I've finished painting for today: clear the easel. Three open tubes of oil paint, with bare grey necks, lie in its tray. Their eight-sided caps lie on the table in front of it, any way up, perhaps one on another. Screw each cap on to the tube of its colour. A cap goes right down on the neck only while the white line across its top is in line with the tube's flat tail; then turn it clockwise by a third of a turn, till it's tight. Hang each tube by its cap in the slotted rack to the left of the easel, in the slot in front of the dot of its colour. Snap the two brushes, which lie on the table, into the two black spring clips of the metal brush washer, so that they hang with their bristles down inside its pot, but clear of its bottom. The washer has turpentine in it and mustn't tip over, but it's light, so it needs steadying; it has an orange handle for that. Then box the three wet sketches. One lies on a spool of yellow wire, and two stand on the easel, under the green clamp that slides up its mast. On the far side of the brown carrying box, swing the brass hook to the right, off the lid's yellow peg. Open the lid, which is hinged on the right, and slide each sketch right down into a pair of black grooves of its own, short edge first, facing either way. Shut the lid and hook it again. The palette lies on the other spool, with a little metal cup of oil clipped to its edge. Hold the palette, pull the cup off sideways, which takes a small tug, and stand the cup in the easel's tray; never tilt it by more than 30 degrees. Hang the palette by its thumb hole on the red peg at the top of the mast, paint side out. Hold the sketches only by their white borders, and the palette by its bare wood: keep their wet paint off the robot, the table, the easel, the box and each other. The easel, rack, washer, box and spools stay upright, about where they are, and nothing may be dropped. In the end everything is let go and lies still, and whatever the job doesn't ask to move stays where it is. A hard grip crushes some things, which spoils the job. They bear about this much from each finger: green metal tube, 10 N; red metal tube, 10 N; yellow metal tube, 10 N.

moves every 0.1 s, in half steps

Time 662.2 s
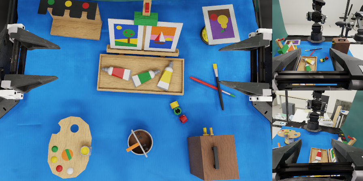C578 R549619291400499500500483598060 L465619292600497500500497400061

R495518505490502488500
R488538512480506476500
R487544518473508469500
R487538520471510469500
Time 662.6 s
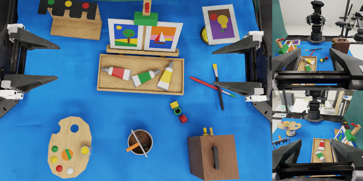C578 R548628293401515503501493600060 L465619292600497500500497400061

R489528520470514471500
R489524518470514471500
R491516515470516473500
R492514513470518471500
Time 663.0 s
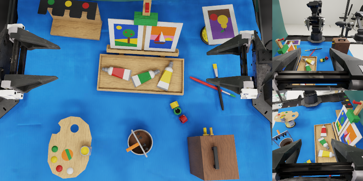C578 R547634296406533505509509599060 L465619292600497500500497400061

R492510511474520471500
R492508511480520472500
R491504503482516475495
R492504501478516474495
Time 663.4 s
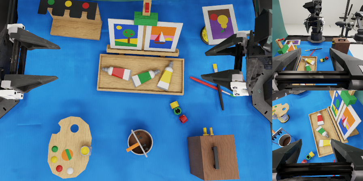C578 R546639299417554511527522594058 L465619292600497500500497400061

R492506497476518474495
R493510495476520476500
R491514490476522476500
R491518490478522474500
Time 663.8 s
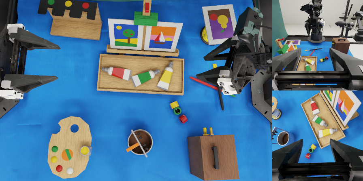C578 R546644299428568512543529586054 L465619292600497500500497400061

R490524488480522474500
R488526486480522474500
R489532482482522473500
R487534480482522473500
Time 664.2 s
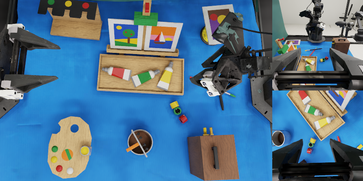C578 R545653297447584513563529572054 L465619292600497500500497400061

R486538475482524473500
R486542473484524473500
R485546469484524473495
R485548465484524473495
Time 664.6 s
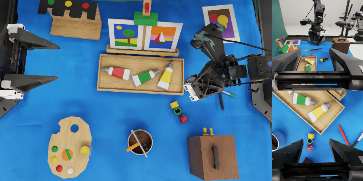C578 R544663293467594511579521558051 L465619292600497500500497400061

R484552459484524475500
R483554455486526475500
R485530465490516484500
R487530465490514486500
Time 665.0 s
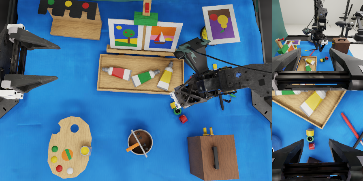C578 R543674288483598507589512544050 L465619292600497500500497400061

R488532464490516486500
R488534462490516486500
R488526464492512489500
R491518470493510491500
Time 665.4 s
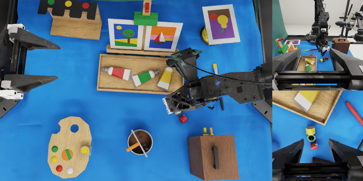C578 R542682283494600504594504535050 L465619292600497500500497400061

R490512474495508495500
R491506478494506497500
R493502481496506497500
R493498483498506500500
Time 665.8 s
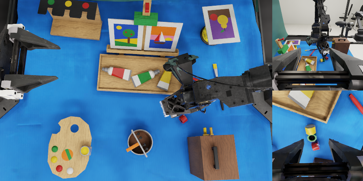C578 R542686280499600501595500531050 L465619292600497500500497400061

R491498482498504500500
R491496482496504499500
R493498483
R492492487
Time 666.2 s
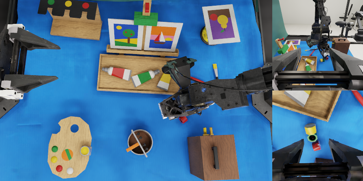C578 R542688278502600500596498528050 L465619292600497500500497400061

R491488490
R491484490
R493482493
R493482493
R493482493
R493484493
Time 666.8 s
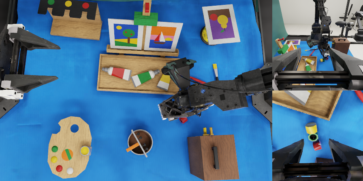C578 R542688278502600500596498528050 L465619292600497500500497400061

R494486497
R494490499
R498494500
hold
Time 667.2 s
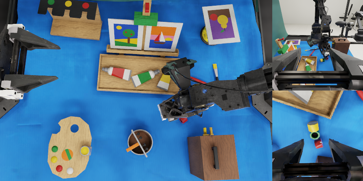C578 R541687277500600500596500528050 L465619292600497500500497400061

hold
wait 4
R498508500500494500493
R498516500500484500493
R498524502500484500500
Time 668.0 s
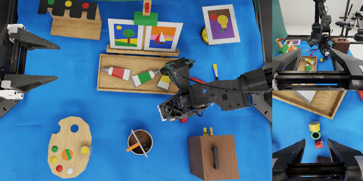C578 R540687277499600499595501532043 L465619292600497500500497400061

R502534502498490500500
R504540501
R508544503
R508538503
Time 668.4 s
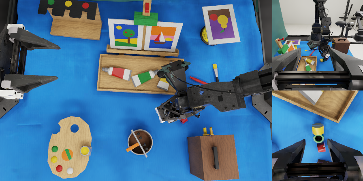C578 R539691277497600498593503535043 L465619292600497500500497400061

R509534506501500494500
R509526506501500494500
R509520506
R511516506501500496495
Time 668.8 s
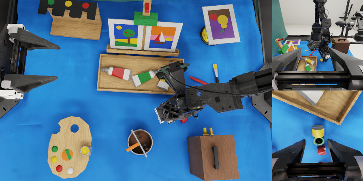C578 R539693277498600499594503535042 L465619292600497500500497400061

R509516506501500496495
R511514506
R511514506
R509512506
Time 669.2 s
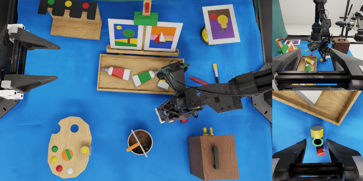C578 R539694277499600499593502535039 L465619292600497500500497400061

R507508505
R503504505500500498486
R500502500500500498486
R500502502500500500492
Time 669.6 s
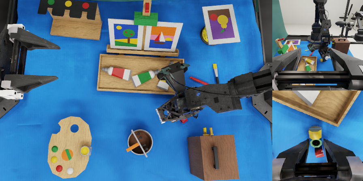C578 R540695277500600499593501536026 L465619292600497500500497400061

hold
hold
hold
hold
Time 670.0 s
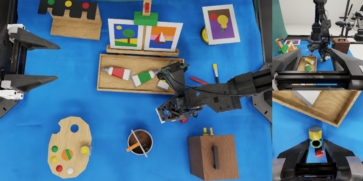C578 R540695277500600499593501536025 L465619292600497500500497400061

R500498498500500500488
R500498500500500500488
R500500500500500500489
R500500500500500500490
R500498500500500500490
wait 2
R500488498
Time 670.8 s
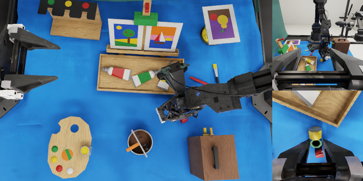C578 R540695277500600499593501536024 L465619292600497500500497400061

R500480500
R496454499
R494434499
R490444498
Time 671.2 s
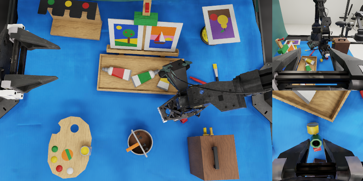C578 R541690277502600499593499536024 L465619292600497500500497400061

R490468498
R492486499
R490488498
R490488498
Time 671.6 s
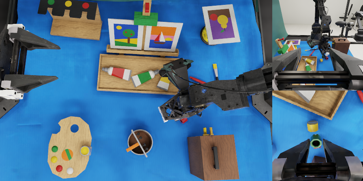C578 R541687277502600499593499536024 L465619292600497500500497400061

R488490498
R492492499
R494494499
hold
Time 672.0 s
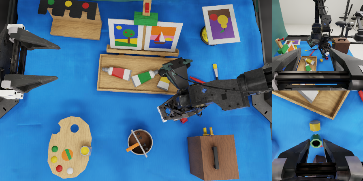C578 R540686277500600499593500536024 L465619292600497500500497400061

hold
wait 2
R484474501498504514490
R467450505496508524490
R465446506496510526490
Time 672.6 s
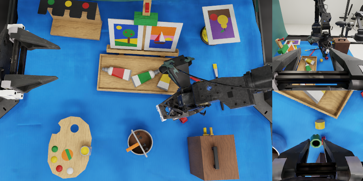C578 R537681277492600498594509534024 L465619292600497500500497400061

R462448510497512532490
R460446512496512538490
R461454514493512541490
R465468516493512541490
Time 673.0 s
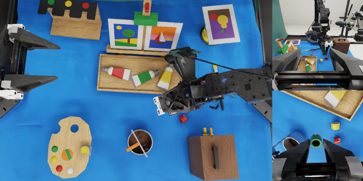C578 R529671278468595496591532527024 L465619292600497500500497400061

R471480517493512541490
R473484518491510541490
R472482522491510541490
R472476522491512541490
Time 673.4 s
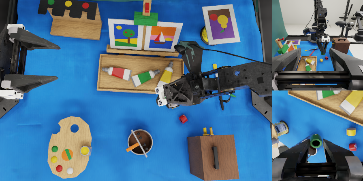C578 R523666281444582494580556519024 L465619292600497500500497400061

R468470523492512539490 L518514501500500498500
R464462522491512541490 L535524500503500496500
R466466523492512535490 L551544500503500494495
R470470519495510532490 L559556502503498494495
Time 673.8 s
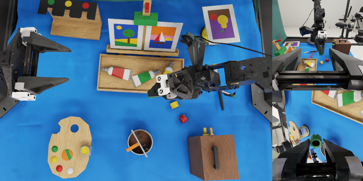C578 R516658285425566495565575510024 L471623292600494499499498400058

R473476518495508528490 L562556502501498492500
R475478516495508528490 L561560500502498490495
R477480518494508525490 L557560497502500490500
R477484516494508525490 L555558499502500488500
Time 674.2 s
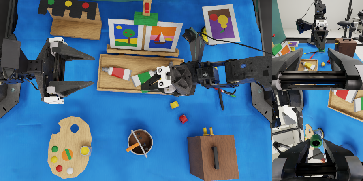C578 R511652287414551497551586504024 L482635292599489500500498400053

R486496512497504516490 L539534498500500490500
R488502512498504514490 L536528500500500486500
R490504514498504514490 L537530498501500484500
R489502516497506516490 L539530498501500484500
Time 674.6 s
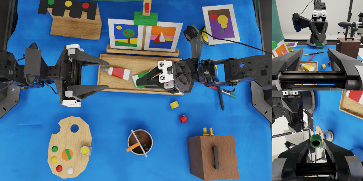C578 R508648289408540498540592500024 L489642291599483500500499400053

R491506515498504514490 L531524499500500486500
R494510511498504510490 L523516498500500488500
R494508509499502508490 L521508497499500492495
R497512508499502506490 L519502497499500492495
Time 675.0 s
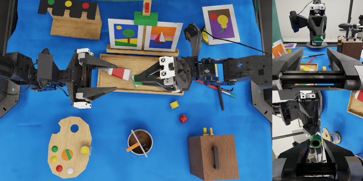C578 R506645290405532499532595498024 L494647291598478500500499400050

R496512510499502506490 L518496499499500494500
R499516508499502504490 L515496496501502494500
R498514510499502504490 L514496498501500494500
R499512508497502506490 L514496498501500494500
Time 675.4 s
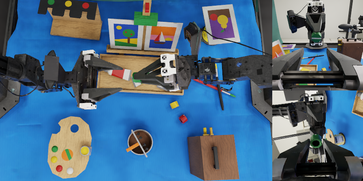C578 R506643291403526500526596496024 L497648291597476500499499400048

R499514508497502504490 L514494500499500494500
R501518506 L508494499
R501522504 L502492500
R501524504 L500490500
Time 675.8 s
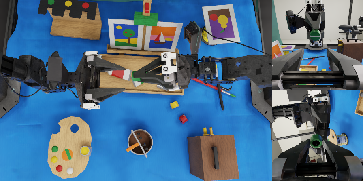C578 R505643292403524500524597495024 L498649291597475500499499400048

R502522502 L500490500
R502518502 L500490500
R502510502 L500488500
R500506502 L500490500
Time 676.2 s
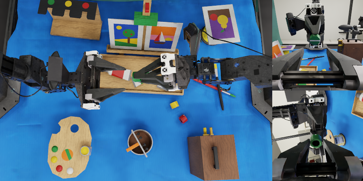C578 R506645292403525500525597495024 L498649291597475500499499400048

L500490500
L498490500
L498494500
hold
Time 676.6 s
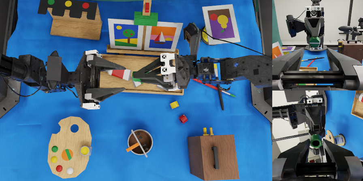C578 R506646292403525501525597495024 L498647291596474500499499400048

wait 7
L506498503
L515494505502498498500
L522492504
L526492504
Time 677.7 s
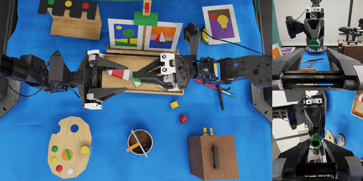C578 R506646292403526501525597495024 L500646291596473500499499400048

L520496503
L520498503
L520498503
L520498503
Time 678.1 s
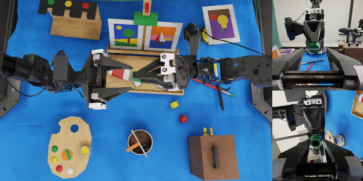C578 R506646292403526501525597495024 L503645291596472500499499400048

L515502505
L517500505
L519502505
L517502505
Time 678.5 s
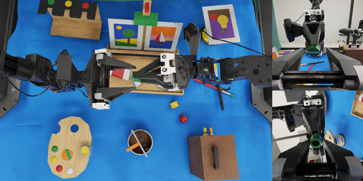C578 R506646292403526501525597495024 L505644291596472500499499400048

L513504504
L510506504
L508508503
L505506505
L506508503
L506506503
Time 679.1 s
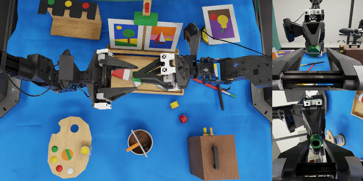C578 R506646292403526501525597495024 L506644291596472500499499400048

L503504505
L501502504
L501500504502500500479
L502502502502500500479
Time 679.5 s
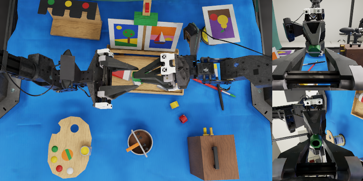C578 R506646292403526501525597495024 L507645291596473500500500400034

L500500502500500500488
hold
hold
hold
hold
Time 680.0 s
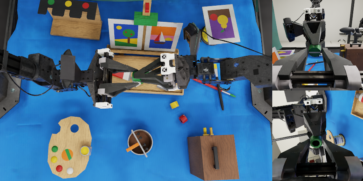C578 R506646292403526501525597495024 L507645291596473500500500400028

L500500500500500500484
L500500500500500500484
L500498500500500500489
L500500500500500500489
L500498498500500500489
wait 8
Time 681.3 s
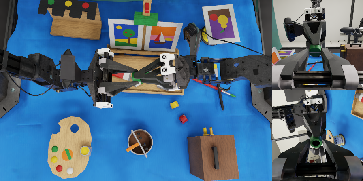C578 R506646292403526501526597495024 L507645291596473500500500400024

R500500500502500500514
hold
R502500500500500500512
hold
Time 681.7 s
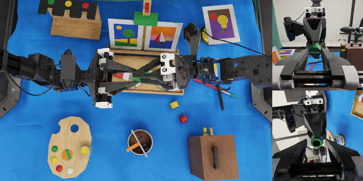C578 R506646292403526501525597496037 L507645291596474500500500400024

R514496498
R529494499
R547488500496502497500
R558484504495502495500
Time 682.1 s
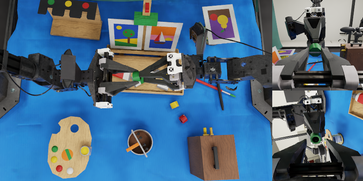C578 R509645292404526501526596495038 L507645291596473500500500400024

R550492506488504486500 L487500496503500507490
R537498510482506477500 L475504492504500513490
R524510516477512468500 L456514487508502528490
R513512522479516466500 L442524482510504538490
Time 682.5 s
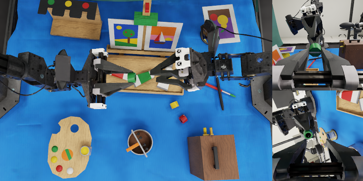C578 R517647293409542502541590483038 L502645290598482499500503400024

R502510523479518466500 L443528487515504543490
R498514522479520466500 L451530488517504543490
R494518523481522466505 L467532492521504546490
R490524521485522465505 L479528492521506544490
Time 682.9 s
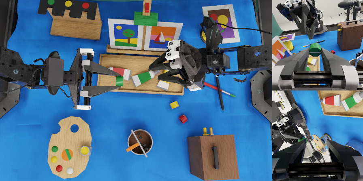C578 R518650297421560506555576466041 L495648289600507497496514401024

R489526520485522465505 L489520494523506544490
R489528518485522465500 L498508498523506542490
R491524517485524465500 L500496498522506540490
R493524515484526465500 L499492496522508540490
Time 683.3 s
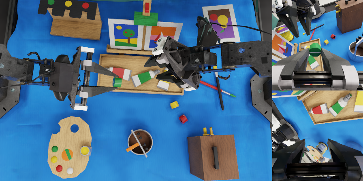C578 R517656299437577509565559452044 L494649288595532496487527405024

R498522514485528465500 L489490492522510540490
R500522514485528465500 L482488489519510542490
R500526512487528467500 L470486483516512541490
R500530512487530467500 L463488480516512541490
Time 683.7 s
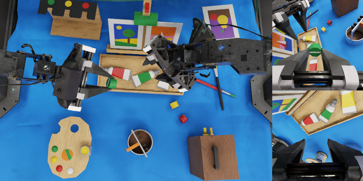C578 R517661300456589511566540437044 L490646287584555496474534410024

R498538512489530468505 L456490474513514543490
R496542513489530466505 L452490472513516543490
R494546511491530466500 L454494472513516543490
R496550512491532466500 L460494475511516542490
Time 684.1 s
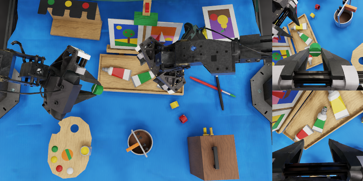C578 R516670302478597512561523424049 L482645282567574494457533416024

R496546510491532466500 L473494479513514543490
R494540509491532468500 L488496484513514543490
R497532508491534468500 L505498483513512543490
R497524506491534468500 L515496484515512543490
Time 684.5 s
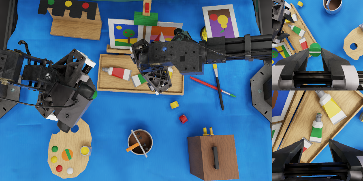C578 R516677303497599510550510414049 L479643280549587496444528422024

R499514504492528472505 L514496478513512545490
R501506504495522479505 L510496475509510542490
R500496502498516489500 L506500479507506532490
R500492502499510496500 L499500480504506523490
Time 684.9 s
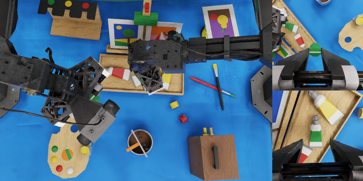C578 R515681303512599506540501408053 L481642276528596500434519427024

R502490502498506498500 L499498482503506519490
R500488502 L497498483501506518490
R502488502 L497500483501504518490
R500488502 L495498483501504518490
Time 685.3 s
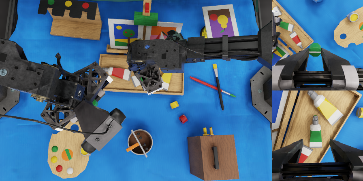C578 R515681303513599505539500408053 L480641273517599500430512430024

R500490502 L497498483502504514490
R500490502 L498500489503502509490
R500494500 L501504494
R498494498 L503504496
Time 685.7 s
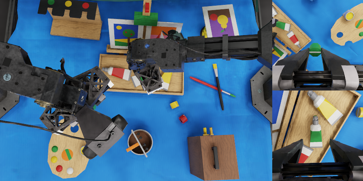C578 R515680303514599505538499407053 L479641272513599501428510431024

R500494500 L502504498
R498494502 L502504498
R500494500 L503504496
R500494500
hold
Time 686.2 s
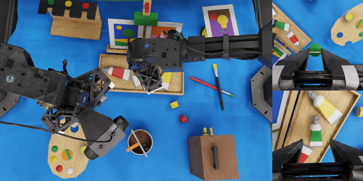C578 R515680303513599505538500407053 L479642272512599501428509431024

hold
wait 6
R502516500
R504528501502500498500
R508540501
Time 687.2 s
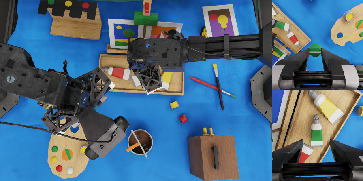C578 R515680303512599505538501407053 L479642272512599501428509431024

R510546502
R508552499
R506556499501502494500
R506550501501502494500
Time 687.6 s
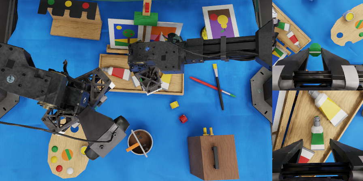C578 R515685304511599506537502407053 L479642272512599501428509431024

R509546497501500494500
R509536497
R509530497501500494500
R509526497499500494495
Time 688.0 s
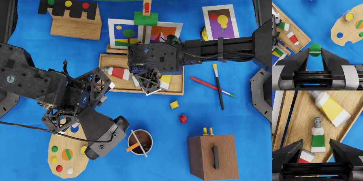C578 R515688304511599507537502407053 L479642272512599501428509431024

R511526498499500494495
R509526497499500494494
R509524495499500494494
R507516497501500496494
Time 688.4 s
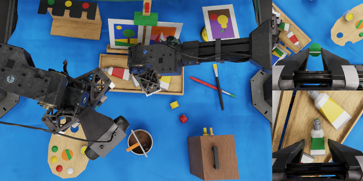C578 R515690304513599506537501407045 L479642272512599501428509431024

R504508499500500498494
R504506499500500498494
R500502498500500500494
R500502498500500500494
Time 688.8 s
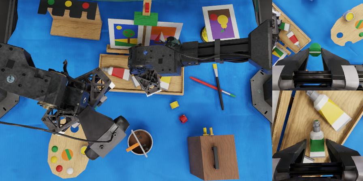C578 R516691304513599506537501407037 L479642272512599501428509431024

R500502500500500500494
hold
hold
hold
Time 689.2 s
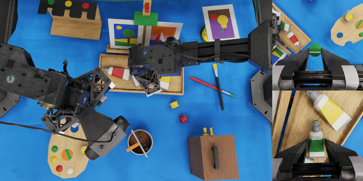C578 R516691304513599506537501407032 L479642272512599501428509431024

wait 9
R500498500500500500495
R500500500500500500495
R500500500500500500494
R500500500500500498495
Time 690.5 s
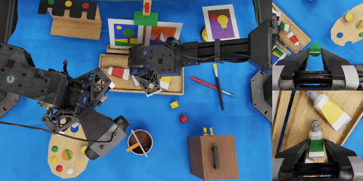C578 R516691304513599506537501407030 L479642272512599501428509431024

R500500498500500498495
R500500500500500500507
hold
hold
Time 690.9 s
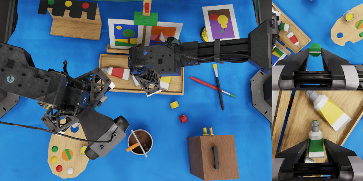C578 R516691304514599506537501407029 L479642272512599501428509431024

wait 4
R500488500
R500476500
R500448500
R498422502
R494430501
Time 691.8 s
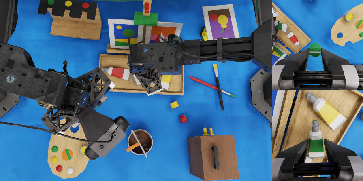C578 R517687304516599506536500407029 L479642272512599501428509431024

R494454499
R494474499
R494478499
R494478499
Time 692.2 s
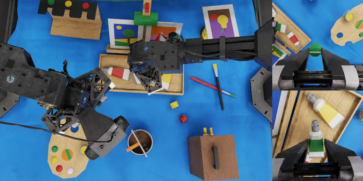C578 R517684304516599506536500407029 L479642272512599501428509431024

R494478499
R494482499
R496488499
R498494500
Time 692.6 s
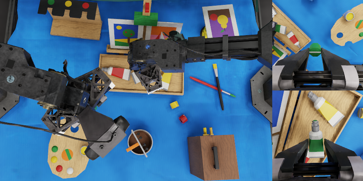C578 R516681304514599506536501407029 L479642272512599501428509431024

hold
hold
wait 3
R498492498505486505500
R495486495510472512500
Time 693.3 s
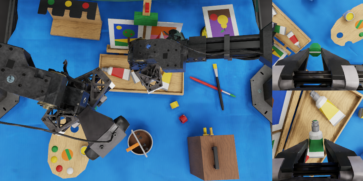C578 R515680304511599508540503409029 L479642272512599501428509431024

R494484489514464516500
R496488487514460514500
R498490489514460514500
R499490494514462514500
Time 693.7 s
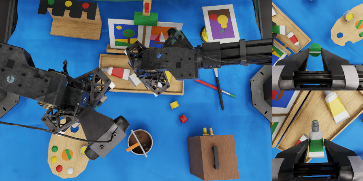C578 R513676302497599517560515421029 L479642272512599501428509431024

R497492491514462514500
R495494493514460516500
R497496493512460516500
R497496495512460514500
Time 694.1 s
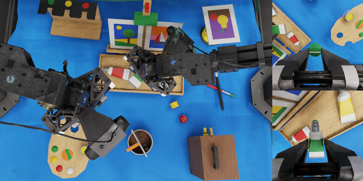C578 R512673301481596521574528439029 L479642272512599501428509431024

R495498495512460514500
R497500495512460514500
R495500493512460514500
R497500493512460514500
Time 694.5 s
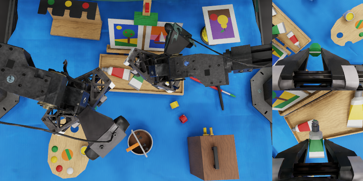C578 R510670301468593521582538458029 L479642272512599501428509431024

R497502493512458514500
R495500493512458514500
R496500497514460514500
R496500501514462514500
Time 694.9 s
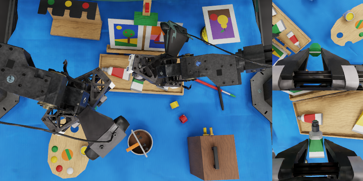C578 R508668299454587517586548484029 L479642272512599501428509431024

R498502502514464514500
R497502506514464514500
R497500508516466515500
R497502508518466515500
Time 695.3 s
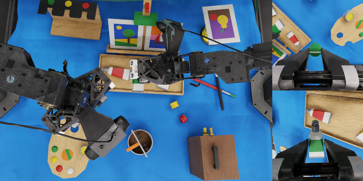C578 R507665299441580511580558512029 L479642272512599501428509431024

R495502503520466515500
R495504505520468515500
R495506505520470515500
R495506505521470518500
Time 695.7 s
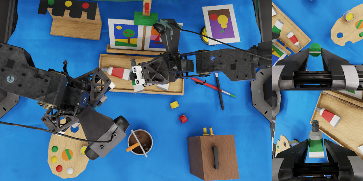C578 R505663298431572507568563537029 L479642272512599501428509431024

R495506507523472518500
R495508507525474520500
R495510507525478520500
R497510508527480521500
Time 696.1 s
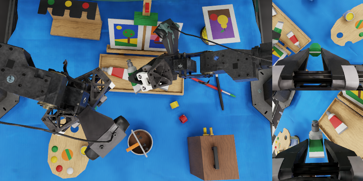C578 R503662298421561504552563558029 L479642272512599501428509431024

R497510506529480519500
R499510508531482521500
R499514508533484520500
R501514508533486520500
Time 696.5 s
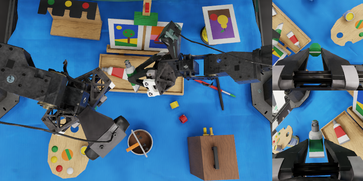C578 R502659298412548504534555576029 L479642272512599501428509431024

R499518506532488517500
R501520504532488517500
R500522500534488516500 L504498503
R500520498536488516500 L507496507
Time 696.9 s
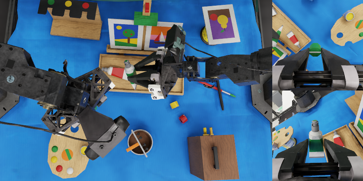C578 R501657298406534506520541589029 L479641272512599501428509431024

R499520492534488516500 L528490525
R500520488534488514500 L549484545
R500522488523492508500 L545486544
R500522488519494507500 L545484546
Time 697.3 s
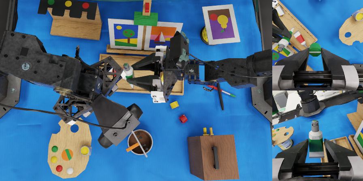C578 R500655297403523505511525596029 L486639277512599502428510431024

R502522488519494507500 L549482549
R500520488521494508500 L554482555
R502524490516494503500 L541486547
R502524490516496503500 L534492540
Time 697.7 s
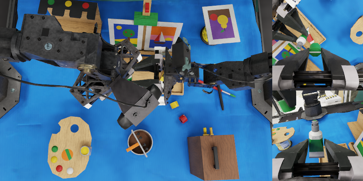C578 R499654295402517504507515599029 L493637285512599502428510431024

R502526490516494503500 L529498531
R502524486515494505500 L529502531
R504524490514496502500 L524500528
R503526492508498501500 L517496521
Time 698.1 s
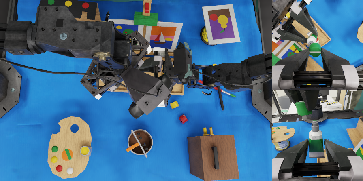C578 R499653294401511503503504600029 L498637290511599502428510431024

R503528494504498499500 L508504511
R505528495 L505510505
R505528495503498496500 L505514505
R505528497505498497500 L501518506
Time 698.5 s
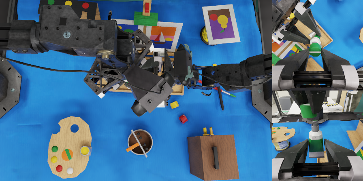C578 R498652293401510502502503600029 L499638290513599502428510431024

R505530495 L501522506
R505530497 L501522506
R504528499 L499516506
R505528497 L497510506
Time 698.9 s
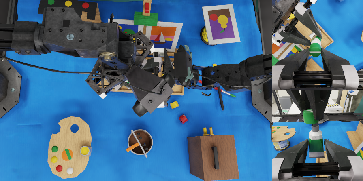C578 R498652293400510502502501600029 L500640291513599502428511431024

R504528499 L497508506
R505522497 L495508503
R502514498 L497508506
R502506498 L497504506
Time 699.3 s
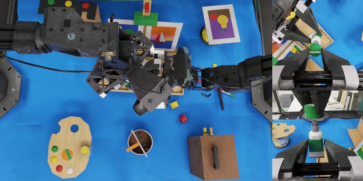C578 R499655293401511501502501600029 L500641291512599502428510431024

R502504498 L497502504
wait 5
L500496498
hold
hold
hold
hold
L500498500498486500490
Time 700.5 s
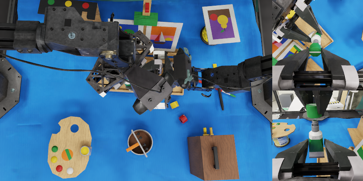C578 R499656292401512501501501600029 L500642291512599501429509430024

L500498500496470499490
L500498500494460499490
L500500500494458499490
L500500502496458499490
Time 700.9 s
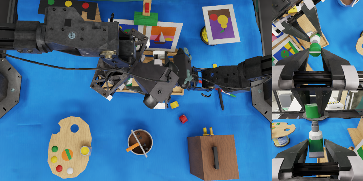C578 R499656292401512501501501600029 L499642291512599501447507416024

L499500504496458499490
L499498504496458499490
L499498504496456499490
L499500504496456499490
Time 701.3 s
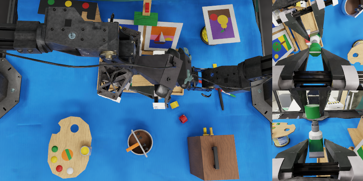C578 R499656292401512501501501600029 L499642291511599501468505406024

L499500504496458499490
L499498504496458497490
L499498506496458497490
L499496506498472498490
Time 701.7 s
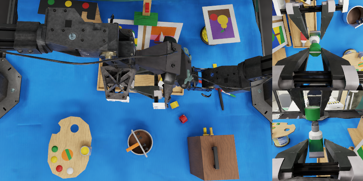C578 R499656292401512501501501600029 L499643291511599501495502400024

L499492506498486498490
L499494504
L499492506
L499494506
L499492504
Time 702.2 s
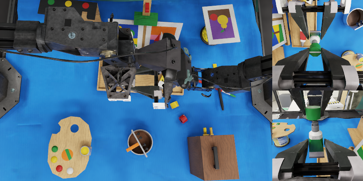C578 R499656292401512501501501600029 L499643291511599501498501400024

L499494504
L500496502
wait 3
L502502502
L502504502
L504508503
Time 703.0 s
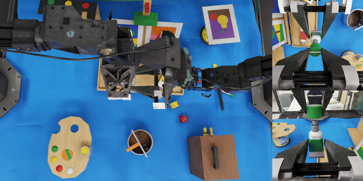C578 R499656292401512501501501600029 L499642292512599501499501400024

L502510500
L502512500
L502514498
L502512500
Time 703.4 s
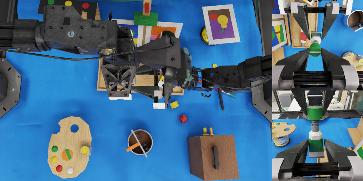C578 R499656292401512501502501600029 L500643292513599501500501400024

L500510500
L500510500
L498510498
L500508500
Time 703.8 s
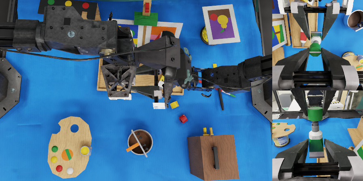C578 R499656292401512501502501600029 L499643292513599501500501400024

L500506500
L502506498
L500506498
L500504500
L500504500
L500504500
hold
hold
hold
hold
hold
L500500498
L501500496
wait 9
L500504500
L500506500
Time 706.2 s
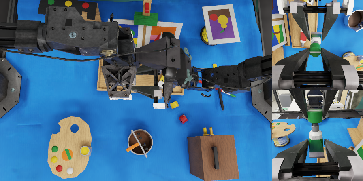C578 R499656292401512501502501600029 L500644292512599501500501400024

L500506500
L500504500
L502506500
L502506500
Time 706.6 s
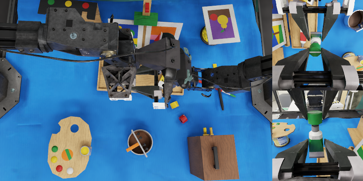C578 R499656293401512502502501600029 L500645292512599501500501400024

L500506500
L500506500
L500504500
hold
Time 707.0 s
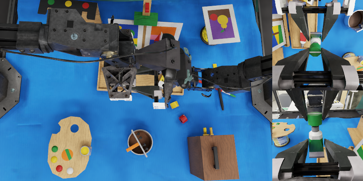C578 R499656293401512502502501600029 L500645292512599501500501400024

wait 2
L500504500500498500490
L500504500500494500490
L500506500502504500490
L500506500502516500490
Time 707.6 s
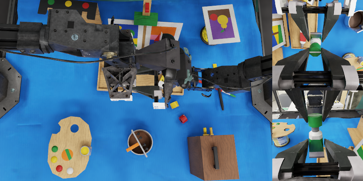C578 R499656293401512502502501600029 L500646292512599501499502400024

L500506500504526501490
L502506500504534501490
L502506500504528501490
L500504500502522500490
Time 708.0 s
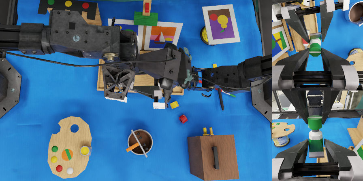C578 R499656293401512502502501600029 L500647292512599501482504402024

L500504500502520498490
L500500500504524499490
R498496502 L498500500504532501490
R498496502 L498498502504536501490
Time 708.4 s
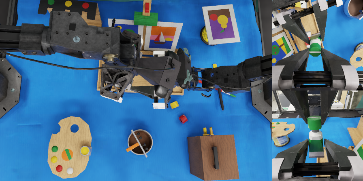C578 R499656293401512502502501600029 L500647292512599501468505405024

R500496502 L498498502504540499490
L498498500504540499490
L498498500504526501490
L498498500502510500490
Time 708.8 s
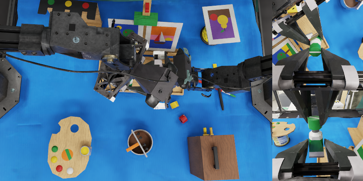C578 R499656292401512501501501600029 L500647291513599501447508415024

hold
hold
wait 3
L498500502502518500490
L498500500504536501490
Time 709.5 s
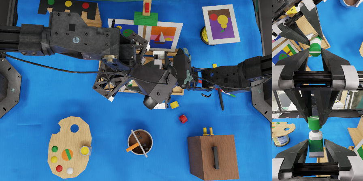C578 R499656292401512501501501600029 L500647291513599501444508418024

L498500500506560501490
L498500502508578501490
L498500500508586499490
L498498500510588500490
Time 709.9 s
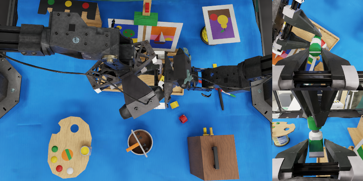C578 R499656293401512501502501600029 L500647291513599501410512459024

L498498498508588499490
L498498500510590500490
L496498497508590499490
L496498497508590499490
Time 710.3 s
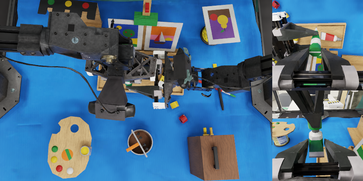C578 R499656293401512501502501600029 L500647291512599500402512517024

L496498499508588501490
L496498497508588501490
L498498500506572499490
L498498500504554501490
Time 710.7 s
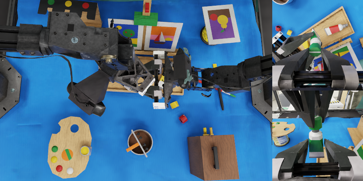C578 R499656293401512501501501600030 L500648291512599500424509564024

L498498500502528500490
L498498500500510500490
hold
hold
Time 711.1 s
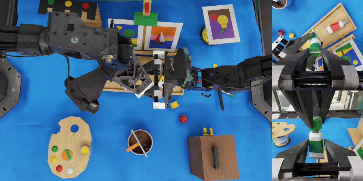C578 R499656293401512501501501600029 L500648291512599500429508570024

hold
hold
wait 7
R500500500502500500514
R500502500502500500506
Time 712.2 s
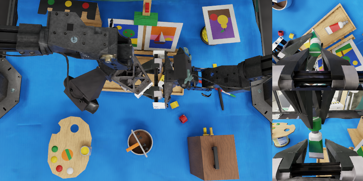C578 R499656293401512501501501600033 L499648291511599499430508570024

R500504498502500500518
R502506500500500500514
R516506499500500498510
R529506499
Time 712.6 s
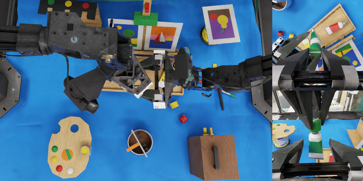C578 R499655293401510502502500600051 L499648291511599499429508570024

R551508500497500495500
R563506500495500493500
R558512505485500483500 L484502514
R547522512478500474500 L467506527499496504490
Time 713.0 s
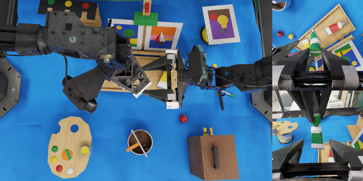C578 R507654292401513501501504600052 L499648291511599499430508571024

R534528516477502470500 L446508542499494506490
R527528521481504470500 L437512550499494506490
R524530516483504471500 L432514554499494506490
R516524513489504480500 L454510535499494504490
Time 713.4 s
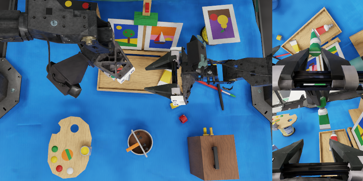C578 R512657294405530499504518598052 L488649300508600499427506568024

R513520510489506480500 L454512533497494504490
R511516508487508480500 L445518536497496506490
R511514510485508477500 L434522546499494508490
R507510507491506482500 L451516537499494506490
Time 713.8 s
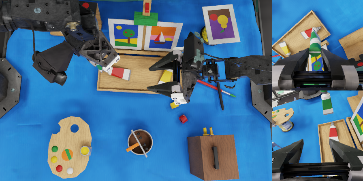C578 R514659295409541499510524596052 L479651307506600499424505565024

R505508507491508482500 L450516532499494506490
R505508505489510480500 L442520535499492506490
R506508501485510477500 L430522543499490506490
R504508499491506482500 L450518532499492504490
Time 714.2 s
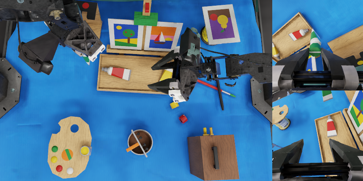C578 R515660296414551502519530594052 L469653313504600499421504562024

R505506497493506483500 L448518532499492504490
R505508493491508480500 L442520533499492506490
R508508489488510476500 L430524543499488506490
R504506490491508482500 L448520534499490506490
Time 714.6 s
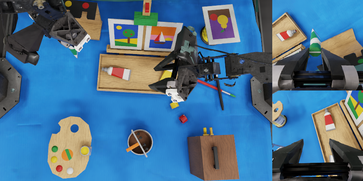C578 R517661296421561504528532591052 L459655319503600499418503557024

R508508491491508482500 L448520532499492504490
R510510491489510480500 L440522535499494506490
R514512490487512478500 L430524543499492506490
R510510491490508484500 L448518532499492504490
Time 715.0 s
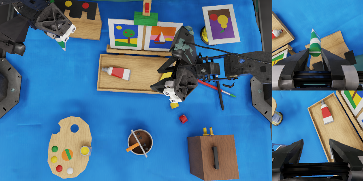C578 R519663295428569504538534586052 L449657326502600499415502553024

R511510492489510482495 L452522535499494504490
R518512491486514475495 L446524542499496504490
R517512493487512478500 L453522541497494504490
R522514491488514474500 L469520543497496506490
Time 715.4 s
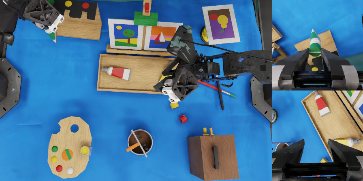C578 R522664295438578505549534580048 L442659333502600500414502551024

R526516492485518469500 L485518542
R530516491484522465500 L494516534
R532518489484524465500 L500512526
R531526483486526463500 L504508515
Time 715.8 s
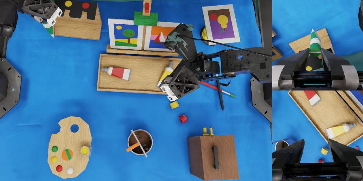C578 R526665294451587504564532570048 L440660337501600499414501551024

R528530476486524461500 L503508509
R527544472488524462500 L503506507
R525552470488524462500 L503506507
R524562465490524462500 L501508506
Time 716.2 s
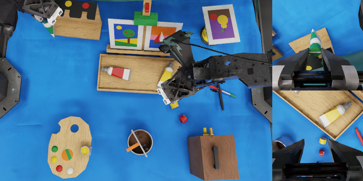C578 R531670291471596503580523555048 L440660338501600499414501551024

R522564467491520466500 L503506507
R519556473494516473500 L501506504
R518548479498512477495
R515540480499510482495
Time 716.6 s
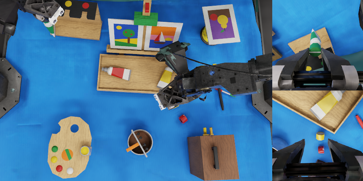C578 R534678286487599501589512544046 L440661338500600499414501551024

R515538482499506484500
R512532486498506486500
R512528490498506486500
R512526490500504488500
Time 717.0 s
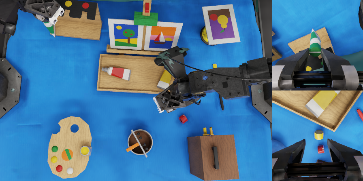C578 R536683284493600500592506540043 L441661338500600499414501551024

R510524489500504490500
R510524489500504490500
R510522491500504490500
R509518493502502490500
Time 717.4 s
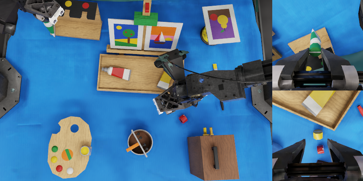C578 R537685283497600500593503537043 L440661338500600499414501551024

R509514495501500492500
R505510495
R506510499
R506510499
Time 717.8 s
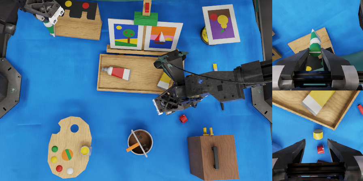C578 R537685282498600500593502537043 L440661338500600499414501551024

R506510499
R504508499
R504506499
hold
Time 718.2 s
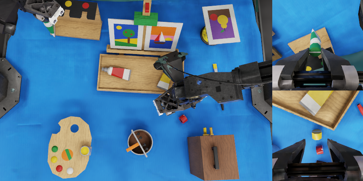C578 R537686282499600500593501538043 L440661338500600499414501551024

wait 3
R502506500 L499500504
R504512501498498500500 L501500506
R506522503 L502500512500498498490
R508528501 L502500514
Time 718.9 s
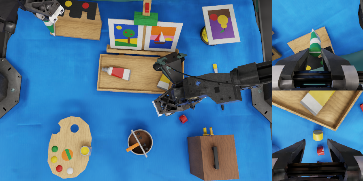C578 R537688282499600499593501538043 L441661340500600499414501551024

R509534506 L501500518
R507536505 L503500519
R508532503 L503500519
R508526503 L505500519
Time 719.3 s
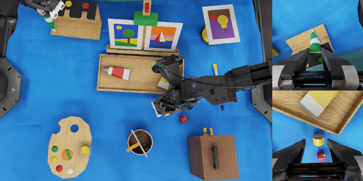C578 R537693282499600499593501538043 L441661343500600499414501550024

R508520503 L505500519
R510514504 L503502519
R509510506 L501502518
R512508504 L501502518
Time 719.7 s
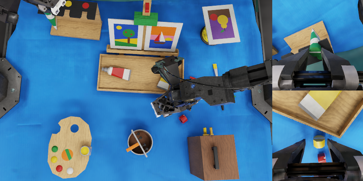C578 R536694282499600499593501538043 L441662345500600498414501550024

R511508506500500498485 L502502514
R512506504500498498484 L502500512
R510506504500498498476 L501500508
R507504505500500498484 L499500504
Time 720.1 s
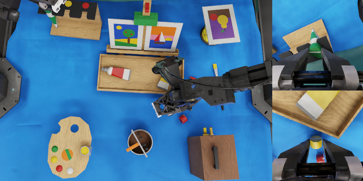C578 R537695282499600499592501539023 L441662347501600498414501550024

R503502505500500500490
R504502503500500500490
R504502501500500500490
R506502503
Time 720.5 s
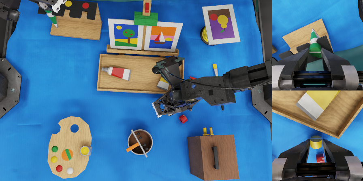C578 R537695282499600499592501539023 L442662347501600499414501550024

R504502503
R504492503
R504484503
R504474503
R500466502
R496464501
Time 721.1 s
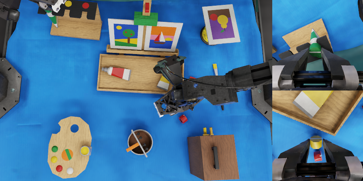C578 R539693282501600500592499539023 L442662347501600499414501550024

R492468501
R489468502
R488466500
R488466502
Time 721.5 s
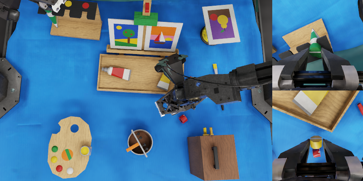C578 R540690282502600500592499539023 L442662347501600499414501550024

R488470502
R486476502
R486482500
R486482500
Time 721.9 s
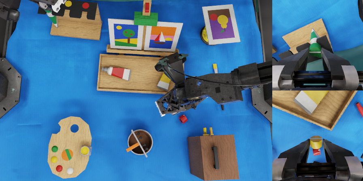C578 R539689282502600500592499539023 L442662347501600499414501550024

R488484500
R488484502
R490488500
R494492501
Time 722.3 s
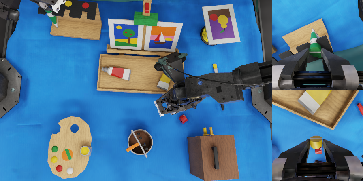C578 R538687282500600499592501539023 L442662347501600499414501550024

R496496501
hold
hold
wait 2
L500500502500500500514
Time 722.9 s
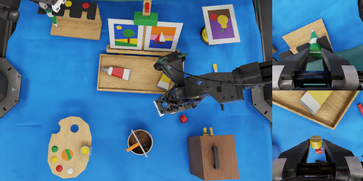C578 R538686282499600499592501539023 L442662347501600499414501550025

L500502500500500500509
L502500500500500500509
hold
hold
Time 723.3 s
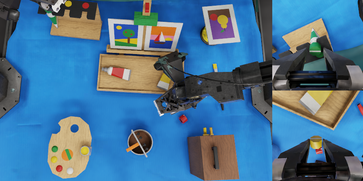C578 R538686282499600499592501539023 L442662347501600499414501550034

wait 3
L500500500
L500496500
L500484500
L502474502
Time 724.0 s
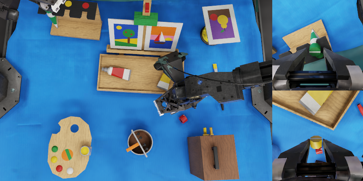C578 R538686282499600500592501539023 L441661347500600498414501550034

L504460503
L504452503
L504462503
L503478505
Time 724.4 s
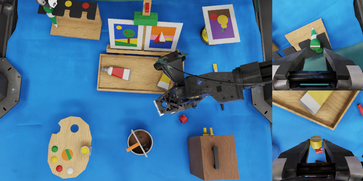C578 R538686282499600500592501539023 L441656347500600498414501550034

L504490503
L504492503
L504492503
L504494503
L502494502
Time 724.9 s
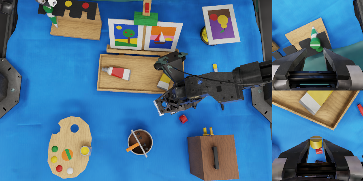C578 R538686282499600500592501539023 L441655347500600498414501550034

L502496500
hold
hold
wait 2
R488486498514492500490 L510498489496484499500
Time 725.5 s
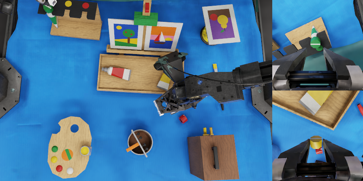C578 R537686282499600501592501539023 L442654347501600498413501549034

R474470496528484503490 L518496479490470498500
R464456496537478506490 L528494468484462499500
R462452500539476507490 L528496464482460499500
R456446511539476507490 L531498462482460501500
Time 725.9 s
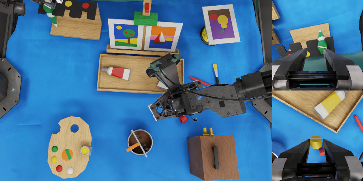C578 R531678284494598520587496549023 L445653343503600492404505527034

R454444521540478505490 L530500464482460501500
R467462515530484503490 L523502473486474500500
R465460513528486505490 L522502475488476500500
R458450511530484505490 L525502474486472500500
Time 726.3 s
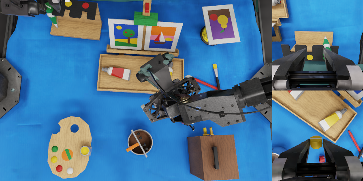C578 R524669287488592537582489555023 L449652338506599485400507507034

R458452509528486505490 L523502473488474500500
R458448511530484505490 L525500472488474500500
R451442512533482508490 L529500470486470500500
R458452509527484507490 L527500474488474500500
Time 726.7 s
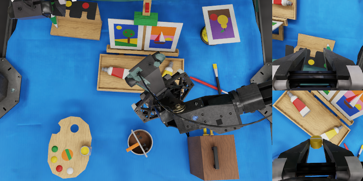C578 R516659290481584550578482560023 L453651334509598480401507489034

R458452507532484505490 L529498470486470500505
R454446511537482506490 L532498467484464501505
R454442511541478507490 L537496461482460501500
R456444507541478507490 L539494458480460501500
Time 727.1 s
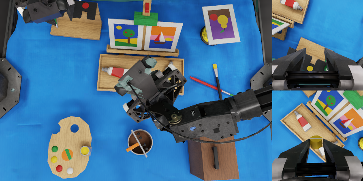C578 R509649293472572564573473563023 L458650329514596474406504466038

R467454501532482505490 L539494458480460501500
R476468498524488504490 L541494460480460501500
R485484495514492502490 L541492458480460501500
R491494492508496501490 L543490459480460501500
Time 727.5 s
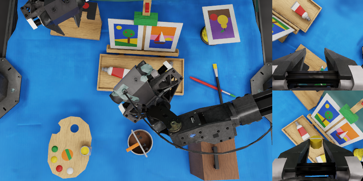C578 R506644294467563570570467563023 L464649322520593468418498443038

R493498491 L543488459480460501500
R496498489 L545488459480460501500
R496500489 L548486457480460501500
R495500491 L550484458480460501500
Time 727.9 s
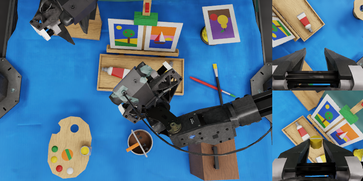C578 R505644294466563570570466563023 L471646316527589464436489424038

R497500493 L550484458478460500505
R499498496 L550482458480460501505
L551484460480460501500
L554484458480460501500
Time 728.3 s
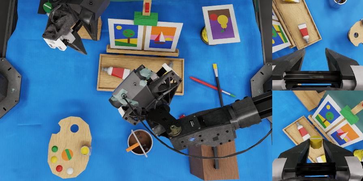C578 R505644293466562570569466564023 L478644309536585462457479412043

L553484462480460501500
L553484462480460501500
L551486464480460501500
L550488466480460499500
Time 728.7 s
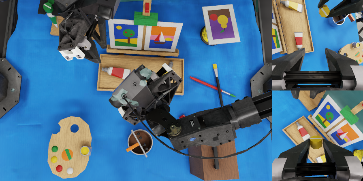C578 R505644293466562571569466564023 L485641304543582462478469407043

L546488469480460499500
L543488471480460501500
L537490474478460500500
L534492475478460498500
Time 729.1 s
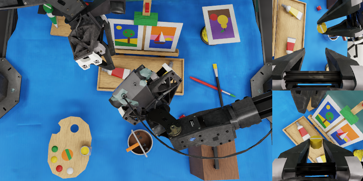C578 R505644293466562571569466564023 L493639299553577465505456410043

L529494483480460501500
L523494482478460500500
L521496485480462501505
L518498489480462501505
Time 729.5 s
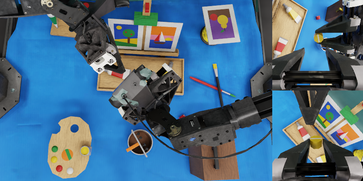C578 R505644293466562571569466564023 L498638296560574469527445421045

L514504490486476500500
L510510491492486499500
L510510491496492499500
L512512490496494499500
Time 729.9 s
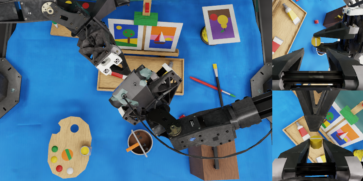C578 R505644293466562571569466564023 L500638295563572471534441427047

L511516492496496501500
L507516495
L503512496
L501510496
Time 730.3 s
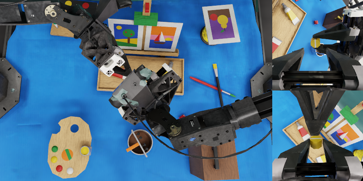C578 R505644293466562571569466564023 L501639294564571471535440428047

L501510496
L500510498
L500508498
L500508500
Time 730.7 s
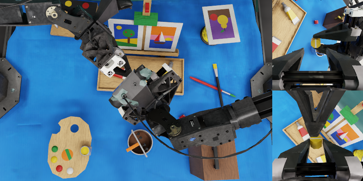C578 R505644293466562571569466564023 L501640294563572471535440428047

hold
hold
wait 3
L505504497
L511510494
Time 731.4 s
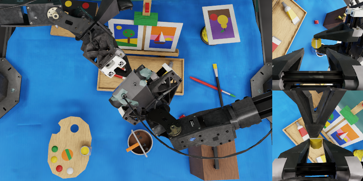C578 R505644293466562571569466564023 L501641294563572471536440429047

L516512490
L515512492
L513506494
L513504496
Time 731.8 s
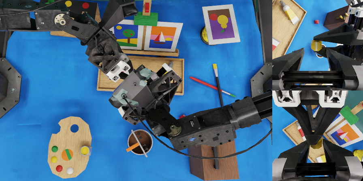C578 R505644293466562571569466564023 L503644293563572471536440429047

L513504496
L515504496
L511500496
L511498498
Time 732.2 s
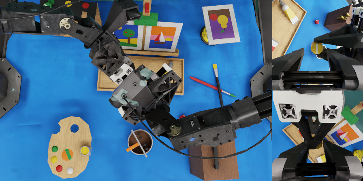C578 R505644293466562571569466564023 L505646292562572471536440429047

L514498498
L512498498
L511496498
L509490497
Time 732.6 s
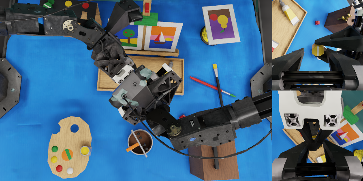C578 R505644293466562570569466564023 L506647292562572471537440429047

L507490497
L506490499
L507488497
L504492499
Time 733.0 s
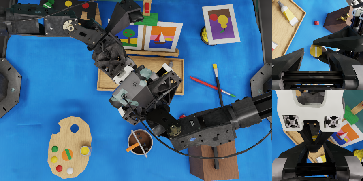C578 R505644293466562570569466564023 L506647291563572471536440429047

L502494500
L502496500
L502496500500500498480
L500498502500500498480
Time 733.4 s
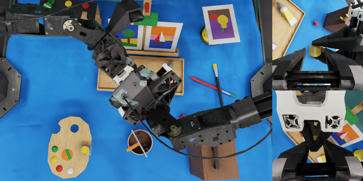C578 R505644293466562570569466564023 L506646291563572471535440428040

L500498500500500498488
hold
hold
hold
hold
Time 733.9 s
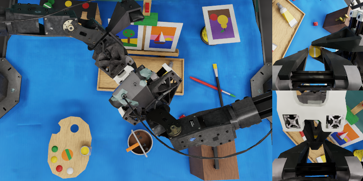C578 R505644293466562571569466564023 L507646291564571471535440428028

L498500500500500500484
L498502500500500500484
L498500500500500500489
L498500500498500500489
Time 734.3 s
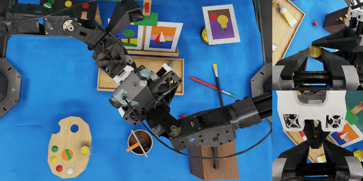C578 R505644293466562571569466564023 L507646291564571471535440428024

L498500500498498500489
hold
hold
hold
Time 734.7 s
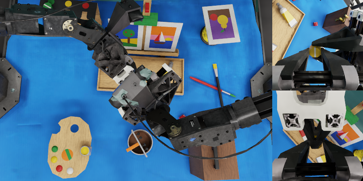C578 R505644293466562570569466564023 L507646291564571471535439429024

hold
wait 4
R500500500500500500514
hold
R500500500500500500511
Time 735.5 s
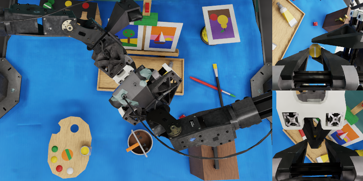C578 R505644293466562571569466564034 L506646291564571471535439429024

hold
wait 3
R503494492
R507488485
R518478466498502500500
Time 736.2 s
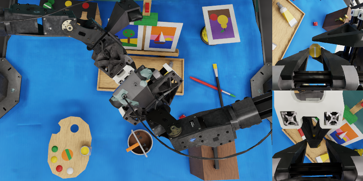C578 R505644293467562571569465563036 L506646291564571471535439429024

R527470450496502501500
R540490442491508505500 L497500506499498504490
R552512442485516508500 L494500509499496506490
R541514462489514506500 L499496508499496504490
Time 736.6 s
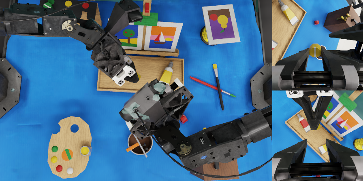C578 R511643285469565570574470560036 L505647291563572471537440429024

R546530479487518504505 L495492519498486510490
R555542489485526506505 L487488528495478517490
R544532491487520504500 L490486525496482512490
R547532500488522502500 L490484527498480514490
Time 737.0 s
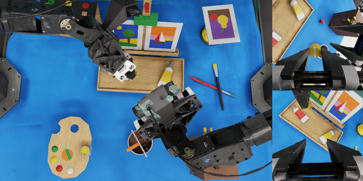C578 R519650282478570568583477551041 L503647294558578475550442436024

R553532513485530506500 L487484528497474520490
R559532524485536506500 L488480524498470524490
R560530530483538505500 L489482520500470526490
R558532532483540505505 L490482513500470526490
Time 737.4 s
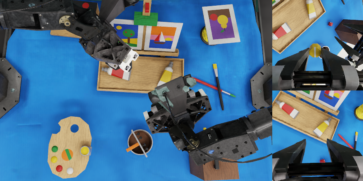C578 R526655284486575565592484537041 L500646298550585482568449447024

R558534530483540505505 L491486507502472527490
R552544529481538503505 L491492505501472529490
R547552532481538503500 L493494505501470529490
R536560542481538505500 L493494505504470527490
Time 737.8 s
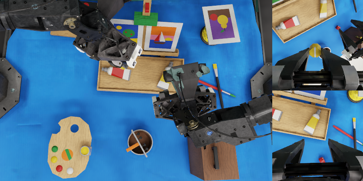C578 R535664289499582557599492512047 L497643299536593491586463464024

R528566549481538505500 L493496507504468527490
R518564554481538507500 L489494506504468525490
R510558552481536505500 L487496506502470523490
R508546538486526502500 L491496505501478516490
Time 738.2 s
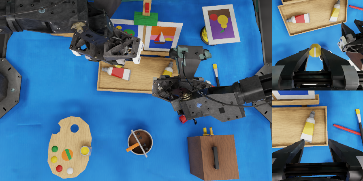C578 R537673297505588547600499491047 L494643300523597497595476481024

R503538533488522502505 L489496506504480515490
R499534528489522502505 L487494506504480515490
R498532526490522500500 L487494504502482514490
R498522522492518501500 L491498505502486512490
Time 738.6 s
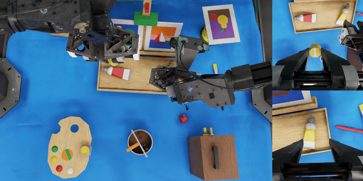C578 R536677302509591540598500479052 L491642301515599500598485492024

R491512515491514503500 L495498503503490509490
R490508511491512503500 L497498504501492506490
R490510511493514503500 L500496502501492504490
R490508513493514503500 L497500504501492504490
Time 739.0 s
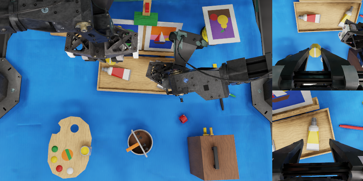C578 R534678304509593536596502472052 L490641301512599500599488496024

R490508513494514501500 L497498504501492504490
R490506513494514501500 L497498504501494504490
R495508507494510501500 L500498502502496502490
R499506504496506499500
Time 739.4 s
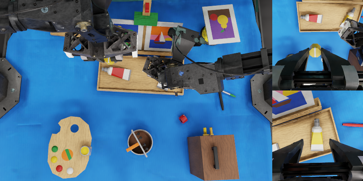C578 R532679305510594533594502466052 L489641301510599501599490498024

R504506503 L504500503
R502506500 L504500501
R504504501 L504500501
R502504500 L504500501
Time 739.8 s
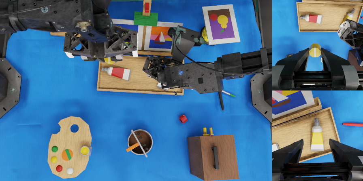C578 R532679305510594532594502465052 L489641301510599501599490499024

R504504503
hold
hold
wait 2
R502514500
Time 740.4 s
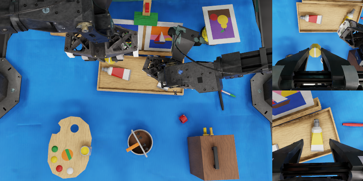C578 R532679305510594532594502465052 L490641301510599501599490499024

R504528501
R504538501
R508540501501500496500
R508540501
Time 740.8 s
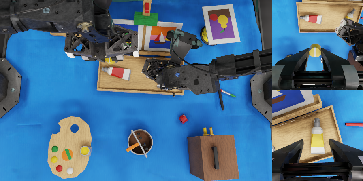C578 R532685305510594531594501465052 L490641301510599501599490499024

R506538501
R504530501
R504524503
R506518503
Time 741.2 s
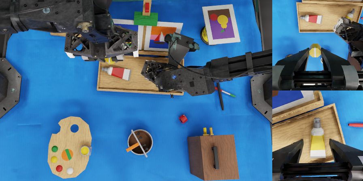C578 R532689305511594531594501465052 L490641301510599501599490499024

R506512503
R508508501500500498495
R506506501500500498495
R506506501500500498494
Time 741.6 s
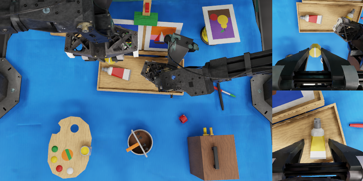C578 R532690305511594531594501465048 L490641301510599501599490499024

R506506501500500500494
R506504503500500500494
R506502501500500500494
R504500501500500500494
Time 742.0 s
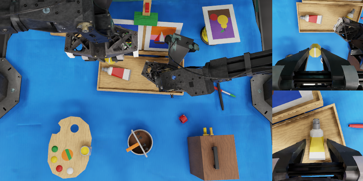C578 R532691305511594531594501465041 L490641301510599501599490499024

R504500501500500500494
R502500500500500500494
R500500500500500500495
hold
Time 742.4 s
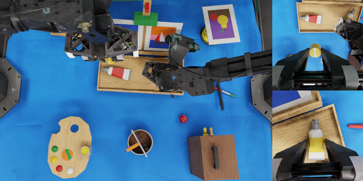C578 R533691305512594531594500465033 L490641301510599501599490499024

hold
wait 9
R500502500500500500495
R500500500500500500495
R500500500500500500494
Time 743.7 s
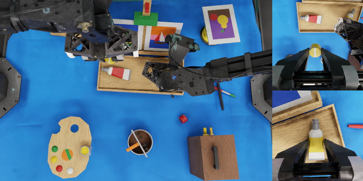C578 R533691305512594531594500465030 L490641301510599501599490499024

R500500500500500500494
R498500500500500500495
R500500500500500500495
R500500500500500500507
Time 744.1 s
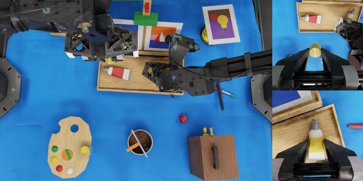C578 R533691305512594531594500465029 L490641301510599501599490499024

hold
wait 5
R500488500
R500476500
R498448500
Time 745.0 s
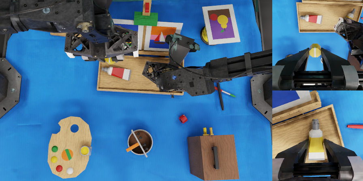C578 R533690305513594532593499464029 L490641301510599501599490499024

R498424500
R494434499
R494458499
R494478499
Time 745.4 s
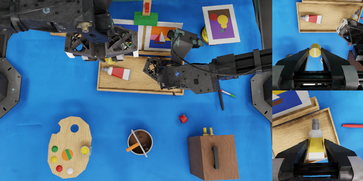C578 R533683306513594532593499464029 L490641301510599501599490499024

R494480499
R494480499
R496486499
R498492500
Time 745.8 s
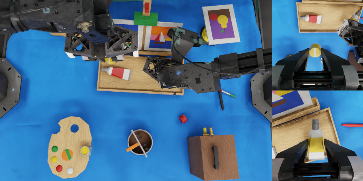C578 R533681305512594531593500464029 L490641301510599501599490499024

R498496502
hold
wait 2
R490490500501486508500
R480476501503472517500
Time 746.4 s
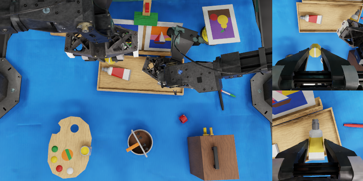C578 R531679306507595532595504469029 L490641301510599501599490499024

R475472502505464521500
R477476502505462521500
R480478499505460521500
R480480499505460521500
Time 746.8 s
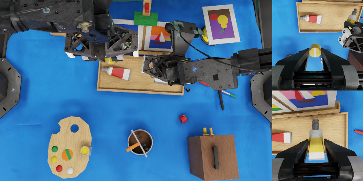C578 R526674307486593533598518492029 L490641301510599501599490499024

R480484501505460519500
R479488503505460519500
R481494505505460519500
R481494507505460519500
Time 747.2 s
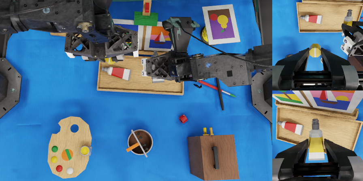C578 R521670307465589529594531517029 L490641301510599501599490499024

R483496507505460519500
R483496507505462519500
R483496503507464521500
R481496503508464524500
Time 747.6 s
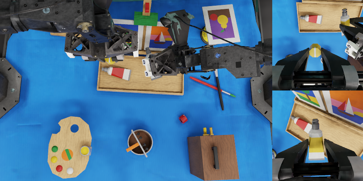C578 R517667309448582522582541540029 L490641301510599501599490499024

R482496499510464524500
R484496499510466524500
R484496497512468524500
R483496495514468527500
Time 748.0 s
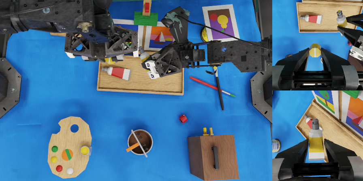C578 R513665309432572514563548561029 L490641301510599501599490499024

R481496491516472529500
R482496489516476529500
R482498485519478530500
R482500485524478528500
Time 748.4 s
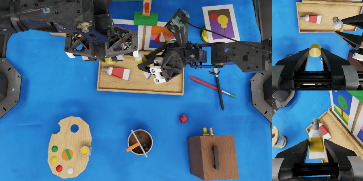C578 R509661307417555510542549576029 L490641301510599501599490499024

R484506485524482528500
R485512483524484528500
R485512481526486529500
R485512477526486527500
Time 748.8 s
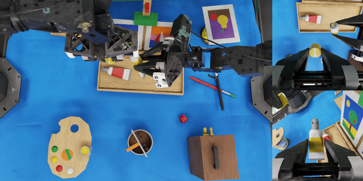C578 R505659306407537510526541587029 L490641301510599501599490499024

R484510471528486527500
R487510469528488527500
R487508465530488527500 L502498498
R488508464530490525500 L502498498
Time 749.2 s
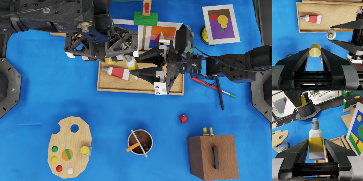C578 R502656303402517508513526596029 L490641301510599501599490499024

R490508460530490525500 L519486481
R493510458528490525500 L534478465
R498514465518492515500 L530480468
R501512472514494512500 L525488470
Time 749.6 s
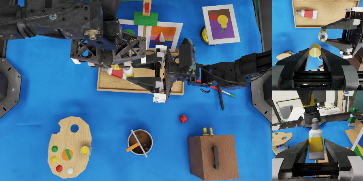C578 R500654298400502505505512599029 L494638296510599501599490499024

R500512474514496510500 L527492474
R501512472513496510500 L526494476
R499512471511496510500 L522496477
R500514478507496505500 L514496486
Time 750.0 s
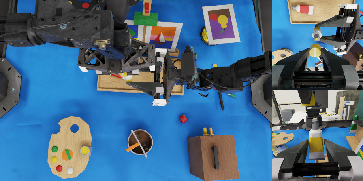C578 R500654295400495503503504600029 L498637292510599501599490499024

R501514484 L509504493
R500512488502498502500 L506510499
R501512484 L504516499
R499512484502496502500 L502518498
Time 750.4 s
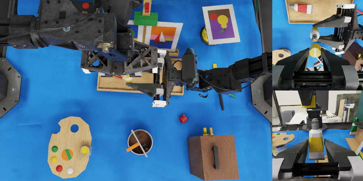C578 R500654294400492503502502600029 L499638291511599501599489499023

R499512482504496503500 L500524498
R500512486 L500524498
R500514486 L498518500
R500514488 L498512500
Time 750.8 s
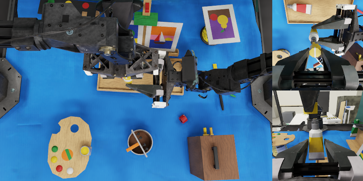C578 R499654294400491502502500600029 L500640291511599501599489499023

R502514490 L496508501
R500514490 L496510501
R502510490 L496510501
R501508494 L496508501
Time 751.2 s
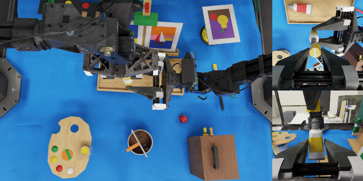C578 R499655292400491501501500600029 L500640291511599501599489499023

R500504498 L498506502
L498504502
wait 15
L500504502
L500510502
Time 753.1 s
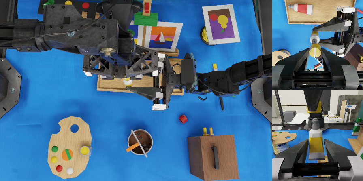C578 R499655292400491501501500600029 L499641291510599501599490499023

L499512504
L500512502
L498512502
L499508504
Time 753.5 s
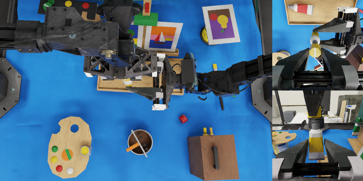C578 R499655292400491501501500600029 L499643291510599501600490499023

L499504504
L499504504
hold
hold
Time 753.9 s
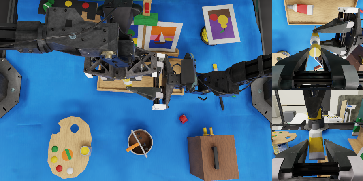C578 R499655292400491501501500600029 L499644291510600501600490499023

hold
hold
hold
hold
hold
hold
hold
L499500504
L497500504
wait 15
L500504500
L502508498
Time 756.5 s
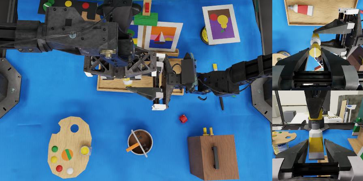C578 R499655292400491501501500600029 L499644292510599501600490499023

L500508500
L502510500
L500506500
L500506500
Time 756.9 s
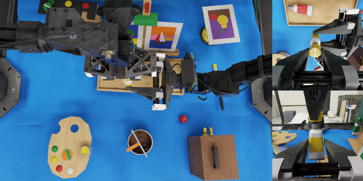C578 R499655292400491501501500600029 L499645292510599501599490499023

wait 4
L500504500500494502490
L500506500500490502490
L502510500502498502490
L502512500502508502490
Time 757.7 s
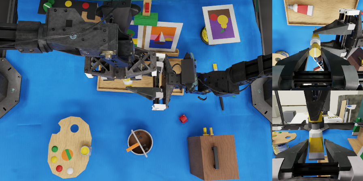C578 R499655292400491501501500600029 L499645292510599501599490501023

L502514498504522503490
L502516500504530503490
L502516500504530503490
L502516500504524503490
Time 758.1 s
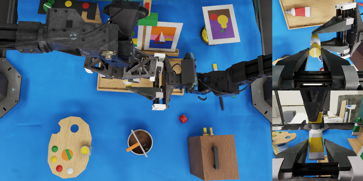C578 R499655292400491501501500600029 L499646292511599501598490484023

L502514500504522503490
L502514498504522503490
L502514500506528503490
L502512500506536503490
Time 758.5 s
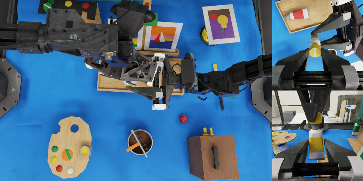C578 R499655292400491501501500600030 L499646292511599502594490468023

L502512500506542503490
L502514500506544503490
L502512500504528503490
L502512498502510502490
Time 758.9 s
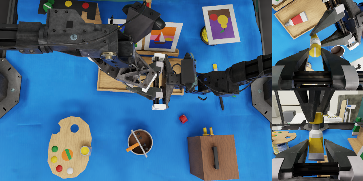C578 R499655292400492501501500600029 L500646292512599502585491448023

L502512498
L502512498
L502512500
L500512498
L500512498
L500510498
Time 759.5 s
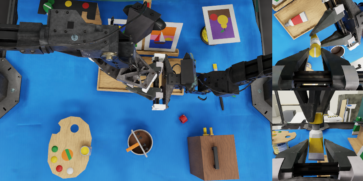C578 R499656292400492501501500600029 L500646292511599502585491448023

L500506498
R502496500 L500506498
L500506500500484502490
L500508500498470502490
L500508500496460501490
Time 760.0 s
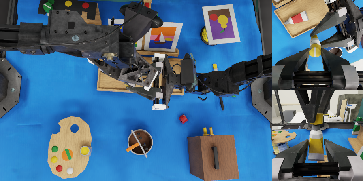C578 R499656292400492501501500600029 L500647292511599502590491458023

L498504498496458501490
L496504497495460503490
L498500500496460501490
L498502498496466501490
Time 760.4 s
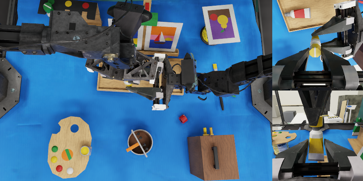C578 R499655292400491501501500600029 L500647292510599502597491480023

L500500498496472499490
L500498500498484500490
L498498498498494502490
L498490498
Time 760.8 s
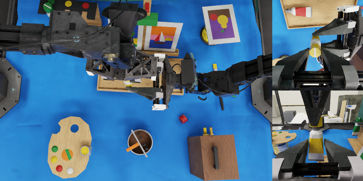C578 R499656292400492501501500600029 L499648292510600502599491491023

L498486498
L500478498497498504490
L502472498495498505490
L502476500
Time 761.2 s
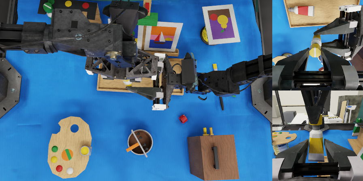C578 R499655292400491501501500600029 L499646292507600501599494491023

R500504500 L502484500
R500506500 L504486499
R500504500 L506488499
R500504500 L504488501
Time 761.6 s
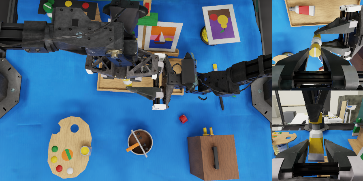C578 R499655292400491501501500600029 L499645292505600501599495491023

L504490499
R500504500 L504490501
L502494498
L500496500
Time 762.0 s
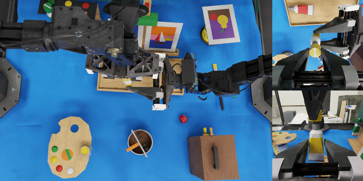C578 R499655292400491501501500600029 L499644291506600500599494492023

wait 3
L496494501499500492490
L493492503498500486490
L491492503500500488490
L491496503
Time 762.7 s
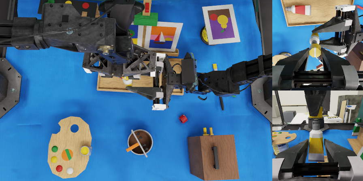C578 R499655292400491501501500600029 L499643292512599500599488492023

L494502501
L494504499
L494502501
L494502501
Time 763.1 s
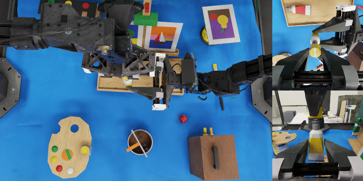C578 R499655292400491501501500600029 L499643292513599500599487492023

L494502501
L498500500
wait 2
L500502500
hold
L500504498
L500506498
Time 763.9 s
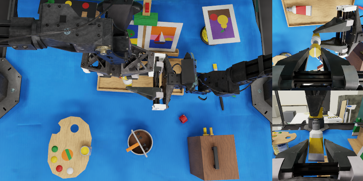C578 R499655292400491501501500600029 L498643292513599500599487492023

L502508498
L500508498
L500508498
L500506498
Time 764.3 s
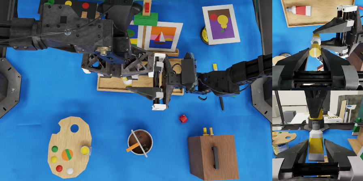C578 R499655292400491501501500600029 L499644292513599500599487492023

L500506500
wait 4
L500504498
L502506498
L502508500
L500510500
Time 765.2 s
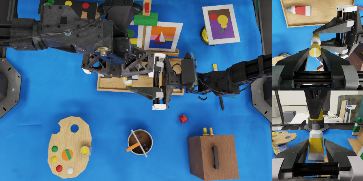C578 R499655292400491501501500600029 L499645292513599500599487492023

L502510500
L502510498
L500510500
L500508498
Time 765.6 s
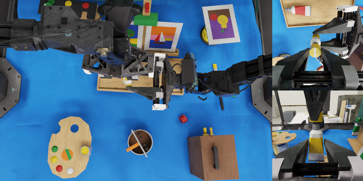C578 R499655292400491501501500600029 L499645292513599500599487492023

L500506500
L502506500
L500506498
L500504498
L502504500
L500504500
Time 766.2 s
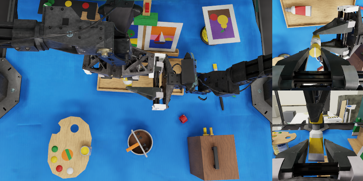C578 R499655292400491501501500600029 L499646292513599500599487492023

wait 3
L502502500
L502504500498496500490
L500504498500506500490
L502504500502518498490
L500506500504528499490
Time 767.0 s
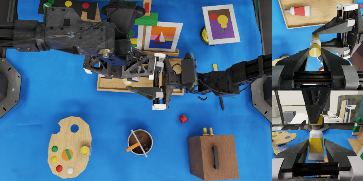C578 R499655292400491501501500600029 L499646292513599500598487488023

L500506498504532499490
L500506500504524501490
L500504500502518500490
L500502500502520500490
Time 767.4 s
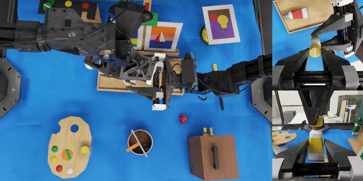C578 R499655292400491501501500600029 L499647292513599500595488470024

L500502500504524501490
L498502498504530501490
L500500500504536499490
L500500500506538499490
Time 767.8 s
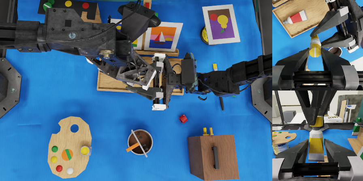C578 R499655292400492501501500600029 L499647292513599500587489452024

L500500498506538499490
L500500498504524499490
L500500500502510498490
hold
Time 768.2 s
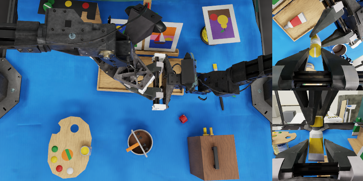C578 R499655292400492501501500600029 L499647292513599500580489441024

hold
hold
hold
L498500500502520500490
L500500500504536499490
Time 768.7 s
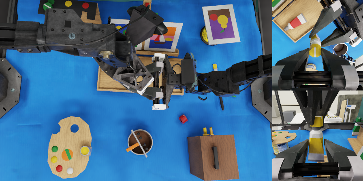C578 R499655292400492501501500600029 L500647292514599501575490435024

L500500498508560499490
L500500498510578500490
L500498498512588500490
L500498500512588500490
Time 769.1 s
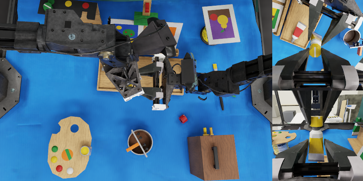C578 R499655292400492501501500600029 L500647292514599501534496406024

L502498498512588498490
L500500498512588498490
L502498500511588498490
L500498498510590500490
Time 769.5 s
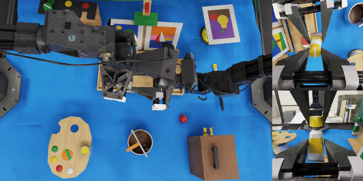C578 R499655292400492501501500600029 L500647292515599500476504403024

L500500498510590500490
L499500496510588500490
L500498498508570499490
L498498498506554499490
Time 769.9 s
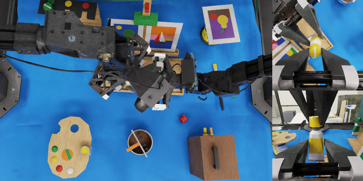C578 R499655292400492501501500600029 L500647291515599500434510425024

L498500498504530499490
L498498498500512500490
hold
hold
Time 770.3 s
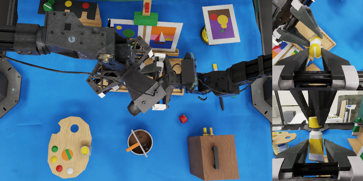C578 R499655292400491501501500600029 L500648291515599500425512435024

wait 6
L502496502
hold
hold
hold
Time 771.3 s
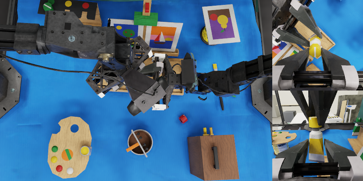C578 R499655292400491501501500600029 L500648291515599499425511435024

R500500500500500500514
R500502502500500500506
R500500500500500500519 L504498501
R502500500500500500515 L504500499
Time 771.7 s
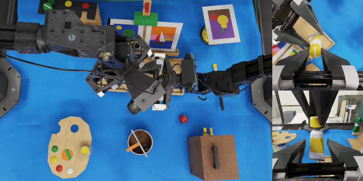C578 R499655292400491501501500600047 L499648291514599499425510435024

R516502503500500500510 L505498497
R530504501 L503498496
R548508502498500498500
R560508504495500493500 L500500498
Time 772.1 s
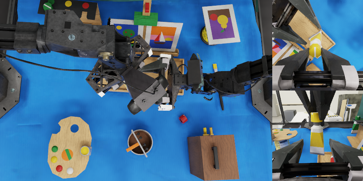C578 R505657292400493501501500600052 L500648292515599499425510435024

R554512507486498484500 L481504515502500502490
R541516509480496474500 L465510531501498504490
R526520512481498470500 L447516548499498506490
R520520513483500471500 L435520560499496508490
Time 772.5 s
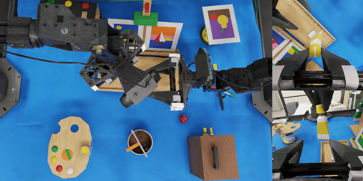C578 R511659292400506498499511599052 L494649297513599499425510435024

R518520513482502473500 L431522560498494510490
R513516510489502482500 L449516538499496508490
R511514510491502480500 L449520536499498508490
R511516508487504478500 L441522541498498510490
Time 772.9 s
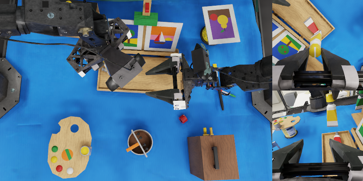C578 R513661292402519497501519598052 L486651305510600500425507434024

R513516508486506475500 L432524554498496510490
R509510508489504482500 L446520542499496508490
R507508505491504482500 L445522538499496508490
R506508503489506478500 L439526541498498510490
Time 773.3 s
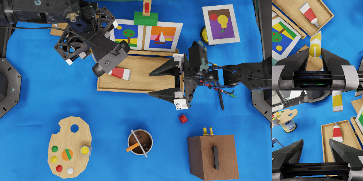C578 R515664292405531498506525597052 L477653312506600500426504433024

R508510501488506476500 L431526551498496510490
R504504503490506484500 L445522540499494508490
R503502496490506484500 L443524537501494508490
R505502493487506482500 L437526538501496506490
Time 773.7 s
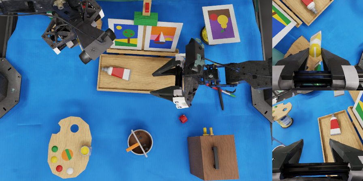C578 R517666293410543499513530594052 L468656320504600500427503432024

R508504487485506477500 L428530545499496506490
R504504490490504484500 L444526535499496506490
R508506487489506480500 L445528538499496506490
R516512486486508475500 L444530543
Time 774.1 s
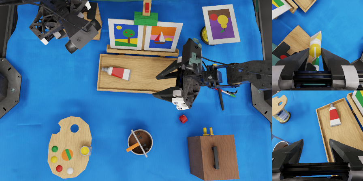C578 R520668291416555499522534591052 L459658328503600501428503431024

R514508486487506478500 L449528540
R517512485486508475500 L465524541497496506490
R523518482483510469500 L481520539
R530526477482512463500 L489520531
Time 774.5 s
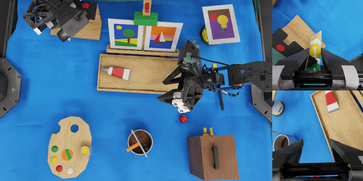C578 R524672289428569498534538586052 L454660335502600502428503430024

R530524477482512461500 L495516519
R528522476482514461496 L499512508
R528522478482514461500 L497512504
R524518476484516461500 L496510501
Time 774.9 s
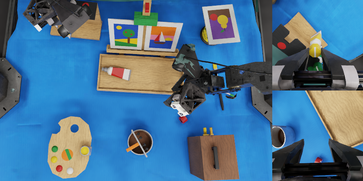C578 R530676286443582496548537579049 L454661337502600502428503430024

R523522473486516459500 L498510502
R521520471489516458500 L496512499
R521518471489514458500 L496510501
R521518469491516458500 L496508499
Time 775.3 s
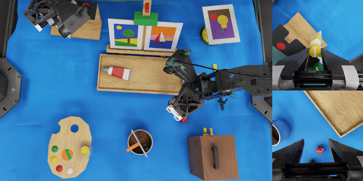C578 R535679281467594494567528569049 L454662337502600501429502430024

R524520467491518458500 L498506500
R526524464492516460500 L498504498
R523524469494514465500
R519520473495512471500
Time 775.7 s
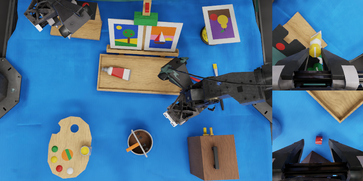C578 R540683276488599492579514560049 L454662337501600501429501430024

R514516478496510477500
R511514484497508481500
R510512486499506484500
R508510487498506486500
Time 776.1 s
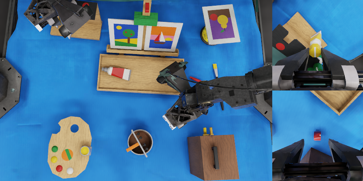C578 R542685273498599490583507556049 L454662337501600501429501430024

R509510485498506486500
R509510485498504488500
R506508489500504488500
R503506492499502492500
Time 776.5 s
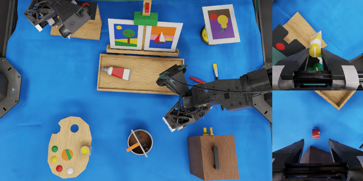C578 R544686271504599489584502554049 L454662337501600501429501430024

R501504494
R499502496
hold
hold
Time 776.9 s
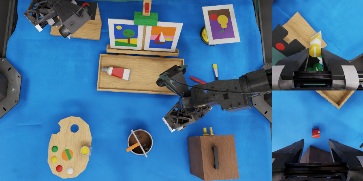C578 R544686271505599489585501553049 L454662337501600501429501430024

hold
hold
hold
hold
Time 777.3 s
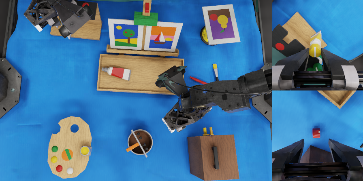C578 R544686271506599489584501554049 L454662337501600501429501430024

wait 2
R502508500502500500495 L501500504
R504514501502498500495 L503500509
R506522499 L504500515
R508528501 L505498519
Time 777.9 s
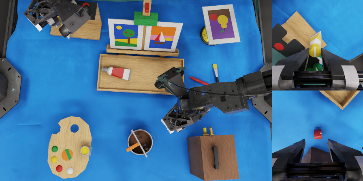C578 R543688270505599489584501554044 L454663337500600500429500430024

R510534502 L507496521
R510536504 L510494524
R508532501 L508496526
R508528501 L508494526
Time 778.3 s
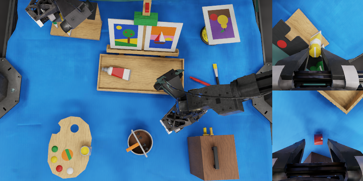C578 R543693270505599490585501553044 L454663341500600500429500430024

R508518501 L508494524
R510514504 L508496524
R510510504 L510496524
R510506504 L508498524
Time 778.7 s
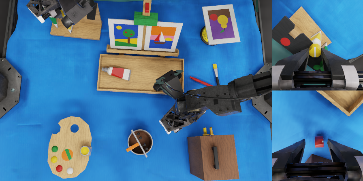C578 R543694270505599490585501553044 L454663343500600500429500430024

R512506502500496498483 L505498521
R512506502500496498483 L505498517
R508504501500498498476 L504498513
R504502501500500500484 L504498511
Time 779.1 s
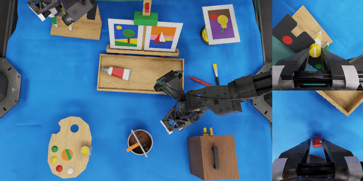C578 R544695270506599490584500554022 L455663345500600500429500430024

R502500502500500500491 L502498511
R502500502 L502498511
L503498507
L503498505
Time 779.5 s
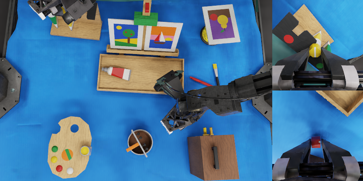C578 R544695270506599490584501554017 L455663346500600500429500430024

R502500500500500500506 L504498503
hold
R502490500
R502482500
R500474500
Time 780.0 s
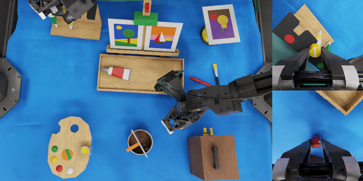C578 R544695270507599490584500555017 L455663346501600500429501430024

R498466500
R494466499
R492468499
R488470500
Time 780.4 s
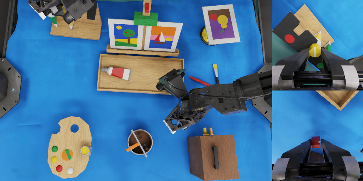C578 R546691271508599490583498555017 L455663346501600500429501430024

R486468498
R486468498
R486470498
R486476498
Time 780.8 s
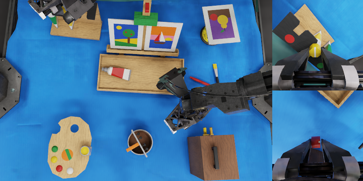C578 R546688271508599490583498555017 L455663346501600500429501430024

R486482498
R486484498
R486484498
R486484498
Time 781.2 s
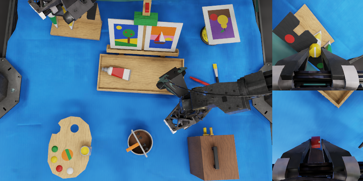C578 R545687271507599490583499555017 L455663346501600500429501430024

R488490500
R494494499
R496496499
hold
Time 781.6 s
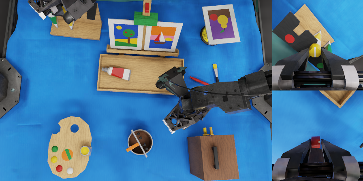C578 R544686270506599490584500555017 L455663346501600500429501430024

hold
hold
R491502507500516500500 L500498502500500498514
R484504514500530500500 L500500500500500498511
R479506519500538500500 L500500500500500498510
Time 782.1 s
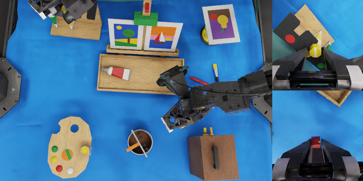C578 R543686271504599490589501546017 L455663346501600500429501430033

R478510523498542498500
R480514525498544498500 L498494500
R480516525498544498500 L496490499
R482518525500540498500 L498474500
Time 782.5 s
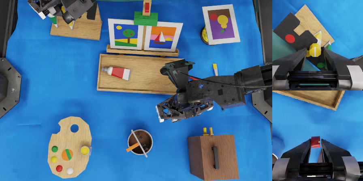C578 R539686273501599488598502521017 L455662346501600500429501430035

R484518524500534498500 L500464500
R489518518501522496500 L502468502
R493524515501514496500 L500474500
R498528512500510498500 L502476502
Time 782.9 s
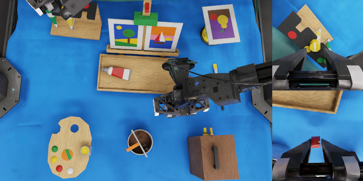C578 R537688275500599488600501509017 L455658346501600500429501430035

R498526510500508498500 L502482500
R504526511499506496500 L500488502
R509530510499504496500 L502494500
R509532510 L502494502
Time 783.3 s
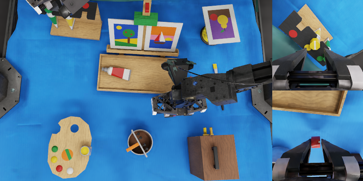C578 R536690275498599488600503506017 L455656346501600500429501430035

R511526508 L500496502
R513526508501500494500 L502496502
R513526508501500494500 L502496502
R513526508501500494500
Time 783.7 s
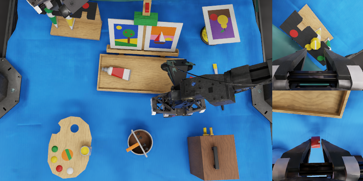C578 R536692275498599488600503506017 L455656346501600500429501430035

R513522508501500494500
R515520509501500494500
R515518509501500494500
R515518507501500494500
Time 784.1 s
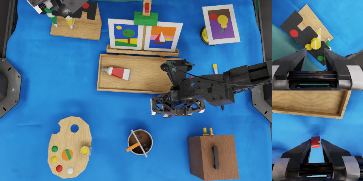C578 R536693275498599488600503506017 L455656346502600501429502430035

R515518509501500494500
R509512508
R507506505
R504504503
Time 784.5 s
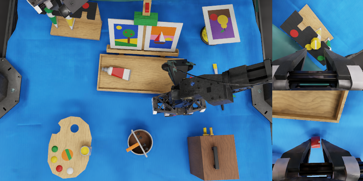C578 R537694276500599488600501505017 L455656346502600501429502430035

hold
hold
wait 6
R502500500500500500514
R500500500500500500512
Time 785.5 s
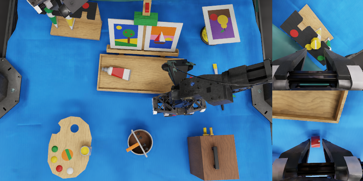C578 R537694276500599488600500506024 L455656346502600501429502430035

R500500500500500500517
R498498502500500500510
R500500500500500500506
hold
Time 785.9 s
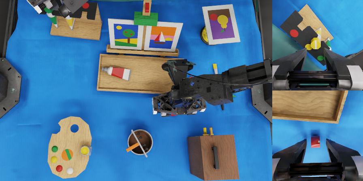C578 R537694276500599488600500505038 L455656346502600501429502430035

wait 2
R498490500
R500482500
R498462498
R498444500500498502500
R492442497501488504500
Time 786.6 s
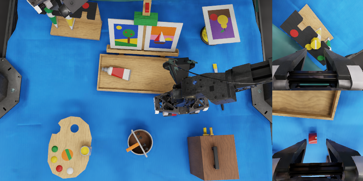C578 R539690276503599489600498507038 L455656346502600501429502430035

R490448496501478506500
R492464497503466507500
R491470494503460507500
R491476492503458507500
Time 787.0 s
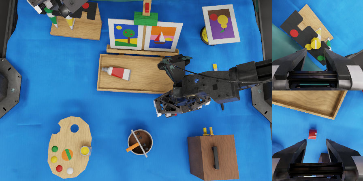C578 R539687277504599490596499527038 L455656346502600501429502430035

R490478488503456509500
R490482488503456509500
R490482488503456509500
R489484490503456509500
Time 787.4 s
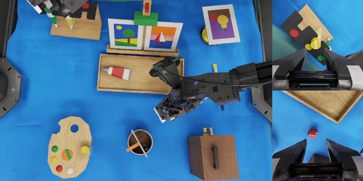C578 R538686277505600493588500548038 L455656346502600501429502430035

R491484490503456509500
R490484488501456506500
R490484488501456506500
R490484488499454506505
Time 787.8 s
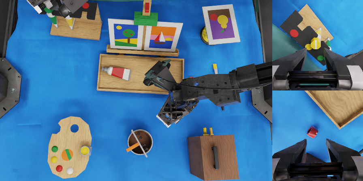C578 R538686278505600495569501572039 L455656346502600501429502430035

R492486489499454506505
R489488490499456506500
R487490490499458506500
R487490490499456508500
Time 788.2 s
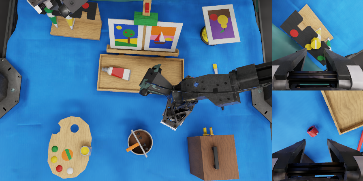C578 R538685278505600495550502587042 L455656346502600501429502430035

R487494490499456508500
R487496490501456508500
R489498490501456508500
R491500490503456507500
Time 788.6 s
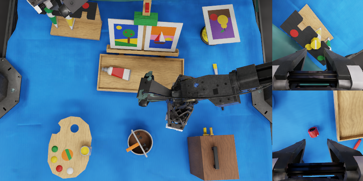C578 R536685278503600496522503598042 L455656346502600501429502430035

R493502491505456507500
R498502489505456505500
R500504488505456505500
R502504490504472503500
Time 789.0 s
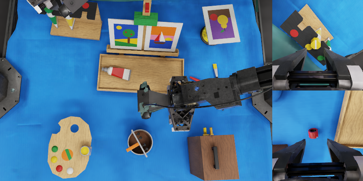C578 R535686277501600499496501600042 L455656346502600501429502430035

R500500490502488502500
R500500490
R502500490
R502500490
R502500490
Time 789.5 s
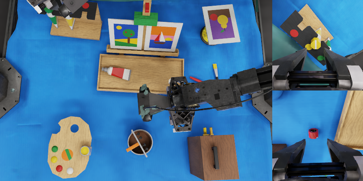C578 R535686277500600500494500600042 L455656346502600501429502430035

R502500490
R501498494
hold
hold
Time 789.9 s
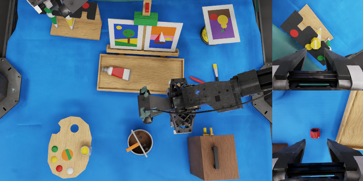C578 R535686276500600500493500600042 L455656346502600501429502430035

hold
R500506500
R500512498
R500518498500502502505
R503522496500502500505
R502528498
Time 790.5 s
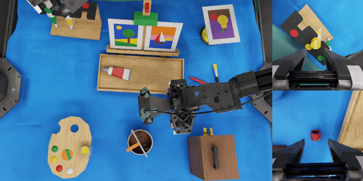C578 R535689276499600500493500600047 L455656346502600501429502430035

R503532496
R500532500
R500528498
R500524500
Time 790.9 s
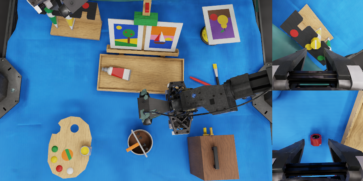C578 R535693276499600500493500600047 L455656346502600501429502430035

R500518500
R500510500
R500506500
R500506500500502498493
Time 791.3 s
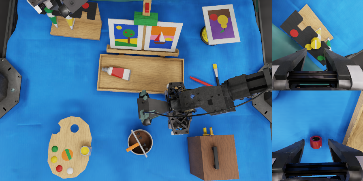C578 R535695276499600500493500600047 L455656346502600501429502430035

R500502500500502500493
R500502500500502500495
hold
hold
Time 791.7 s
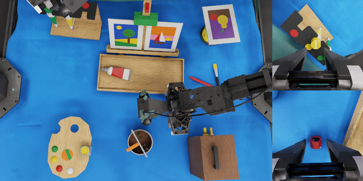C578 R535695276500600500494500600040 L455656346502600501429502430035

hold
R500502500500500500484
R500500500500500500484
R502502500500500500490
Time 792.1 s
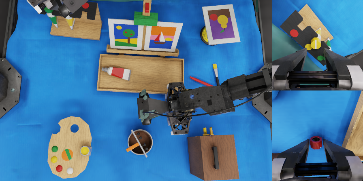C578 R535695276500600500494500600025 L455656346502600501429502430035

hold
hold
hold
hold
R500498500500500500489
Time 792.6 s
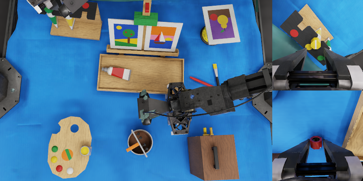C578 R535695276500600500494500600023 L455656346502600501429502430035

R500500500500500500489
R500498500500500500490
R498500500500500500491
R500498500500500500491
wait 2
R498490500
R500480500
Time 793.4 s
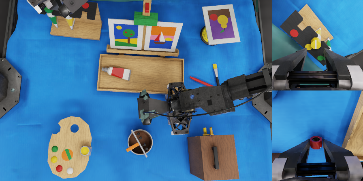C578 R536695276501600500494500600023 L455656346502600501429502430035

R498456500
R494432499
R488442498
R488462498
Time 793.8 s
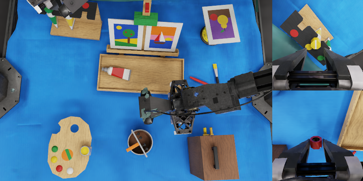C578 R537689276502600500494500600023 L455656346502600501429502430035

R488480498
R488484498
R488484498
R488484498
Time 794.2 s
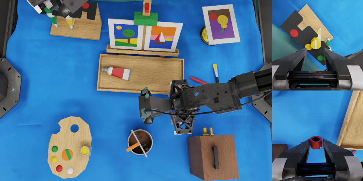C578 R537688276502600500494500600023 L455656346502600501429502430035

R490488498
R494494499
R498496500
hold
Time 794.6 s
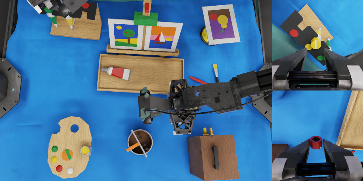C578 R536687276500600500494500600023 L455656346502600501429502430035

hold
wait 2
R496496499496516501490
R496494501494532501490
R493488503492540501490
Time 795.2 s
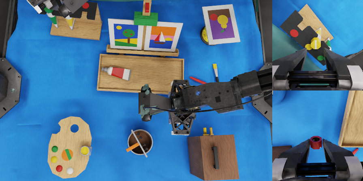C578 R535686275500600498505502600023 L455656346502600501429502430035

R492486509491544503490
R492486513491544503490
R492486513489544502490
R490484514489546502490
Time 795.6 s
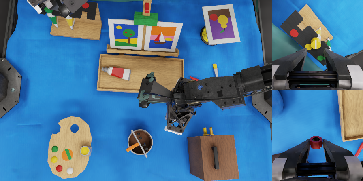C578 R534683275497600494528507596023 L455656346502600501429502430035

R490484514489546502490
R488482514489544502490
R488480514491544503490
R483476515491544503490
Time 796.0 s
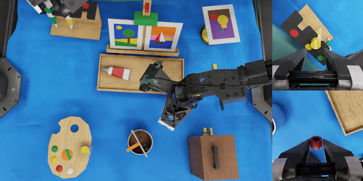C578 R533680276494599489553512584023 L455656346502600501429502430035

R485476516489544502490
R487476520489544504490
R486474522489544504490
R486474522489544502490
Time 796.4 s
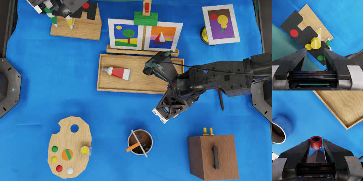C578 R531675278488598485575519563023 L455656346502600501429502430035

R486474522489544502490
R487474520489544502490 L508496487504500499500
R486472522489544504490 L518488475511500496500
R486474522489540504490 L532480453519504493500
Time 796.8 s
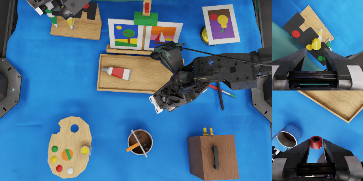C578 R529671279482597483589523540023 L457654344504600505430506429035

R486476522489536502490 L541478438524506490500
R487478520491530503490 L541478438524506490500
R489482518494528501490 L541476436524508488500
R487480518493528503490 L541478436525508486500
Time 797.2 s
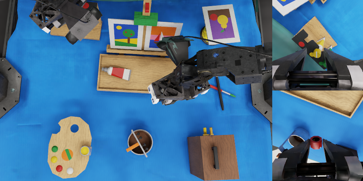C578 R528667281477596482594526521023 L465649333512598519429521433035

R489480520493530503490 L541478436525508486500
R488478522493530503490 L537482433527508486505
R486478522491530503490 L534484431527506486505
R487478520491528503490 L534486429527508486500
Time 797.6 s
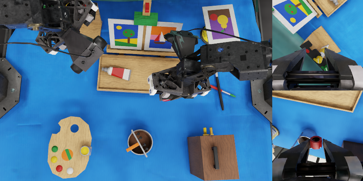C578 R526663282473594482596528503023 L472645321522592532430538439039

R487478520491530503490 L532490428527508484500
R484478522491530503490 L530494426529508484500
R487478520491530503490 L528494430527508484500
R484478522491530503490 L528496428529510484500
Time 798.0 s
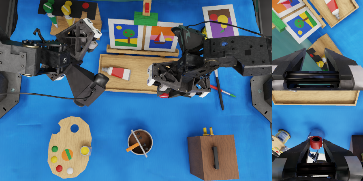C578 R524659284468593482594529484023 L477642308533583544434554448039

R486478522491532503490 L530500428529510483500
R486480522493528503490 L525502435527510486500
R486476524491532503490 L527502436531510483505
R484472526489536504490 L529502436536508480505
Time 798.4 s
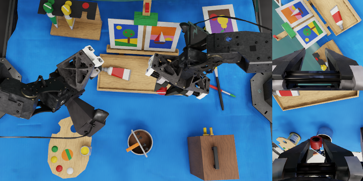C578 R522654285463592483589529464023 L482641296544571555439568459042

R490484523493526503490 L522504453529508486500
R488484522491526503490 L517504458529508486500
R486478526489534502490 L520500465534504481500
R485472528485540504490 L527500460536508478500
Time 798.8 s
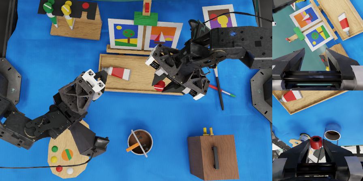C578 R521651287460590484581528449023 L485641289551559563445579471044

R485472530485540504490 L533498459534510477500
R471480526489532504490 L547500475525508484500
R462486520493522503490 L555502489515504492500
R461498518496514499490 L556498493507502493500
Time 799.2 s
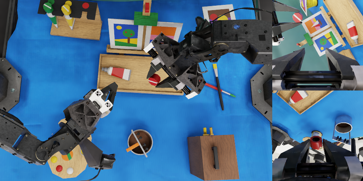C578 R516645289453587486568525431023 L492642283559545567452586485044

R471508516498508498490 L543494499505502495500
R473510514 L532496505
R471512514 L527498507
R471514514 L525500510
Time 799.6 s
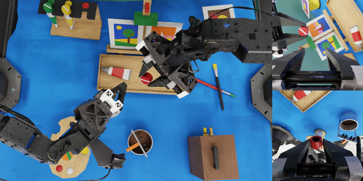C578 R511644289453587486567525430023 L497642283560544567452587486044

R476516512 L523498510
R478516513 L519500507
R480514511 L519498505
R480512511 L519498507
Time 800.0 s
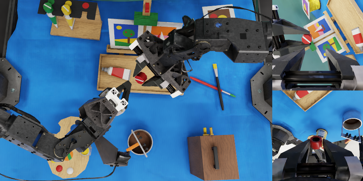C578 R508644289453587486566525429023 L499643284560544567452587486044

R482514513 L519496505
R486514512 L513496506
R492516511 L510496504
R496514512 L508494501
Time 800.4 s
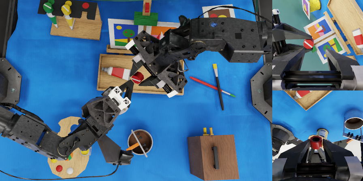C578 R506644290453587486566525429023 L501644285560543567452587486044

R496514512 L508496501
R496514510 L508494503
R496514512 L506494501
R498510510 L504494501
R499506508 L502496500
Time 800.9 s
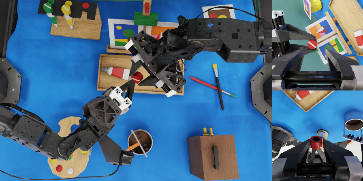C578 R506646290454588487566524429023 L501643285560542567453587487044

R499502506
hold
hold
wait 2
L505504507500498500500
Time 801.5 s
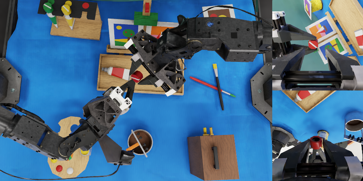C578 R506646291454588487566524429023 L502643285560542568453587488044

L508504513
L513504518
L515508519498498498500
L511506510
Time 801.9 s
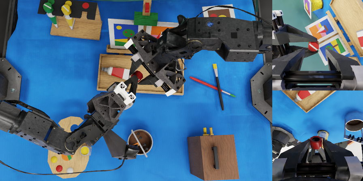C578 R506646291454588487566524429023 L504644288559542569453587487044

L509506508
L509506508
L513506510
L509506508
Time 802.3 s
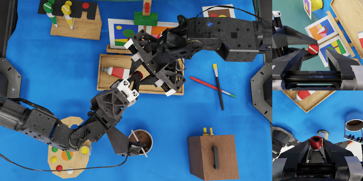C578 R506646291454588487566524429023 L505645290559542569453588487044

L509506508
L509506508
L507504507
L505504505
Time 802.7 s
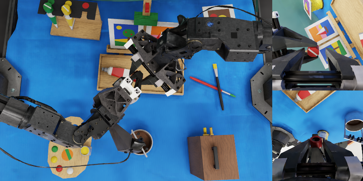C578 R506646291454588487566524429023 L506646291559542569453588487044

hold
hold
hold
hold
hold
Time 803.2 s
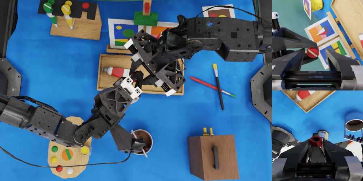C578 R506646291454588487566524429023 L507646291559542569454588487044

hold
hold
L498498502500500500484
L500498502500500500484
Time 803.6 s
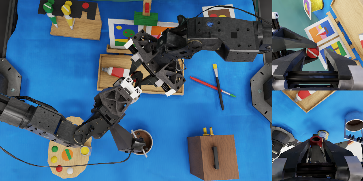C578 R506646291454588487566524429023 L507646291560542569454588487034

L500500500500500500490
hold
hold
hold
hold
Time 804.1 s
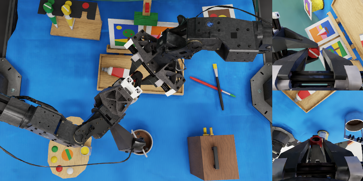C578 R506646291454588487566524429023 L507646291560541569454588487029

L498500498500500500483
L498502500500500502483
L496502497498500502489
L496502497500500502489
L496504499500498502489
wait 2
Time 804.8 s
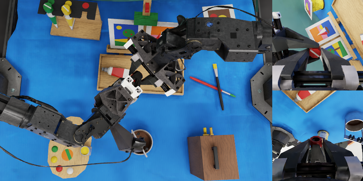C578 R506646291454588487566524429023 L507645292560541569454588487024

L498504498
hold
L498504498
L498504500
hold
hold
hold
hold
L498504498
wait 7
R502500500500500500514
hold
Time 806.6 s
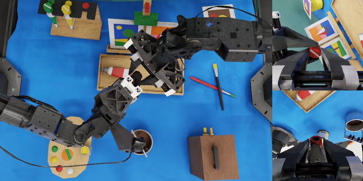C578 R506646291454588487566524429030 L507646292559542569454588485024

R500498500500500500513
R502498500500500500505
R508484501 L502496498
R513472504
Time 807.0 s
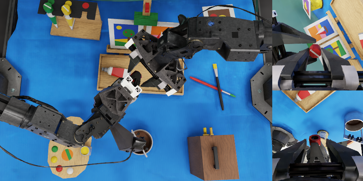C578 R507645291454588487566524429038 L507646292558542569454587486024

R521458506502496500500 L502500498
R525450510504494501500
R519462509512482500500 L489512492492498499490
R511478510520474501500 L480524485484494499490
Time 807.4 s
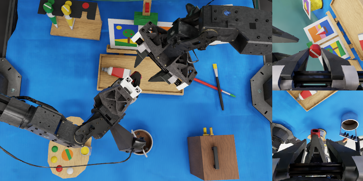C578 R511638293455589488571527435038 L506647291558543569454587484024

R503496507522466502500 L461536475473486502490
R499502504524464502500 L452540472465480500490
R499504504524462502500 L448532471462474500490
R495510503522462502500 L450516471462470498490
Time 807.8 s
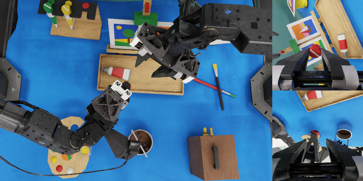C578 R511638294456589490582535455038 L500654287551555566456583465024

R496512501522460502500 L460490475464466496490
R494516499520460499500 L472470475466466494490
R491522503520460499505 L483448479467464492490
R491522503518458499505 L489436482467464491490
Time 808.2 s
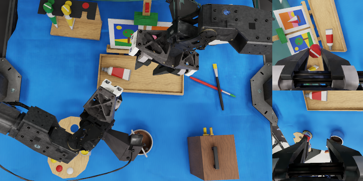C578 R511639295457590491589541482040 L494653283538567564466574442024

R493524505518458499500 L492428487468462487490
R493524507518460499500 L495428491470462485490
R492524509518462499500 L494436497470460485490
R492526509519460497500 L494442499472460485490
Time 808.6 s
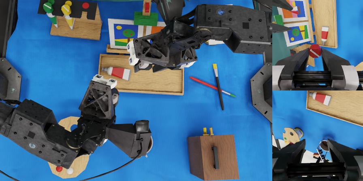C578 R510641296459591490590542515043 L492642280528576558488563423024

R490528514519460497500 L494452499472460483490
R488530514519460497500 L494462499474460484490
R485534516521462497505 L492474497474460486490
R484538514521462497505 L494478497474460486490
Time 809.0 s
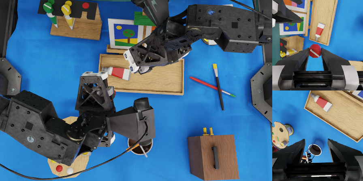C578 R509645298462592491584538539045 L491638279521582553509553416024

R479546515523462496500 L496478499472462487490
R476550512523462496500 L498480500471464489490
R472556512523462496500 L500472502467464491490
R468558511523462498500 L501466506465466492490
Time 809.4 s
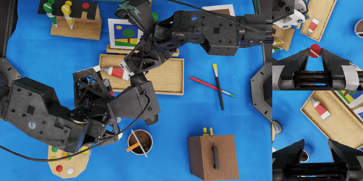C578 R506653302466594496570528565047 L490636278514590542534535413024

R462562510525462498500 L503456509463468494490
R461564506523460498500 L504450511463468494490
R457566503522458500500 L502448511463468494490
R457570503522458500500 L502450511461470492490
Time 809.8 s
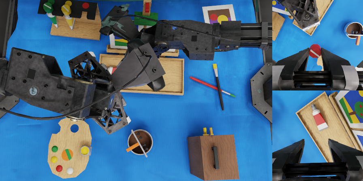C578 R500663305468595501552517584047 L490630280509597524551516416024

R457564503520462499505 L501456506464472494490
R461558502516466499505 L501460506469476493490
R467548501512472498500 L499466504475480494490
R478530496506484499500 L499474504483488495490
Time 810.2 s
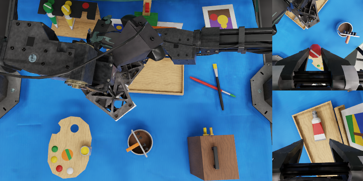C578 R494671307468595504536508593052 L490626281507599511563504422024

R480526497506486499500 L499476504489492494490
R482524497506486499500 L500478502491494494490
R482524499506486501500 L500478502491494494490
R486524498504488501500 L499480504493494495490
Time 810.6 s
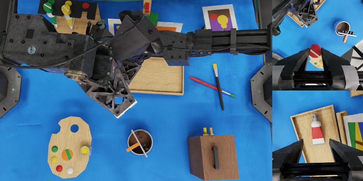C578 R492675307468595505528504596052 L490625280507600506566500425024

R486522500504490501500 L499478504493494495490
R486520500504490499500 L501478504493494495490
R486518502504490499500 L501478504493494495490
R488520502504492499500 L501482504493496495490
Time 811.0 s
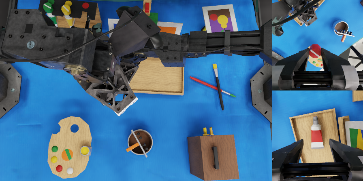C578 R490678308468595505522502598052 L490624281507600504568498427024

R492514499 L499484504495498495490
R494508499 L499484504497498495490
R496506497 L500484502497498495490
R496504497 L500484502
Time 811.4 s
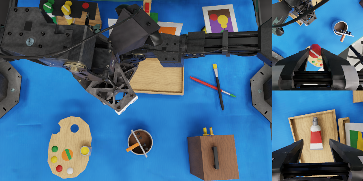C578 R490678308469595506521501598052 L490624281507600503569497428024

R496506497 L499488504
R496506497 L499490504
R496506497 L500496502
R496500497
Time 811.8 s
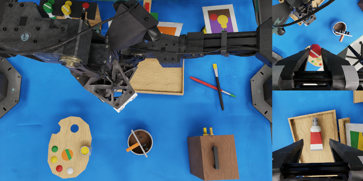C578 R490679308469595506521501598052 L490622281509600502570495428024

hold
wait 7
R500514498500498502500
R500528498502496502500
R503540496
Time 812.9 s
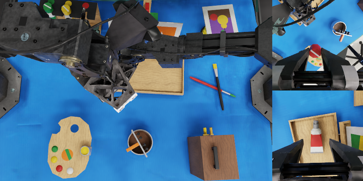C578 R488681308466594506519501598052 L490622281509600502570495428024

R507546497502498498500
R507542497
R507542497
R507536493
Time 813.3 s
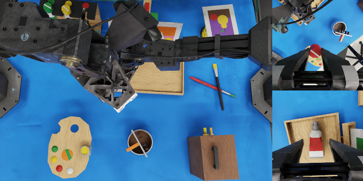C578 R488686309466594507519500598052 L490622281509600502570495428024

R507530495
R507522495
R509518495
R509512495500498498495
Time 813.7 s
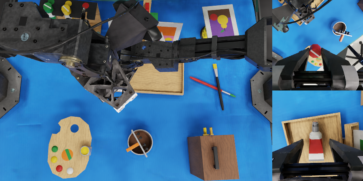C578 R488689309466594507519500598051 L490622281509600502570495428024

R509510495500500498495
R509512495501500496494
R509510493501500496494
R509508495498500498494
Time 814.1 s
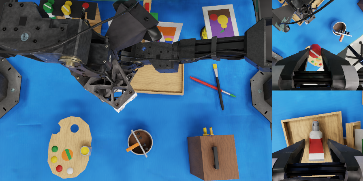C578 R488690308466594507518499598043 L490622281509600502570495428024

R505504497498500500494
R502500498500500500494
R500498500500500500494
R500500502500500500494
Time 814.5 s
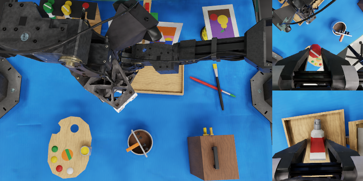C578 R489691307467594506518500598035 L490622281509600502570495428024

R499498504
hold
R499498504
R499498504
R501500504
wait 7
R500498500502500500495
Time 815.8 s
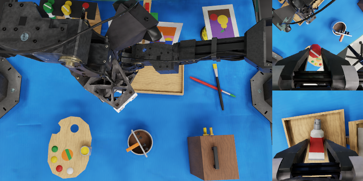C578 R489691307467594506518500598032 L490622281509600502570495428024

R500500502500500500495
R500498500500500500494
R500498500500500500494
R500500500500500500495
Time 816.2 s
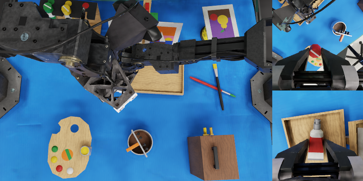C578 R489691308467594506518500598030 L490622281509600502570495428024

R500500500500500500495
R498496502500500500507
hold
hold
hold
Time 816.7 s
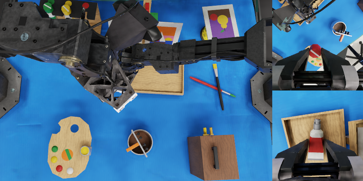C578 R489691308467594506518500598030 L490622281509600502570495428024

hold
hold
hold
R498488500
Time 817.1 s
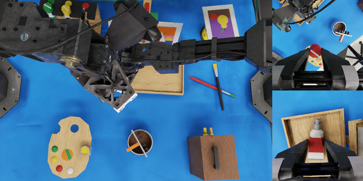C578 R489691308468594506518500598030 L490622281509600502570495428024

R500476502
R498448500
R496422499
R494430499
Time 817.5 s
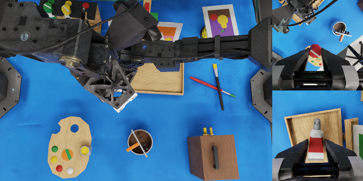C578 R489685308469595506519500598030 L490622281509600502570495428024

R494454501501498506500
R496478499
R496482499
R496482499
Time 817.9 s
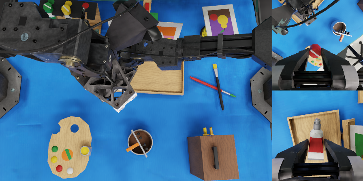C578 R489683308468595506518500598030 L490622281509600502570495428024

R496482499
R500488500
R500494500
hold
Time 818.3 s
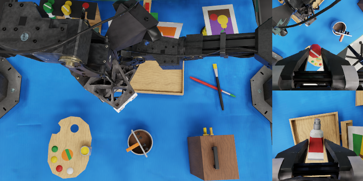C578 R489680308466594506518500598030 L490622281509600502570495428023

hold
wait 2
R501492492504498515500
R502482486505498531500
R499474482505496541500
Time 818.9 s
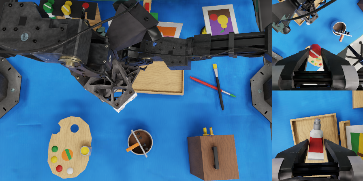C578 R489678308456589508517500599030 L490622281509600502570495428023

R498472477505494545500
R496482475505490545500
R498488477505490545500
R499492480505490545500
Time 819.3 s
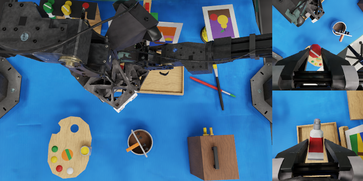C578 R489674306432573508513500599030 L490622281509600502570495428023

R499492480507492544500
R500490478507492544500
R504492476507492544500
R504490474507492546500
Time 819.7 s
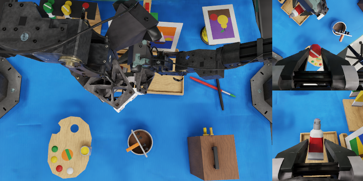C578 R489671305414551509509498600030 L490622281509600502570495428023

R507488469507492546500
R511484467507494544500 L504504503
R514488464505492541500 L507510507
R521490461504492537500 L523530522
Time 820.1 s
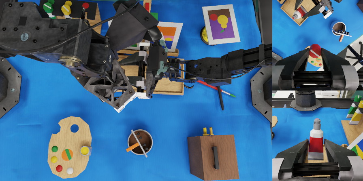C578 R491663301403523508507496600030 L490623281510600502569494428023

R525492461505492533500 L537552536500502500490
R522500463504492525500 L536556540
R522502465503492521500 L533556536
R523504469501494516500 L528554529
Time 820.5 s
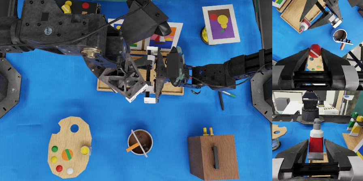C578 R495657297400503505505495600030 L496630287511599502569494428023

R523506469502494512500 L524552524
R521512471502494511500 L519546521
R514516476501496504500 L514536516
R511520482500496502500 L510530512
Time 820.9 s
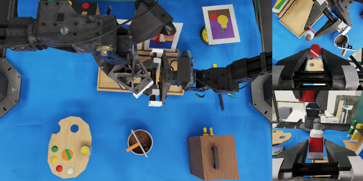C578 R497653295400494503504494600030 L499636290510599502569494428023

R509524485 L507528507
R509524485500496498500 L505530505
R507524485 L505530507
R507524483500496498500 L505528507
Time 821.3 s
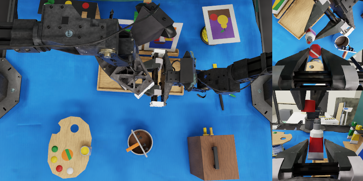C578 R498653294400491503504494600030 L499639290510599502569494427023

R507522483 L505528505
R505522483 L503526507
R505528485 L503520507
R502526486 L501516504
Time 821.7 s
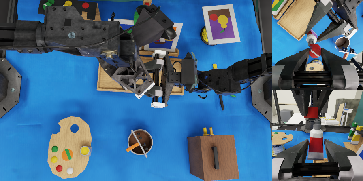C578 R499653294400491503503493600030 L500641290510599502569494427023

R502526486 L501512504
R502526486 L501512504
R502524488 L501510504
R502524490 L501510504
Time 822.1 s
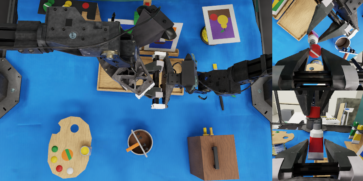C578 R499654292400492502502493600030 L500641291510599502569494428023

R501516494 L501508504
R500510498 L502506502
R500504500
hold
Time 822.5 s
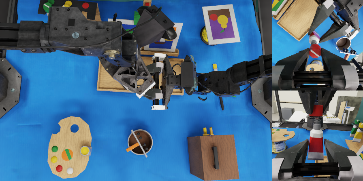C578 R499655292400493501502493600030 L500642291509600502569495428023

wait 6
L498502502
L497508504
L497510506
L497510508
L497508504
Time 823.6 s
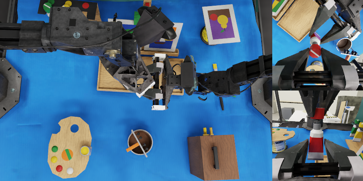C578 R499656292400493501502493600030 L500644292509600502569495427023

L498506502
hold
hold
hold
hold
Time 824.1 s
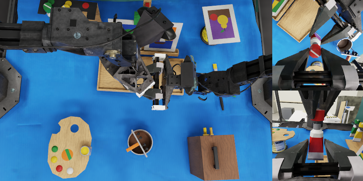C578 R499656292400493501502493600030 L500645292509600502569495428023

hold
hold
L500496500
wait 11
L500502500
L500504502
L502504500
L502506500
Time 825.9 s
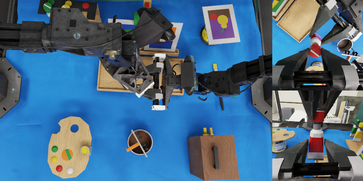C578 R499656292400493501502493600030 L500645292509600501569495428024

hold
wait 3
L500504500500498500490
L500506500500494500490
L500508500500500502490
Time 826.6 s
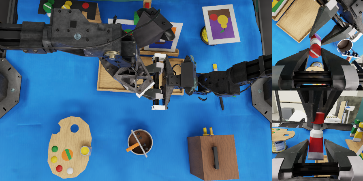C578 R499656292400493501502493600030 L500646292510600501569494428024

L500508500502510502490
L500508500502522500490
L502510500504532501490
L502508500504530501490
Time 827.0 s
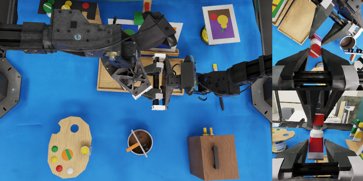C578 R499656292400493502502493600030 L500647292510599501560495420024

L500510498502524502490
L500506498502520502490
L500506498502522502490
L502508498504530503490
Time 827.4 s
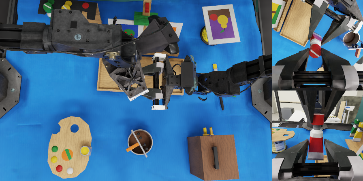C578 R499656292400493502502493600030 L500647292510599501546497411024

L502508498504536503490
L502506498506542501490
L502506498506542501490
L503508496504528503490
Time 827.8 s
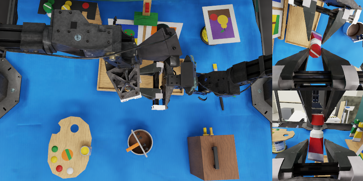C578 R499656292400493502502493600029 L500647292510599502524499403024

L503506496502512502490
L502506498
L503506496
L502506498
L503506496
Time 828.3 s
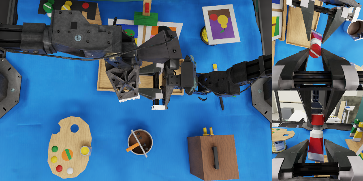C578 R499656292400493502502493600029 L500647292510599502521499402024

L504506499
L502506498
L502504498
hold
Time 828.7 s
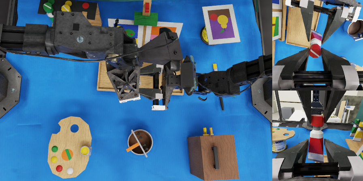C578 R499656292400493501502493600029 L500648292509600502520500402024

hold
hold
hold
L500498500498484498490
L500498502498470500490
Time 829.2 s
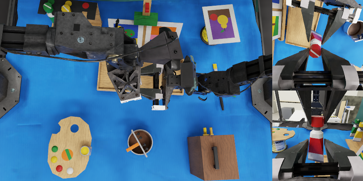C578 R499656292400493501502493600029 L500648292510600502525499403024

L500498502496460499490
L498500500496460499490
L498500502498474500490
L498502502498490500490
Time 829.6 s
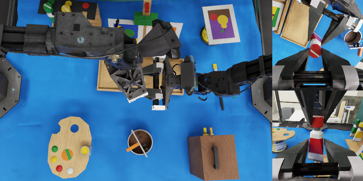C578 R499656292400493501502493600029 L500648292510600502543498410024

L498500500500512500490
L498500502502526500490
L496500499502528500490
L498500502502522500490
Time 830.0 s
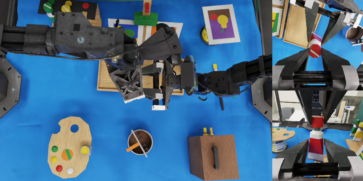C578 R499656292400493501502493600029 L501648292510599502532499405024

L498500500502520500490
L496500499502520502490
L496500499502530502490
L498500500504536501490
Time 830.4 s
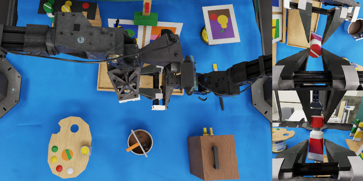C578 R499656292400493502502493600029 L501648292510599502514501401024

L498500498504540501490
L498500500504540501490
L498500498502526500490
L498500500502510500490
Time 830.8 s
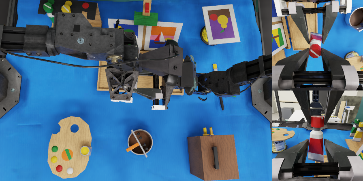C578 R499656292400493502502493600029 L501648292510599502494503400024

hold
hold
hold
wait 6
L498500500500518500490
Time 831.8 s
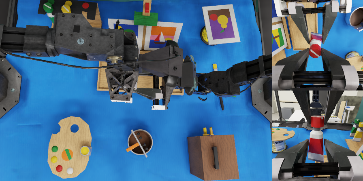C578 R499656292400493502502493600029 L501648291510599503491503400024

L498502500502534500490
L498500498504560501490
L498502498506578501490
L498500498508586501490
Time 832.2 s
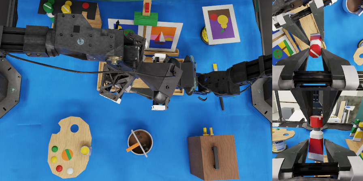C578 R499656292400493502502493600029 L501648291511599502459506409024

L496500497508588501490
L496502499508588501490
L496500501508588501490
L496500499508588501490
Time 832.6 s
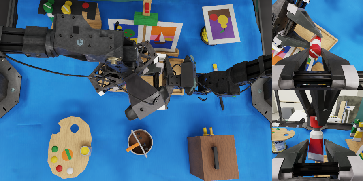C578 R499656292400493502502493600029 L501648291511599501415510448024

L496500499508588501490
L494500499506588501490
L494502499506588501490
L494500499506572501490
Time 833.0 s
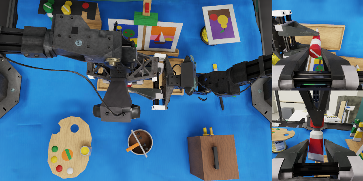C578 R499656292400493501502493600029 L500648291511599501401510504024

L496500499504554501490
L496500501502530500490
L496498499500512500490
hold
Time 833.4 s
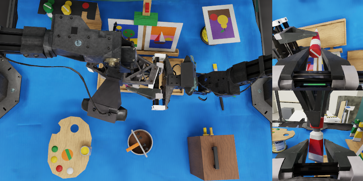C578 R499656292400493502502493600029 L500648290510599500404510528024

L498496502
L496498501
L496498501
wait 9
R500502502500500502514
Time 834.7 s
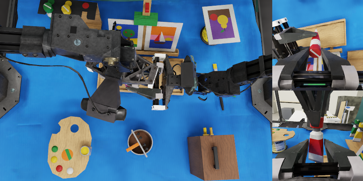C578 R499655292400493501502493600031 L500648290510599500405510528024

R500502502500500502505
R500504502500500500518
R500506500500500498514
R512510500500500498511
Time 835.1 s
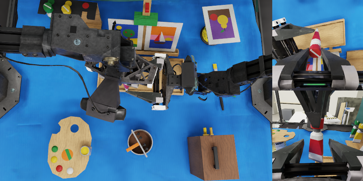C578 R500655292400492501502493600050 L499648291510600500404509528024

R526510500
R547512498503500496500
R561508496505498495500
R556504491512496488500 L482502501499504504490
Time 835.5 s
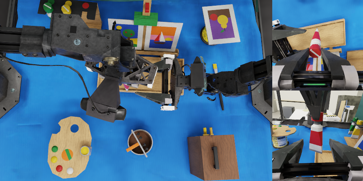C578 R507657292400495501501491600052 L499648291510600500404509528024

R547508487520494479500 L463504502497508508490
R537510486522494475500 L443506515494512513490
R530516489523494473500 L428508529491512519490
R525516486520494475500 L430508533493510519490
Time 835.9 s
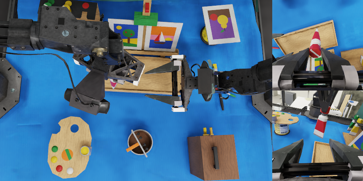C578 R512658290400508498496479598052 L490649293502600496406503534024

R522514487520494477500 L440512547493502515490
R523516485520494477500 L446514556495498515490
R522516487522494477500 L450516567496494513490
R522518487520494477495 L450522569496492510490
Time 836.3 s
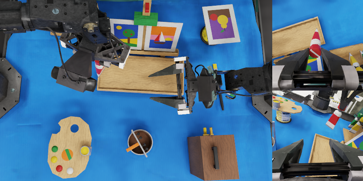C578 R515659288402520496490468594052 L482650302495600494406498534024

R522518487520494479495 L452526567499490506490
R522518489518494479500 L455530566499490504490
R515514492513496484500 L470524544500494502490
R515514492513496484500 L470526546504496499490
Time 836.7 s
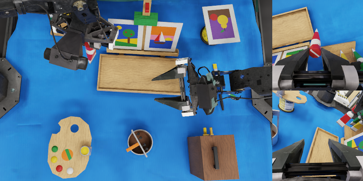C578 R517661287405531496483459590048 L474653314495600493404497527024

R518516491515494482500 L467530553507498497490
R520514491518492479500 L463536565507498495490
R511510492510494486500 L472528548
R515508492513494482500 L476526549507500497490
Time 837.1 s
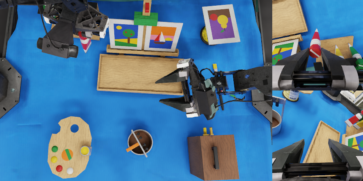C578 R521664286410543496474453584048 L469658324499600497403500526024

R518510489520490477500 L476528557509502497490
R514504490515492482500 L480524549506502499490
R520506491513490480495 L487518544
R525508494518486475495 L496514536
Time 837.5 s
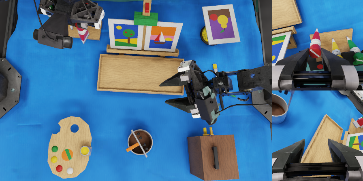C578 R525665284417555496462448576045 L466660332501600500404501526024

R535510496521482469500 L500512526
R539512496521482469500 L503512519
R544514501521480469500 L504508511
R546514506521478469500 L505508507
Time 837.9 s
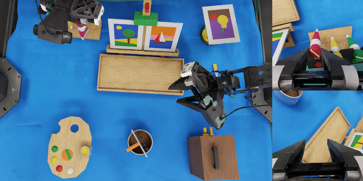C578 R533668284429571495442447562043 L466660334501600500404501526024

R549514508520478467500 L503510505
R551516510517480468500 L503510505
R550516514517480468495 L503510505
R552518519517478468495 L504506503
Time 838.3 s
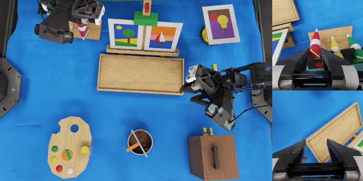C578 R542671284445584495424453545040 L466661335500600500404500527024

R553520521516476466495
R553520521513476468500
R555520523511476467500
R557522526511476467500
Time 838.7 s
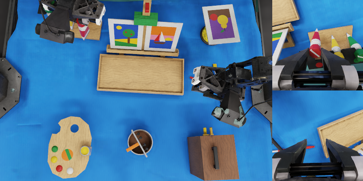C578 R551675287461592495411464529037 L466661335500600500404500527024

R560524530511476467500
R562522532513474468500
R563524535511476467495
R560524530509478471495
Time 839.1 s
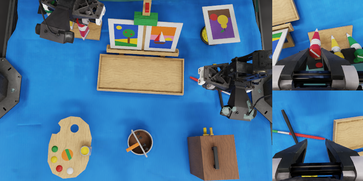C578 R562678292480598498402481508034 L466661335500600500404500527024

R554522527506484475500
R538518516503492482500
R532514513503492484500
R532514513503492484500
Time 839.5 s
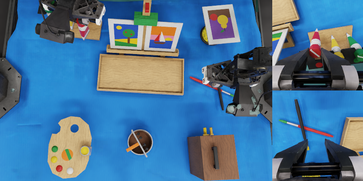C578 R567679295488599499401488501032 L466661335500600500404500527024

R537516512501492484500
R533514511500494486500
R529512511500496486500
R529514509500496486500
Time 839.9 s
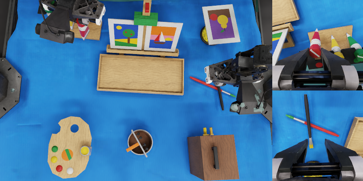C578 R571680297494600500400494496032 L466661335500600500404500527024

R529514509500496486500
R529514509500496486500
R523512506500498488500
R518512503499498492500
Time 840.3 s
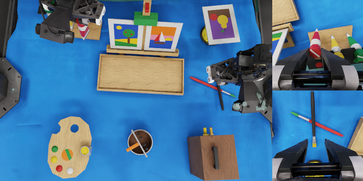C578 R573681298497600501400497493032 L466661335500600500404500527024

R516510503499500492500
R514510502499500494500
R512510502499502494500
R512510502499502494500
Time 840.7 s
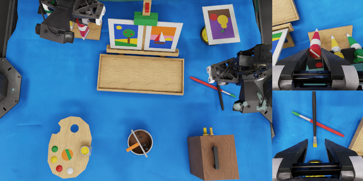C578 R574681298498600501400498493032 L466661335500600500404500527024

R510508502499502494500
R506506499
R504502499
R502502500
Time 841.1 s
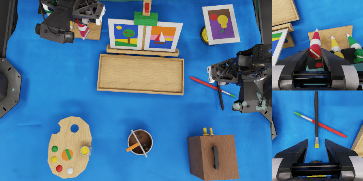C578 R574682298500600501400500493032 L466661335500600500404500527024

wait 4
R500516500500500500492 L499502504500498498490
R496532499500500502492 L501502508499498496490
R498542500500502502488 L500504512
R498542500500502502492 L497504516
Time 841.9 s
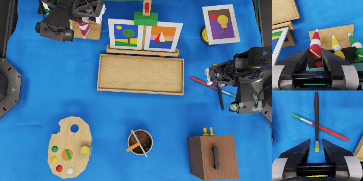C578 R574687298500600501400500493020 L467662336501600500404501527024

R496538501500502500495 L501504516
R496536501 L503502519
R496528499 L503500521
R498522500 L503500521
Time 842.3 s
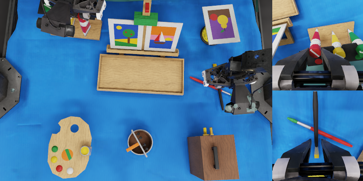C578 R574693298500600501400500494017 L467662339501600499404501527024

R500512500 L501502518
R500506500 L501502518
L501502518
L501502518
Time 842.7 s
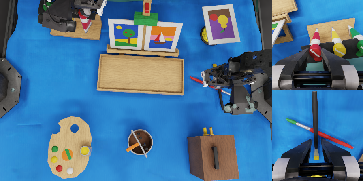C578 R574694298500600501400500494017 L467662342501600499404501527024

R500502500500500502494 L500502512
R500502500500500502494 L498502510
R500500500500500500486 L501500504
R500498500500500500489
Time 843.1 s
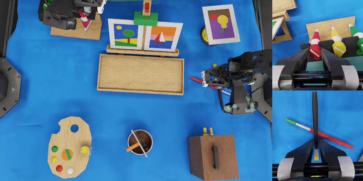C578 R574694298500600500400500494007 L467663344501600499404501527024

R500498500500500500494
R498498500500500500494
R500500500500500500494
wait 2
R498486500
R498474500
R496466499
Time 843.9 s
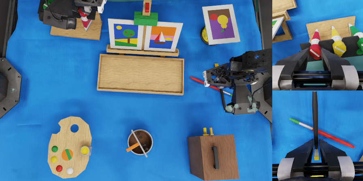C578 R575693298501600500400501494007 L467663344501600499404501526024

R494466501
R491470503
R492474501
R489476502
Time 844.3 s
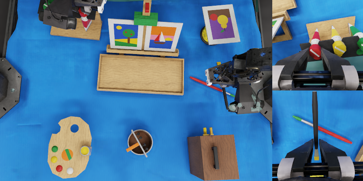C578 R575688298501600500400501494007 L467663344501600499404501526024

R489478502
R492478501
R489478502
R489484502
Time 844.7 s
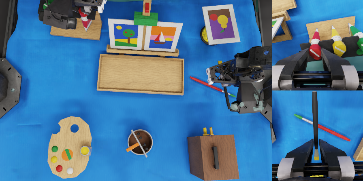C578 R575685298501600500400501494007 L467663344501600499404501526024

R488490502
R490494500
R490494500
R490494500
R489494502
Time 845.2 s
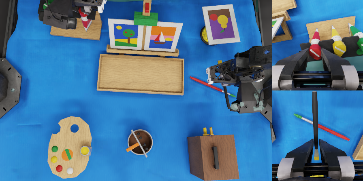C578 R575685298501600500400501494007 L467663344501600499404502526024

R492494501
R496498499
hold
hold
hold
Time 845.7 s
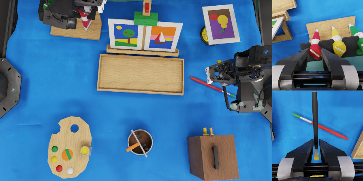C578 R574684298500600500400500494007 L467663344501600499404502526024

R477500504504510511494 L498500502500500498514
R456500507511522522494 L500502500500500498510
R440498504511528530494 L498502500500500500509
R438496498509526532494 L496502497
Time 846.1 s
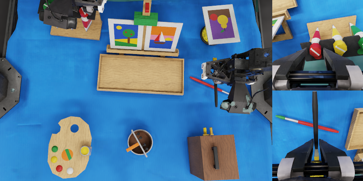C578 R567684300487599507401487510007 L468663344502600500404502526034

R439494498505524533494 L496496499
R441492498502524535494 L496488499
R445488501498524534494 L496472497
R447486499496522536494 L500454500
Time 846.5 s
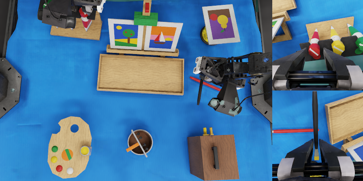C578 R557681301470595512408468524007 L467662344501600499404501526034

R453484500494520536494 L504456503
R458482497492518535494 L504464503
R459476489488516537494 L504480503
R462476484486516538494 L502486502
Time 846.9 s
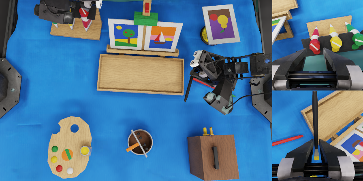C578 R547676301449585513425448540007 L467657344501600499404501526034

R461476467482512538494 L502490502
R461478453478508535494 L504490503
R462480437474500534494 L502492502
R461482427470496532494 L502492502
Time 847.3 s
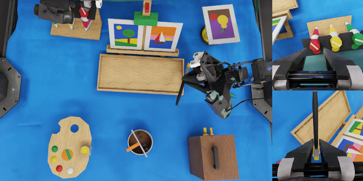C578 R539671294431573506441440553007 L467656344501600499404501526034

R457484428465494527494 L502494502
R456482432464492524494 L502496502
R451478451462492524494
R441466464463490526494
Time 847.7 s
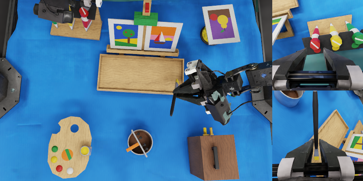C578 R531668284421561488448445566007 L467656344502600499404502526034

R438462482463490526494
R438462494464490524494
R443464489462488522494
R448468481461484518494
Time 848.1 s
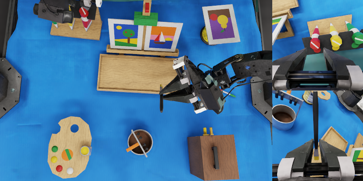C578 R521662282415545472451455575007 L467655344502600499404502526034

R458478461459480514494
R464482449460478510494
R470486434461476506494
R478490425461474504494
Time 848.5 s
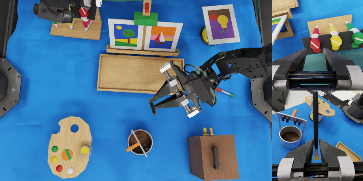C578 R515660274418532453444471578007 L467655344502600499404502526034

R486494413461472502494
R494496404462470500494
R500496429474478500494
R503496432476478500494
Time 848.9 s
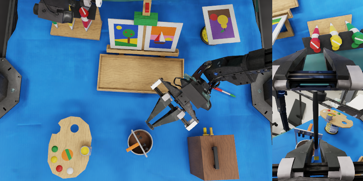C578 R513660262426522436433487573007 L467655344502600499404502526034

R504496426472478497494
R504498438478482498494
R506508448482484499494
R505518458484488499494
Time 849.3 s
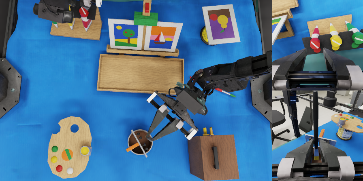C578 R513662254432516428427496568007 L467655344502600499404502526034

R505530468488490498494
R503530480494494501494
R502526490
R503514492
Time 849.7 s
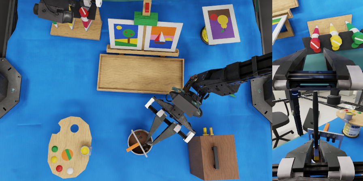C578 R514668251435514425425500566007 L467655344502600499404502526034

R503510492
R501510492
R503510492
R503508492
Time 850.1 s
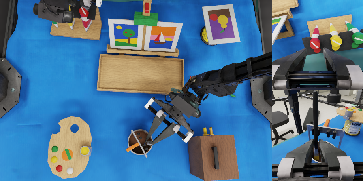C578 R513671251435514426425500566007 L467655344502600499404502526034

R503510492
R503510492
R503504492
R503498492
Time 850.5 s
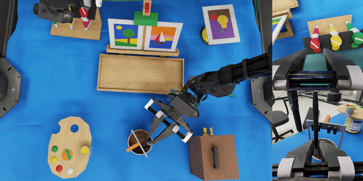C578 R513674251435514426425500566007 L467655344502600499404502526034

R503494492
R503492492
R503492492
R503492494
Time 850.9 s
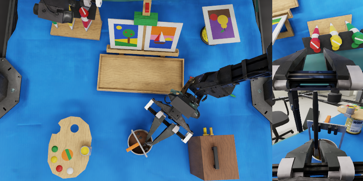C578 R514674250435513425425500566007 L467655344502600499404502526034

R503496496
R503498496
hold
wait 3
L510494473498484498500
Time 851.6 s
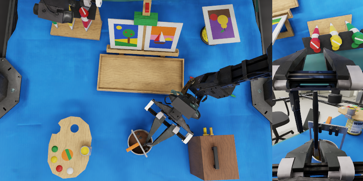C578 R514673250435512425424500565007 L467655344502600499403502524034

L523488447497468493500
L530484426495462491500
L530488416495462493500
L520496440496474497500
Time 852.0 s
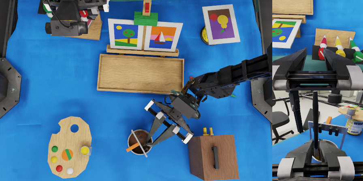C578 R514673250435512425424500565007 L473652333507600499400507501034

L522498443497476495500
L523498437495470495500
L522500443495476495500
L525502435497476495500
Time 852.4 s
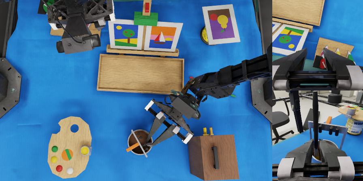C578 R514673250435512425424500565007 L477651323511599498402511484034

L528504432497470493500
L525502435497474493500
L526504431497476493500
L528506430497472493500
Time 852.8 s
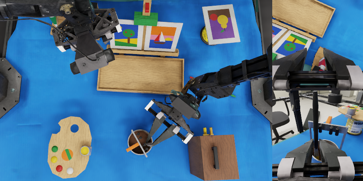C578 R514673250435512425424500565007 L482650312516599498407515466034

L525506435499474494500
L524508429499474494500
L524508427497470491500
L518508438497476493500
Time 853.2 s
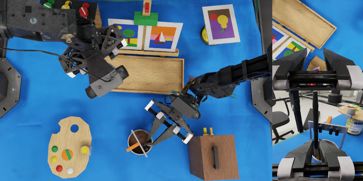C578 R514673250435512425424500565007 L486650300521598500416518449034

L517510434497474491500
L518512430497468491500
L515510444499476492500
L514510439499476492500
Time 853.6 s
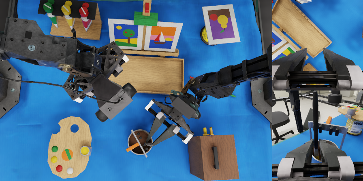C578 R514673250435512425424500565007 L489650289526596502426521436034

L514512438500466490500
L516514430498462488500
L515516423498464488500
L513514431496462487500
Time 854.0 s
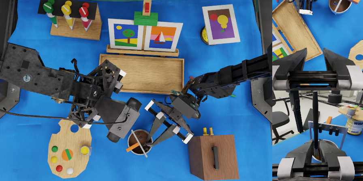C578 R514673250435512425424500565007 L492650277534594507449524418034

L512512437496462487500
L513510443496462485500
L517508444497462483500
L519508444497462483500
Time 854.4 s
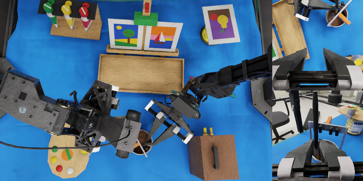C578 R514673250435512425424500565007 L493652267539591512475524406034

L521506447497464481500
L521508447495464481500
L521508449495464479500
L520514453495464479500
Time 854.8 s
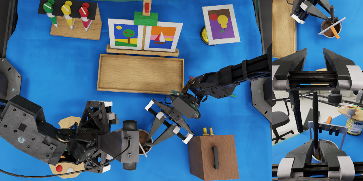C578 R514673250435512425424500565007 L495653258544588519502520402034

L520518455495464479500
L519522459493466479496
L518524462496466477500
L515526468495468479500
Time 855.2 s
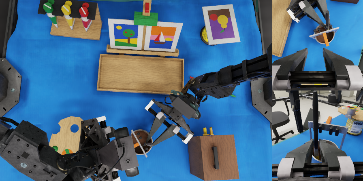C578 R514673250435512425424500565007 L496656252549584525526513404032

L515524472497474479500
L511520480499480484500
L510512487502490490500
L508510489502494490500
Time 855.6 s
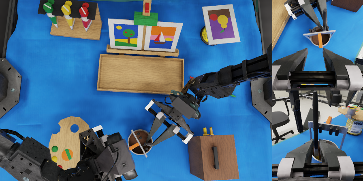C578 R514673250435512425424500565007 L498660248552580530541507409031

L510510489498492488500
L506514487498490488500
L504516488500490490500
L504520488502490490500
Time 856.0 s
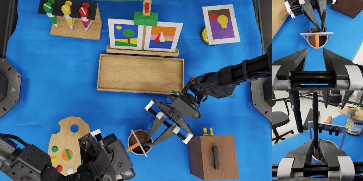C578 R514673250435512425424500565007 L499662246555577531549501413031

L503516492503494492500
L501512494
L502506498
L502506502
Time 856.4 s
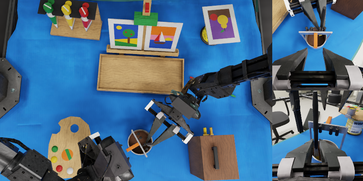C578 R514673250435512425424500565007 L499663245556576533551499414031

L502506500
L502506502
L500504498
hold
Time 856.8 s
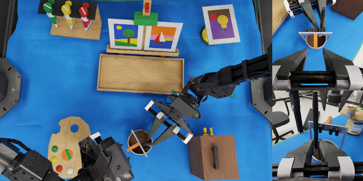C578 R514673250435512425424500565007 L499663245557575533551500414031

hold
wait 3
L505510505
L513518508
L516522511
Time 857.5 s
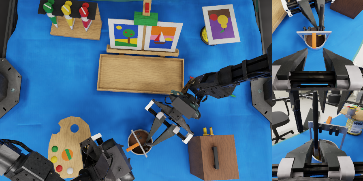C578 R514673250435512425424500565007 L499664245557575533549501413031

L516520515
L515516519500496502500
L514514516
L512514514
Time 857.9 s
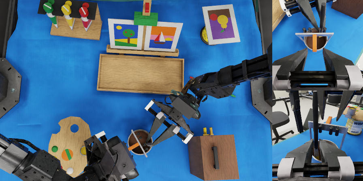C578 R514673250435512425424500565007 L501668246556576534550502413031

L514510514
L514506510
L514504510
L513502510
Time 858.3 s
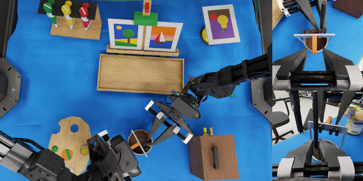C578 R514673250435512425424500565007 L502671247556576533550502413031

L511496508
L509494508
L507494507
L507492507
L507494507
L507494505
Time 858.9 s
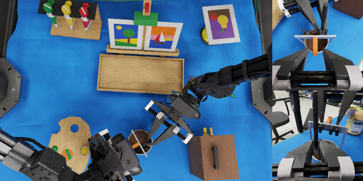C578 R514673250435512425424500565007 L503671248555576534550502414031

L506494503498498498484
L504494499498500498484
L503496496498500500491
L502496498
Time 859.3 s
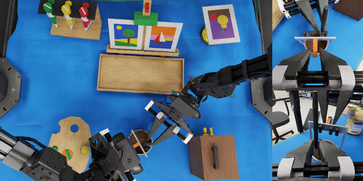C578 R514673250435512425424500565007 L503670248556576534551501414016

hold
hold
L498500502500500500483
L498500502500500500483
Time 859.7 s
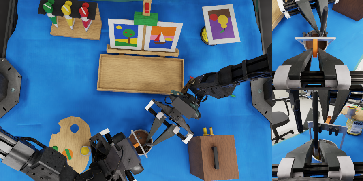C578 R514673250435512425424500565007 L504670248556576533551500414009

L498500502500502500492
L500500500500502500492
L500500502500500500492
hold
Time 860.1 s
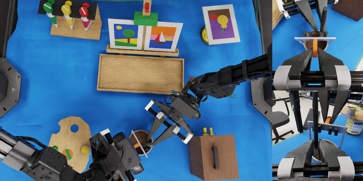C578 R514673250435512425424500565007 L504670248556576533551500414009

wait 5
L497502504
hold
hold
R496500499
R492498497
R488500496
R487500492502498500494
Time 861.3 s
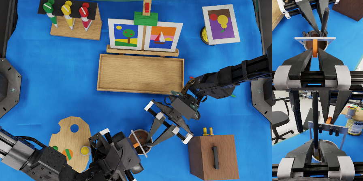C578 R513673249435513425424499565007 L503670248556576533551500414009

R489500494
R492502497
R494500497
R494502499
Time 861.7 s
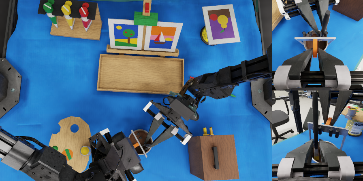C578 R513673249436513425424498565007 L503670248556576533551500414009

R494502497
R496502499
hold
hold
hold
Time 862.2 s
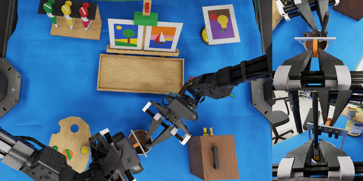C578 R512673249436513425424499565007 L503670248556576533551500414009

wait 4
R496500499
R495500495
R491498492
R491498492
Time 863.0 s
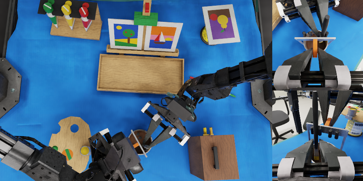C578 R511674248436513425424499565007 L503670248556576533551500414009

R489496494
R491498492
R494498497
R496500497
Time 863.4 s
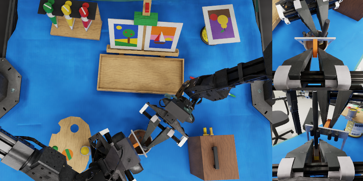C578 R510673248436513425424499565007 L503670248556576533551500414009

R496498497
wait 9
R498498500500500500514
R498498500500500502513
R498498500500500500511
hold
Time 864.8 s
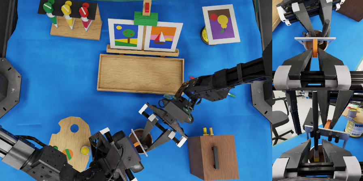C578 R510674247436513425424499565020 L504670248556576533551500414009

L499500496
L499500496
L499500496
R507496507 L499500496
R512496512 L499502496
R515494531502504500500 L499500496
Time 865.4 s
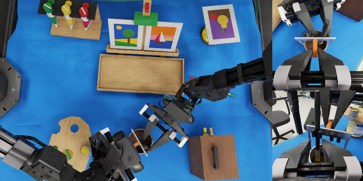C578 R511674247437514424423500564020 L504670248556576533551500414009

R521496546503506496500
R513502567506516489500
R505508578509524481500
R502512584510530475500
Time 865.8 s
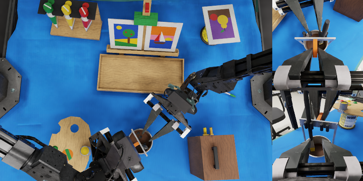C578 R512674257432521430429502570020 L504670248556576533551500414009

R504514586510534473500
R515514583510536473500
R523514579509538473500
R539516573509540473500
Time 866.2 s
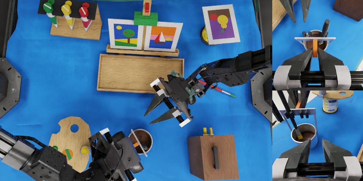C578 R514676268424535444443507582020 L503670248556576533551500414009

R548516565508540475500
R560516554508540475500
R567520550509538473500
R570522540509536471505
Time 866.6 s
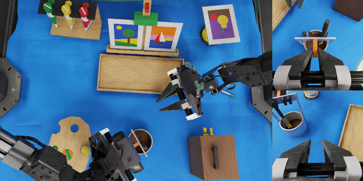C578 R523678279420550468469510594021 L503670248556576533551500414009

R572522530511532469505
R569522526511530467500
R567520523510528465500
R561516522508528463500
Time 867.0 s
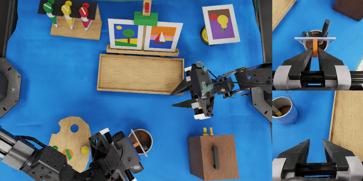C578 R532679283424564484486508599025 L503670248556576533551500414009

R558512520506528463500
R554510519505528460500
R548504516502526462500
R546498516500524462500
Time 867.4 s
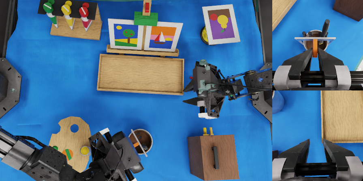C578 R543681287442581500507505600025 L503670248556576533551500414009

R546500516498524461500
R552504517496522461500
R554508519496520461500
R561514524495520459500
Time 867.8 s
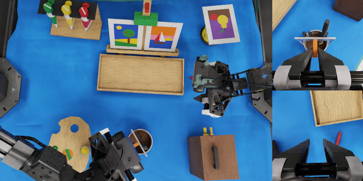C578 R552681289462593504521505598025 L503670248556576533551500414009

R564516529493520458500
R564512533494520463505
R558510528495518469505
R549508522494514475500
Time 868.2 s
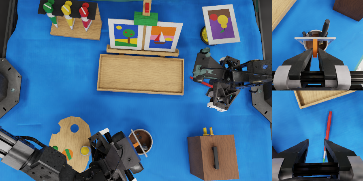C578 R563683293482598503533503594029 L503670248556576533551500414009

R530506517497508483500
R526504514496508485500
R524502512498506486500
R524502512498506486500
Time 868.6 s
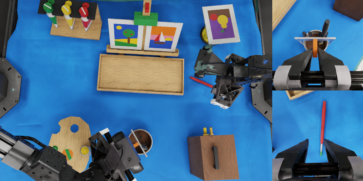C578 R568683294491600501537502593029 L503670248556576533551500414009

R522502512498506488500
R518500511498506489500
R516500513498506489500
R518500511498504489500
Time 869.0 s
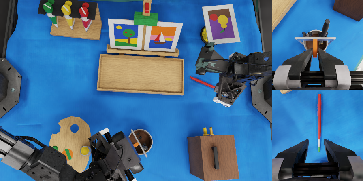C578 R571683295496600500540501591029 L503670248556576533551500414009

R514502510500504490500
R511502508499502492500
R505502507
R501502508
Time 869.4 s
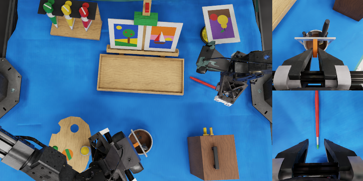C578 R572683296499600500541501591029 L503670248556576533551500414009

R501502508
R499502508
R501504504
R502502502
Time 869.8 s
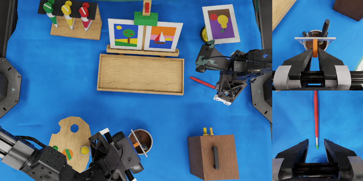C578 R572683296500600499542501591029 L503670248556576533551500414009

hold
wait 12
R500516500
R500532500
R502542500
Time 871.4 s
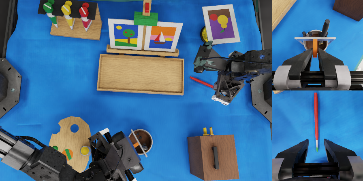C578 R571686297499600500542501591029 L503670248556576533551500414009

R508548499
R508544499
R508542499
R508534499
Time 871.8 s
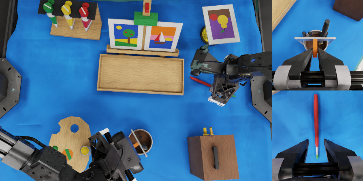C578 R571692297499600500541500591029 L503670248556576533551500414009

R508528499
R509520497
R511516498
R512510498
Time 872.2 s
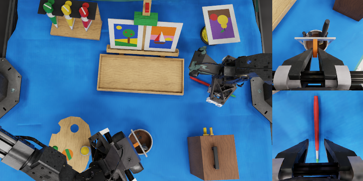C578 R571695297499600500541500591029 L503670248556576533551500414009

R511506498
R512506498
R512506498
R512506498
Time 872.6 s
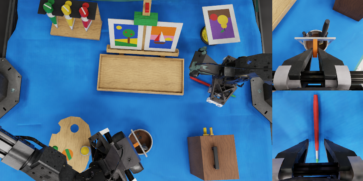C578 R571695297499600500541500591029 L503670248556576533551500414009

R508504499
R504502499
R502500500500500500481
R502500500500500500481
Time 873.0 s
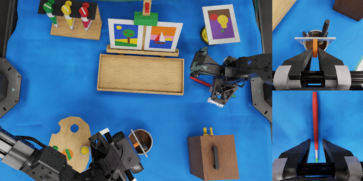C578 R572696297500600500541500591017 L503670248556576533551500414009

R500500500500500500489
hold
hold
hold
hold
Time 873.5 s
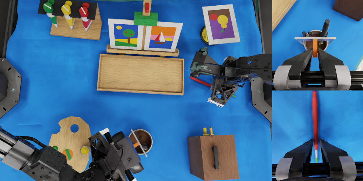C578 R572696297500600500542500591011 L503670248556576533551500414009

R500500500500500500490
R500500500500500500490
R500500500500500500494
R500500500500500500494
R500500500500500500494
R500498500
hold
R500486500
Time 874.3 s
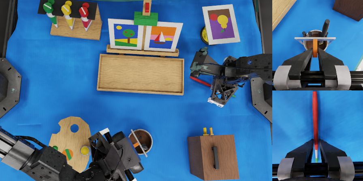C578 R572696297500600500542500591007 L503670248556576533551500414009

R500474500
R498450500
R494430501
R492446501
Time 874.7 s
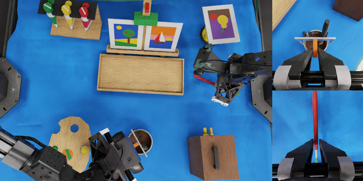C578 R573689297501600499541500591007 L503670248556576533551500414009

R492472501
R492488501
R490492500
R490494500
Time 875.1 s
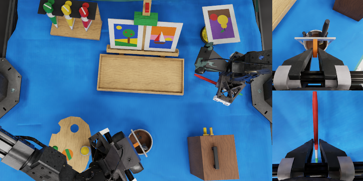C578 R573686297501600499541500591007 L503670248556576533551500414009

R490494500
R492494501
R494496501
hold
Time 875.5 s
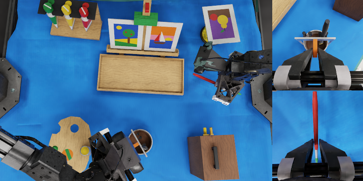C578 R572686297500600500541500591007 L503670248556576533551500414009

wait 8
R473488493504496513494
R443476489510492526494
R442476484510488526494
R437472479509486530494
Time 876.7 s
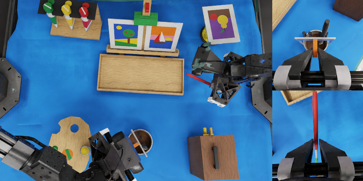C578 R565683296488599504539501592007 L503670248556576533551500414009

R433470479509486532494
R442474480508488528494
R440472482507486530494
R432470481506484535494
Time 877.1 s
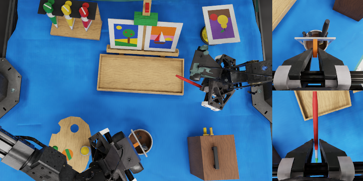C578 R556679294473596507533502594007 L503670248556576533551500414009

R426466480505480543494
R428468480505478545494
R436472481507478544494
R448480483507478542494
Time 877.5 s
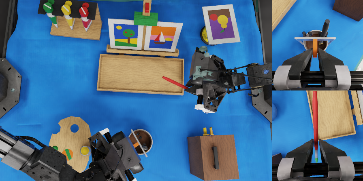C578 R541672291445583506520507598007 L503670248556576533551500414009

R455484480506476539494
R461490479504474537494
R462490473502472537494
R462488471500472535494
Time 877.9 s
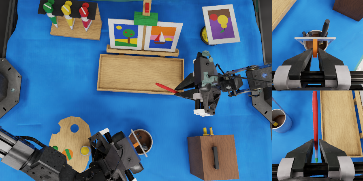C578 R532668287426567497503508600007 L503670248556576533551500414009

R464486472500470535494
R464486470498470534494
R468484470497468532494
R470486473497468532494
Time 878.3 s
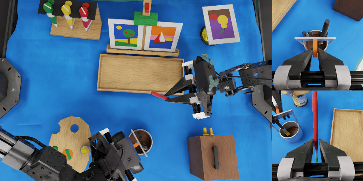C578 R526664282416551483485508599007 L503670248556576533551500414009

R478488474495468530494
R480488476493468529494
R480488472491466529494
R478484472491466531494
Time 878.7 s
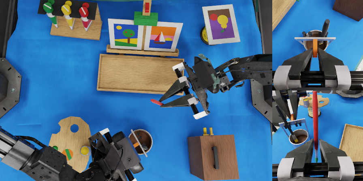C578 R521661277413532462462508592008 L503670248556576533551500414009

R479484466491464531494
R478484462489464531494
R473488455489464529494
R470492448490462527494
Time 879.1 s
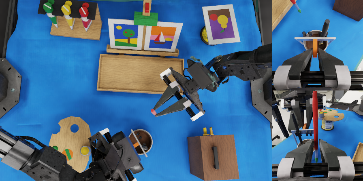C578 R516659269420515442442505581008 L503670248556576533551500414009

R468498438490462527494
R469506432490462527494
R476518435490468521494
R485530443493476515494
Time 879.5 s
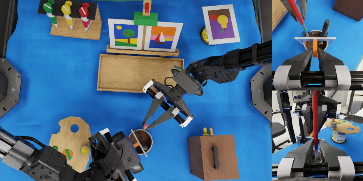C578 R510661260432501427427501568008 L503670248556576533551500414009

R494536465496486510494
R499536480497492504494
R502530490
R503518492
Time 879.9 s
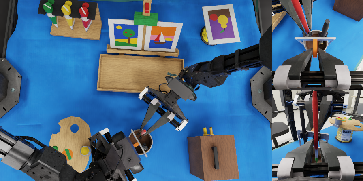C578 R509668258435499424424500565008 L503670248556576533551500414009

R503514492
R503512494
R503514492
R503514492
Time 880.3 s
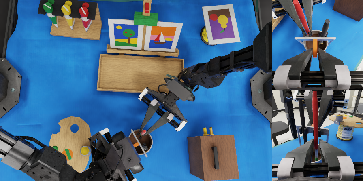C578 R509670258435499424424500565008 L503670248556576533551500414009

R503512494
R503510494
R503508494
R503504494
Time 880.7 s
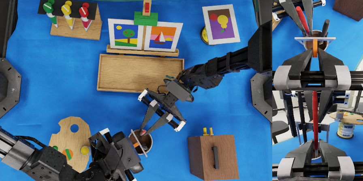C578 R509673258435499424424500565008 L503670248556576533551500414009

R503498494
R503496494
R505496495
R505496495
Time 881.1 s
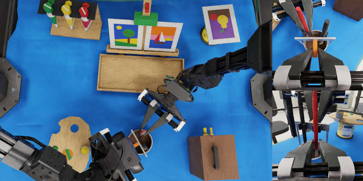C578 R509673258435498424424500565008 L503670248556576533551500414009

R505498495
R505498495
R505500497
R503498496
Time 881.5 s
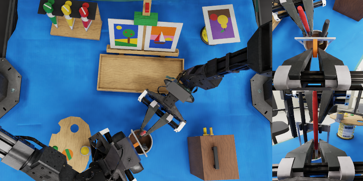C578 R509673257435498424424500565008 L503670248556576533551500414009

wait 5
R498500500
R494502497
R492502497
R490502496
R490502498
R492502501
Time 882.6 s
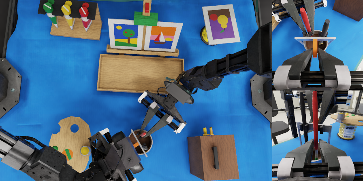C578 R509673256436498423423500564008 L503670248556576533551500414009

R491504503
R494502501
R493502503
R496504501
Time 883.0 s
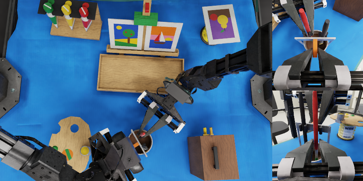C578 R509673256436498424424499564008 L503670248556576533551500414009

R496504501
hold
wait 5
R496498497
R494500497
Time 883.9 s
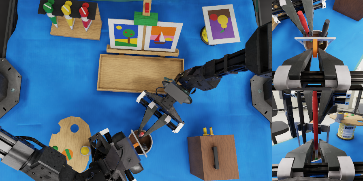C578 R508673256436498424424500564008 L503670248556576533551500414009

R492498497
R489498494
R487498492
R489500490
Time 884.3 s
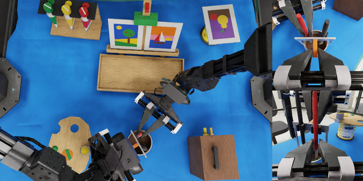C578 R507673256436498423423500564008 L503670248556576533551500414009

R491498492
R495498495
R496498499
hold
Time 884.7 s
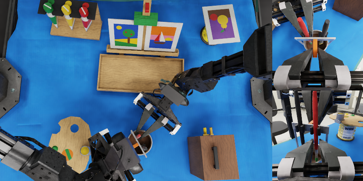C578 R506673255436498423423500564008 L503670248556576533551500414009

hold
hold
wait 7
R500498500500500502514
R500500498500498502513
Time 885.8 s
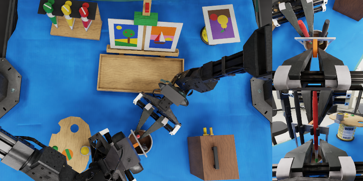C578 R506673255435498424424499565014 L503670248556576533551500414009

R500498500500500502511
R504502503
R507500509 L500500500500500500514
R514502512 L500500502500500500510
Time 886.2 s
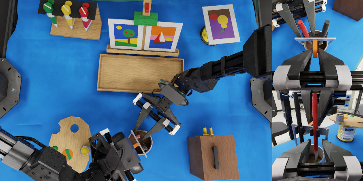C578 R506673255436497423423499564020 L503670248556576533551500414014

R522504526504502499500 L500502500502500500519
R526504537509504497500 L498500500500500500511
R520496538519510495500 L498500500500500500507
R515492533529514495500 L496498497
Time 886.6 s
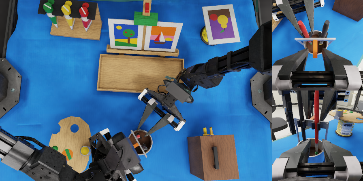C578 R509674259434504425425497566020 L503670248556576533551500414028

R512490528535516494500 L489488494
R512496528538520492500 L482476489
R509498532540522492500 L474454496499502504500
R511502530542522493500 L473438504499506506500
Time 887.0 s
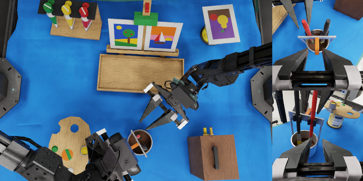C578 R510674264427524436432483572020 L501666248555577534550502414029

R512502526537518494500 L480428523497508508500
R511502522531516495500 L486426538494510509500
R509504522527514496500 L490430551494510509500
R505504519525514496500 L490436561494510511506
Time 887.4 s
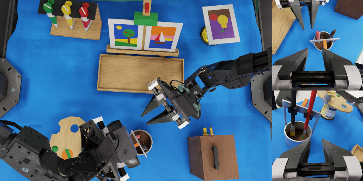C578 R511674267422537449438470573020 L499655254553580529543504410030

R503502521525514496500 L488438563492510511506
R503502521527514496500 L485442564490512513500
R504502513517508497500 L489464543493508507500
R504500511517508497500 L492474549489504506500
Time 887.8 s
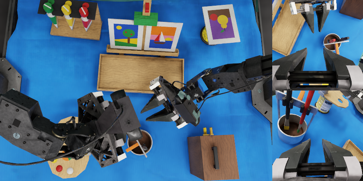C578 R511675270420544459442462572020 L498646264549584524538504408034

R504500515521512495500 L495480558488508510500
R506500515525512494500 L496476572486510510500
R506496513524512490500 L501486581484506510505
R506494511522512487500 L503494580485506508505
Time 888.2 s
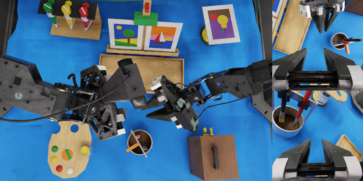C578 R511675272420552471445453569020 L498643275545588516532501405036

R504490511524512488500 L507500580485504508500
R499488506515508494500 L504502551489502504500
R501484504513506492500 L502494549490506500500
R503480509516508488500 L501488555490512496500
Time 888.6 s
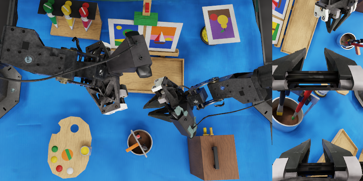C578 R513675274423562483444449565020 L498643288542591508526496404038

R505476507521508485500 L502482575489512494500
R504480503512506490500 L499488557490504496500
R505476505508502487500 L497486552489506492505
R507474507509498483500 L496482550488514488505
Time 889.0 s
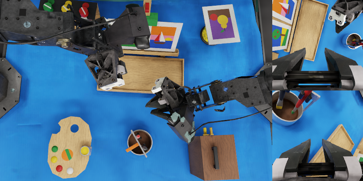C578 R514673275429570490439447560020 L498641299544590501519492402041

R511472510510494479500 L496476570487512482500
R505476505502498486500 L495484556490504488500
R505474517502498486500 L497490552490504484500
R508470528507492483500 L501494553489508480500
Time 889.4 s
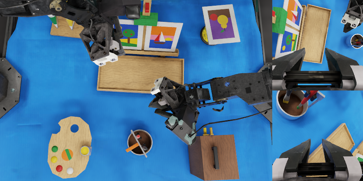C578 R517671274437577490432451555020 L498639309550586496513487402042

R510466540510490479500 L502494573485508477500
R503472533504496487500 L501494555488502484500
R507476534504494488500 L508508552488502484506
R510474538504488487500 L516522551489506482506
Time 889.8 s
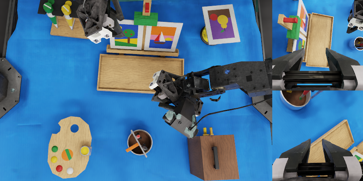C578 R519667279448585490422458546020 L498637321560579489505482402046

R514468549505486483500 L517530572485506479500
R510476538502494488500 L509522556488500486500
R522474526498488486500 L510526552488502486500
R539474519497478479500 L518530552489508480500
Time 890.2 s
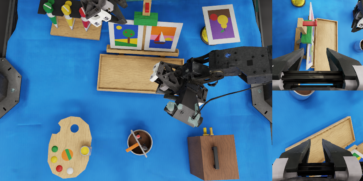C578 R523665283459590486413466537020 L500641332567573483498478402047

R530476513496484485500 L514524539490504484500
R537476498492482485500 L508512528491498490500
R551476476489476482500 L509504508493500495500
R561470461485474481500 L508504499494500497500
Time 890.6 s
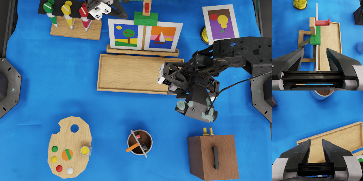C578 R531662281472593477406478525020 L500644337569569480496476403047

R562470454483474483500 L508500499
R549476459486480486500 L508496501
R553478452484480485500 L506496499
R555478450484478485500 L508496501
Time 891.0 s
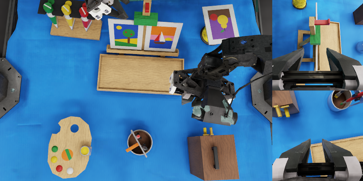C578 R540657274483593466402488514020 L500645337569569479496475403047

R555480450486478486500 L506496499
R540490466490484488500 L506496501
R535492471491486490500 L504498501
R533492475491488492500
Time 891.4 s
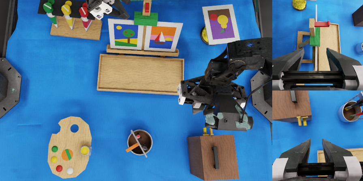C578 R545655268491591460400493506020 L501644336570568479496474403047

R534490475491488492500
R530492477493490493500
R525496482495492493500
R523498484495492493500
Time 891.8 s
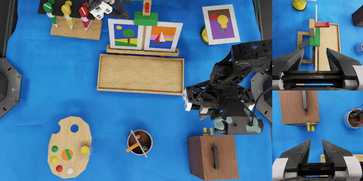C578 R550653265496590456400496501020 L501644337570568479496474403047

R521498485495492493500
R520498487495494493500
R520498487495494493500
R518498489495494495500
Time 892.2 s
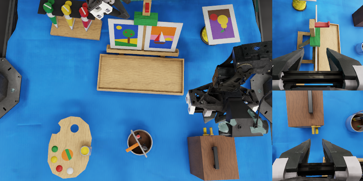C578 R552652263499589454400498498020 L501644337570568479496474403047

R513500492497496495500
R511502496
R509502497
R507502497
R507502497
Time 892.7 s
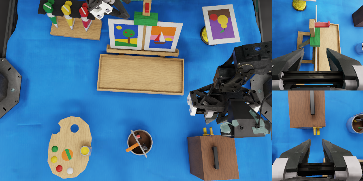C578 R553652262500589454400498497020 L501644337570568479496474403047

R506502499
R505502497
R502502498
hold
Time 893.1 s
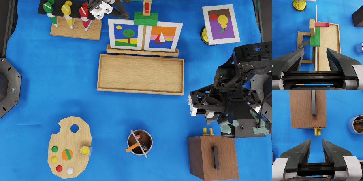C578 R553652262501588453400499497020 L501644337570568479496474403047

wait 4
R499514492 L507508497
R500524486 L515516494
R501530482500498500500 L522524491
R501530482 L524528490
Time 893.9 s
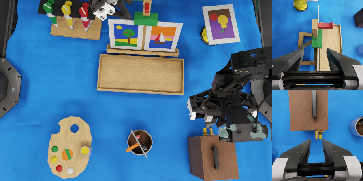C578 R554656260502588453400500496020 L503647337570568480497474403047

R504522487 L525526486
R510516491 L525524486
R515508496 L520518487
R518502499 L518514491
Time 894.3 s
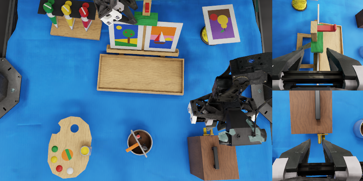C578 R556659258503588453400501496020 L507651336570568480497474403047

R526500500 L511508492
R532500501 L508504491
R534506502 L505502493
R532510501 L505502493
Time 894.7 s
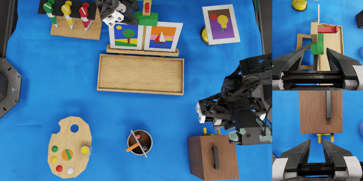C578 R561660259503588453400501496020 L507652336570568480497474403047

R531514499 L505500493502502498495
R524514502 L505500493502502500495
R516508501 L503500492500502500477
R508504501 L501500496500502500480
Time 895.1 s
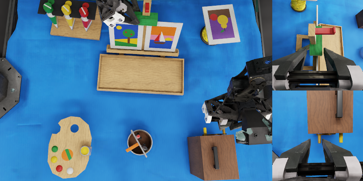C578 R565662259502588453400501496021 L508652335570568479496475403031

R503490505 L500500500500500500481
R502478511 L498502502500500500490
R483470515 L500500502500500500490
R462466520 L498500502500500500490
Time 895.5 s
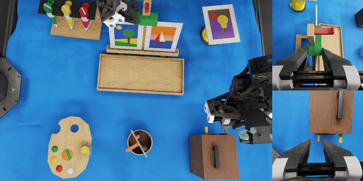C578 R565660259504588453400501494021 L508652334570568479496475403026

R441476517501502504508 L500498500
R437488512501502504508 L500494502
R444496507501502504505 L499492504
R450498508 L499492504
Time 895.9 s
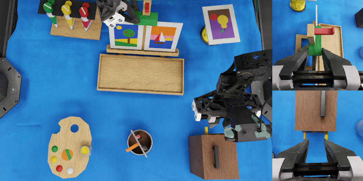C578 R557659260504588453400501494028 L508651335570568479496475403026

R462498508 L499492504
R468496507 L499484506
R470494507 L501478506
R473494506 L501476506
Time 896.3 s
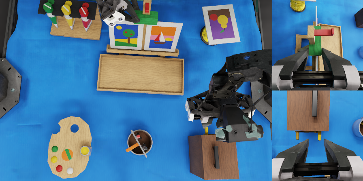C578 R554659260504588453400501494028 L508650335570568479496474403026

R479494507 L501476508
R485494508 L499474508
R487492508 L499472508
R487492508 L501472508
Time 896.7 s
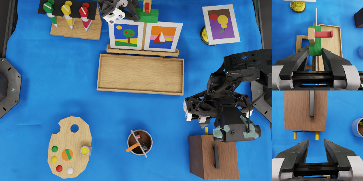C578 R552659260503588453400501495028 L508648335569569478495474403026

R491494507 L499478506
R495498505 L499482504
L499484504
L499484506
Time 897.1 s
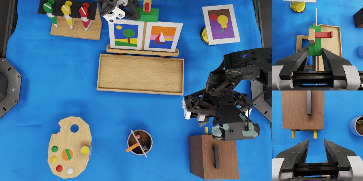C578 R552659261502589453400500495028 L508648336569569478495474403026

L499484504
L499484504
L499486504
L499486504
L500492502
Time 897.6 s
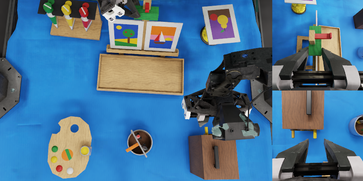C578 R551658261502589453400499495028 L508646336570568479496474403026

L500494500
hold
hold
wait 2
R503512494 L500500500500500500514
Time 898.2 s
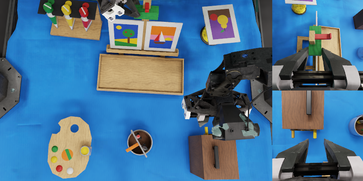C578 R551659261501589454400499495028 L508646336570568479496474403027

R504524490500504498500 L500502500500500500511
R506532487 L500502500500500500519
R513534484499504496500 L500508500500500502512
R515526482 L498504502500500502507
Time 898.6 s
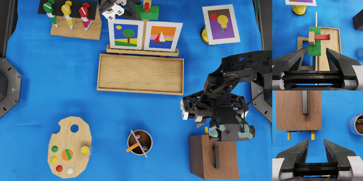C578 R551662260499589454400498498028 L508645336571568479496475403046

R512518486 L496504501
R512512490499500496495 L483492503
R511510492499500496495 L472480508
R511510494501500496495 L454476496493500503500
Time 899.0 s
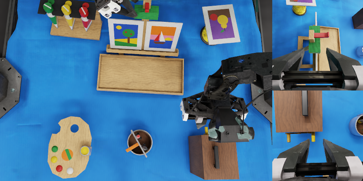C578 R551663260499588453400498499024 L505642337571568479495475403047

R511508494501500496495 L442482480485502506500
R511508494501500496495 L436498455476506508500
R509506495500500498495 L437514439472508510500
R507504497500498498495 L440522431470510511500
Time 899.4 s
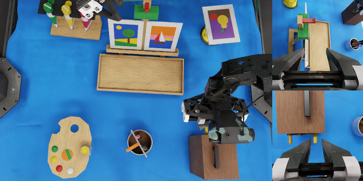C578 R552664259500588453400499499018 L497639331568567471493466406047

R502500498500500500495 L441524427470510511500
R504498499500500500495 L443526428467510513500
R502496498500500500495 L444526432470508511500
R502490498500500500495 L445528430467510513495
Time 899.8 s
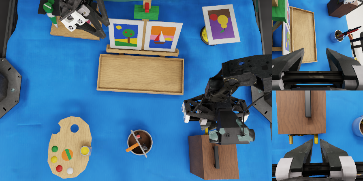C578 R552664259501588453400500499011 L487641320563564457490452413047

R504484499500498500495 L445528428465510513495
R504482501500500502495 L454528438467510513500
R504474499500498502495 L454528436465510513500
R506466499499500504495 L451526431461512514500
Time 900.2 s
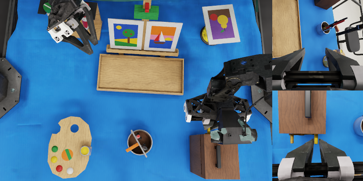C578 R553663259502589454400501499007 L480643309557559443488437423043

R504468499497500504495 L462522445467510513500
R509462497497498504508 L461518443465512513495
R514456498 L457518438461512514495
R520452499 L451518429455516517495
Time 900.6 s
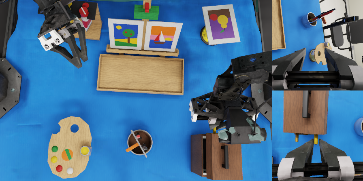C578 R556658259502588453400502499007 L472645298549548427487422439038

R524454500 L451518427453516517500
R528460501 L451520429452516518500
R533466499 L451520429452516518500
R538474500500500502514 L451516427450518518500
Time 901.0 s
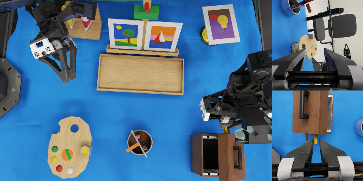C578 R561653259501588453400501498007 L466646289541534415489410458037

R540478501 L453514427450516520500
R544486501500500502505 L453510427452516520495
R546492502 L455508428452516520495
R555500501 L461506441459516517495
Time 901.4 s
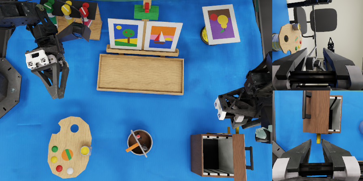C578 R569650259500588453400499499018 L458646276530513405496401485032

R557506501 L469504452467512515500
R540508501 L477506468478508513500
R532512501 L485508479484506510500
R532514501 L488508488489504506500
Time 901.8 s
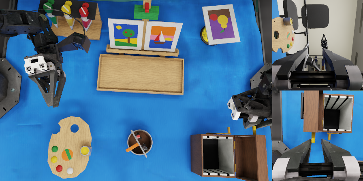C578 R577651259500588453400499498017 L456646272526505404498400494031

R530516501 L487508490491504507500
R520512501 L487508490491504507500
R514512500 L489508492492502509500
R510512500 L489508492493502507500
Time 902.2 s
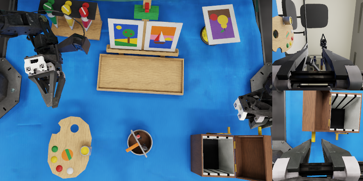C578 R581653259500588453400499498017 L456646272526504403499400496031

R510512500 L491506492493502505500
R508508499 L495504495
R508510501
R508512499
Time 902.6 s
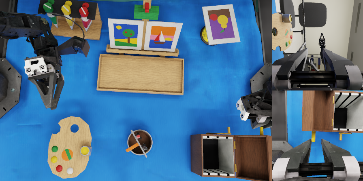C578 R583655260500588453400499498017 L455647271525502403501400499031

R506510499
R502506498
R500504498
hold
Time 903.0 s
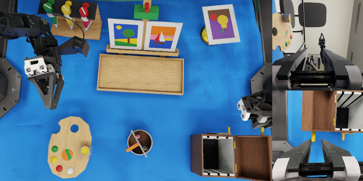C578 R584656259500588453400499498017 L455647271525501403501400499031

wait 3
R494482511500502498500
R492462525503504496500
R469454540505514495500
R447456550506524491500
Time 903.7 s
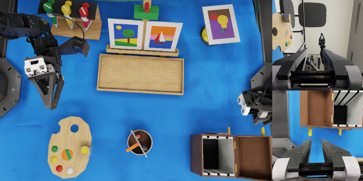C578 R582651263501589454400503502017 L455647271525501403501400499031

R434466556506532489500
R432474558509536485500
R450484542506528491500
R457486541506528491500
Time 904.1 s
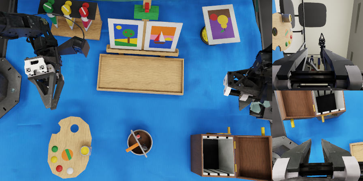C578 R572648271501590457403511521017 L455647271525501403501400499031

R453486549506534489500
R450488557508540487500
R454488559508542487500
R453488561506542487504
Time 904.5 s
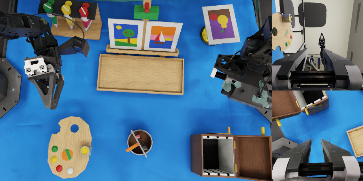C578 R565648279500592460412519543018 L455647271525501403501400499031

R455488566506542487500
R451488573506540489500
R449486577508540491500
R460486560505528495500
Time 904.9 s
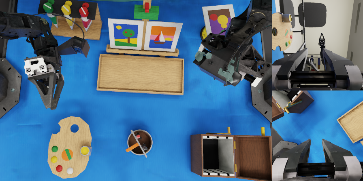C578 R557647290499593462427525563021 L455647271525501403501400499031

R462484561505526495500
R458484568505528493500
R460484570505528493500
R459484576505530495500
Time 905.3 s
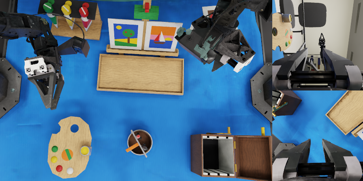C578 R550647300499593464439528574021 L455647271525501403501400499031

R457482578507530495500
R459482574507528495500
R459484576507530493505
R456484580507532493505
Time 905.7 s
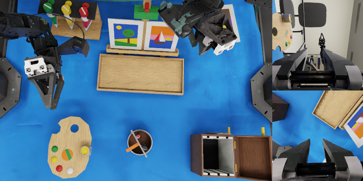C578 R542646311499594466456530585024 L455647271525501403501400499031

R465484567507528495500
R465486567507530493500
R463486567508534491500
R473486554507526495500
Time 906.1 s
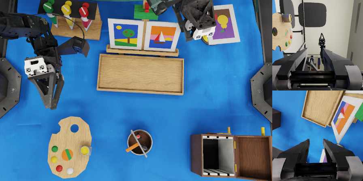C578 R536647321499595469474530592025 L455647271525501403501400499031

R475488551507524497500
R476492547507526497500
R476492547509526495500
R486488536506518499500
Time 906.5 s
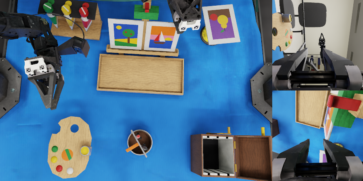C578 R532649327500596470489529595025 L455647271525501403501400499031

R489488531506514499500
R489488531506514501500
R491490531506514501500
R491488529506512501500
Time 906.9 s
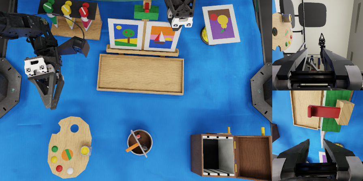C578 R530650329501596471496529596025 L455647271525501403501400499031

R491484529508512501500
R491486527506512501500
R494484525506512501500
R496484524506510503500
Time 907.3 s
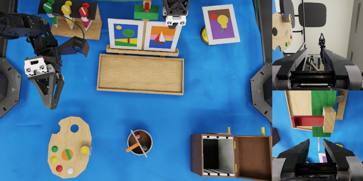C578 R528652332501596472504528596025 L455647271525501403501400499031

R499480520506506503500
R501480516505502505500
R502480514505502505500
R502478514505502505500
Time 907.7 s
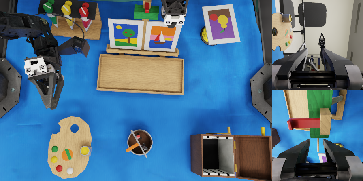C578 R528652332501596472505528596025 L455647271525501403501400499031

R504480515505502505500
R502480512505502505500
R501482506
R502484502
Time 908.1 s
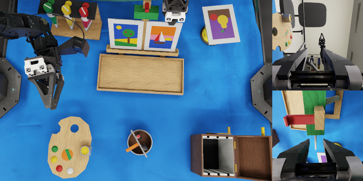C578 R528651334500596474505526596025 L455647271525501403501400499031

R500488502
R500494502
hold
hold
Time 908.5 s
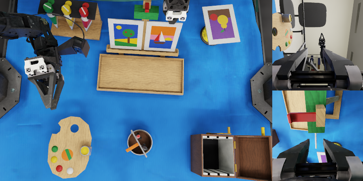C578 R528649334499597474505526596025 L455647271525501403501400499031

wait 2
R501508496
R499514494
R501518492
R504520490
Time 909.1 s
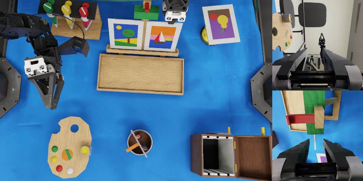C578 R527650335498597475505525597025 L455647271525501403501400499031

R504522490
R504522488
R504520487
R504518487
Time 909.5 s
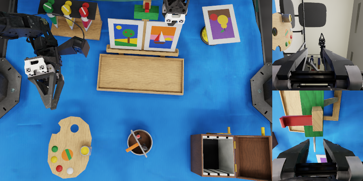C578 R528653334498597475506525597025 L455647271525501403501400499031

R502514486
R502512488
R502508488
R502508486
R504508488
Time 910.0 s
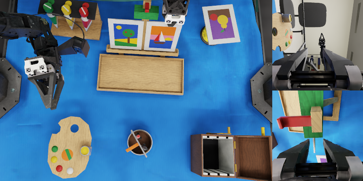C578 R528653334498597475506525597025 L455647271525501403501400499031

R502508488
R500506490
R499504492
R501504496
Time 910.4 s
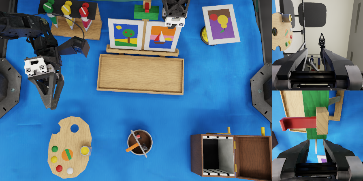C578 R528654333499597475506525597025 L455647271525501403501400499031

hold
hold
hold
hold
R500500502498500500481
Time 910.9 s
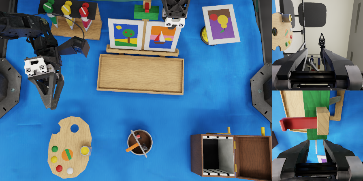C578 R528654333499597474506526596021 L455647271525501403501400499031

R502500502498500500481
R500500502500500500485
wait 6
R500496502
R501492504
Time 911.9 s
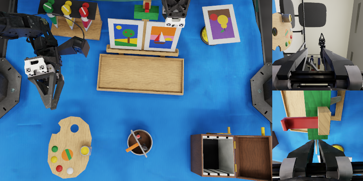C578 R528654332499597474505526596004 L455647271525501403501400499031

R501484506
R501476508
R499480508
R499490504
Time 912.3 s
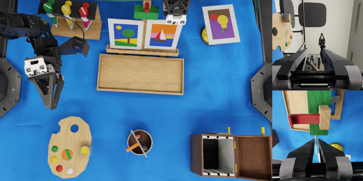C578 R528651333500597474505526597004 L455647271525501403501400499031

R499496504
R499498504
R497498504
hold
hold
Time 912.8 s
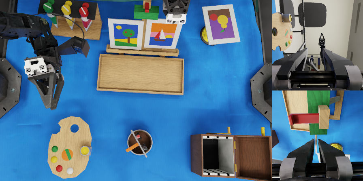C578 R528651333499597474505526597004 L455647271525501403501400499031

hold
hold
R501494484
R500490465500498500498
R509476443502488500498
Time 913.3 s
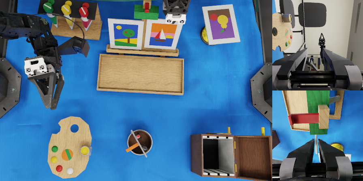C578 R528651333499597474506526596004 L455647271525501403501400499031

R515464421504478503498
R516466428504478501498
R522464431504474501498
R528462430504470501498
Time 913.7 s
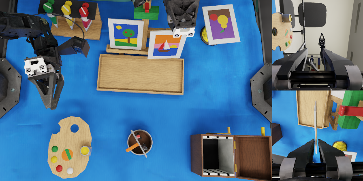C578 R530645323501597476496524597004 L455647271525501403501400499031

R531458422504468501498
R532460418504466503498
R534462418504464503498
R531466424504466503498
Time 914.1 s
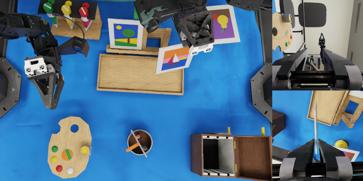C578 R534637309504598479475521594004 L455647271525501403501400499031

R531468422504466503498
R533472422504464503498
R532476428502466500498
R532478428502466500498
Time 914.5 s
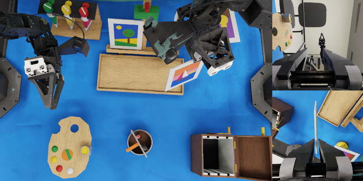C578 R538632297506598481457519588004 L455647271525501403501400499031

R535476425504462503498
R531482436504468503498
R535482433504466503498
R538482431504464501498
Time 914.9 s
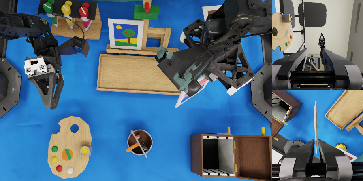C578 R542627286506599484441516579004 L455647271525501403501400499031

R534486439504468501498
R537488435506466501498
R539486434506464503498
R536490441506468503498
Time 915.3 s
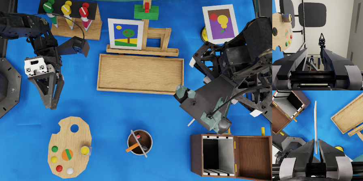C578 R547624275506599488427513567004 L455647271525501403501400499031

R537490437506468503498
R539490434506466503498
R534492439504468503498
R537496435504466503498
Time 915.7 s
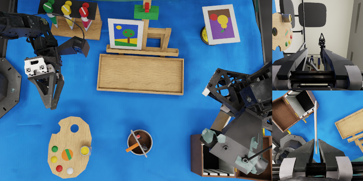C578 R553621264505599491416509553004 L455647271525501403501400499031

R538496431504464503498
R534498439502466502498
R537504435501462504498
R539508437503460505498
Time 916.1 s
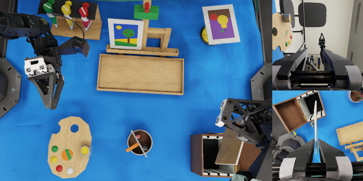C578 R558620253504600493407506535004 L455647271525501403501400499031

R530510450504470503498
R533522461506468503498
R533528473507466505498
R531526475508470503498
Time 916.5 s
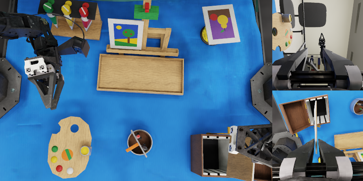C578 R563622247502600496402503517004 L455647271525501403501400499031

R525530484506476503498
R519532493506482501498
R517532495506484501498
R515528494506486501498
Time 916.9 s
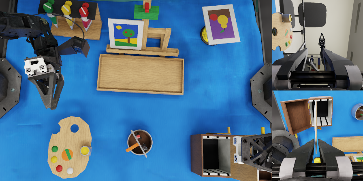C578 R565626245501600498400501508004 L455647271525501403501400499031

R513526496504490501498
R511526498504494499498
R509526497502494498498
R509526497502494498498
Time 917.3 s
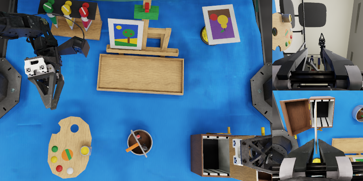C578 R566629245500600499400500505004 L455647271525501403501400499031

R509522497502496498498
R507516497
R506510499
R508508499
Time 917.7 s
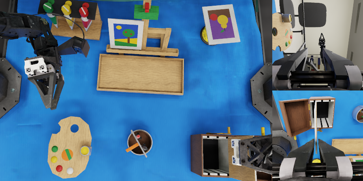C578 R566630245500600499400500505004 L455647271525501403501400499031

R508510499
R509508497
R507508497
R502506498
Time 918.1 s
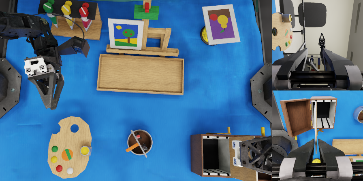C578 R567631245501600499400501504004 L455647271525501403501400499031

R500502500
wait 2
R500506502
R500510502
R500510502
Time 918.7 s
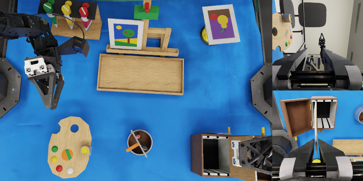C578 R567632245501600500400501504004 L455647271525501403501400499031

R498510502
R498508502
R497508504
R497506504
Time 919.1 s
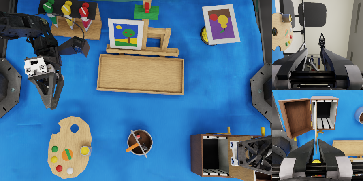C578 R567634245501600500400501503004 L455647271525501403501400499031

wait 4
R498496502
hold
R500498502
R499500504
R499502504
R499506504
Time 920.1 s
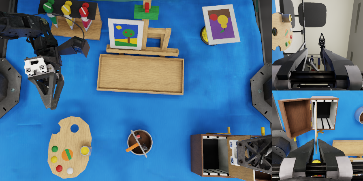C578 R567635245501600500400501503004 L455647271525501403501400499031

R500512502
R498512500
R498508502
R500506502
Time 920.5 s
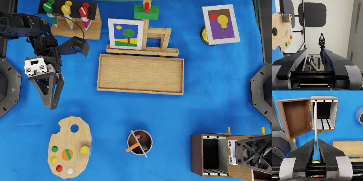C578 R567636245500600499400500503004 L455647271525501403501400499031

R500504502
hold
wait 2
R500512500
R500520500
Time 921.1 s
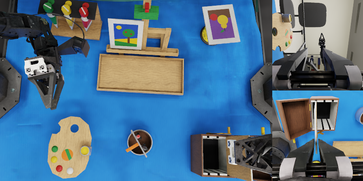C578 R567637245501600499400501503004 L455647271525501403501400499031

R498534500
R498544498
R498556498502502498498
R498564498
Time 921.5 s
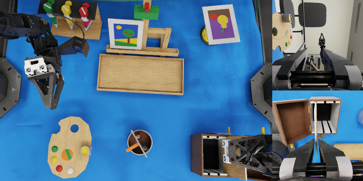C578 R567645245500600499400500503004 L455647271525501403501400499031

R498568498
R501564496
R498554498
R500536498
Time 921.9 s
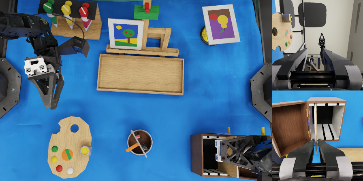C578 R567654245501600500400501504004 L455647271525501403501400499031

R500530498
R500530498
R500528498
R500524498
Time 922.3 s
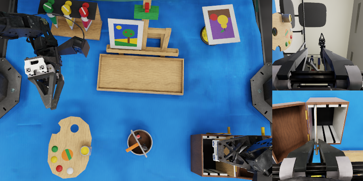C578 R566658245501600500400501504004 L455647271525501403501400499031

R502522498
R500522498
R500522498
R502518500
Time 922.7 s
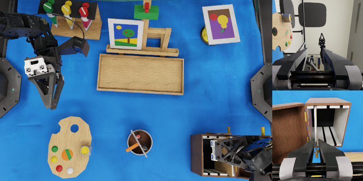C578 R566661245501600500400501504004 L455647271525501403501400499031

R502514498
R502510498
R502510500502500498508
R500508500
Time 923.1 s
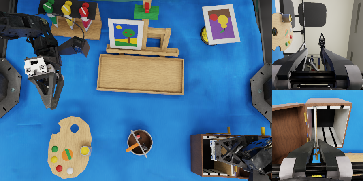C578 R566662245501600500400501504004 L455647271525501403501400499031

R502508500
R502506498
R502504498
R500502498500500500514
R502502500500500500512
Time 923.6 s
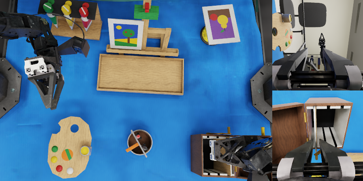C578 R566662245501600500400501504012 L455647271525501403501400499031

R502502498500500500507
hold
hold
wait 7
R494478501500502500500
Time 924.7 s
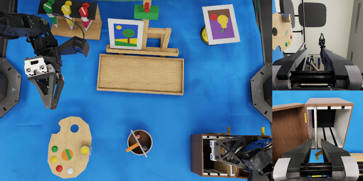C578 R567662245501600500400501504015 L455647271525501403501400499031

R489456504500506500500
R462444512498516500500
R438442518498524502500
R438456522498524502500
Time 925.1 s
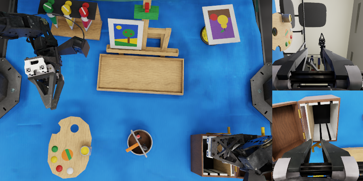C578 R562655247502600500401502512015 L455647271525501403501400499031

R435464528498524502500
R430466533498526502500
R420464540496532501500
R421464546496534501500
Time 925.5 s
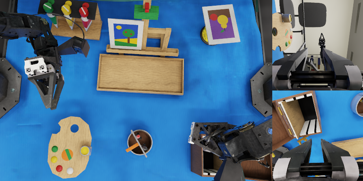C578 R551651252503600499404503527015 L455647271525501403501400499031

R425464548496532501500
R427464549496530501500
R447472538496522501500
R449474540496522501505
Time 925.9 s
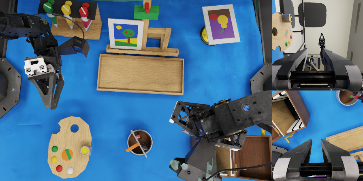C578 R541647259503600497409504541015 L455647271525501403501400499031

R444474547496524501505
R436470558496530501500
R452476545495522503500
R454478547495522503500
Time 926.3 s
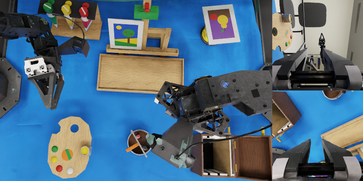C578 R532644267503600495416506554020 L455647271525501403501400499031

R447478550493524503500
R437474563491530503500
R455480551495522503500
R455482549495522503500
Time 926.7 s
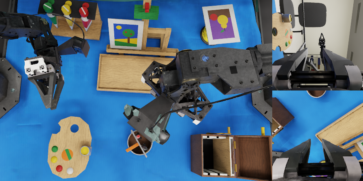C578 R524643275503600491424508565020 L455647271525501403501400499031

R451480551493522503500
R441478563491528503500
R458480556495522503500
R458482556495522505500
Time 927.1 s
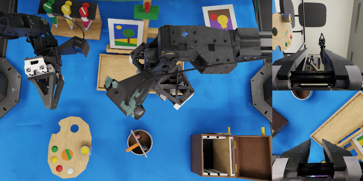C578 R516642283502599487434511574020 L455647271525501403501400499031

R452480555493524507500
R445480566493528507500
R443480578493532507500
R443478578492532509500
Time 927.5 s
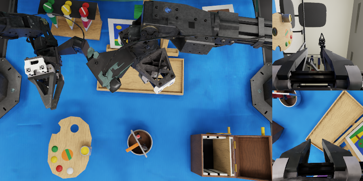C578 R507642293499599483446513583020 L455647271525501403501400499031

R447478574492528509500
R449478575492530509506
R449478577492532511506
R456478572494528511500
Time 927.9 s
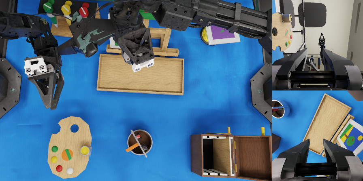C578 R498642304493598480462516591025 L455647271525501403501400499031

R461482575494530509500
R465484579494532509500
R470484572494528509500
R479492578495530507500
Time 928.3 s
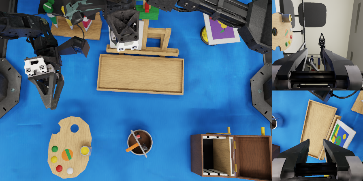C578 R492644315488597478478519596025 L455647271525501403501400499031

R483494578493530507500
R487496577495528505500
R495488558497518506500
R498488546497514506500
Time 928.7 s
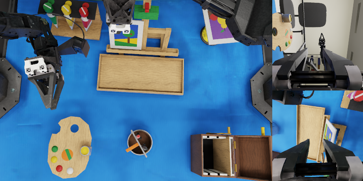C578 R491647326485596476492523597025 L455647271525501403501400499031

R497486540497512506500
R499488540499514504500
R501486541499514504500
R502484537499510504500
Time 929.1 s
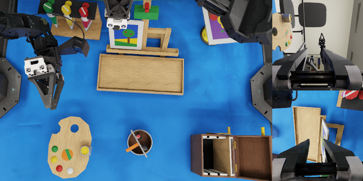C578 R490649330485596475499525597025 L455647271525501403501400499031

R503480533499508506500
R503480531501508506500
R501480529501508506500
R499482528501508506500
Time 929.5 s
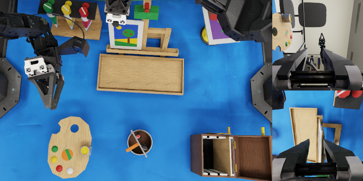C578 R490651333485595474503527596025 L455647271525501403501400499031

R502480527501508504500
R502476523501506506500
R503474517501502506500
R502472512503502507500
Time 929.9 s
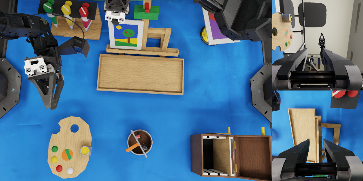C578 R490651334485595474505527596025 L455647271525501403501400499031

R502474512503502507500
R504474513503502507500
R504472513503502507500
R504474511503502507500
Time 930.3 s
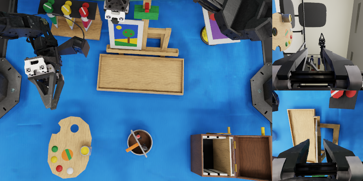C578 R490651335484595474506527596025 L455647271525501403501400499031

R505476509
R504478503
R500490498
R500496498
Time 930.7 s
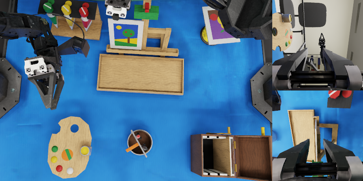C578 R490648336481595475506526596025 L455647271525501403501400499031

hold
hold
hold
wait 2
R498506498
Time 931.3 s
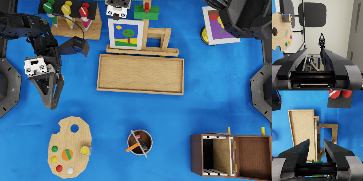C578 R490648336481595475505526596025 L455647271525501403501400499031

R499514496
R499514496
R499514496
R497516491
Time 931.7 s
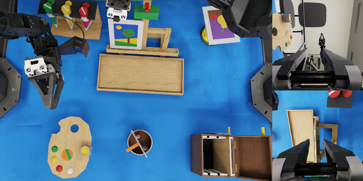C578 R490651336481595475506526596025 L455647271525501403501400499031

R497516491
R497514491
R497512491
R498508489
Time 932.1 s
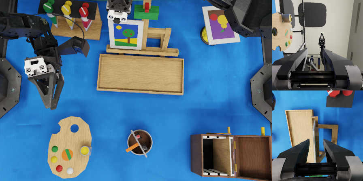C578 R491653336481595475506526596025 L455647271525501403501400499031

R498506489
R497500491
R495502491
R497500491
R497500491
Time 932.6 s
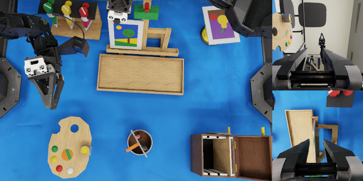C578 R491653336481595476506526596025 L455647271525501403501400499031

R495502491
R497502491
hold
hold
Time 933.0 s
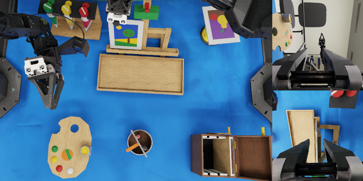C578 R490653335481595475505526596025 L455647271525501403501400499031

hold
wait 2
R500502502498500500481
R500500502498500500481
R498502502500500500485
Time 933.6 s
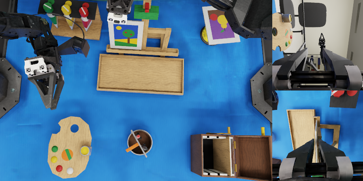C578 R490653335481595475505526596004 L455647271525501403501400499031

R499502504
R499504504
R499504504
R500502502
R501504504
R500504502
R500498502
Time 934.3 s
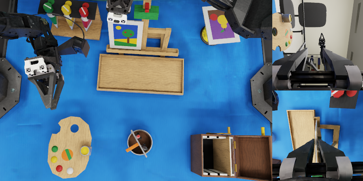C578 R490653335481595475505526596004 L455647271525501403501400499031

R501496504
R501488508
R501480508
R501488506
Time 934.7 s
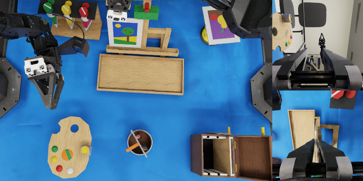C578 R490650335481595476504526597004 L455647271525501403501400499031

R501496506
R501504504
R501504504
R501504504
R501504504
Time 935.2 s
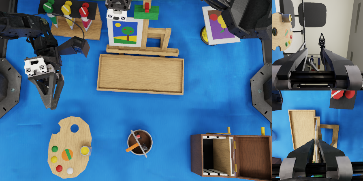C578 R490649335481595476504526597004 L455647271525501403501400499031

R500504502
hold
hold
hold
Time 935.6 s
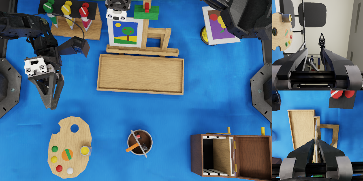C578 R490650335481595475505526596004 L455647271525501403501400499031

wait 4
R499494484
R500488465500496500498
R500478441504488501498
R499454419509480506498
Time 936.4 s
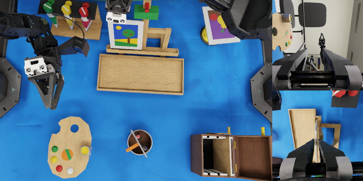C578 R490650332483595475504526597004 L455647271525501403501400499031

R497452420509480508498
R503452419511474508498
R511452423511472506498
R513448419513470508498
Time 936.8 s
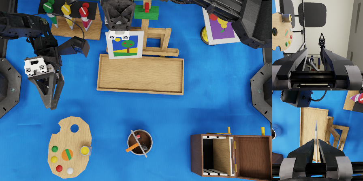C578 R490644320483596478490521597004 L455647271525501403501400499031

R510460437509478506498
R519464436507476505498
R529462434508472503498
R534456427508470503498
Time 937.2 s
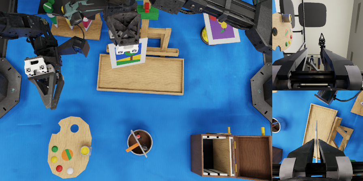C578 R493639310484597479477517596004 L455647271525501403501400499031

R542456420506466503498
R548462419504466501498
R553466424504466501498
R557470426504466499498
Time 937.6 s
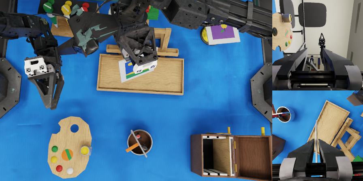C578 R500633298487597479459514590004 L455647271525501403501400499031

R557472426504466499498
R559474425506466499498
R541482446504476501498
R542482444504476501498
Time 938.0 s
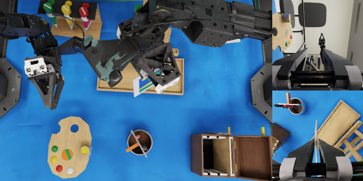C578 R507629287491597479445513583004 L455647271525501403501400499031

R548484441506474499498
R554480430506468501498
R540484442504476501498
R542484444504476503498
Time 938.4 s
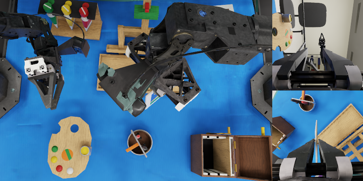C578 R513626279492598480435511575004 L455647271525501403501400499031

R548484445506474503498
R556478432506468503498
R541484448506476503498
R543488448504474503498
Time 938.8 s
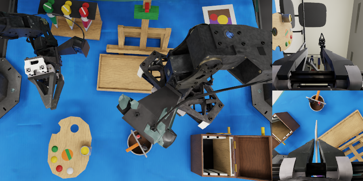C578 R520622269493598481424507565004 L455647271525501403501400499031

R549488447504472503498
R557486438504468503498
R562490431502466502498
R566496434502464502498
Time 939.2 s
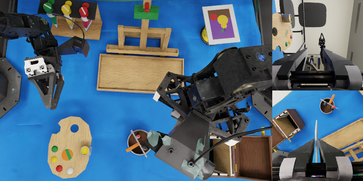C578 R528619261493598481416505553004 L455647271525501403501400499031

R565500436502466502498
R567506438502466500498
R567514438502466500498
R569520440502466500498
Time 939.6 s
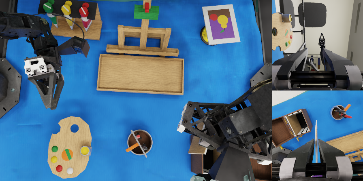C578 R538618250495598480407503537004 L455647271525501403501400499031

R549516459500476498498
R551522464502476498498
R557526461502474498498
R567530452504470499498
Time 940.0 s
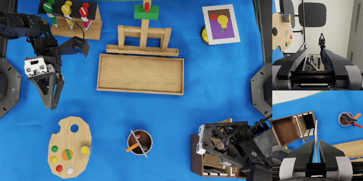C578 R548620242498598479402502522004 L455647271525501403501400499031

R553526460504476499498
R543530471504480499498
R536532478504482499498
R536532480502484498498
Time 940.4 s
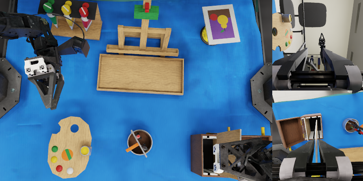C578 R555623237499598480401501512004 L455647271525501403501400499031

R531530483504486499498
R525524486504488499498
R520520489502490498498
R515524492502492498498
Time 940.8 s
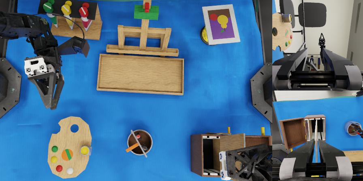C578 R558625236499598480400501507004 L455647271525501403501400499031

R511528496502494498498
R511528494503494496498
R511530494505494497498
R511526494503494496498
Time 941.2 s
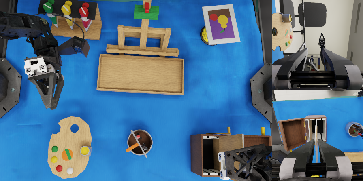C578 R559628235500598480400501507004 L455647271525501403501400499031

R511520494502494498498
R507516495
R507512497502496498498
R507512497502496498498
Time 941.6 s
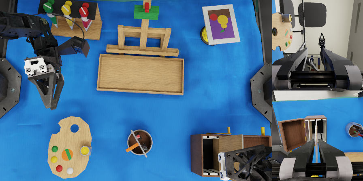C578 R559629235499598480400501506004 L455647271525501403501400499031

R507512497503496496498
R507510497
R504508499
R502506498
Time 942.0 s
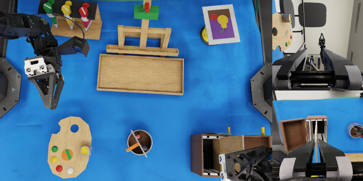C578 R560630235500598481400501505004 L455647271525501403501400499031

R500504502
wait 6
R498504500
R498508502
R497514504
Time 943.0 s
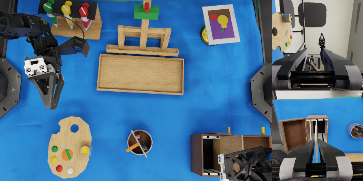C578 R560631235501598481400502504004 L455647271525501403501400499031

R497514504
R497512504
R495510505
R495506505
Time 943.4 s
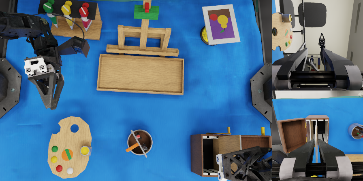C578 R560633235502598481400502504004 L455647271525501403501400499031

R497502504
R497500504
hold
hold
R497498504
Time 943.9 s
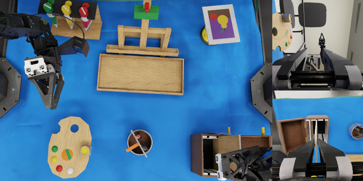C578 R560633235502598481400502504004 L455647271525501403501400499031

R500500502
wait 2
R500500502
hold
R499502504
R500506502
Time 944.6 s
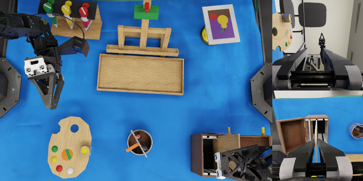C578 R560634236502598481400502504004 L455647271525501403501400499031

R500510502
R500512500
R500510502
R500504502
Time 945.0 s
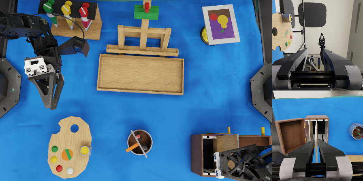C578 R560635235501598481400502504004 L455647271525501403501400499031

hold
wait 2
R500510500
R500522500
R500536498504498501498
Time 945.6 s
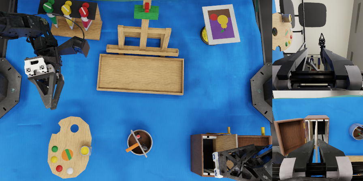C578 R560637236501598481400502504004 L455647271525501403501400499031

R500544498506498499498
R501556496506498499498
R503566496506498499498
R503572494
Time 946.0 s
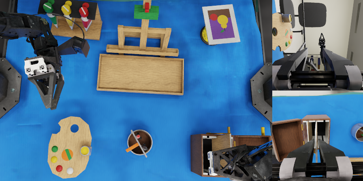C578 R560646236501598483400502505004 L455647271525501403501400499031

R501566494
R503560496
R502538498
R502534500
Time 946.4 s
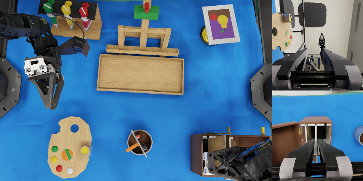C578 R560653235500598483400501505004 L455647271525501403501400499031

R502532500
R502534500
R502530500
R502528500
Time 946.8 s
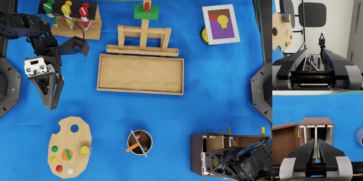C578 R559657235500598483400501504004 L455647271525501403501400499031

R502528500
R504528503
R504522501
R504518503
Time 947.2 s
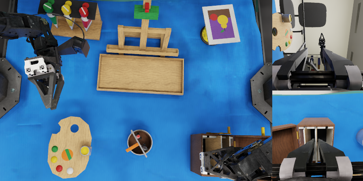C578 R559660235500598483400501504004 L455647271525501403501400499031

R504514501
R504512503503498496508
R504512501
R502510502
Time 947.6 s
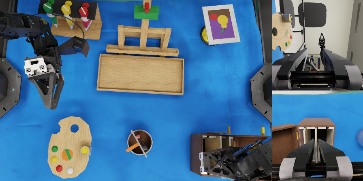C578 R560660235501599483400501504004 L455647271525501403501400499031

R504508501
R504506501
R504506501502498498514
R502504502502500498512
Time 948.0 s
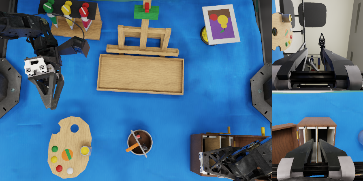C578 R560661235502599484400502503012 L455647271525501403501400499031

R500500500500500500507
hold
R499496496
R498498498
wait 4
R497478504502502502500
R497458508504504503500
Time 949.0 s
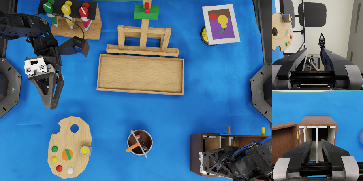C578 R560661236502599485400503503015 L455647271525501403501400499031

R487454528511512506500
R479460543516520511500
R470470560524526514500
R466474571528530515500
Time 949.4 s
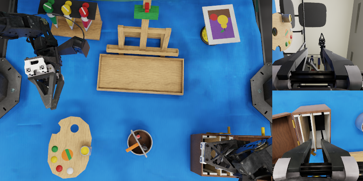C578 R558657243497600497401498514015 L455647271525501403501400499031

R469476580530534515500
R471474580528536515500
R476474581528536515500
R480472582528536513500
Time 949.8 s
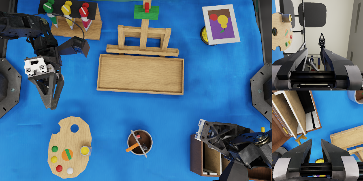C578 R554654257492598516406487533015 L455647271525501403501400499031

R487472581529536511500
R493476582529536509500
R495480578529536507505
R499484577531538507505
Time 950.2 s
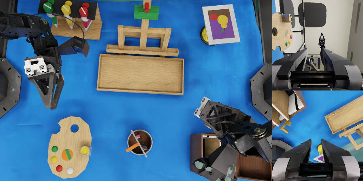C578 R553652268494594532414478546017 L455647271525501403501400499031

R502492573531538507500
R502500571534536506500
R502508571534534504500
R503510569536534504500
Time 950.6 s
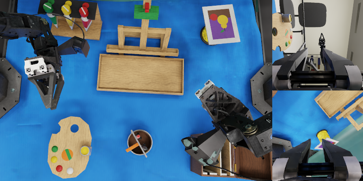C578 R554651279499587550426466558020 L455647271525501403501400499031

R503514569537534508500
R501518569537534508500
R501518567537532510500
R503518569537532512500
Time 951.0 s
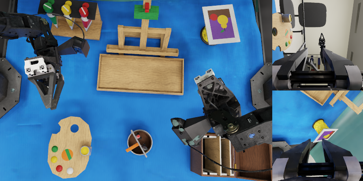C578 R554654290506576565440450563020 L455647271525501403501400499031

R507520570536532514500
R511520571536532514500
R517520570536532514500
R521520568536532514500
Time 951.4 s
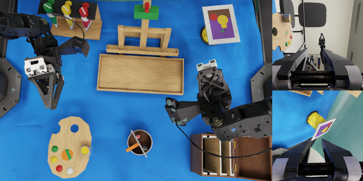C578 R556658300514563577458434562020 L455647271525501403501400499031

R525520567534532514505
R528520565535532512505
R532520562537532512500
R537520557537532512500
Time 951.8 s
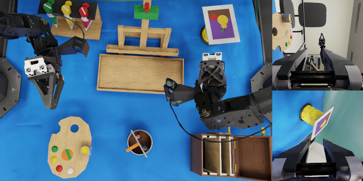C578 R560662310525550583475420555024 L455647271525501403501400499031

R538520551539530510500
R539518547539528510500
R538520541543524509500
R533520536541520509500
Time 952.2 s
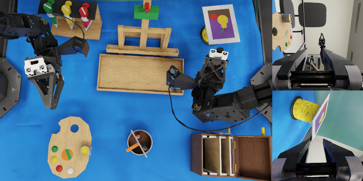C578 R567667318538532587492408537024 L455647271525501403501400499031

R522510524532512505500
R517508519530508505500
R515510517532504505500
R518510515532504503500
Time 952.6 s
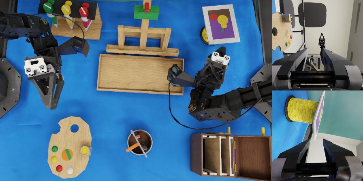C578 R570670320542519589497403522024 L455647271525501403501400499031

R512504512524502502500
R510504512522500504500
R511504510524498504500
R511506510526498504500
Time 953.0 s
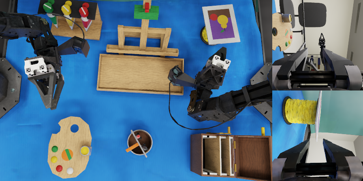C578 R571672321542511590499401513024 L455647271525501403501400499031

R511506510526498504500
R509502508522498502500
R507496507514498500500
R505492505508498499500
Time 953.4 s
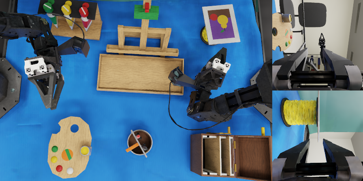C578 R572674321542504591501400504024 L455647271525501403501400499031

R503492505506498501500
R505492505506498501500
R503492505506498501500
R504494503
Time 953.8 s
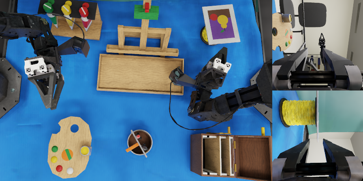C578 R572674322541502591501400502024 L455647271525501403501400499031

R502496502
hold
hold
hold
R499498508
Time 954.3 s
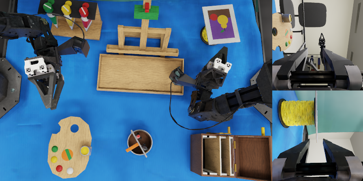C578 R572673322540501591501400501024 L455647271525501403501400499031

R499498516
R499498516
R497500518500502500500
R497500518
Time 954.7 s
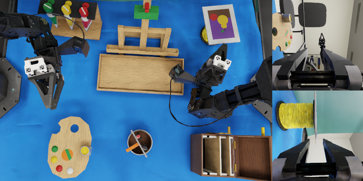C578 R572673325540500591501400500024 L455647271525501403501400499031

R497500516
R497500516
R498500514
R498500510
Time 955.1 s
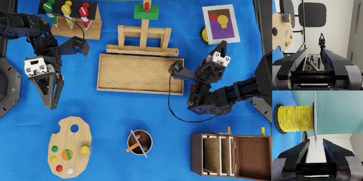C578 R572673327541500591501400500024 L455647271525501403501400499031

R499500506
hold
hold
hold
R500500502500500498482
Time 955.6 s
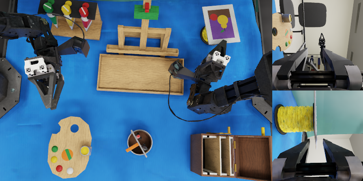C578 R572673327541500591501400500020 L455647271525501403501400499031

R500500500500500500482
R500500500500500500486
hold
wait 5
R500488500
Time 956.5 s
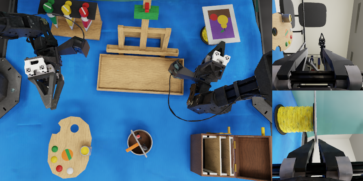C578 R572673327541500591501400500004 L455647271525501403501400499031

R500476500
R500450500
R500428500
R500446500
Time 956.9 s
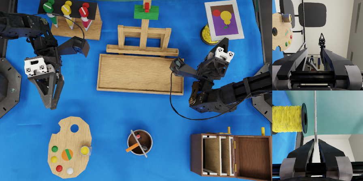C578 R572666327541501591500400501004 L455647271525501403501400499030

R500472500
R500490500
R498494500
R498494502
R498496502
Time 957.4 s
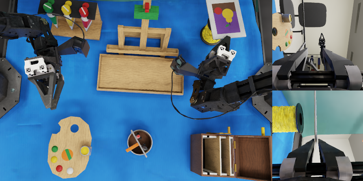C578 R572663327541500591500400500004 L455647271525501403501400499030

hold
hold
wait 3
R495490495489494490498
R487480492477488482498
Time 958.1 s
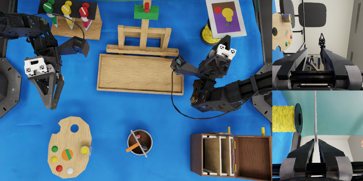C578 R571662328540502592496400504004 L455647271525501403501400499030

R481474483471482477498
R474472471469478477498
R469470456471476477498
R464468445471476477498
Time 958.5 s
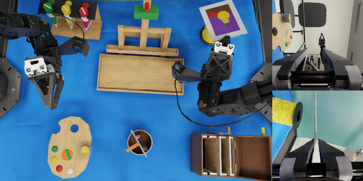C578 R568657323532513594478405521004 L455647271525501403501400499030

R462466435473476479498
R461464427475476480498
R468472438482482487498
R470474436482482489498
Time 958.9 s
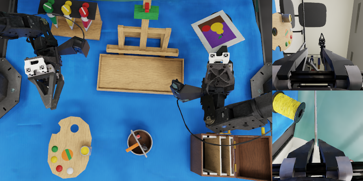C578 R563651313523522595463412530004 L455647271525501403501400499030

R471472430480482487498
R472472426482482489498
R474472423482480489498
R477470419480480487498
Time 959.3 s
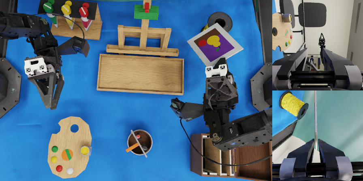C578 R560647302517530594451420534004 L455647271525501403501400499030

R479470419480480487498
R479470416480480487498
R482470414480478487498
R483470420482480489498
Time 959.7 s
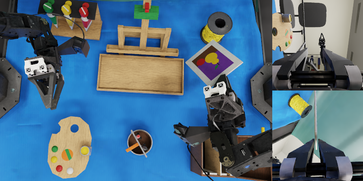C578 R557642289510539592440429537004 L455647271525501403501400499030

R485470418480478487498
R485468417476478484498
R487474429480480487498
R486474425478478486498
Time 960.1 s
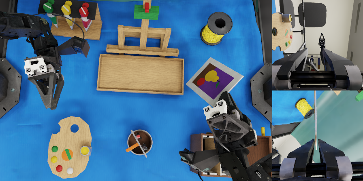C578 R556637278505548587429440537004 L455647271525501403501400499030

R485470420475476482498
R486478437482482487498
R486482439482480485498
R484480437477476482498
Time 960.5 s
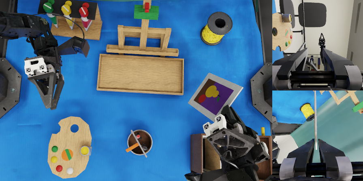C578 R555633270503556583421451536004 L455647271525501403501400499030

R483476430473472479498
R483476428471470477498
R487480431474470475498
R487482431471470477498
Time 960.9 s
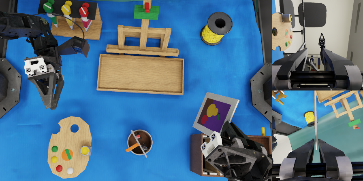C578 R553629259500570572408471528004 L455647271525501403501400499030

R491486430471470477498
R493488430471470477498
R500492429471470477498
R501494431473474479498
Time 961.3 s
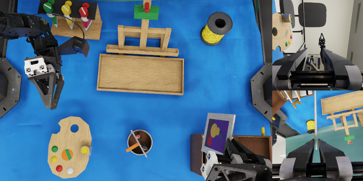C578 R552627249501580560402489517004 L455647271525501403501400499030

R503496444478478484498
R502506452484482489498
R501510458485484491498
R501512460487486492498
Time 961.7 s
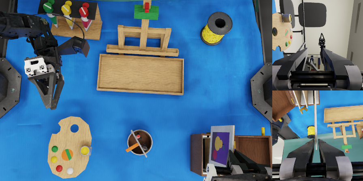C578 R553627244503584554401498510004 L455647271525501403501400499030

R498510465489488494498
R497512471492490499498
R496514475494492501498
R498518477494494499498
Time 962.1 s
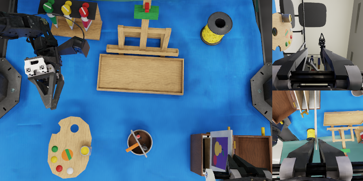C578 R553629242503586551400499508004 L455647271525501403501400499030

R501520482496494499498
R501518484498494500498
R498512486
R499508484
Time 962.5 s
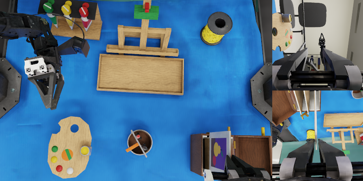C578 R553630242503586551400500507004 L455647271525501403501400499030

R500506486
R500504486
R500506486
R500504486
R500502490
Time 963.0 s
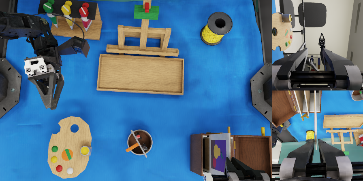C578 R553631241503586551400500505004 L455647271525501403501400499030

R499500496
R498498498
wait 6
R500502500
R500506500
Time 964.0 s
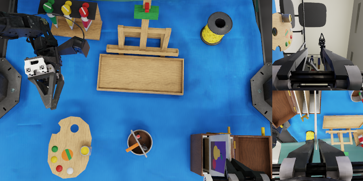C578 R553631240502587550400500505004 L455647271525501403501400499030

R500508500
R502510500
R504512503
R504514503
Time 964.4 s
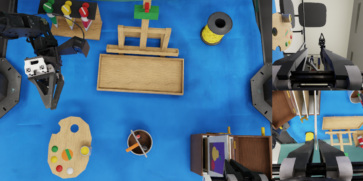C578 R553632240501587549400499505004 L455647271525501403501400499030

R506512503
R504510503
R504506503
R504506503
R506504503
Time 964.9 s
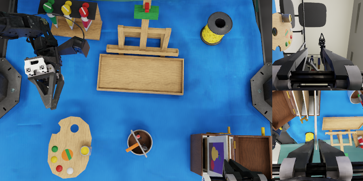C578 R553633240502587549400499505004 L455647271525501403501400499030

R506506503
R504504503
hold
hold
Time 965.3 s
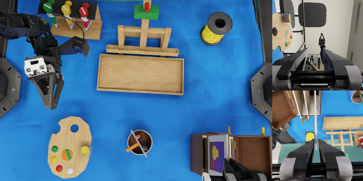C578 R553634240502586550400500505004 L455647271525501403501400499030

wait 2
R502502502
R502504502
R502506502
R504506503
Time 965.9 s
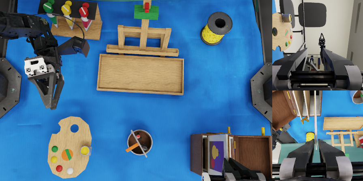C578 R553635240503586551400500505004 L455647271525501403501400499030

R502506502
R502506502
hold
hold
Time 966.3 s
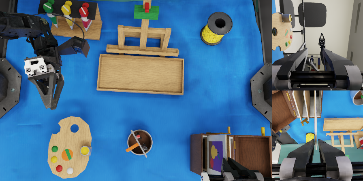C578 R553637240502586551400500505004 L455647271525501403501400499030

R502496502
R502494502
R502496502
R500494502
R500498500
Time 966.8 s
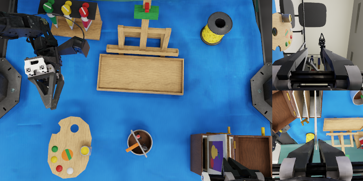C578 R554637240502586550400500505004 L455647271525501403501400499030

R500498500
hold
R500508502
R498518502
R498534500
R496546499
R494558499
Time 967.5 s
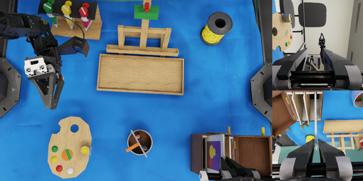C578 R554641240502587550400499505004 L455647271525501403501400499030

R494568499
R494572499
R496570497
R496562499
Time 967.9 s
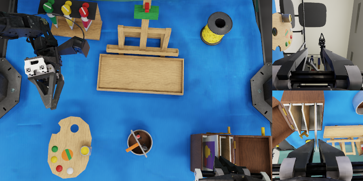C578 R554651240501587549400499505004 L455647271525501403501400499030

R496544499
R496540499
R496538499
R496536499
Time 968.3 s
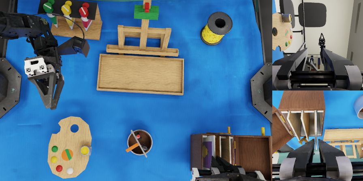C578 R553656240501587549400499505004 L455647271525501403501400499030

R498534500
R496532499
R498532502
R498532502
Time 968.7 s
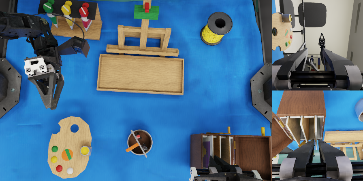C578 R553659240501587549400499505004 L455647271525501403501400499030

R498526502
R498522502
R498518500
R498518500502500498508
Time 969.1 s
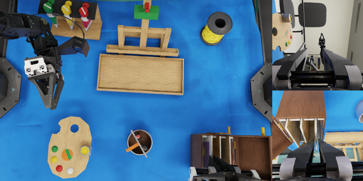C578 R553660240501587549400499505004 L455647271525501403501400499030

R498516502
R498514502
R498514500
R498514500
R498510500502500498514
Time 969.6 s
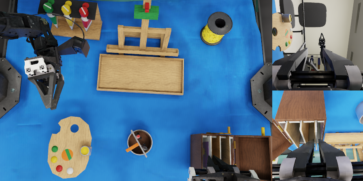C578 R553662240502587550400499505006 L455647271525501403501400499030

R498506502502500498512
R500502500500500500507
R500500502
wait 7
R502478502
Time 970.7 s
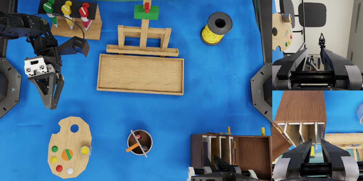C578 R553663240502586550400500505015 L455647271525501403501400499030

R503460505498500500500
R513450510486500500500
R520452515473498502500
R532460530464498500500
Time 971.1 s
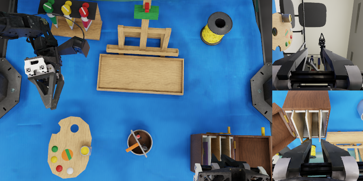C578 R556656242502591542400501504015 L455647271525501403501400499030

R538470539460498499500
R543474544458500499500
R545478546458502499500
R545484546458502499500
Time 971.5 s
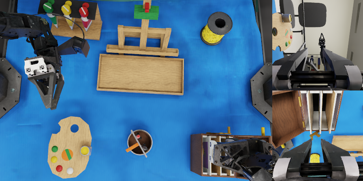C578 R564651250503598519400502505015 L455647271525501403501400499030

R543488544458500499500
R541490537457500501500
R537492532457502501500
R538492527457502501500
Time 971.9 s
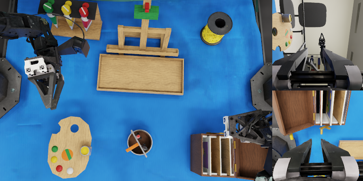C578 R571648258502600493400502504015 L455647271525501403501400499030

R537492524457502501500
R543498519457500501500
R544504513461500502500
R534508504472500499500
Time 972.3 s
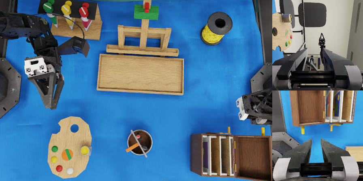C578 R579647262499595470400500504015 L455647271525501403501400499030

R527514496478502498500
R524516492482500499500
R521516493484500499500
R517514495488500498500
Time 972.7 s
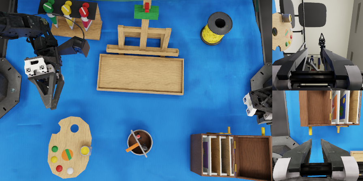C578 R583649262498592461400499504015 L455647271525501403501400499030

R513514494488502498500
R513514494490500496500
R511512494490500498500
R511512494490500498500
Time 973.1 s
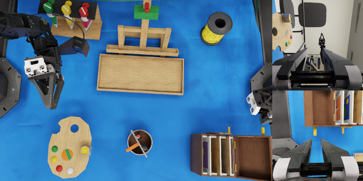C578 R587650262496590457400498505015 L455647271525501403501400499030

R507510495490500496500
R503506494495500495500
R499504494497500495500
R499504494
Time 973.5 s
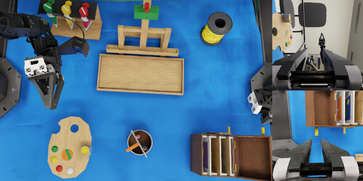C578 R587651262496589455400498506015 L455647271525501403501400499030

R499504494
R499504496
R499504496
R498502498
hold
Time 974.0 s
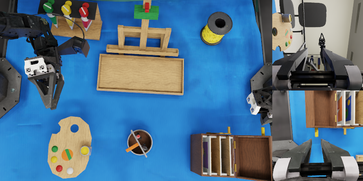C578 R587651261497589454400500506015 L455647271525501403501400499030

hold
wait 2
R497510493
R496522485
R497530481498498500500
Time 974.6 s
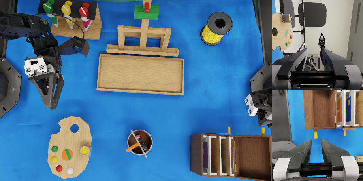C578 R586653260497589454400499505015 L455647271525501403501400499030

R499530482
R496518487
R491510492
R487496496
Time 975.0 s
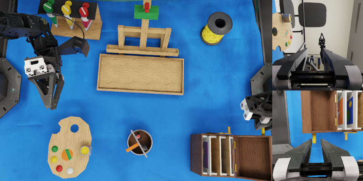C578 R585657259498588453400501506015 L455647271525501403501400499030

R486486498
R472472497
R462466500
R447466501
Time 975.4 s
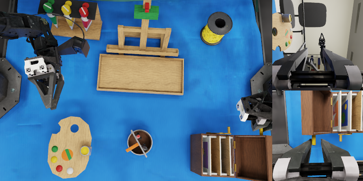C578 R581654258500588453400502504015 L455647271525501403501400499030

R437466504
R430474507501500496500
R426482506500500490500
R428496506500502478500
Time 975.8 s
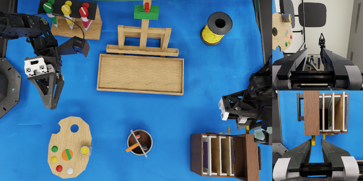C578 R572651258504588453400506504015 L455647271525501403501400499030

R428506504499502469500
R435518503498500463500
R440524504496500461500
R451532504498502461500
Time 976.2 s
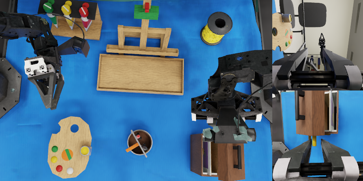C578 R560657259527584452405532503015 L455647271525501403501400499030

R457532503498502465500
R469526503498502473500
R477520502499502482500
R485512504500500488500
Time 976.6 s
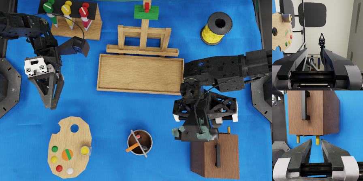C578 R555664259541577451413549504015 L455647271525501403501400499030

R489508502500500490500
R491500503499500494500
R494496501
R491486507
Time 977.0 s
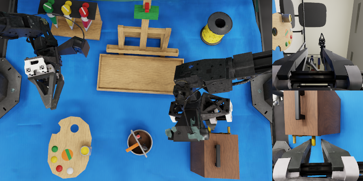C578 R554666259546574451416554503015 L455647271525501403501400499030

R488478510
R485464518501502506500
R484456524500502510500
R499458520502502523500
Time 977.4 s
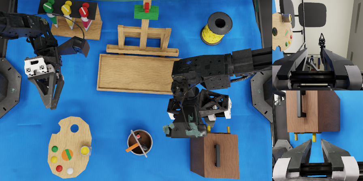C578 R553664261545575451415553503015 L455647271525501403501400499030

R514460514502502537500
R536468506503500545500
R544476503502500549500
R544480501502500547500
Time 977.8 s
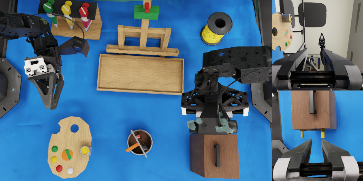C578 R558660263525584451405532505015 L455647271525501403501400499030

R538482500503500541500
R533486499503500533500
R523490496501498520500
R521490497501498518500
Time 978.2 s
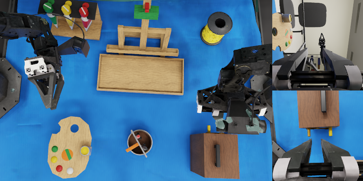C578 R562658263511587452401516506015 L455647271525501403501400499030

R521492495501496518500
R521490493501496518500
R521490493501498518500
R519490493501498518500
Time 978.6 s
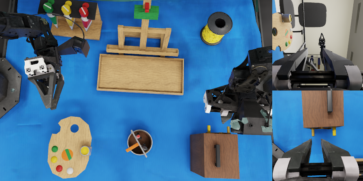C578 R565658263503588453400506506015 L455647271525501403501400499030

R519492495501498516500
R513494496500498512500
R509496495501498506500
R505496497
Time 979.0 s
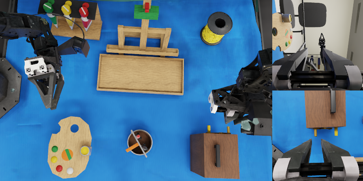C578 R567657263498588453400501506015 L455647271525501403501400499030

R505496497
R505496497
R505496497
R504498499
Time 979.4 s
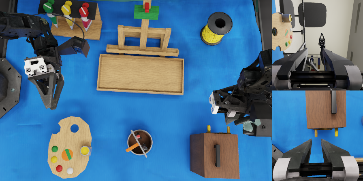C578 R567657262498588453400500505015 L455647271525501403501400499030

hold
hold
hold
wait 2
R499512494
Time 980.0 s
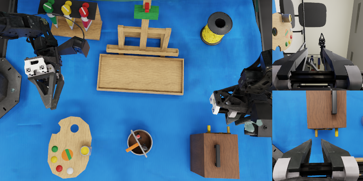C578 R567657262497589454400500505015 L455647271525501403501400499030

R498524489
R496530485498498500500
R494530485
R492522489
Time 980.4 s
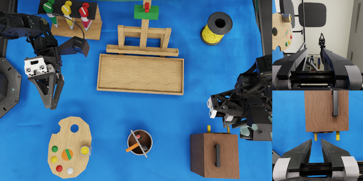C578 R566661260497588453400500505015 L455647271525501403501400499030

R489512492
R485502495
R478490498
R470482499
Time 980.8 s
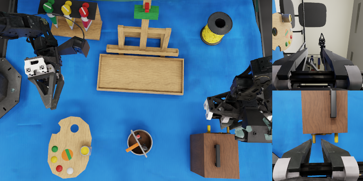C578 R565662259499588453400501504016 L455647271525501403501400499030

R464478500
R471482501
R471486503
R471488503
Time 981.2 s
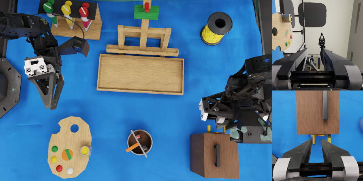C578 R561660259499588453400501503015 L455647271525501403501400499030

R471488503
R475490504
R475490504
R475492506
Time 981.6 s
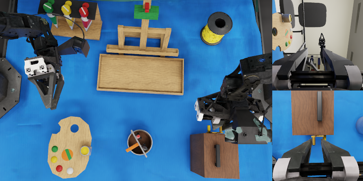C578 R558659259499588453400501503016 L455647271525501403501400499030

R473492506
R475492506
R481492505
R485492508
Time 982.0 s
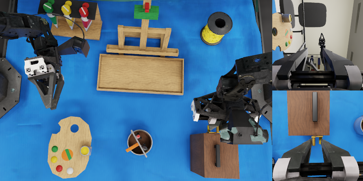C578 R557659259500588453400501502016 L455647271525501403501400499030

R489492506
R489494506
R489494506
R491494505
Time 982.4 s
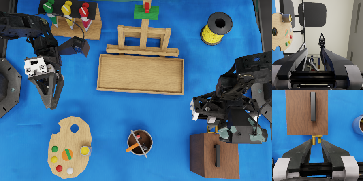C578 R556658259499588453400500503016 L455647271525501403501400499030

R493496503
hold
hold
hold
R499486506 L498530502502494500500
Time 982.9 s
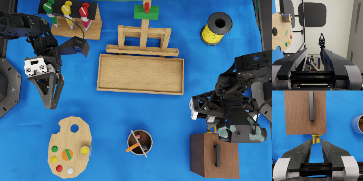C578 R555658259498588453400500503016 L455648271525502403501400499030

R496472512502502500500 L497560506502486502500
R495462515 L493578507499482504500
R496470513 L494556509499486504500
R485466504502510502505 L495558505497486504500
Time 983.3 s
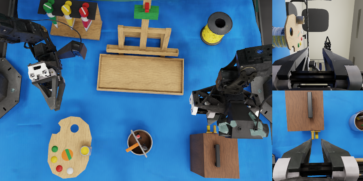C578 R554654262498589453400501505016 L454657272532502405501400498030

R474460496502516502505 L496568501498486502500
R467452491502518502500 L494582499500486502500
R457448481502524502500 L497570495500488502500
R448450471502528502500 L497556493498490502500
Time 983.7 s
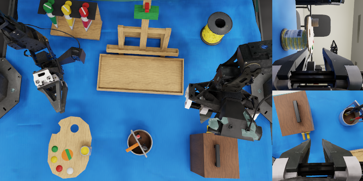C578 R546645261490589456403500522020 L454671272540502408500400498030

R456462472501522504500 L497540493498494502500
R450468471499526504505 L495520493
R438470471499534504505 L493506495
R453480476499522504500 L493502495
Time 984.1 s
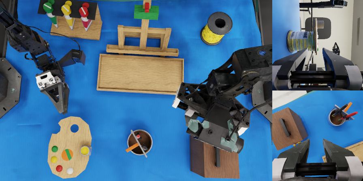C578 R537640258481589459409500541024 L455675272542502409500400499030

R453490476499522504500 L493500495
R441496476499530504500 L493500495
R427500474499538504505 L491500494
R425504473501538506505 L495498495
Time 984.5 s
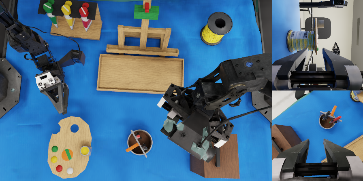C578 R526640256472589464420500560028 L454675272542501409501400499030

R425506473501538506506 L495500495
R425504473501538506500 L496500497
R423502473501540508500
R424498471501540508500
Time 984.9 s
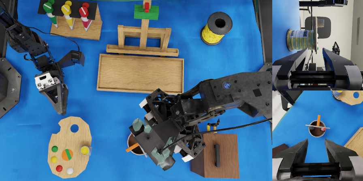C578 R514643254464589472438499578032 L454675271541501409501400499030

R422500471500538510505
R420500469498536512505
R445496475498522510500
R447502477498520510500
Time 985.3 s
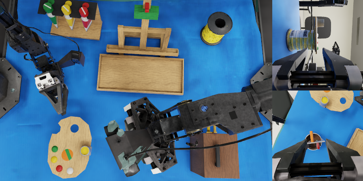C578 R501645251456588481458498591037 L454675271541501409501400499030

R437508477498526512500
R445508477500522512500
R447514477500522510505
R441518478500526512505
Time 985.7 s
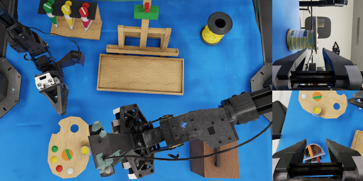C578 R490651250450586490478499597040 L454675271541501409501400499030

R449516479500520512500
R455514478500520512500
R459512479500520512500
R461508477500518512500
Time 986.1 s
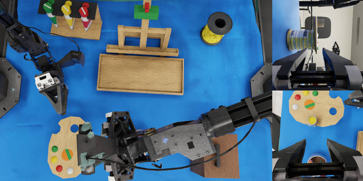C578 R483658249447585498494499600041 L454675271541501409501400499030

R473500477500510510500
R479494480500510510505
R481490481500510512505
R481488481500508512500
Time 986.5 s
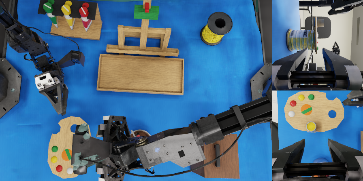C578 R479662249445583503505499600045 L454675271541501409501400499030

R485490479500504510500
R487488480500504510500
R486486484500504510500
R487482482500504510500
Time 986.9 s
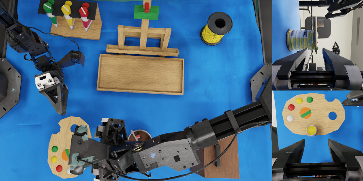C578 R476664248443582506511500599046 L454675271541501409501400499030

R489482480500502510500
R493480483501500508500
R497476481501496508500
R499474482501496506500
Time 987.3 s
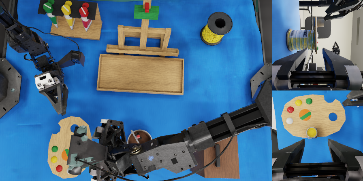C578 R475665248443582508513500599046 L454675271541501409501400499030

R499472482501496506500
R501472482501496506500
R501474484501494506500
R500476486499496506500
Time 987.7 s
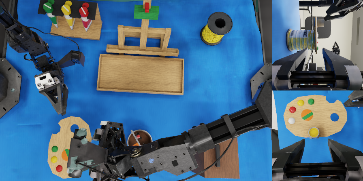C578 R475665247442581508512499599046 L454675271541501409501400499030

R501476492499498506500
R501480496
R500484500
R500492502
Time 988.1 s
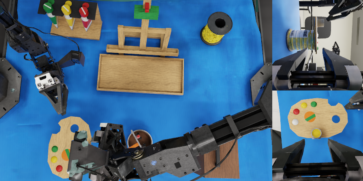C578 R475662246440580507511500599046 L454675271541501409501400499030

R502496502
hold
hold
R502504502
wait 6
R494508501 L504500488
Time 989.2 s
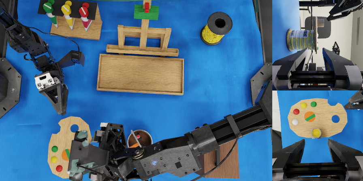C578 R475662246440580507511500599046 L454675271542501409501400499030

R488518502 L510500479
R479524503 L511500469
R475534504 L511500469
R479530507 L508500479
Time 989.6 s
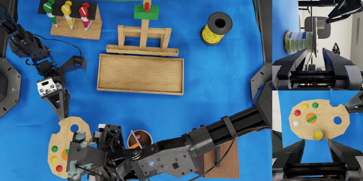C578 R474663245440579506511501599046 L455675267541501409501400499030

R481532507 L507500483
R480526509 L508500487
R480528511 L507500485
R484526512 L504500487
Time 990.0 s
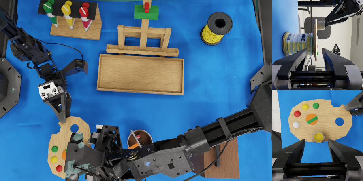C578 R472666245440579506511501599046 L457675264541501409501400499030

R482524511 L504500487
R480526509502500498500 L506498487
R484526510 L504500488
R486522512 L504500490
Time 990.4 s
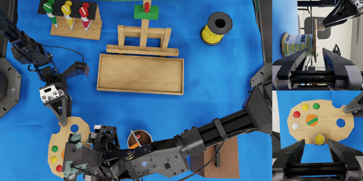C578 R471667245440579506510500599046 L457675262541501409502400499030

R488518512 L503500494
R488518510 L503498496
R490516511
R490518511
R490516511
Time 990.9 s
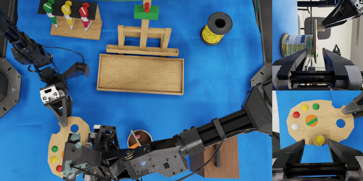C578 R470668245440580506510500599046 L458675262541501409502400499030

R490514511
R493512507 L500498498500500500495
R495506505 L500500500500500500495
R498504502
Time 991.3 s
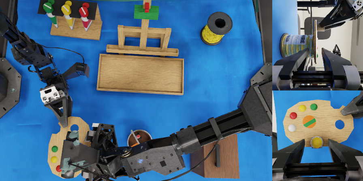C578 R469670246440580507511500599046 L458674262541501409501400499026

hold
hold
hold
R502500500500498500482 L500500500500500500482
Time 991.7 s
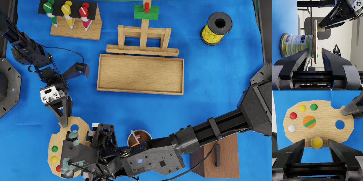C578 R469670246440580507511500599046 L458674262541501409501400499026

R502500500500498500482 L500500500500500500482
R502500500498500500490 L500500500500500500490
hold
hold
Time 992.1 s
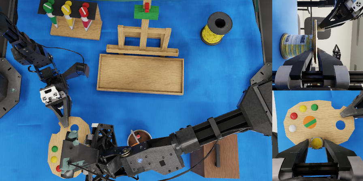C578 R469670246440580506510500599029 L458674262541501409501400499007

hold
hold
R502500500500500500484 L500500500500500500493
R500498502500500500484 L500500500500500500493
R500498502500500500488
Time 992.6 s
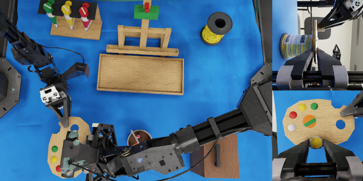C578 R469670246441580506510500599025 L458674262541501409501400499004

R500496502500500500488
R500496502500500500488
R500496502
hold
R500496500
R500496500
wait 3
R498496500
R498496500
hold
R498494500
hold
R506498499
R514496498
R523498498
R525500496
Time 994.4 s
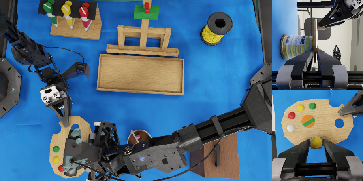C578 R471670247440580506510500599025 L458674262542501409501400499004

R526502492
R526504488 L496500497
R527502484
R526502480
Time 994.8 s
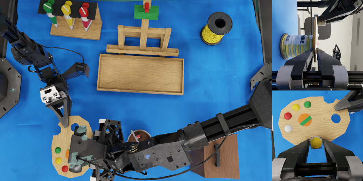C578 R473670249441580507512500599025 L458674262542501409501400499004

R526500480
R524502478
R520502477
R514500478
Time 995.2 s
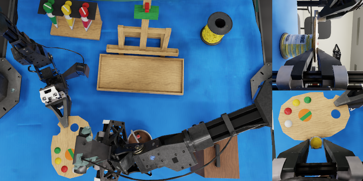C578 R476670248441580507512500599025 L458674262541501409501400499004

R511502482
R509500483
R508502479
R507504485
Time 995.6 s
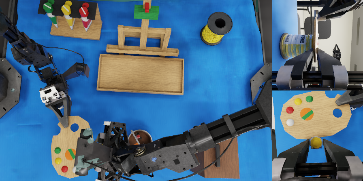C578 R477670247441580507511500599025 L458674262541501409501400499004

R504502490
hold
R499502504
hold
hold
R499500504
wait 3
R506500503
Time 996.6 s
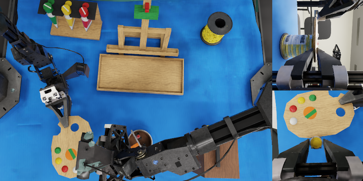C578 R477670245440580506510500599025 L458674262541501409501400499004

R512500504
R511488508
R508476511
R503458531496502501490
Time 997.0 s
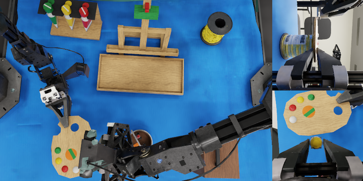C578 R479668246440580506511500599025 L458674262541501409501400499004

R497450552494502499490
R495462554
R497470564496500499490
R505476570496496497490
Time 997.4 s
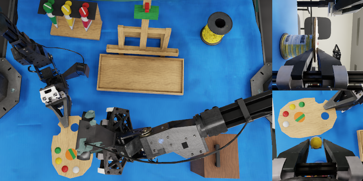C578 R479661254441580504511503599025 L458674262541501409501400499004

R506478564496496499490
R511486571498494498490 L500494500
R518500574498488498490 L500486500
R520506566501490496490 L500484500
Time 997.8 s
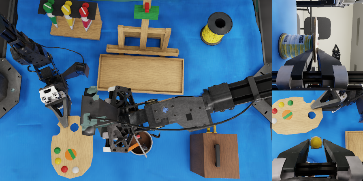C578 R481658265441581500504504600025 L458673262541501409501400499004

R527512567500490498490 L502474502502500500497
R536522565501486496490 L507466505504502501497
R535522556499486496490 L507468507506500499497
R542526555497488495490 L517472517514500498497
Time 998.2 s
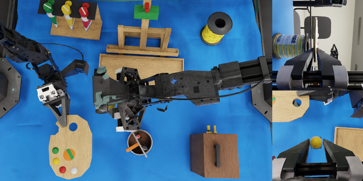C578 R488659277443582495495503600025 L458668262540504408502400497004

R548530555496488497490 L528472529523500498497
R545526546496490499490 L533474534525500496497
R547532546496492499490 L541472547529500495497
R553538547494492501490 L548468555533500495497
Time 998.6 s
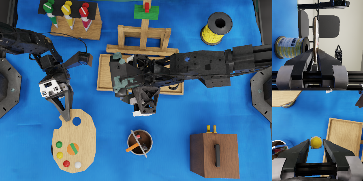C578 R496663285444582489486504599025 L462664267538517409502402482004

R548536542494494501490 L546470554531500495497
R547540544494498501490 L547464558532498493497
R550548543496500501490 L550460565533498495497
R546548540496500501490 L548458565531498495497
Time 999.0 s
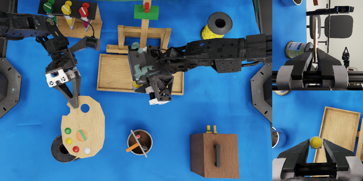C578 R504667291443581486482505598025 L467659274537532413501406467004

R548548540498504502490 L550456567531498495497
R550550539500508502490 L551454569532498493497
R551550535502508500490 L553452570532496493497
R558550532500510498490 L555452572534496493497
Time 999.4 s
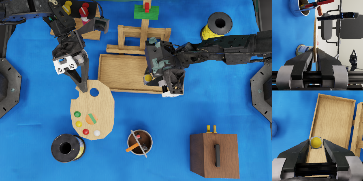C578 R514674298440579488483502599025 L475652285536548420501414448004

R564546529500512498490 L557450572534496493497
R564546527501512496490 L555450570532496493497
R563540523501512496490 L559452571534496491497
R564538519501510496490 L561454571538496492497
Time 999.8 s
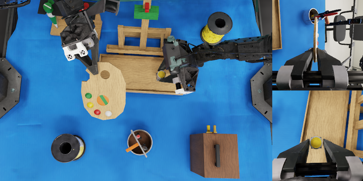C578 R523677302438578493488500599025 L481646294537560429499424435004

R553534513501510496490 L555462560532496493497
R537530508499508494490 L557464560534498493497
R526526504497506493490 L563464563538498492497
R516524503497502493490 L551470545530498493497
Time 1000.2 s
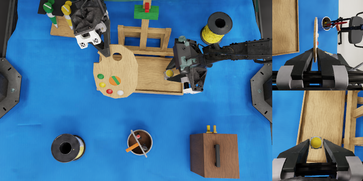C578 R530679303438578496491498600025 L490641305538574445498441419004

R510522504497502493490 L551470549532496491497
R508522501497502493490 L557468558536496490497
R508520501497502493490 L568466568542496489497
R508522499497502493490 L566468566540496488497
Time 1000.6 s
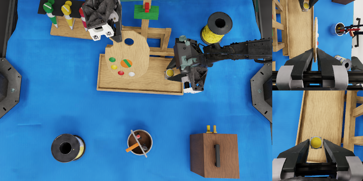C578 R530679304438578496492498600025 L497638314540583462497459409004

R508522499497502493490 L556472552532498491497
R504520499 L547476546524498492497
R504516501 L540478543518496491497
R504512501 L534478540516496490497
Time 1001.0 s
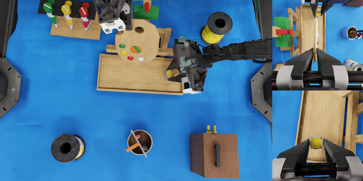C578 R531681304439579496492499600025 L503637320541587473496472404004

R502506502 L531480535513496492497
L526480527510496491497
L522482524505496493497
L518482523503496492497
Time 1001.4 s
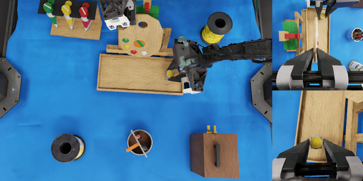C578 R531682304440580496493500600025 L505637323541588476496476403004

L518484525501496492497
L516484529501496492497
L515484533502496490497
L514482527504496490497
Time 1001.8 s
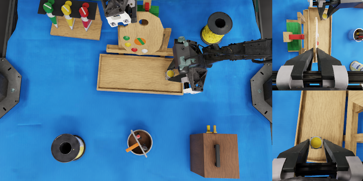C578 R531682304440580496493500600025 L505638325541588476496476403004

L513482520501496492497
L514480514501498492497
L514480514503498492497
L514478514504496490497
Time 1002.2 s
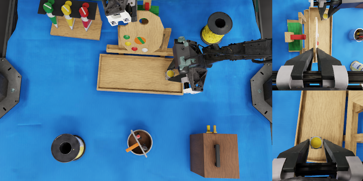C578 R531682304440580496493500600025 L506637326541588477496476403004

L512480514503496492497
L508484513501496494497
L507490507
L503494505
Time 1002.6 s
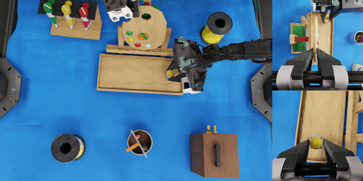C578 R531682304440580496493500600025 L507635328544587478497477403004

hold
hold
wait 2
R500508498 L502498502
R498518500 L501502504
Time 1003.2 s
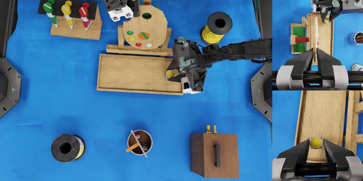C578 R530682304440580496492499600025 L507635328544587478497477403004

R500522500 L501502504500498500497
R502522500496502501490 L499502508
R504520499 L500502512502498498497
R506516501496506499490 L499504518504498499497
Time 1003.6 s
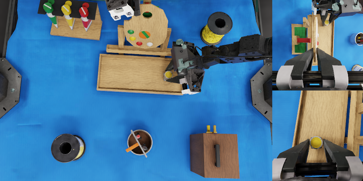C578 R530685304439579496491499600025 L508635329545587479498478403004

R506512499496504497490 L499506518506498499497
R507510497 L499508518508500501497
R507508497 L499508520510500502497
R507506497 L497508518510502500497
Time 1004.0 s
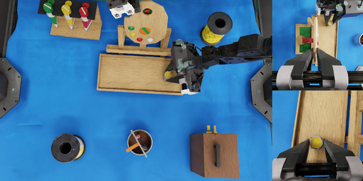C578 R530686304439579496492499600025 L508636331545587482499481402004

R505506497 L500504514506502499497
R505504497 L497504508
R505504497 L495504503
R504502499 L497502504
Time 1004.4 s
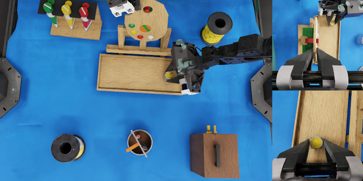C578 R530687304439579496493500600025 L508636333546587484498483401004

L498502502
L498502502
hold
L498504502
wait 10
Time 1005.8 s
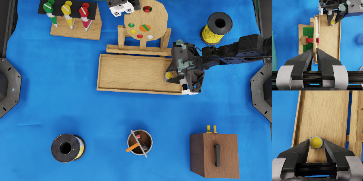C578 R531687304440580495492500600025 L508636333546588484498484401004

R500500500500502500514 L498506500502500500497
R500500500500500500507 L499510496504500501497
R500500500500502502515 L498512498506500499497
R500500498500500500509 L499510492506500499497
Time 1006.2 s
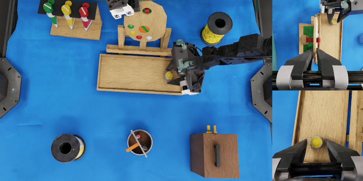C578 R531687304439579496493500600039 L507639333545588486498485401004

R506494501500500500506 L499502494
R510486502 L499500496
R516476501 L499498496502500498514
R518472501 L499498496502500500505
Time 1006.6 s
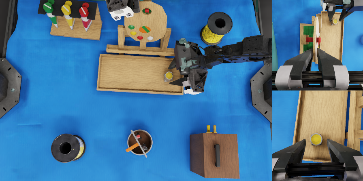C578 R533685304440580495493501600042 L507640333545588487498487401008

R518476501 L499498496
R514480500 L499496494
R512486502 L501492494
R510486502 L499496494500500500512
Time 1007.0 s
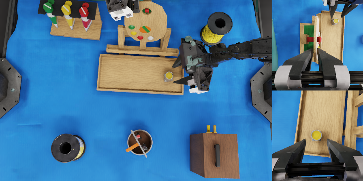C578 R535681304439579495492500600042 L507640334545588488498487401009

R510486502 L501496496500500500513
R510486502 L501496496500500498508
R508488501 L500496498
R504492501 L500496500
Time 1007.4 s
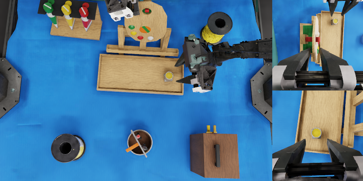C578 R537679304439579495492500600042 L507639333545588488498487401019

R502496502
hold
hold
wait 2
R510474489499504504500 L493488503
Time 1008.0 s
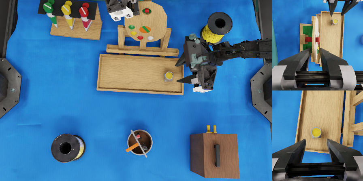C578 R537678304439579496493500600042 L507639333546588488498487401019

R520448477499504506500 L487478504
R530432466501502508500 L485472504
R519456469503496505500 L491478507
R517458468505498507500 L488472510
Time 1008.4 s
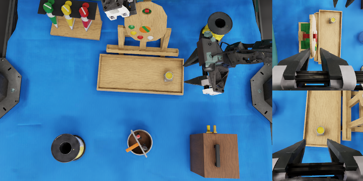C578 R541669301436577497497501600042 L505636332545588487497487401019

R520450465503502509500 L482468511
R519440459502502512500 L478464511502496498500
R515454468504500511500 L460468495507488497500
R510468475507498509500 L445474479511484496500
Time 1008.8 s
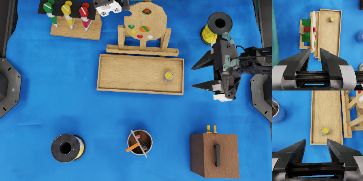C578 R544660296430572500502502600042 L500630332547588491501489401019

R505480483505498505500 L449484475511486498500
R502490488 L449494467511488496500
R499498492 L443502462511488494500
R497502493 L441502462511486494500
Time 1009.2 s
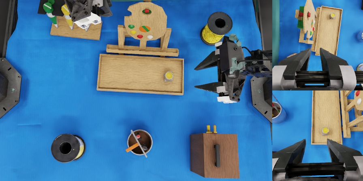C578 R545657295429571502502500600042 L489627325551586500509495401019

R495502493 L458504473507490497500
R495502493 L467508478507494497500
R495502493 L468512483505494497500
R497502495 L470512483504494499500
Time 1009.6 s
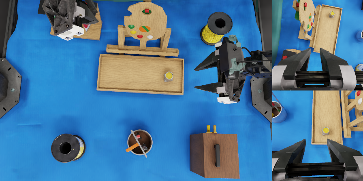C578 R545658294430571501502500600042 L483626321555584505513498401019

R496500497 L478512486504496499500
R496500497 L484514489
L487514494502496500500
L489514494
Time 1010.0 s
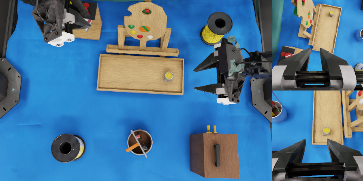C578 R545658294430571501501500600042 L479626318557582508515499401019

L491514494504498503500
L491512494504498503500
L491514494
L496514499
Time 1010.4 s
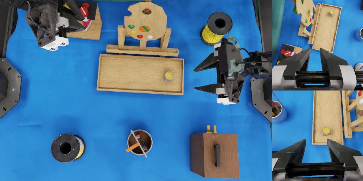C578 R545658294430571501501500600042 L476625316558581510517500401019

L502516502
L505516505
L505516505
L506516503
L505516505
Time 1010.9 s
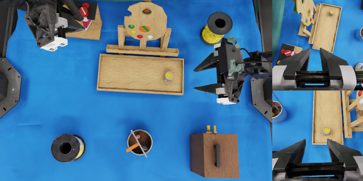C578 R545658294430571501501500600042 L476625316558581511517501401019

L506514503
L504510503
L502506502
hold
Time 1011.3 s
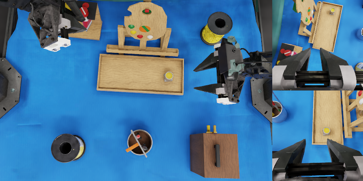C578 R545658294430571501501500600042 L476627317557582510517501401019

hold
hold
hold
hold
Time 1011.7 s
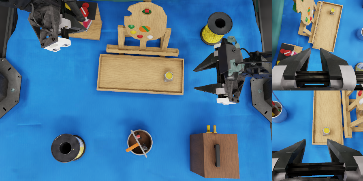C578 R545658294430571501501500600042 L476627317556582510517501401019

hold
hold
hold
hold
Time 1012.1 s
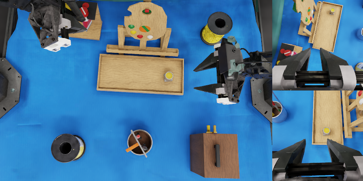C578 R545658294430571501501500600042 L476627317556582510517501401019

hold
hold
hold
hold
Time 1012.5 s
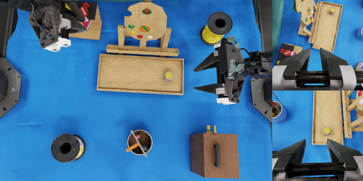C578 R545658294430571501501500600042 L476627317556582510517501401019

done
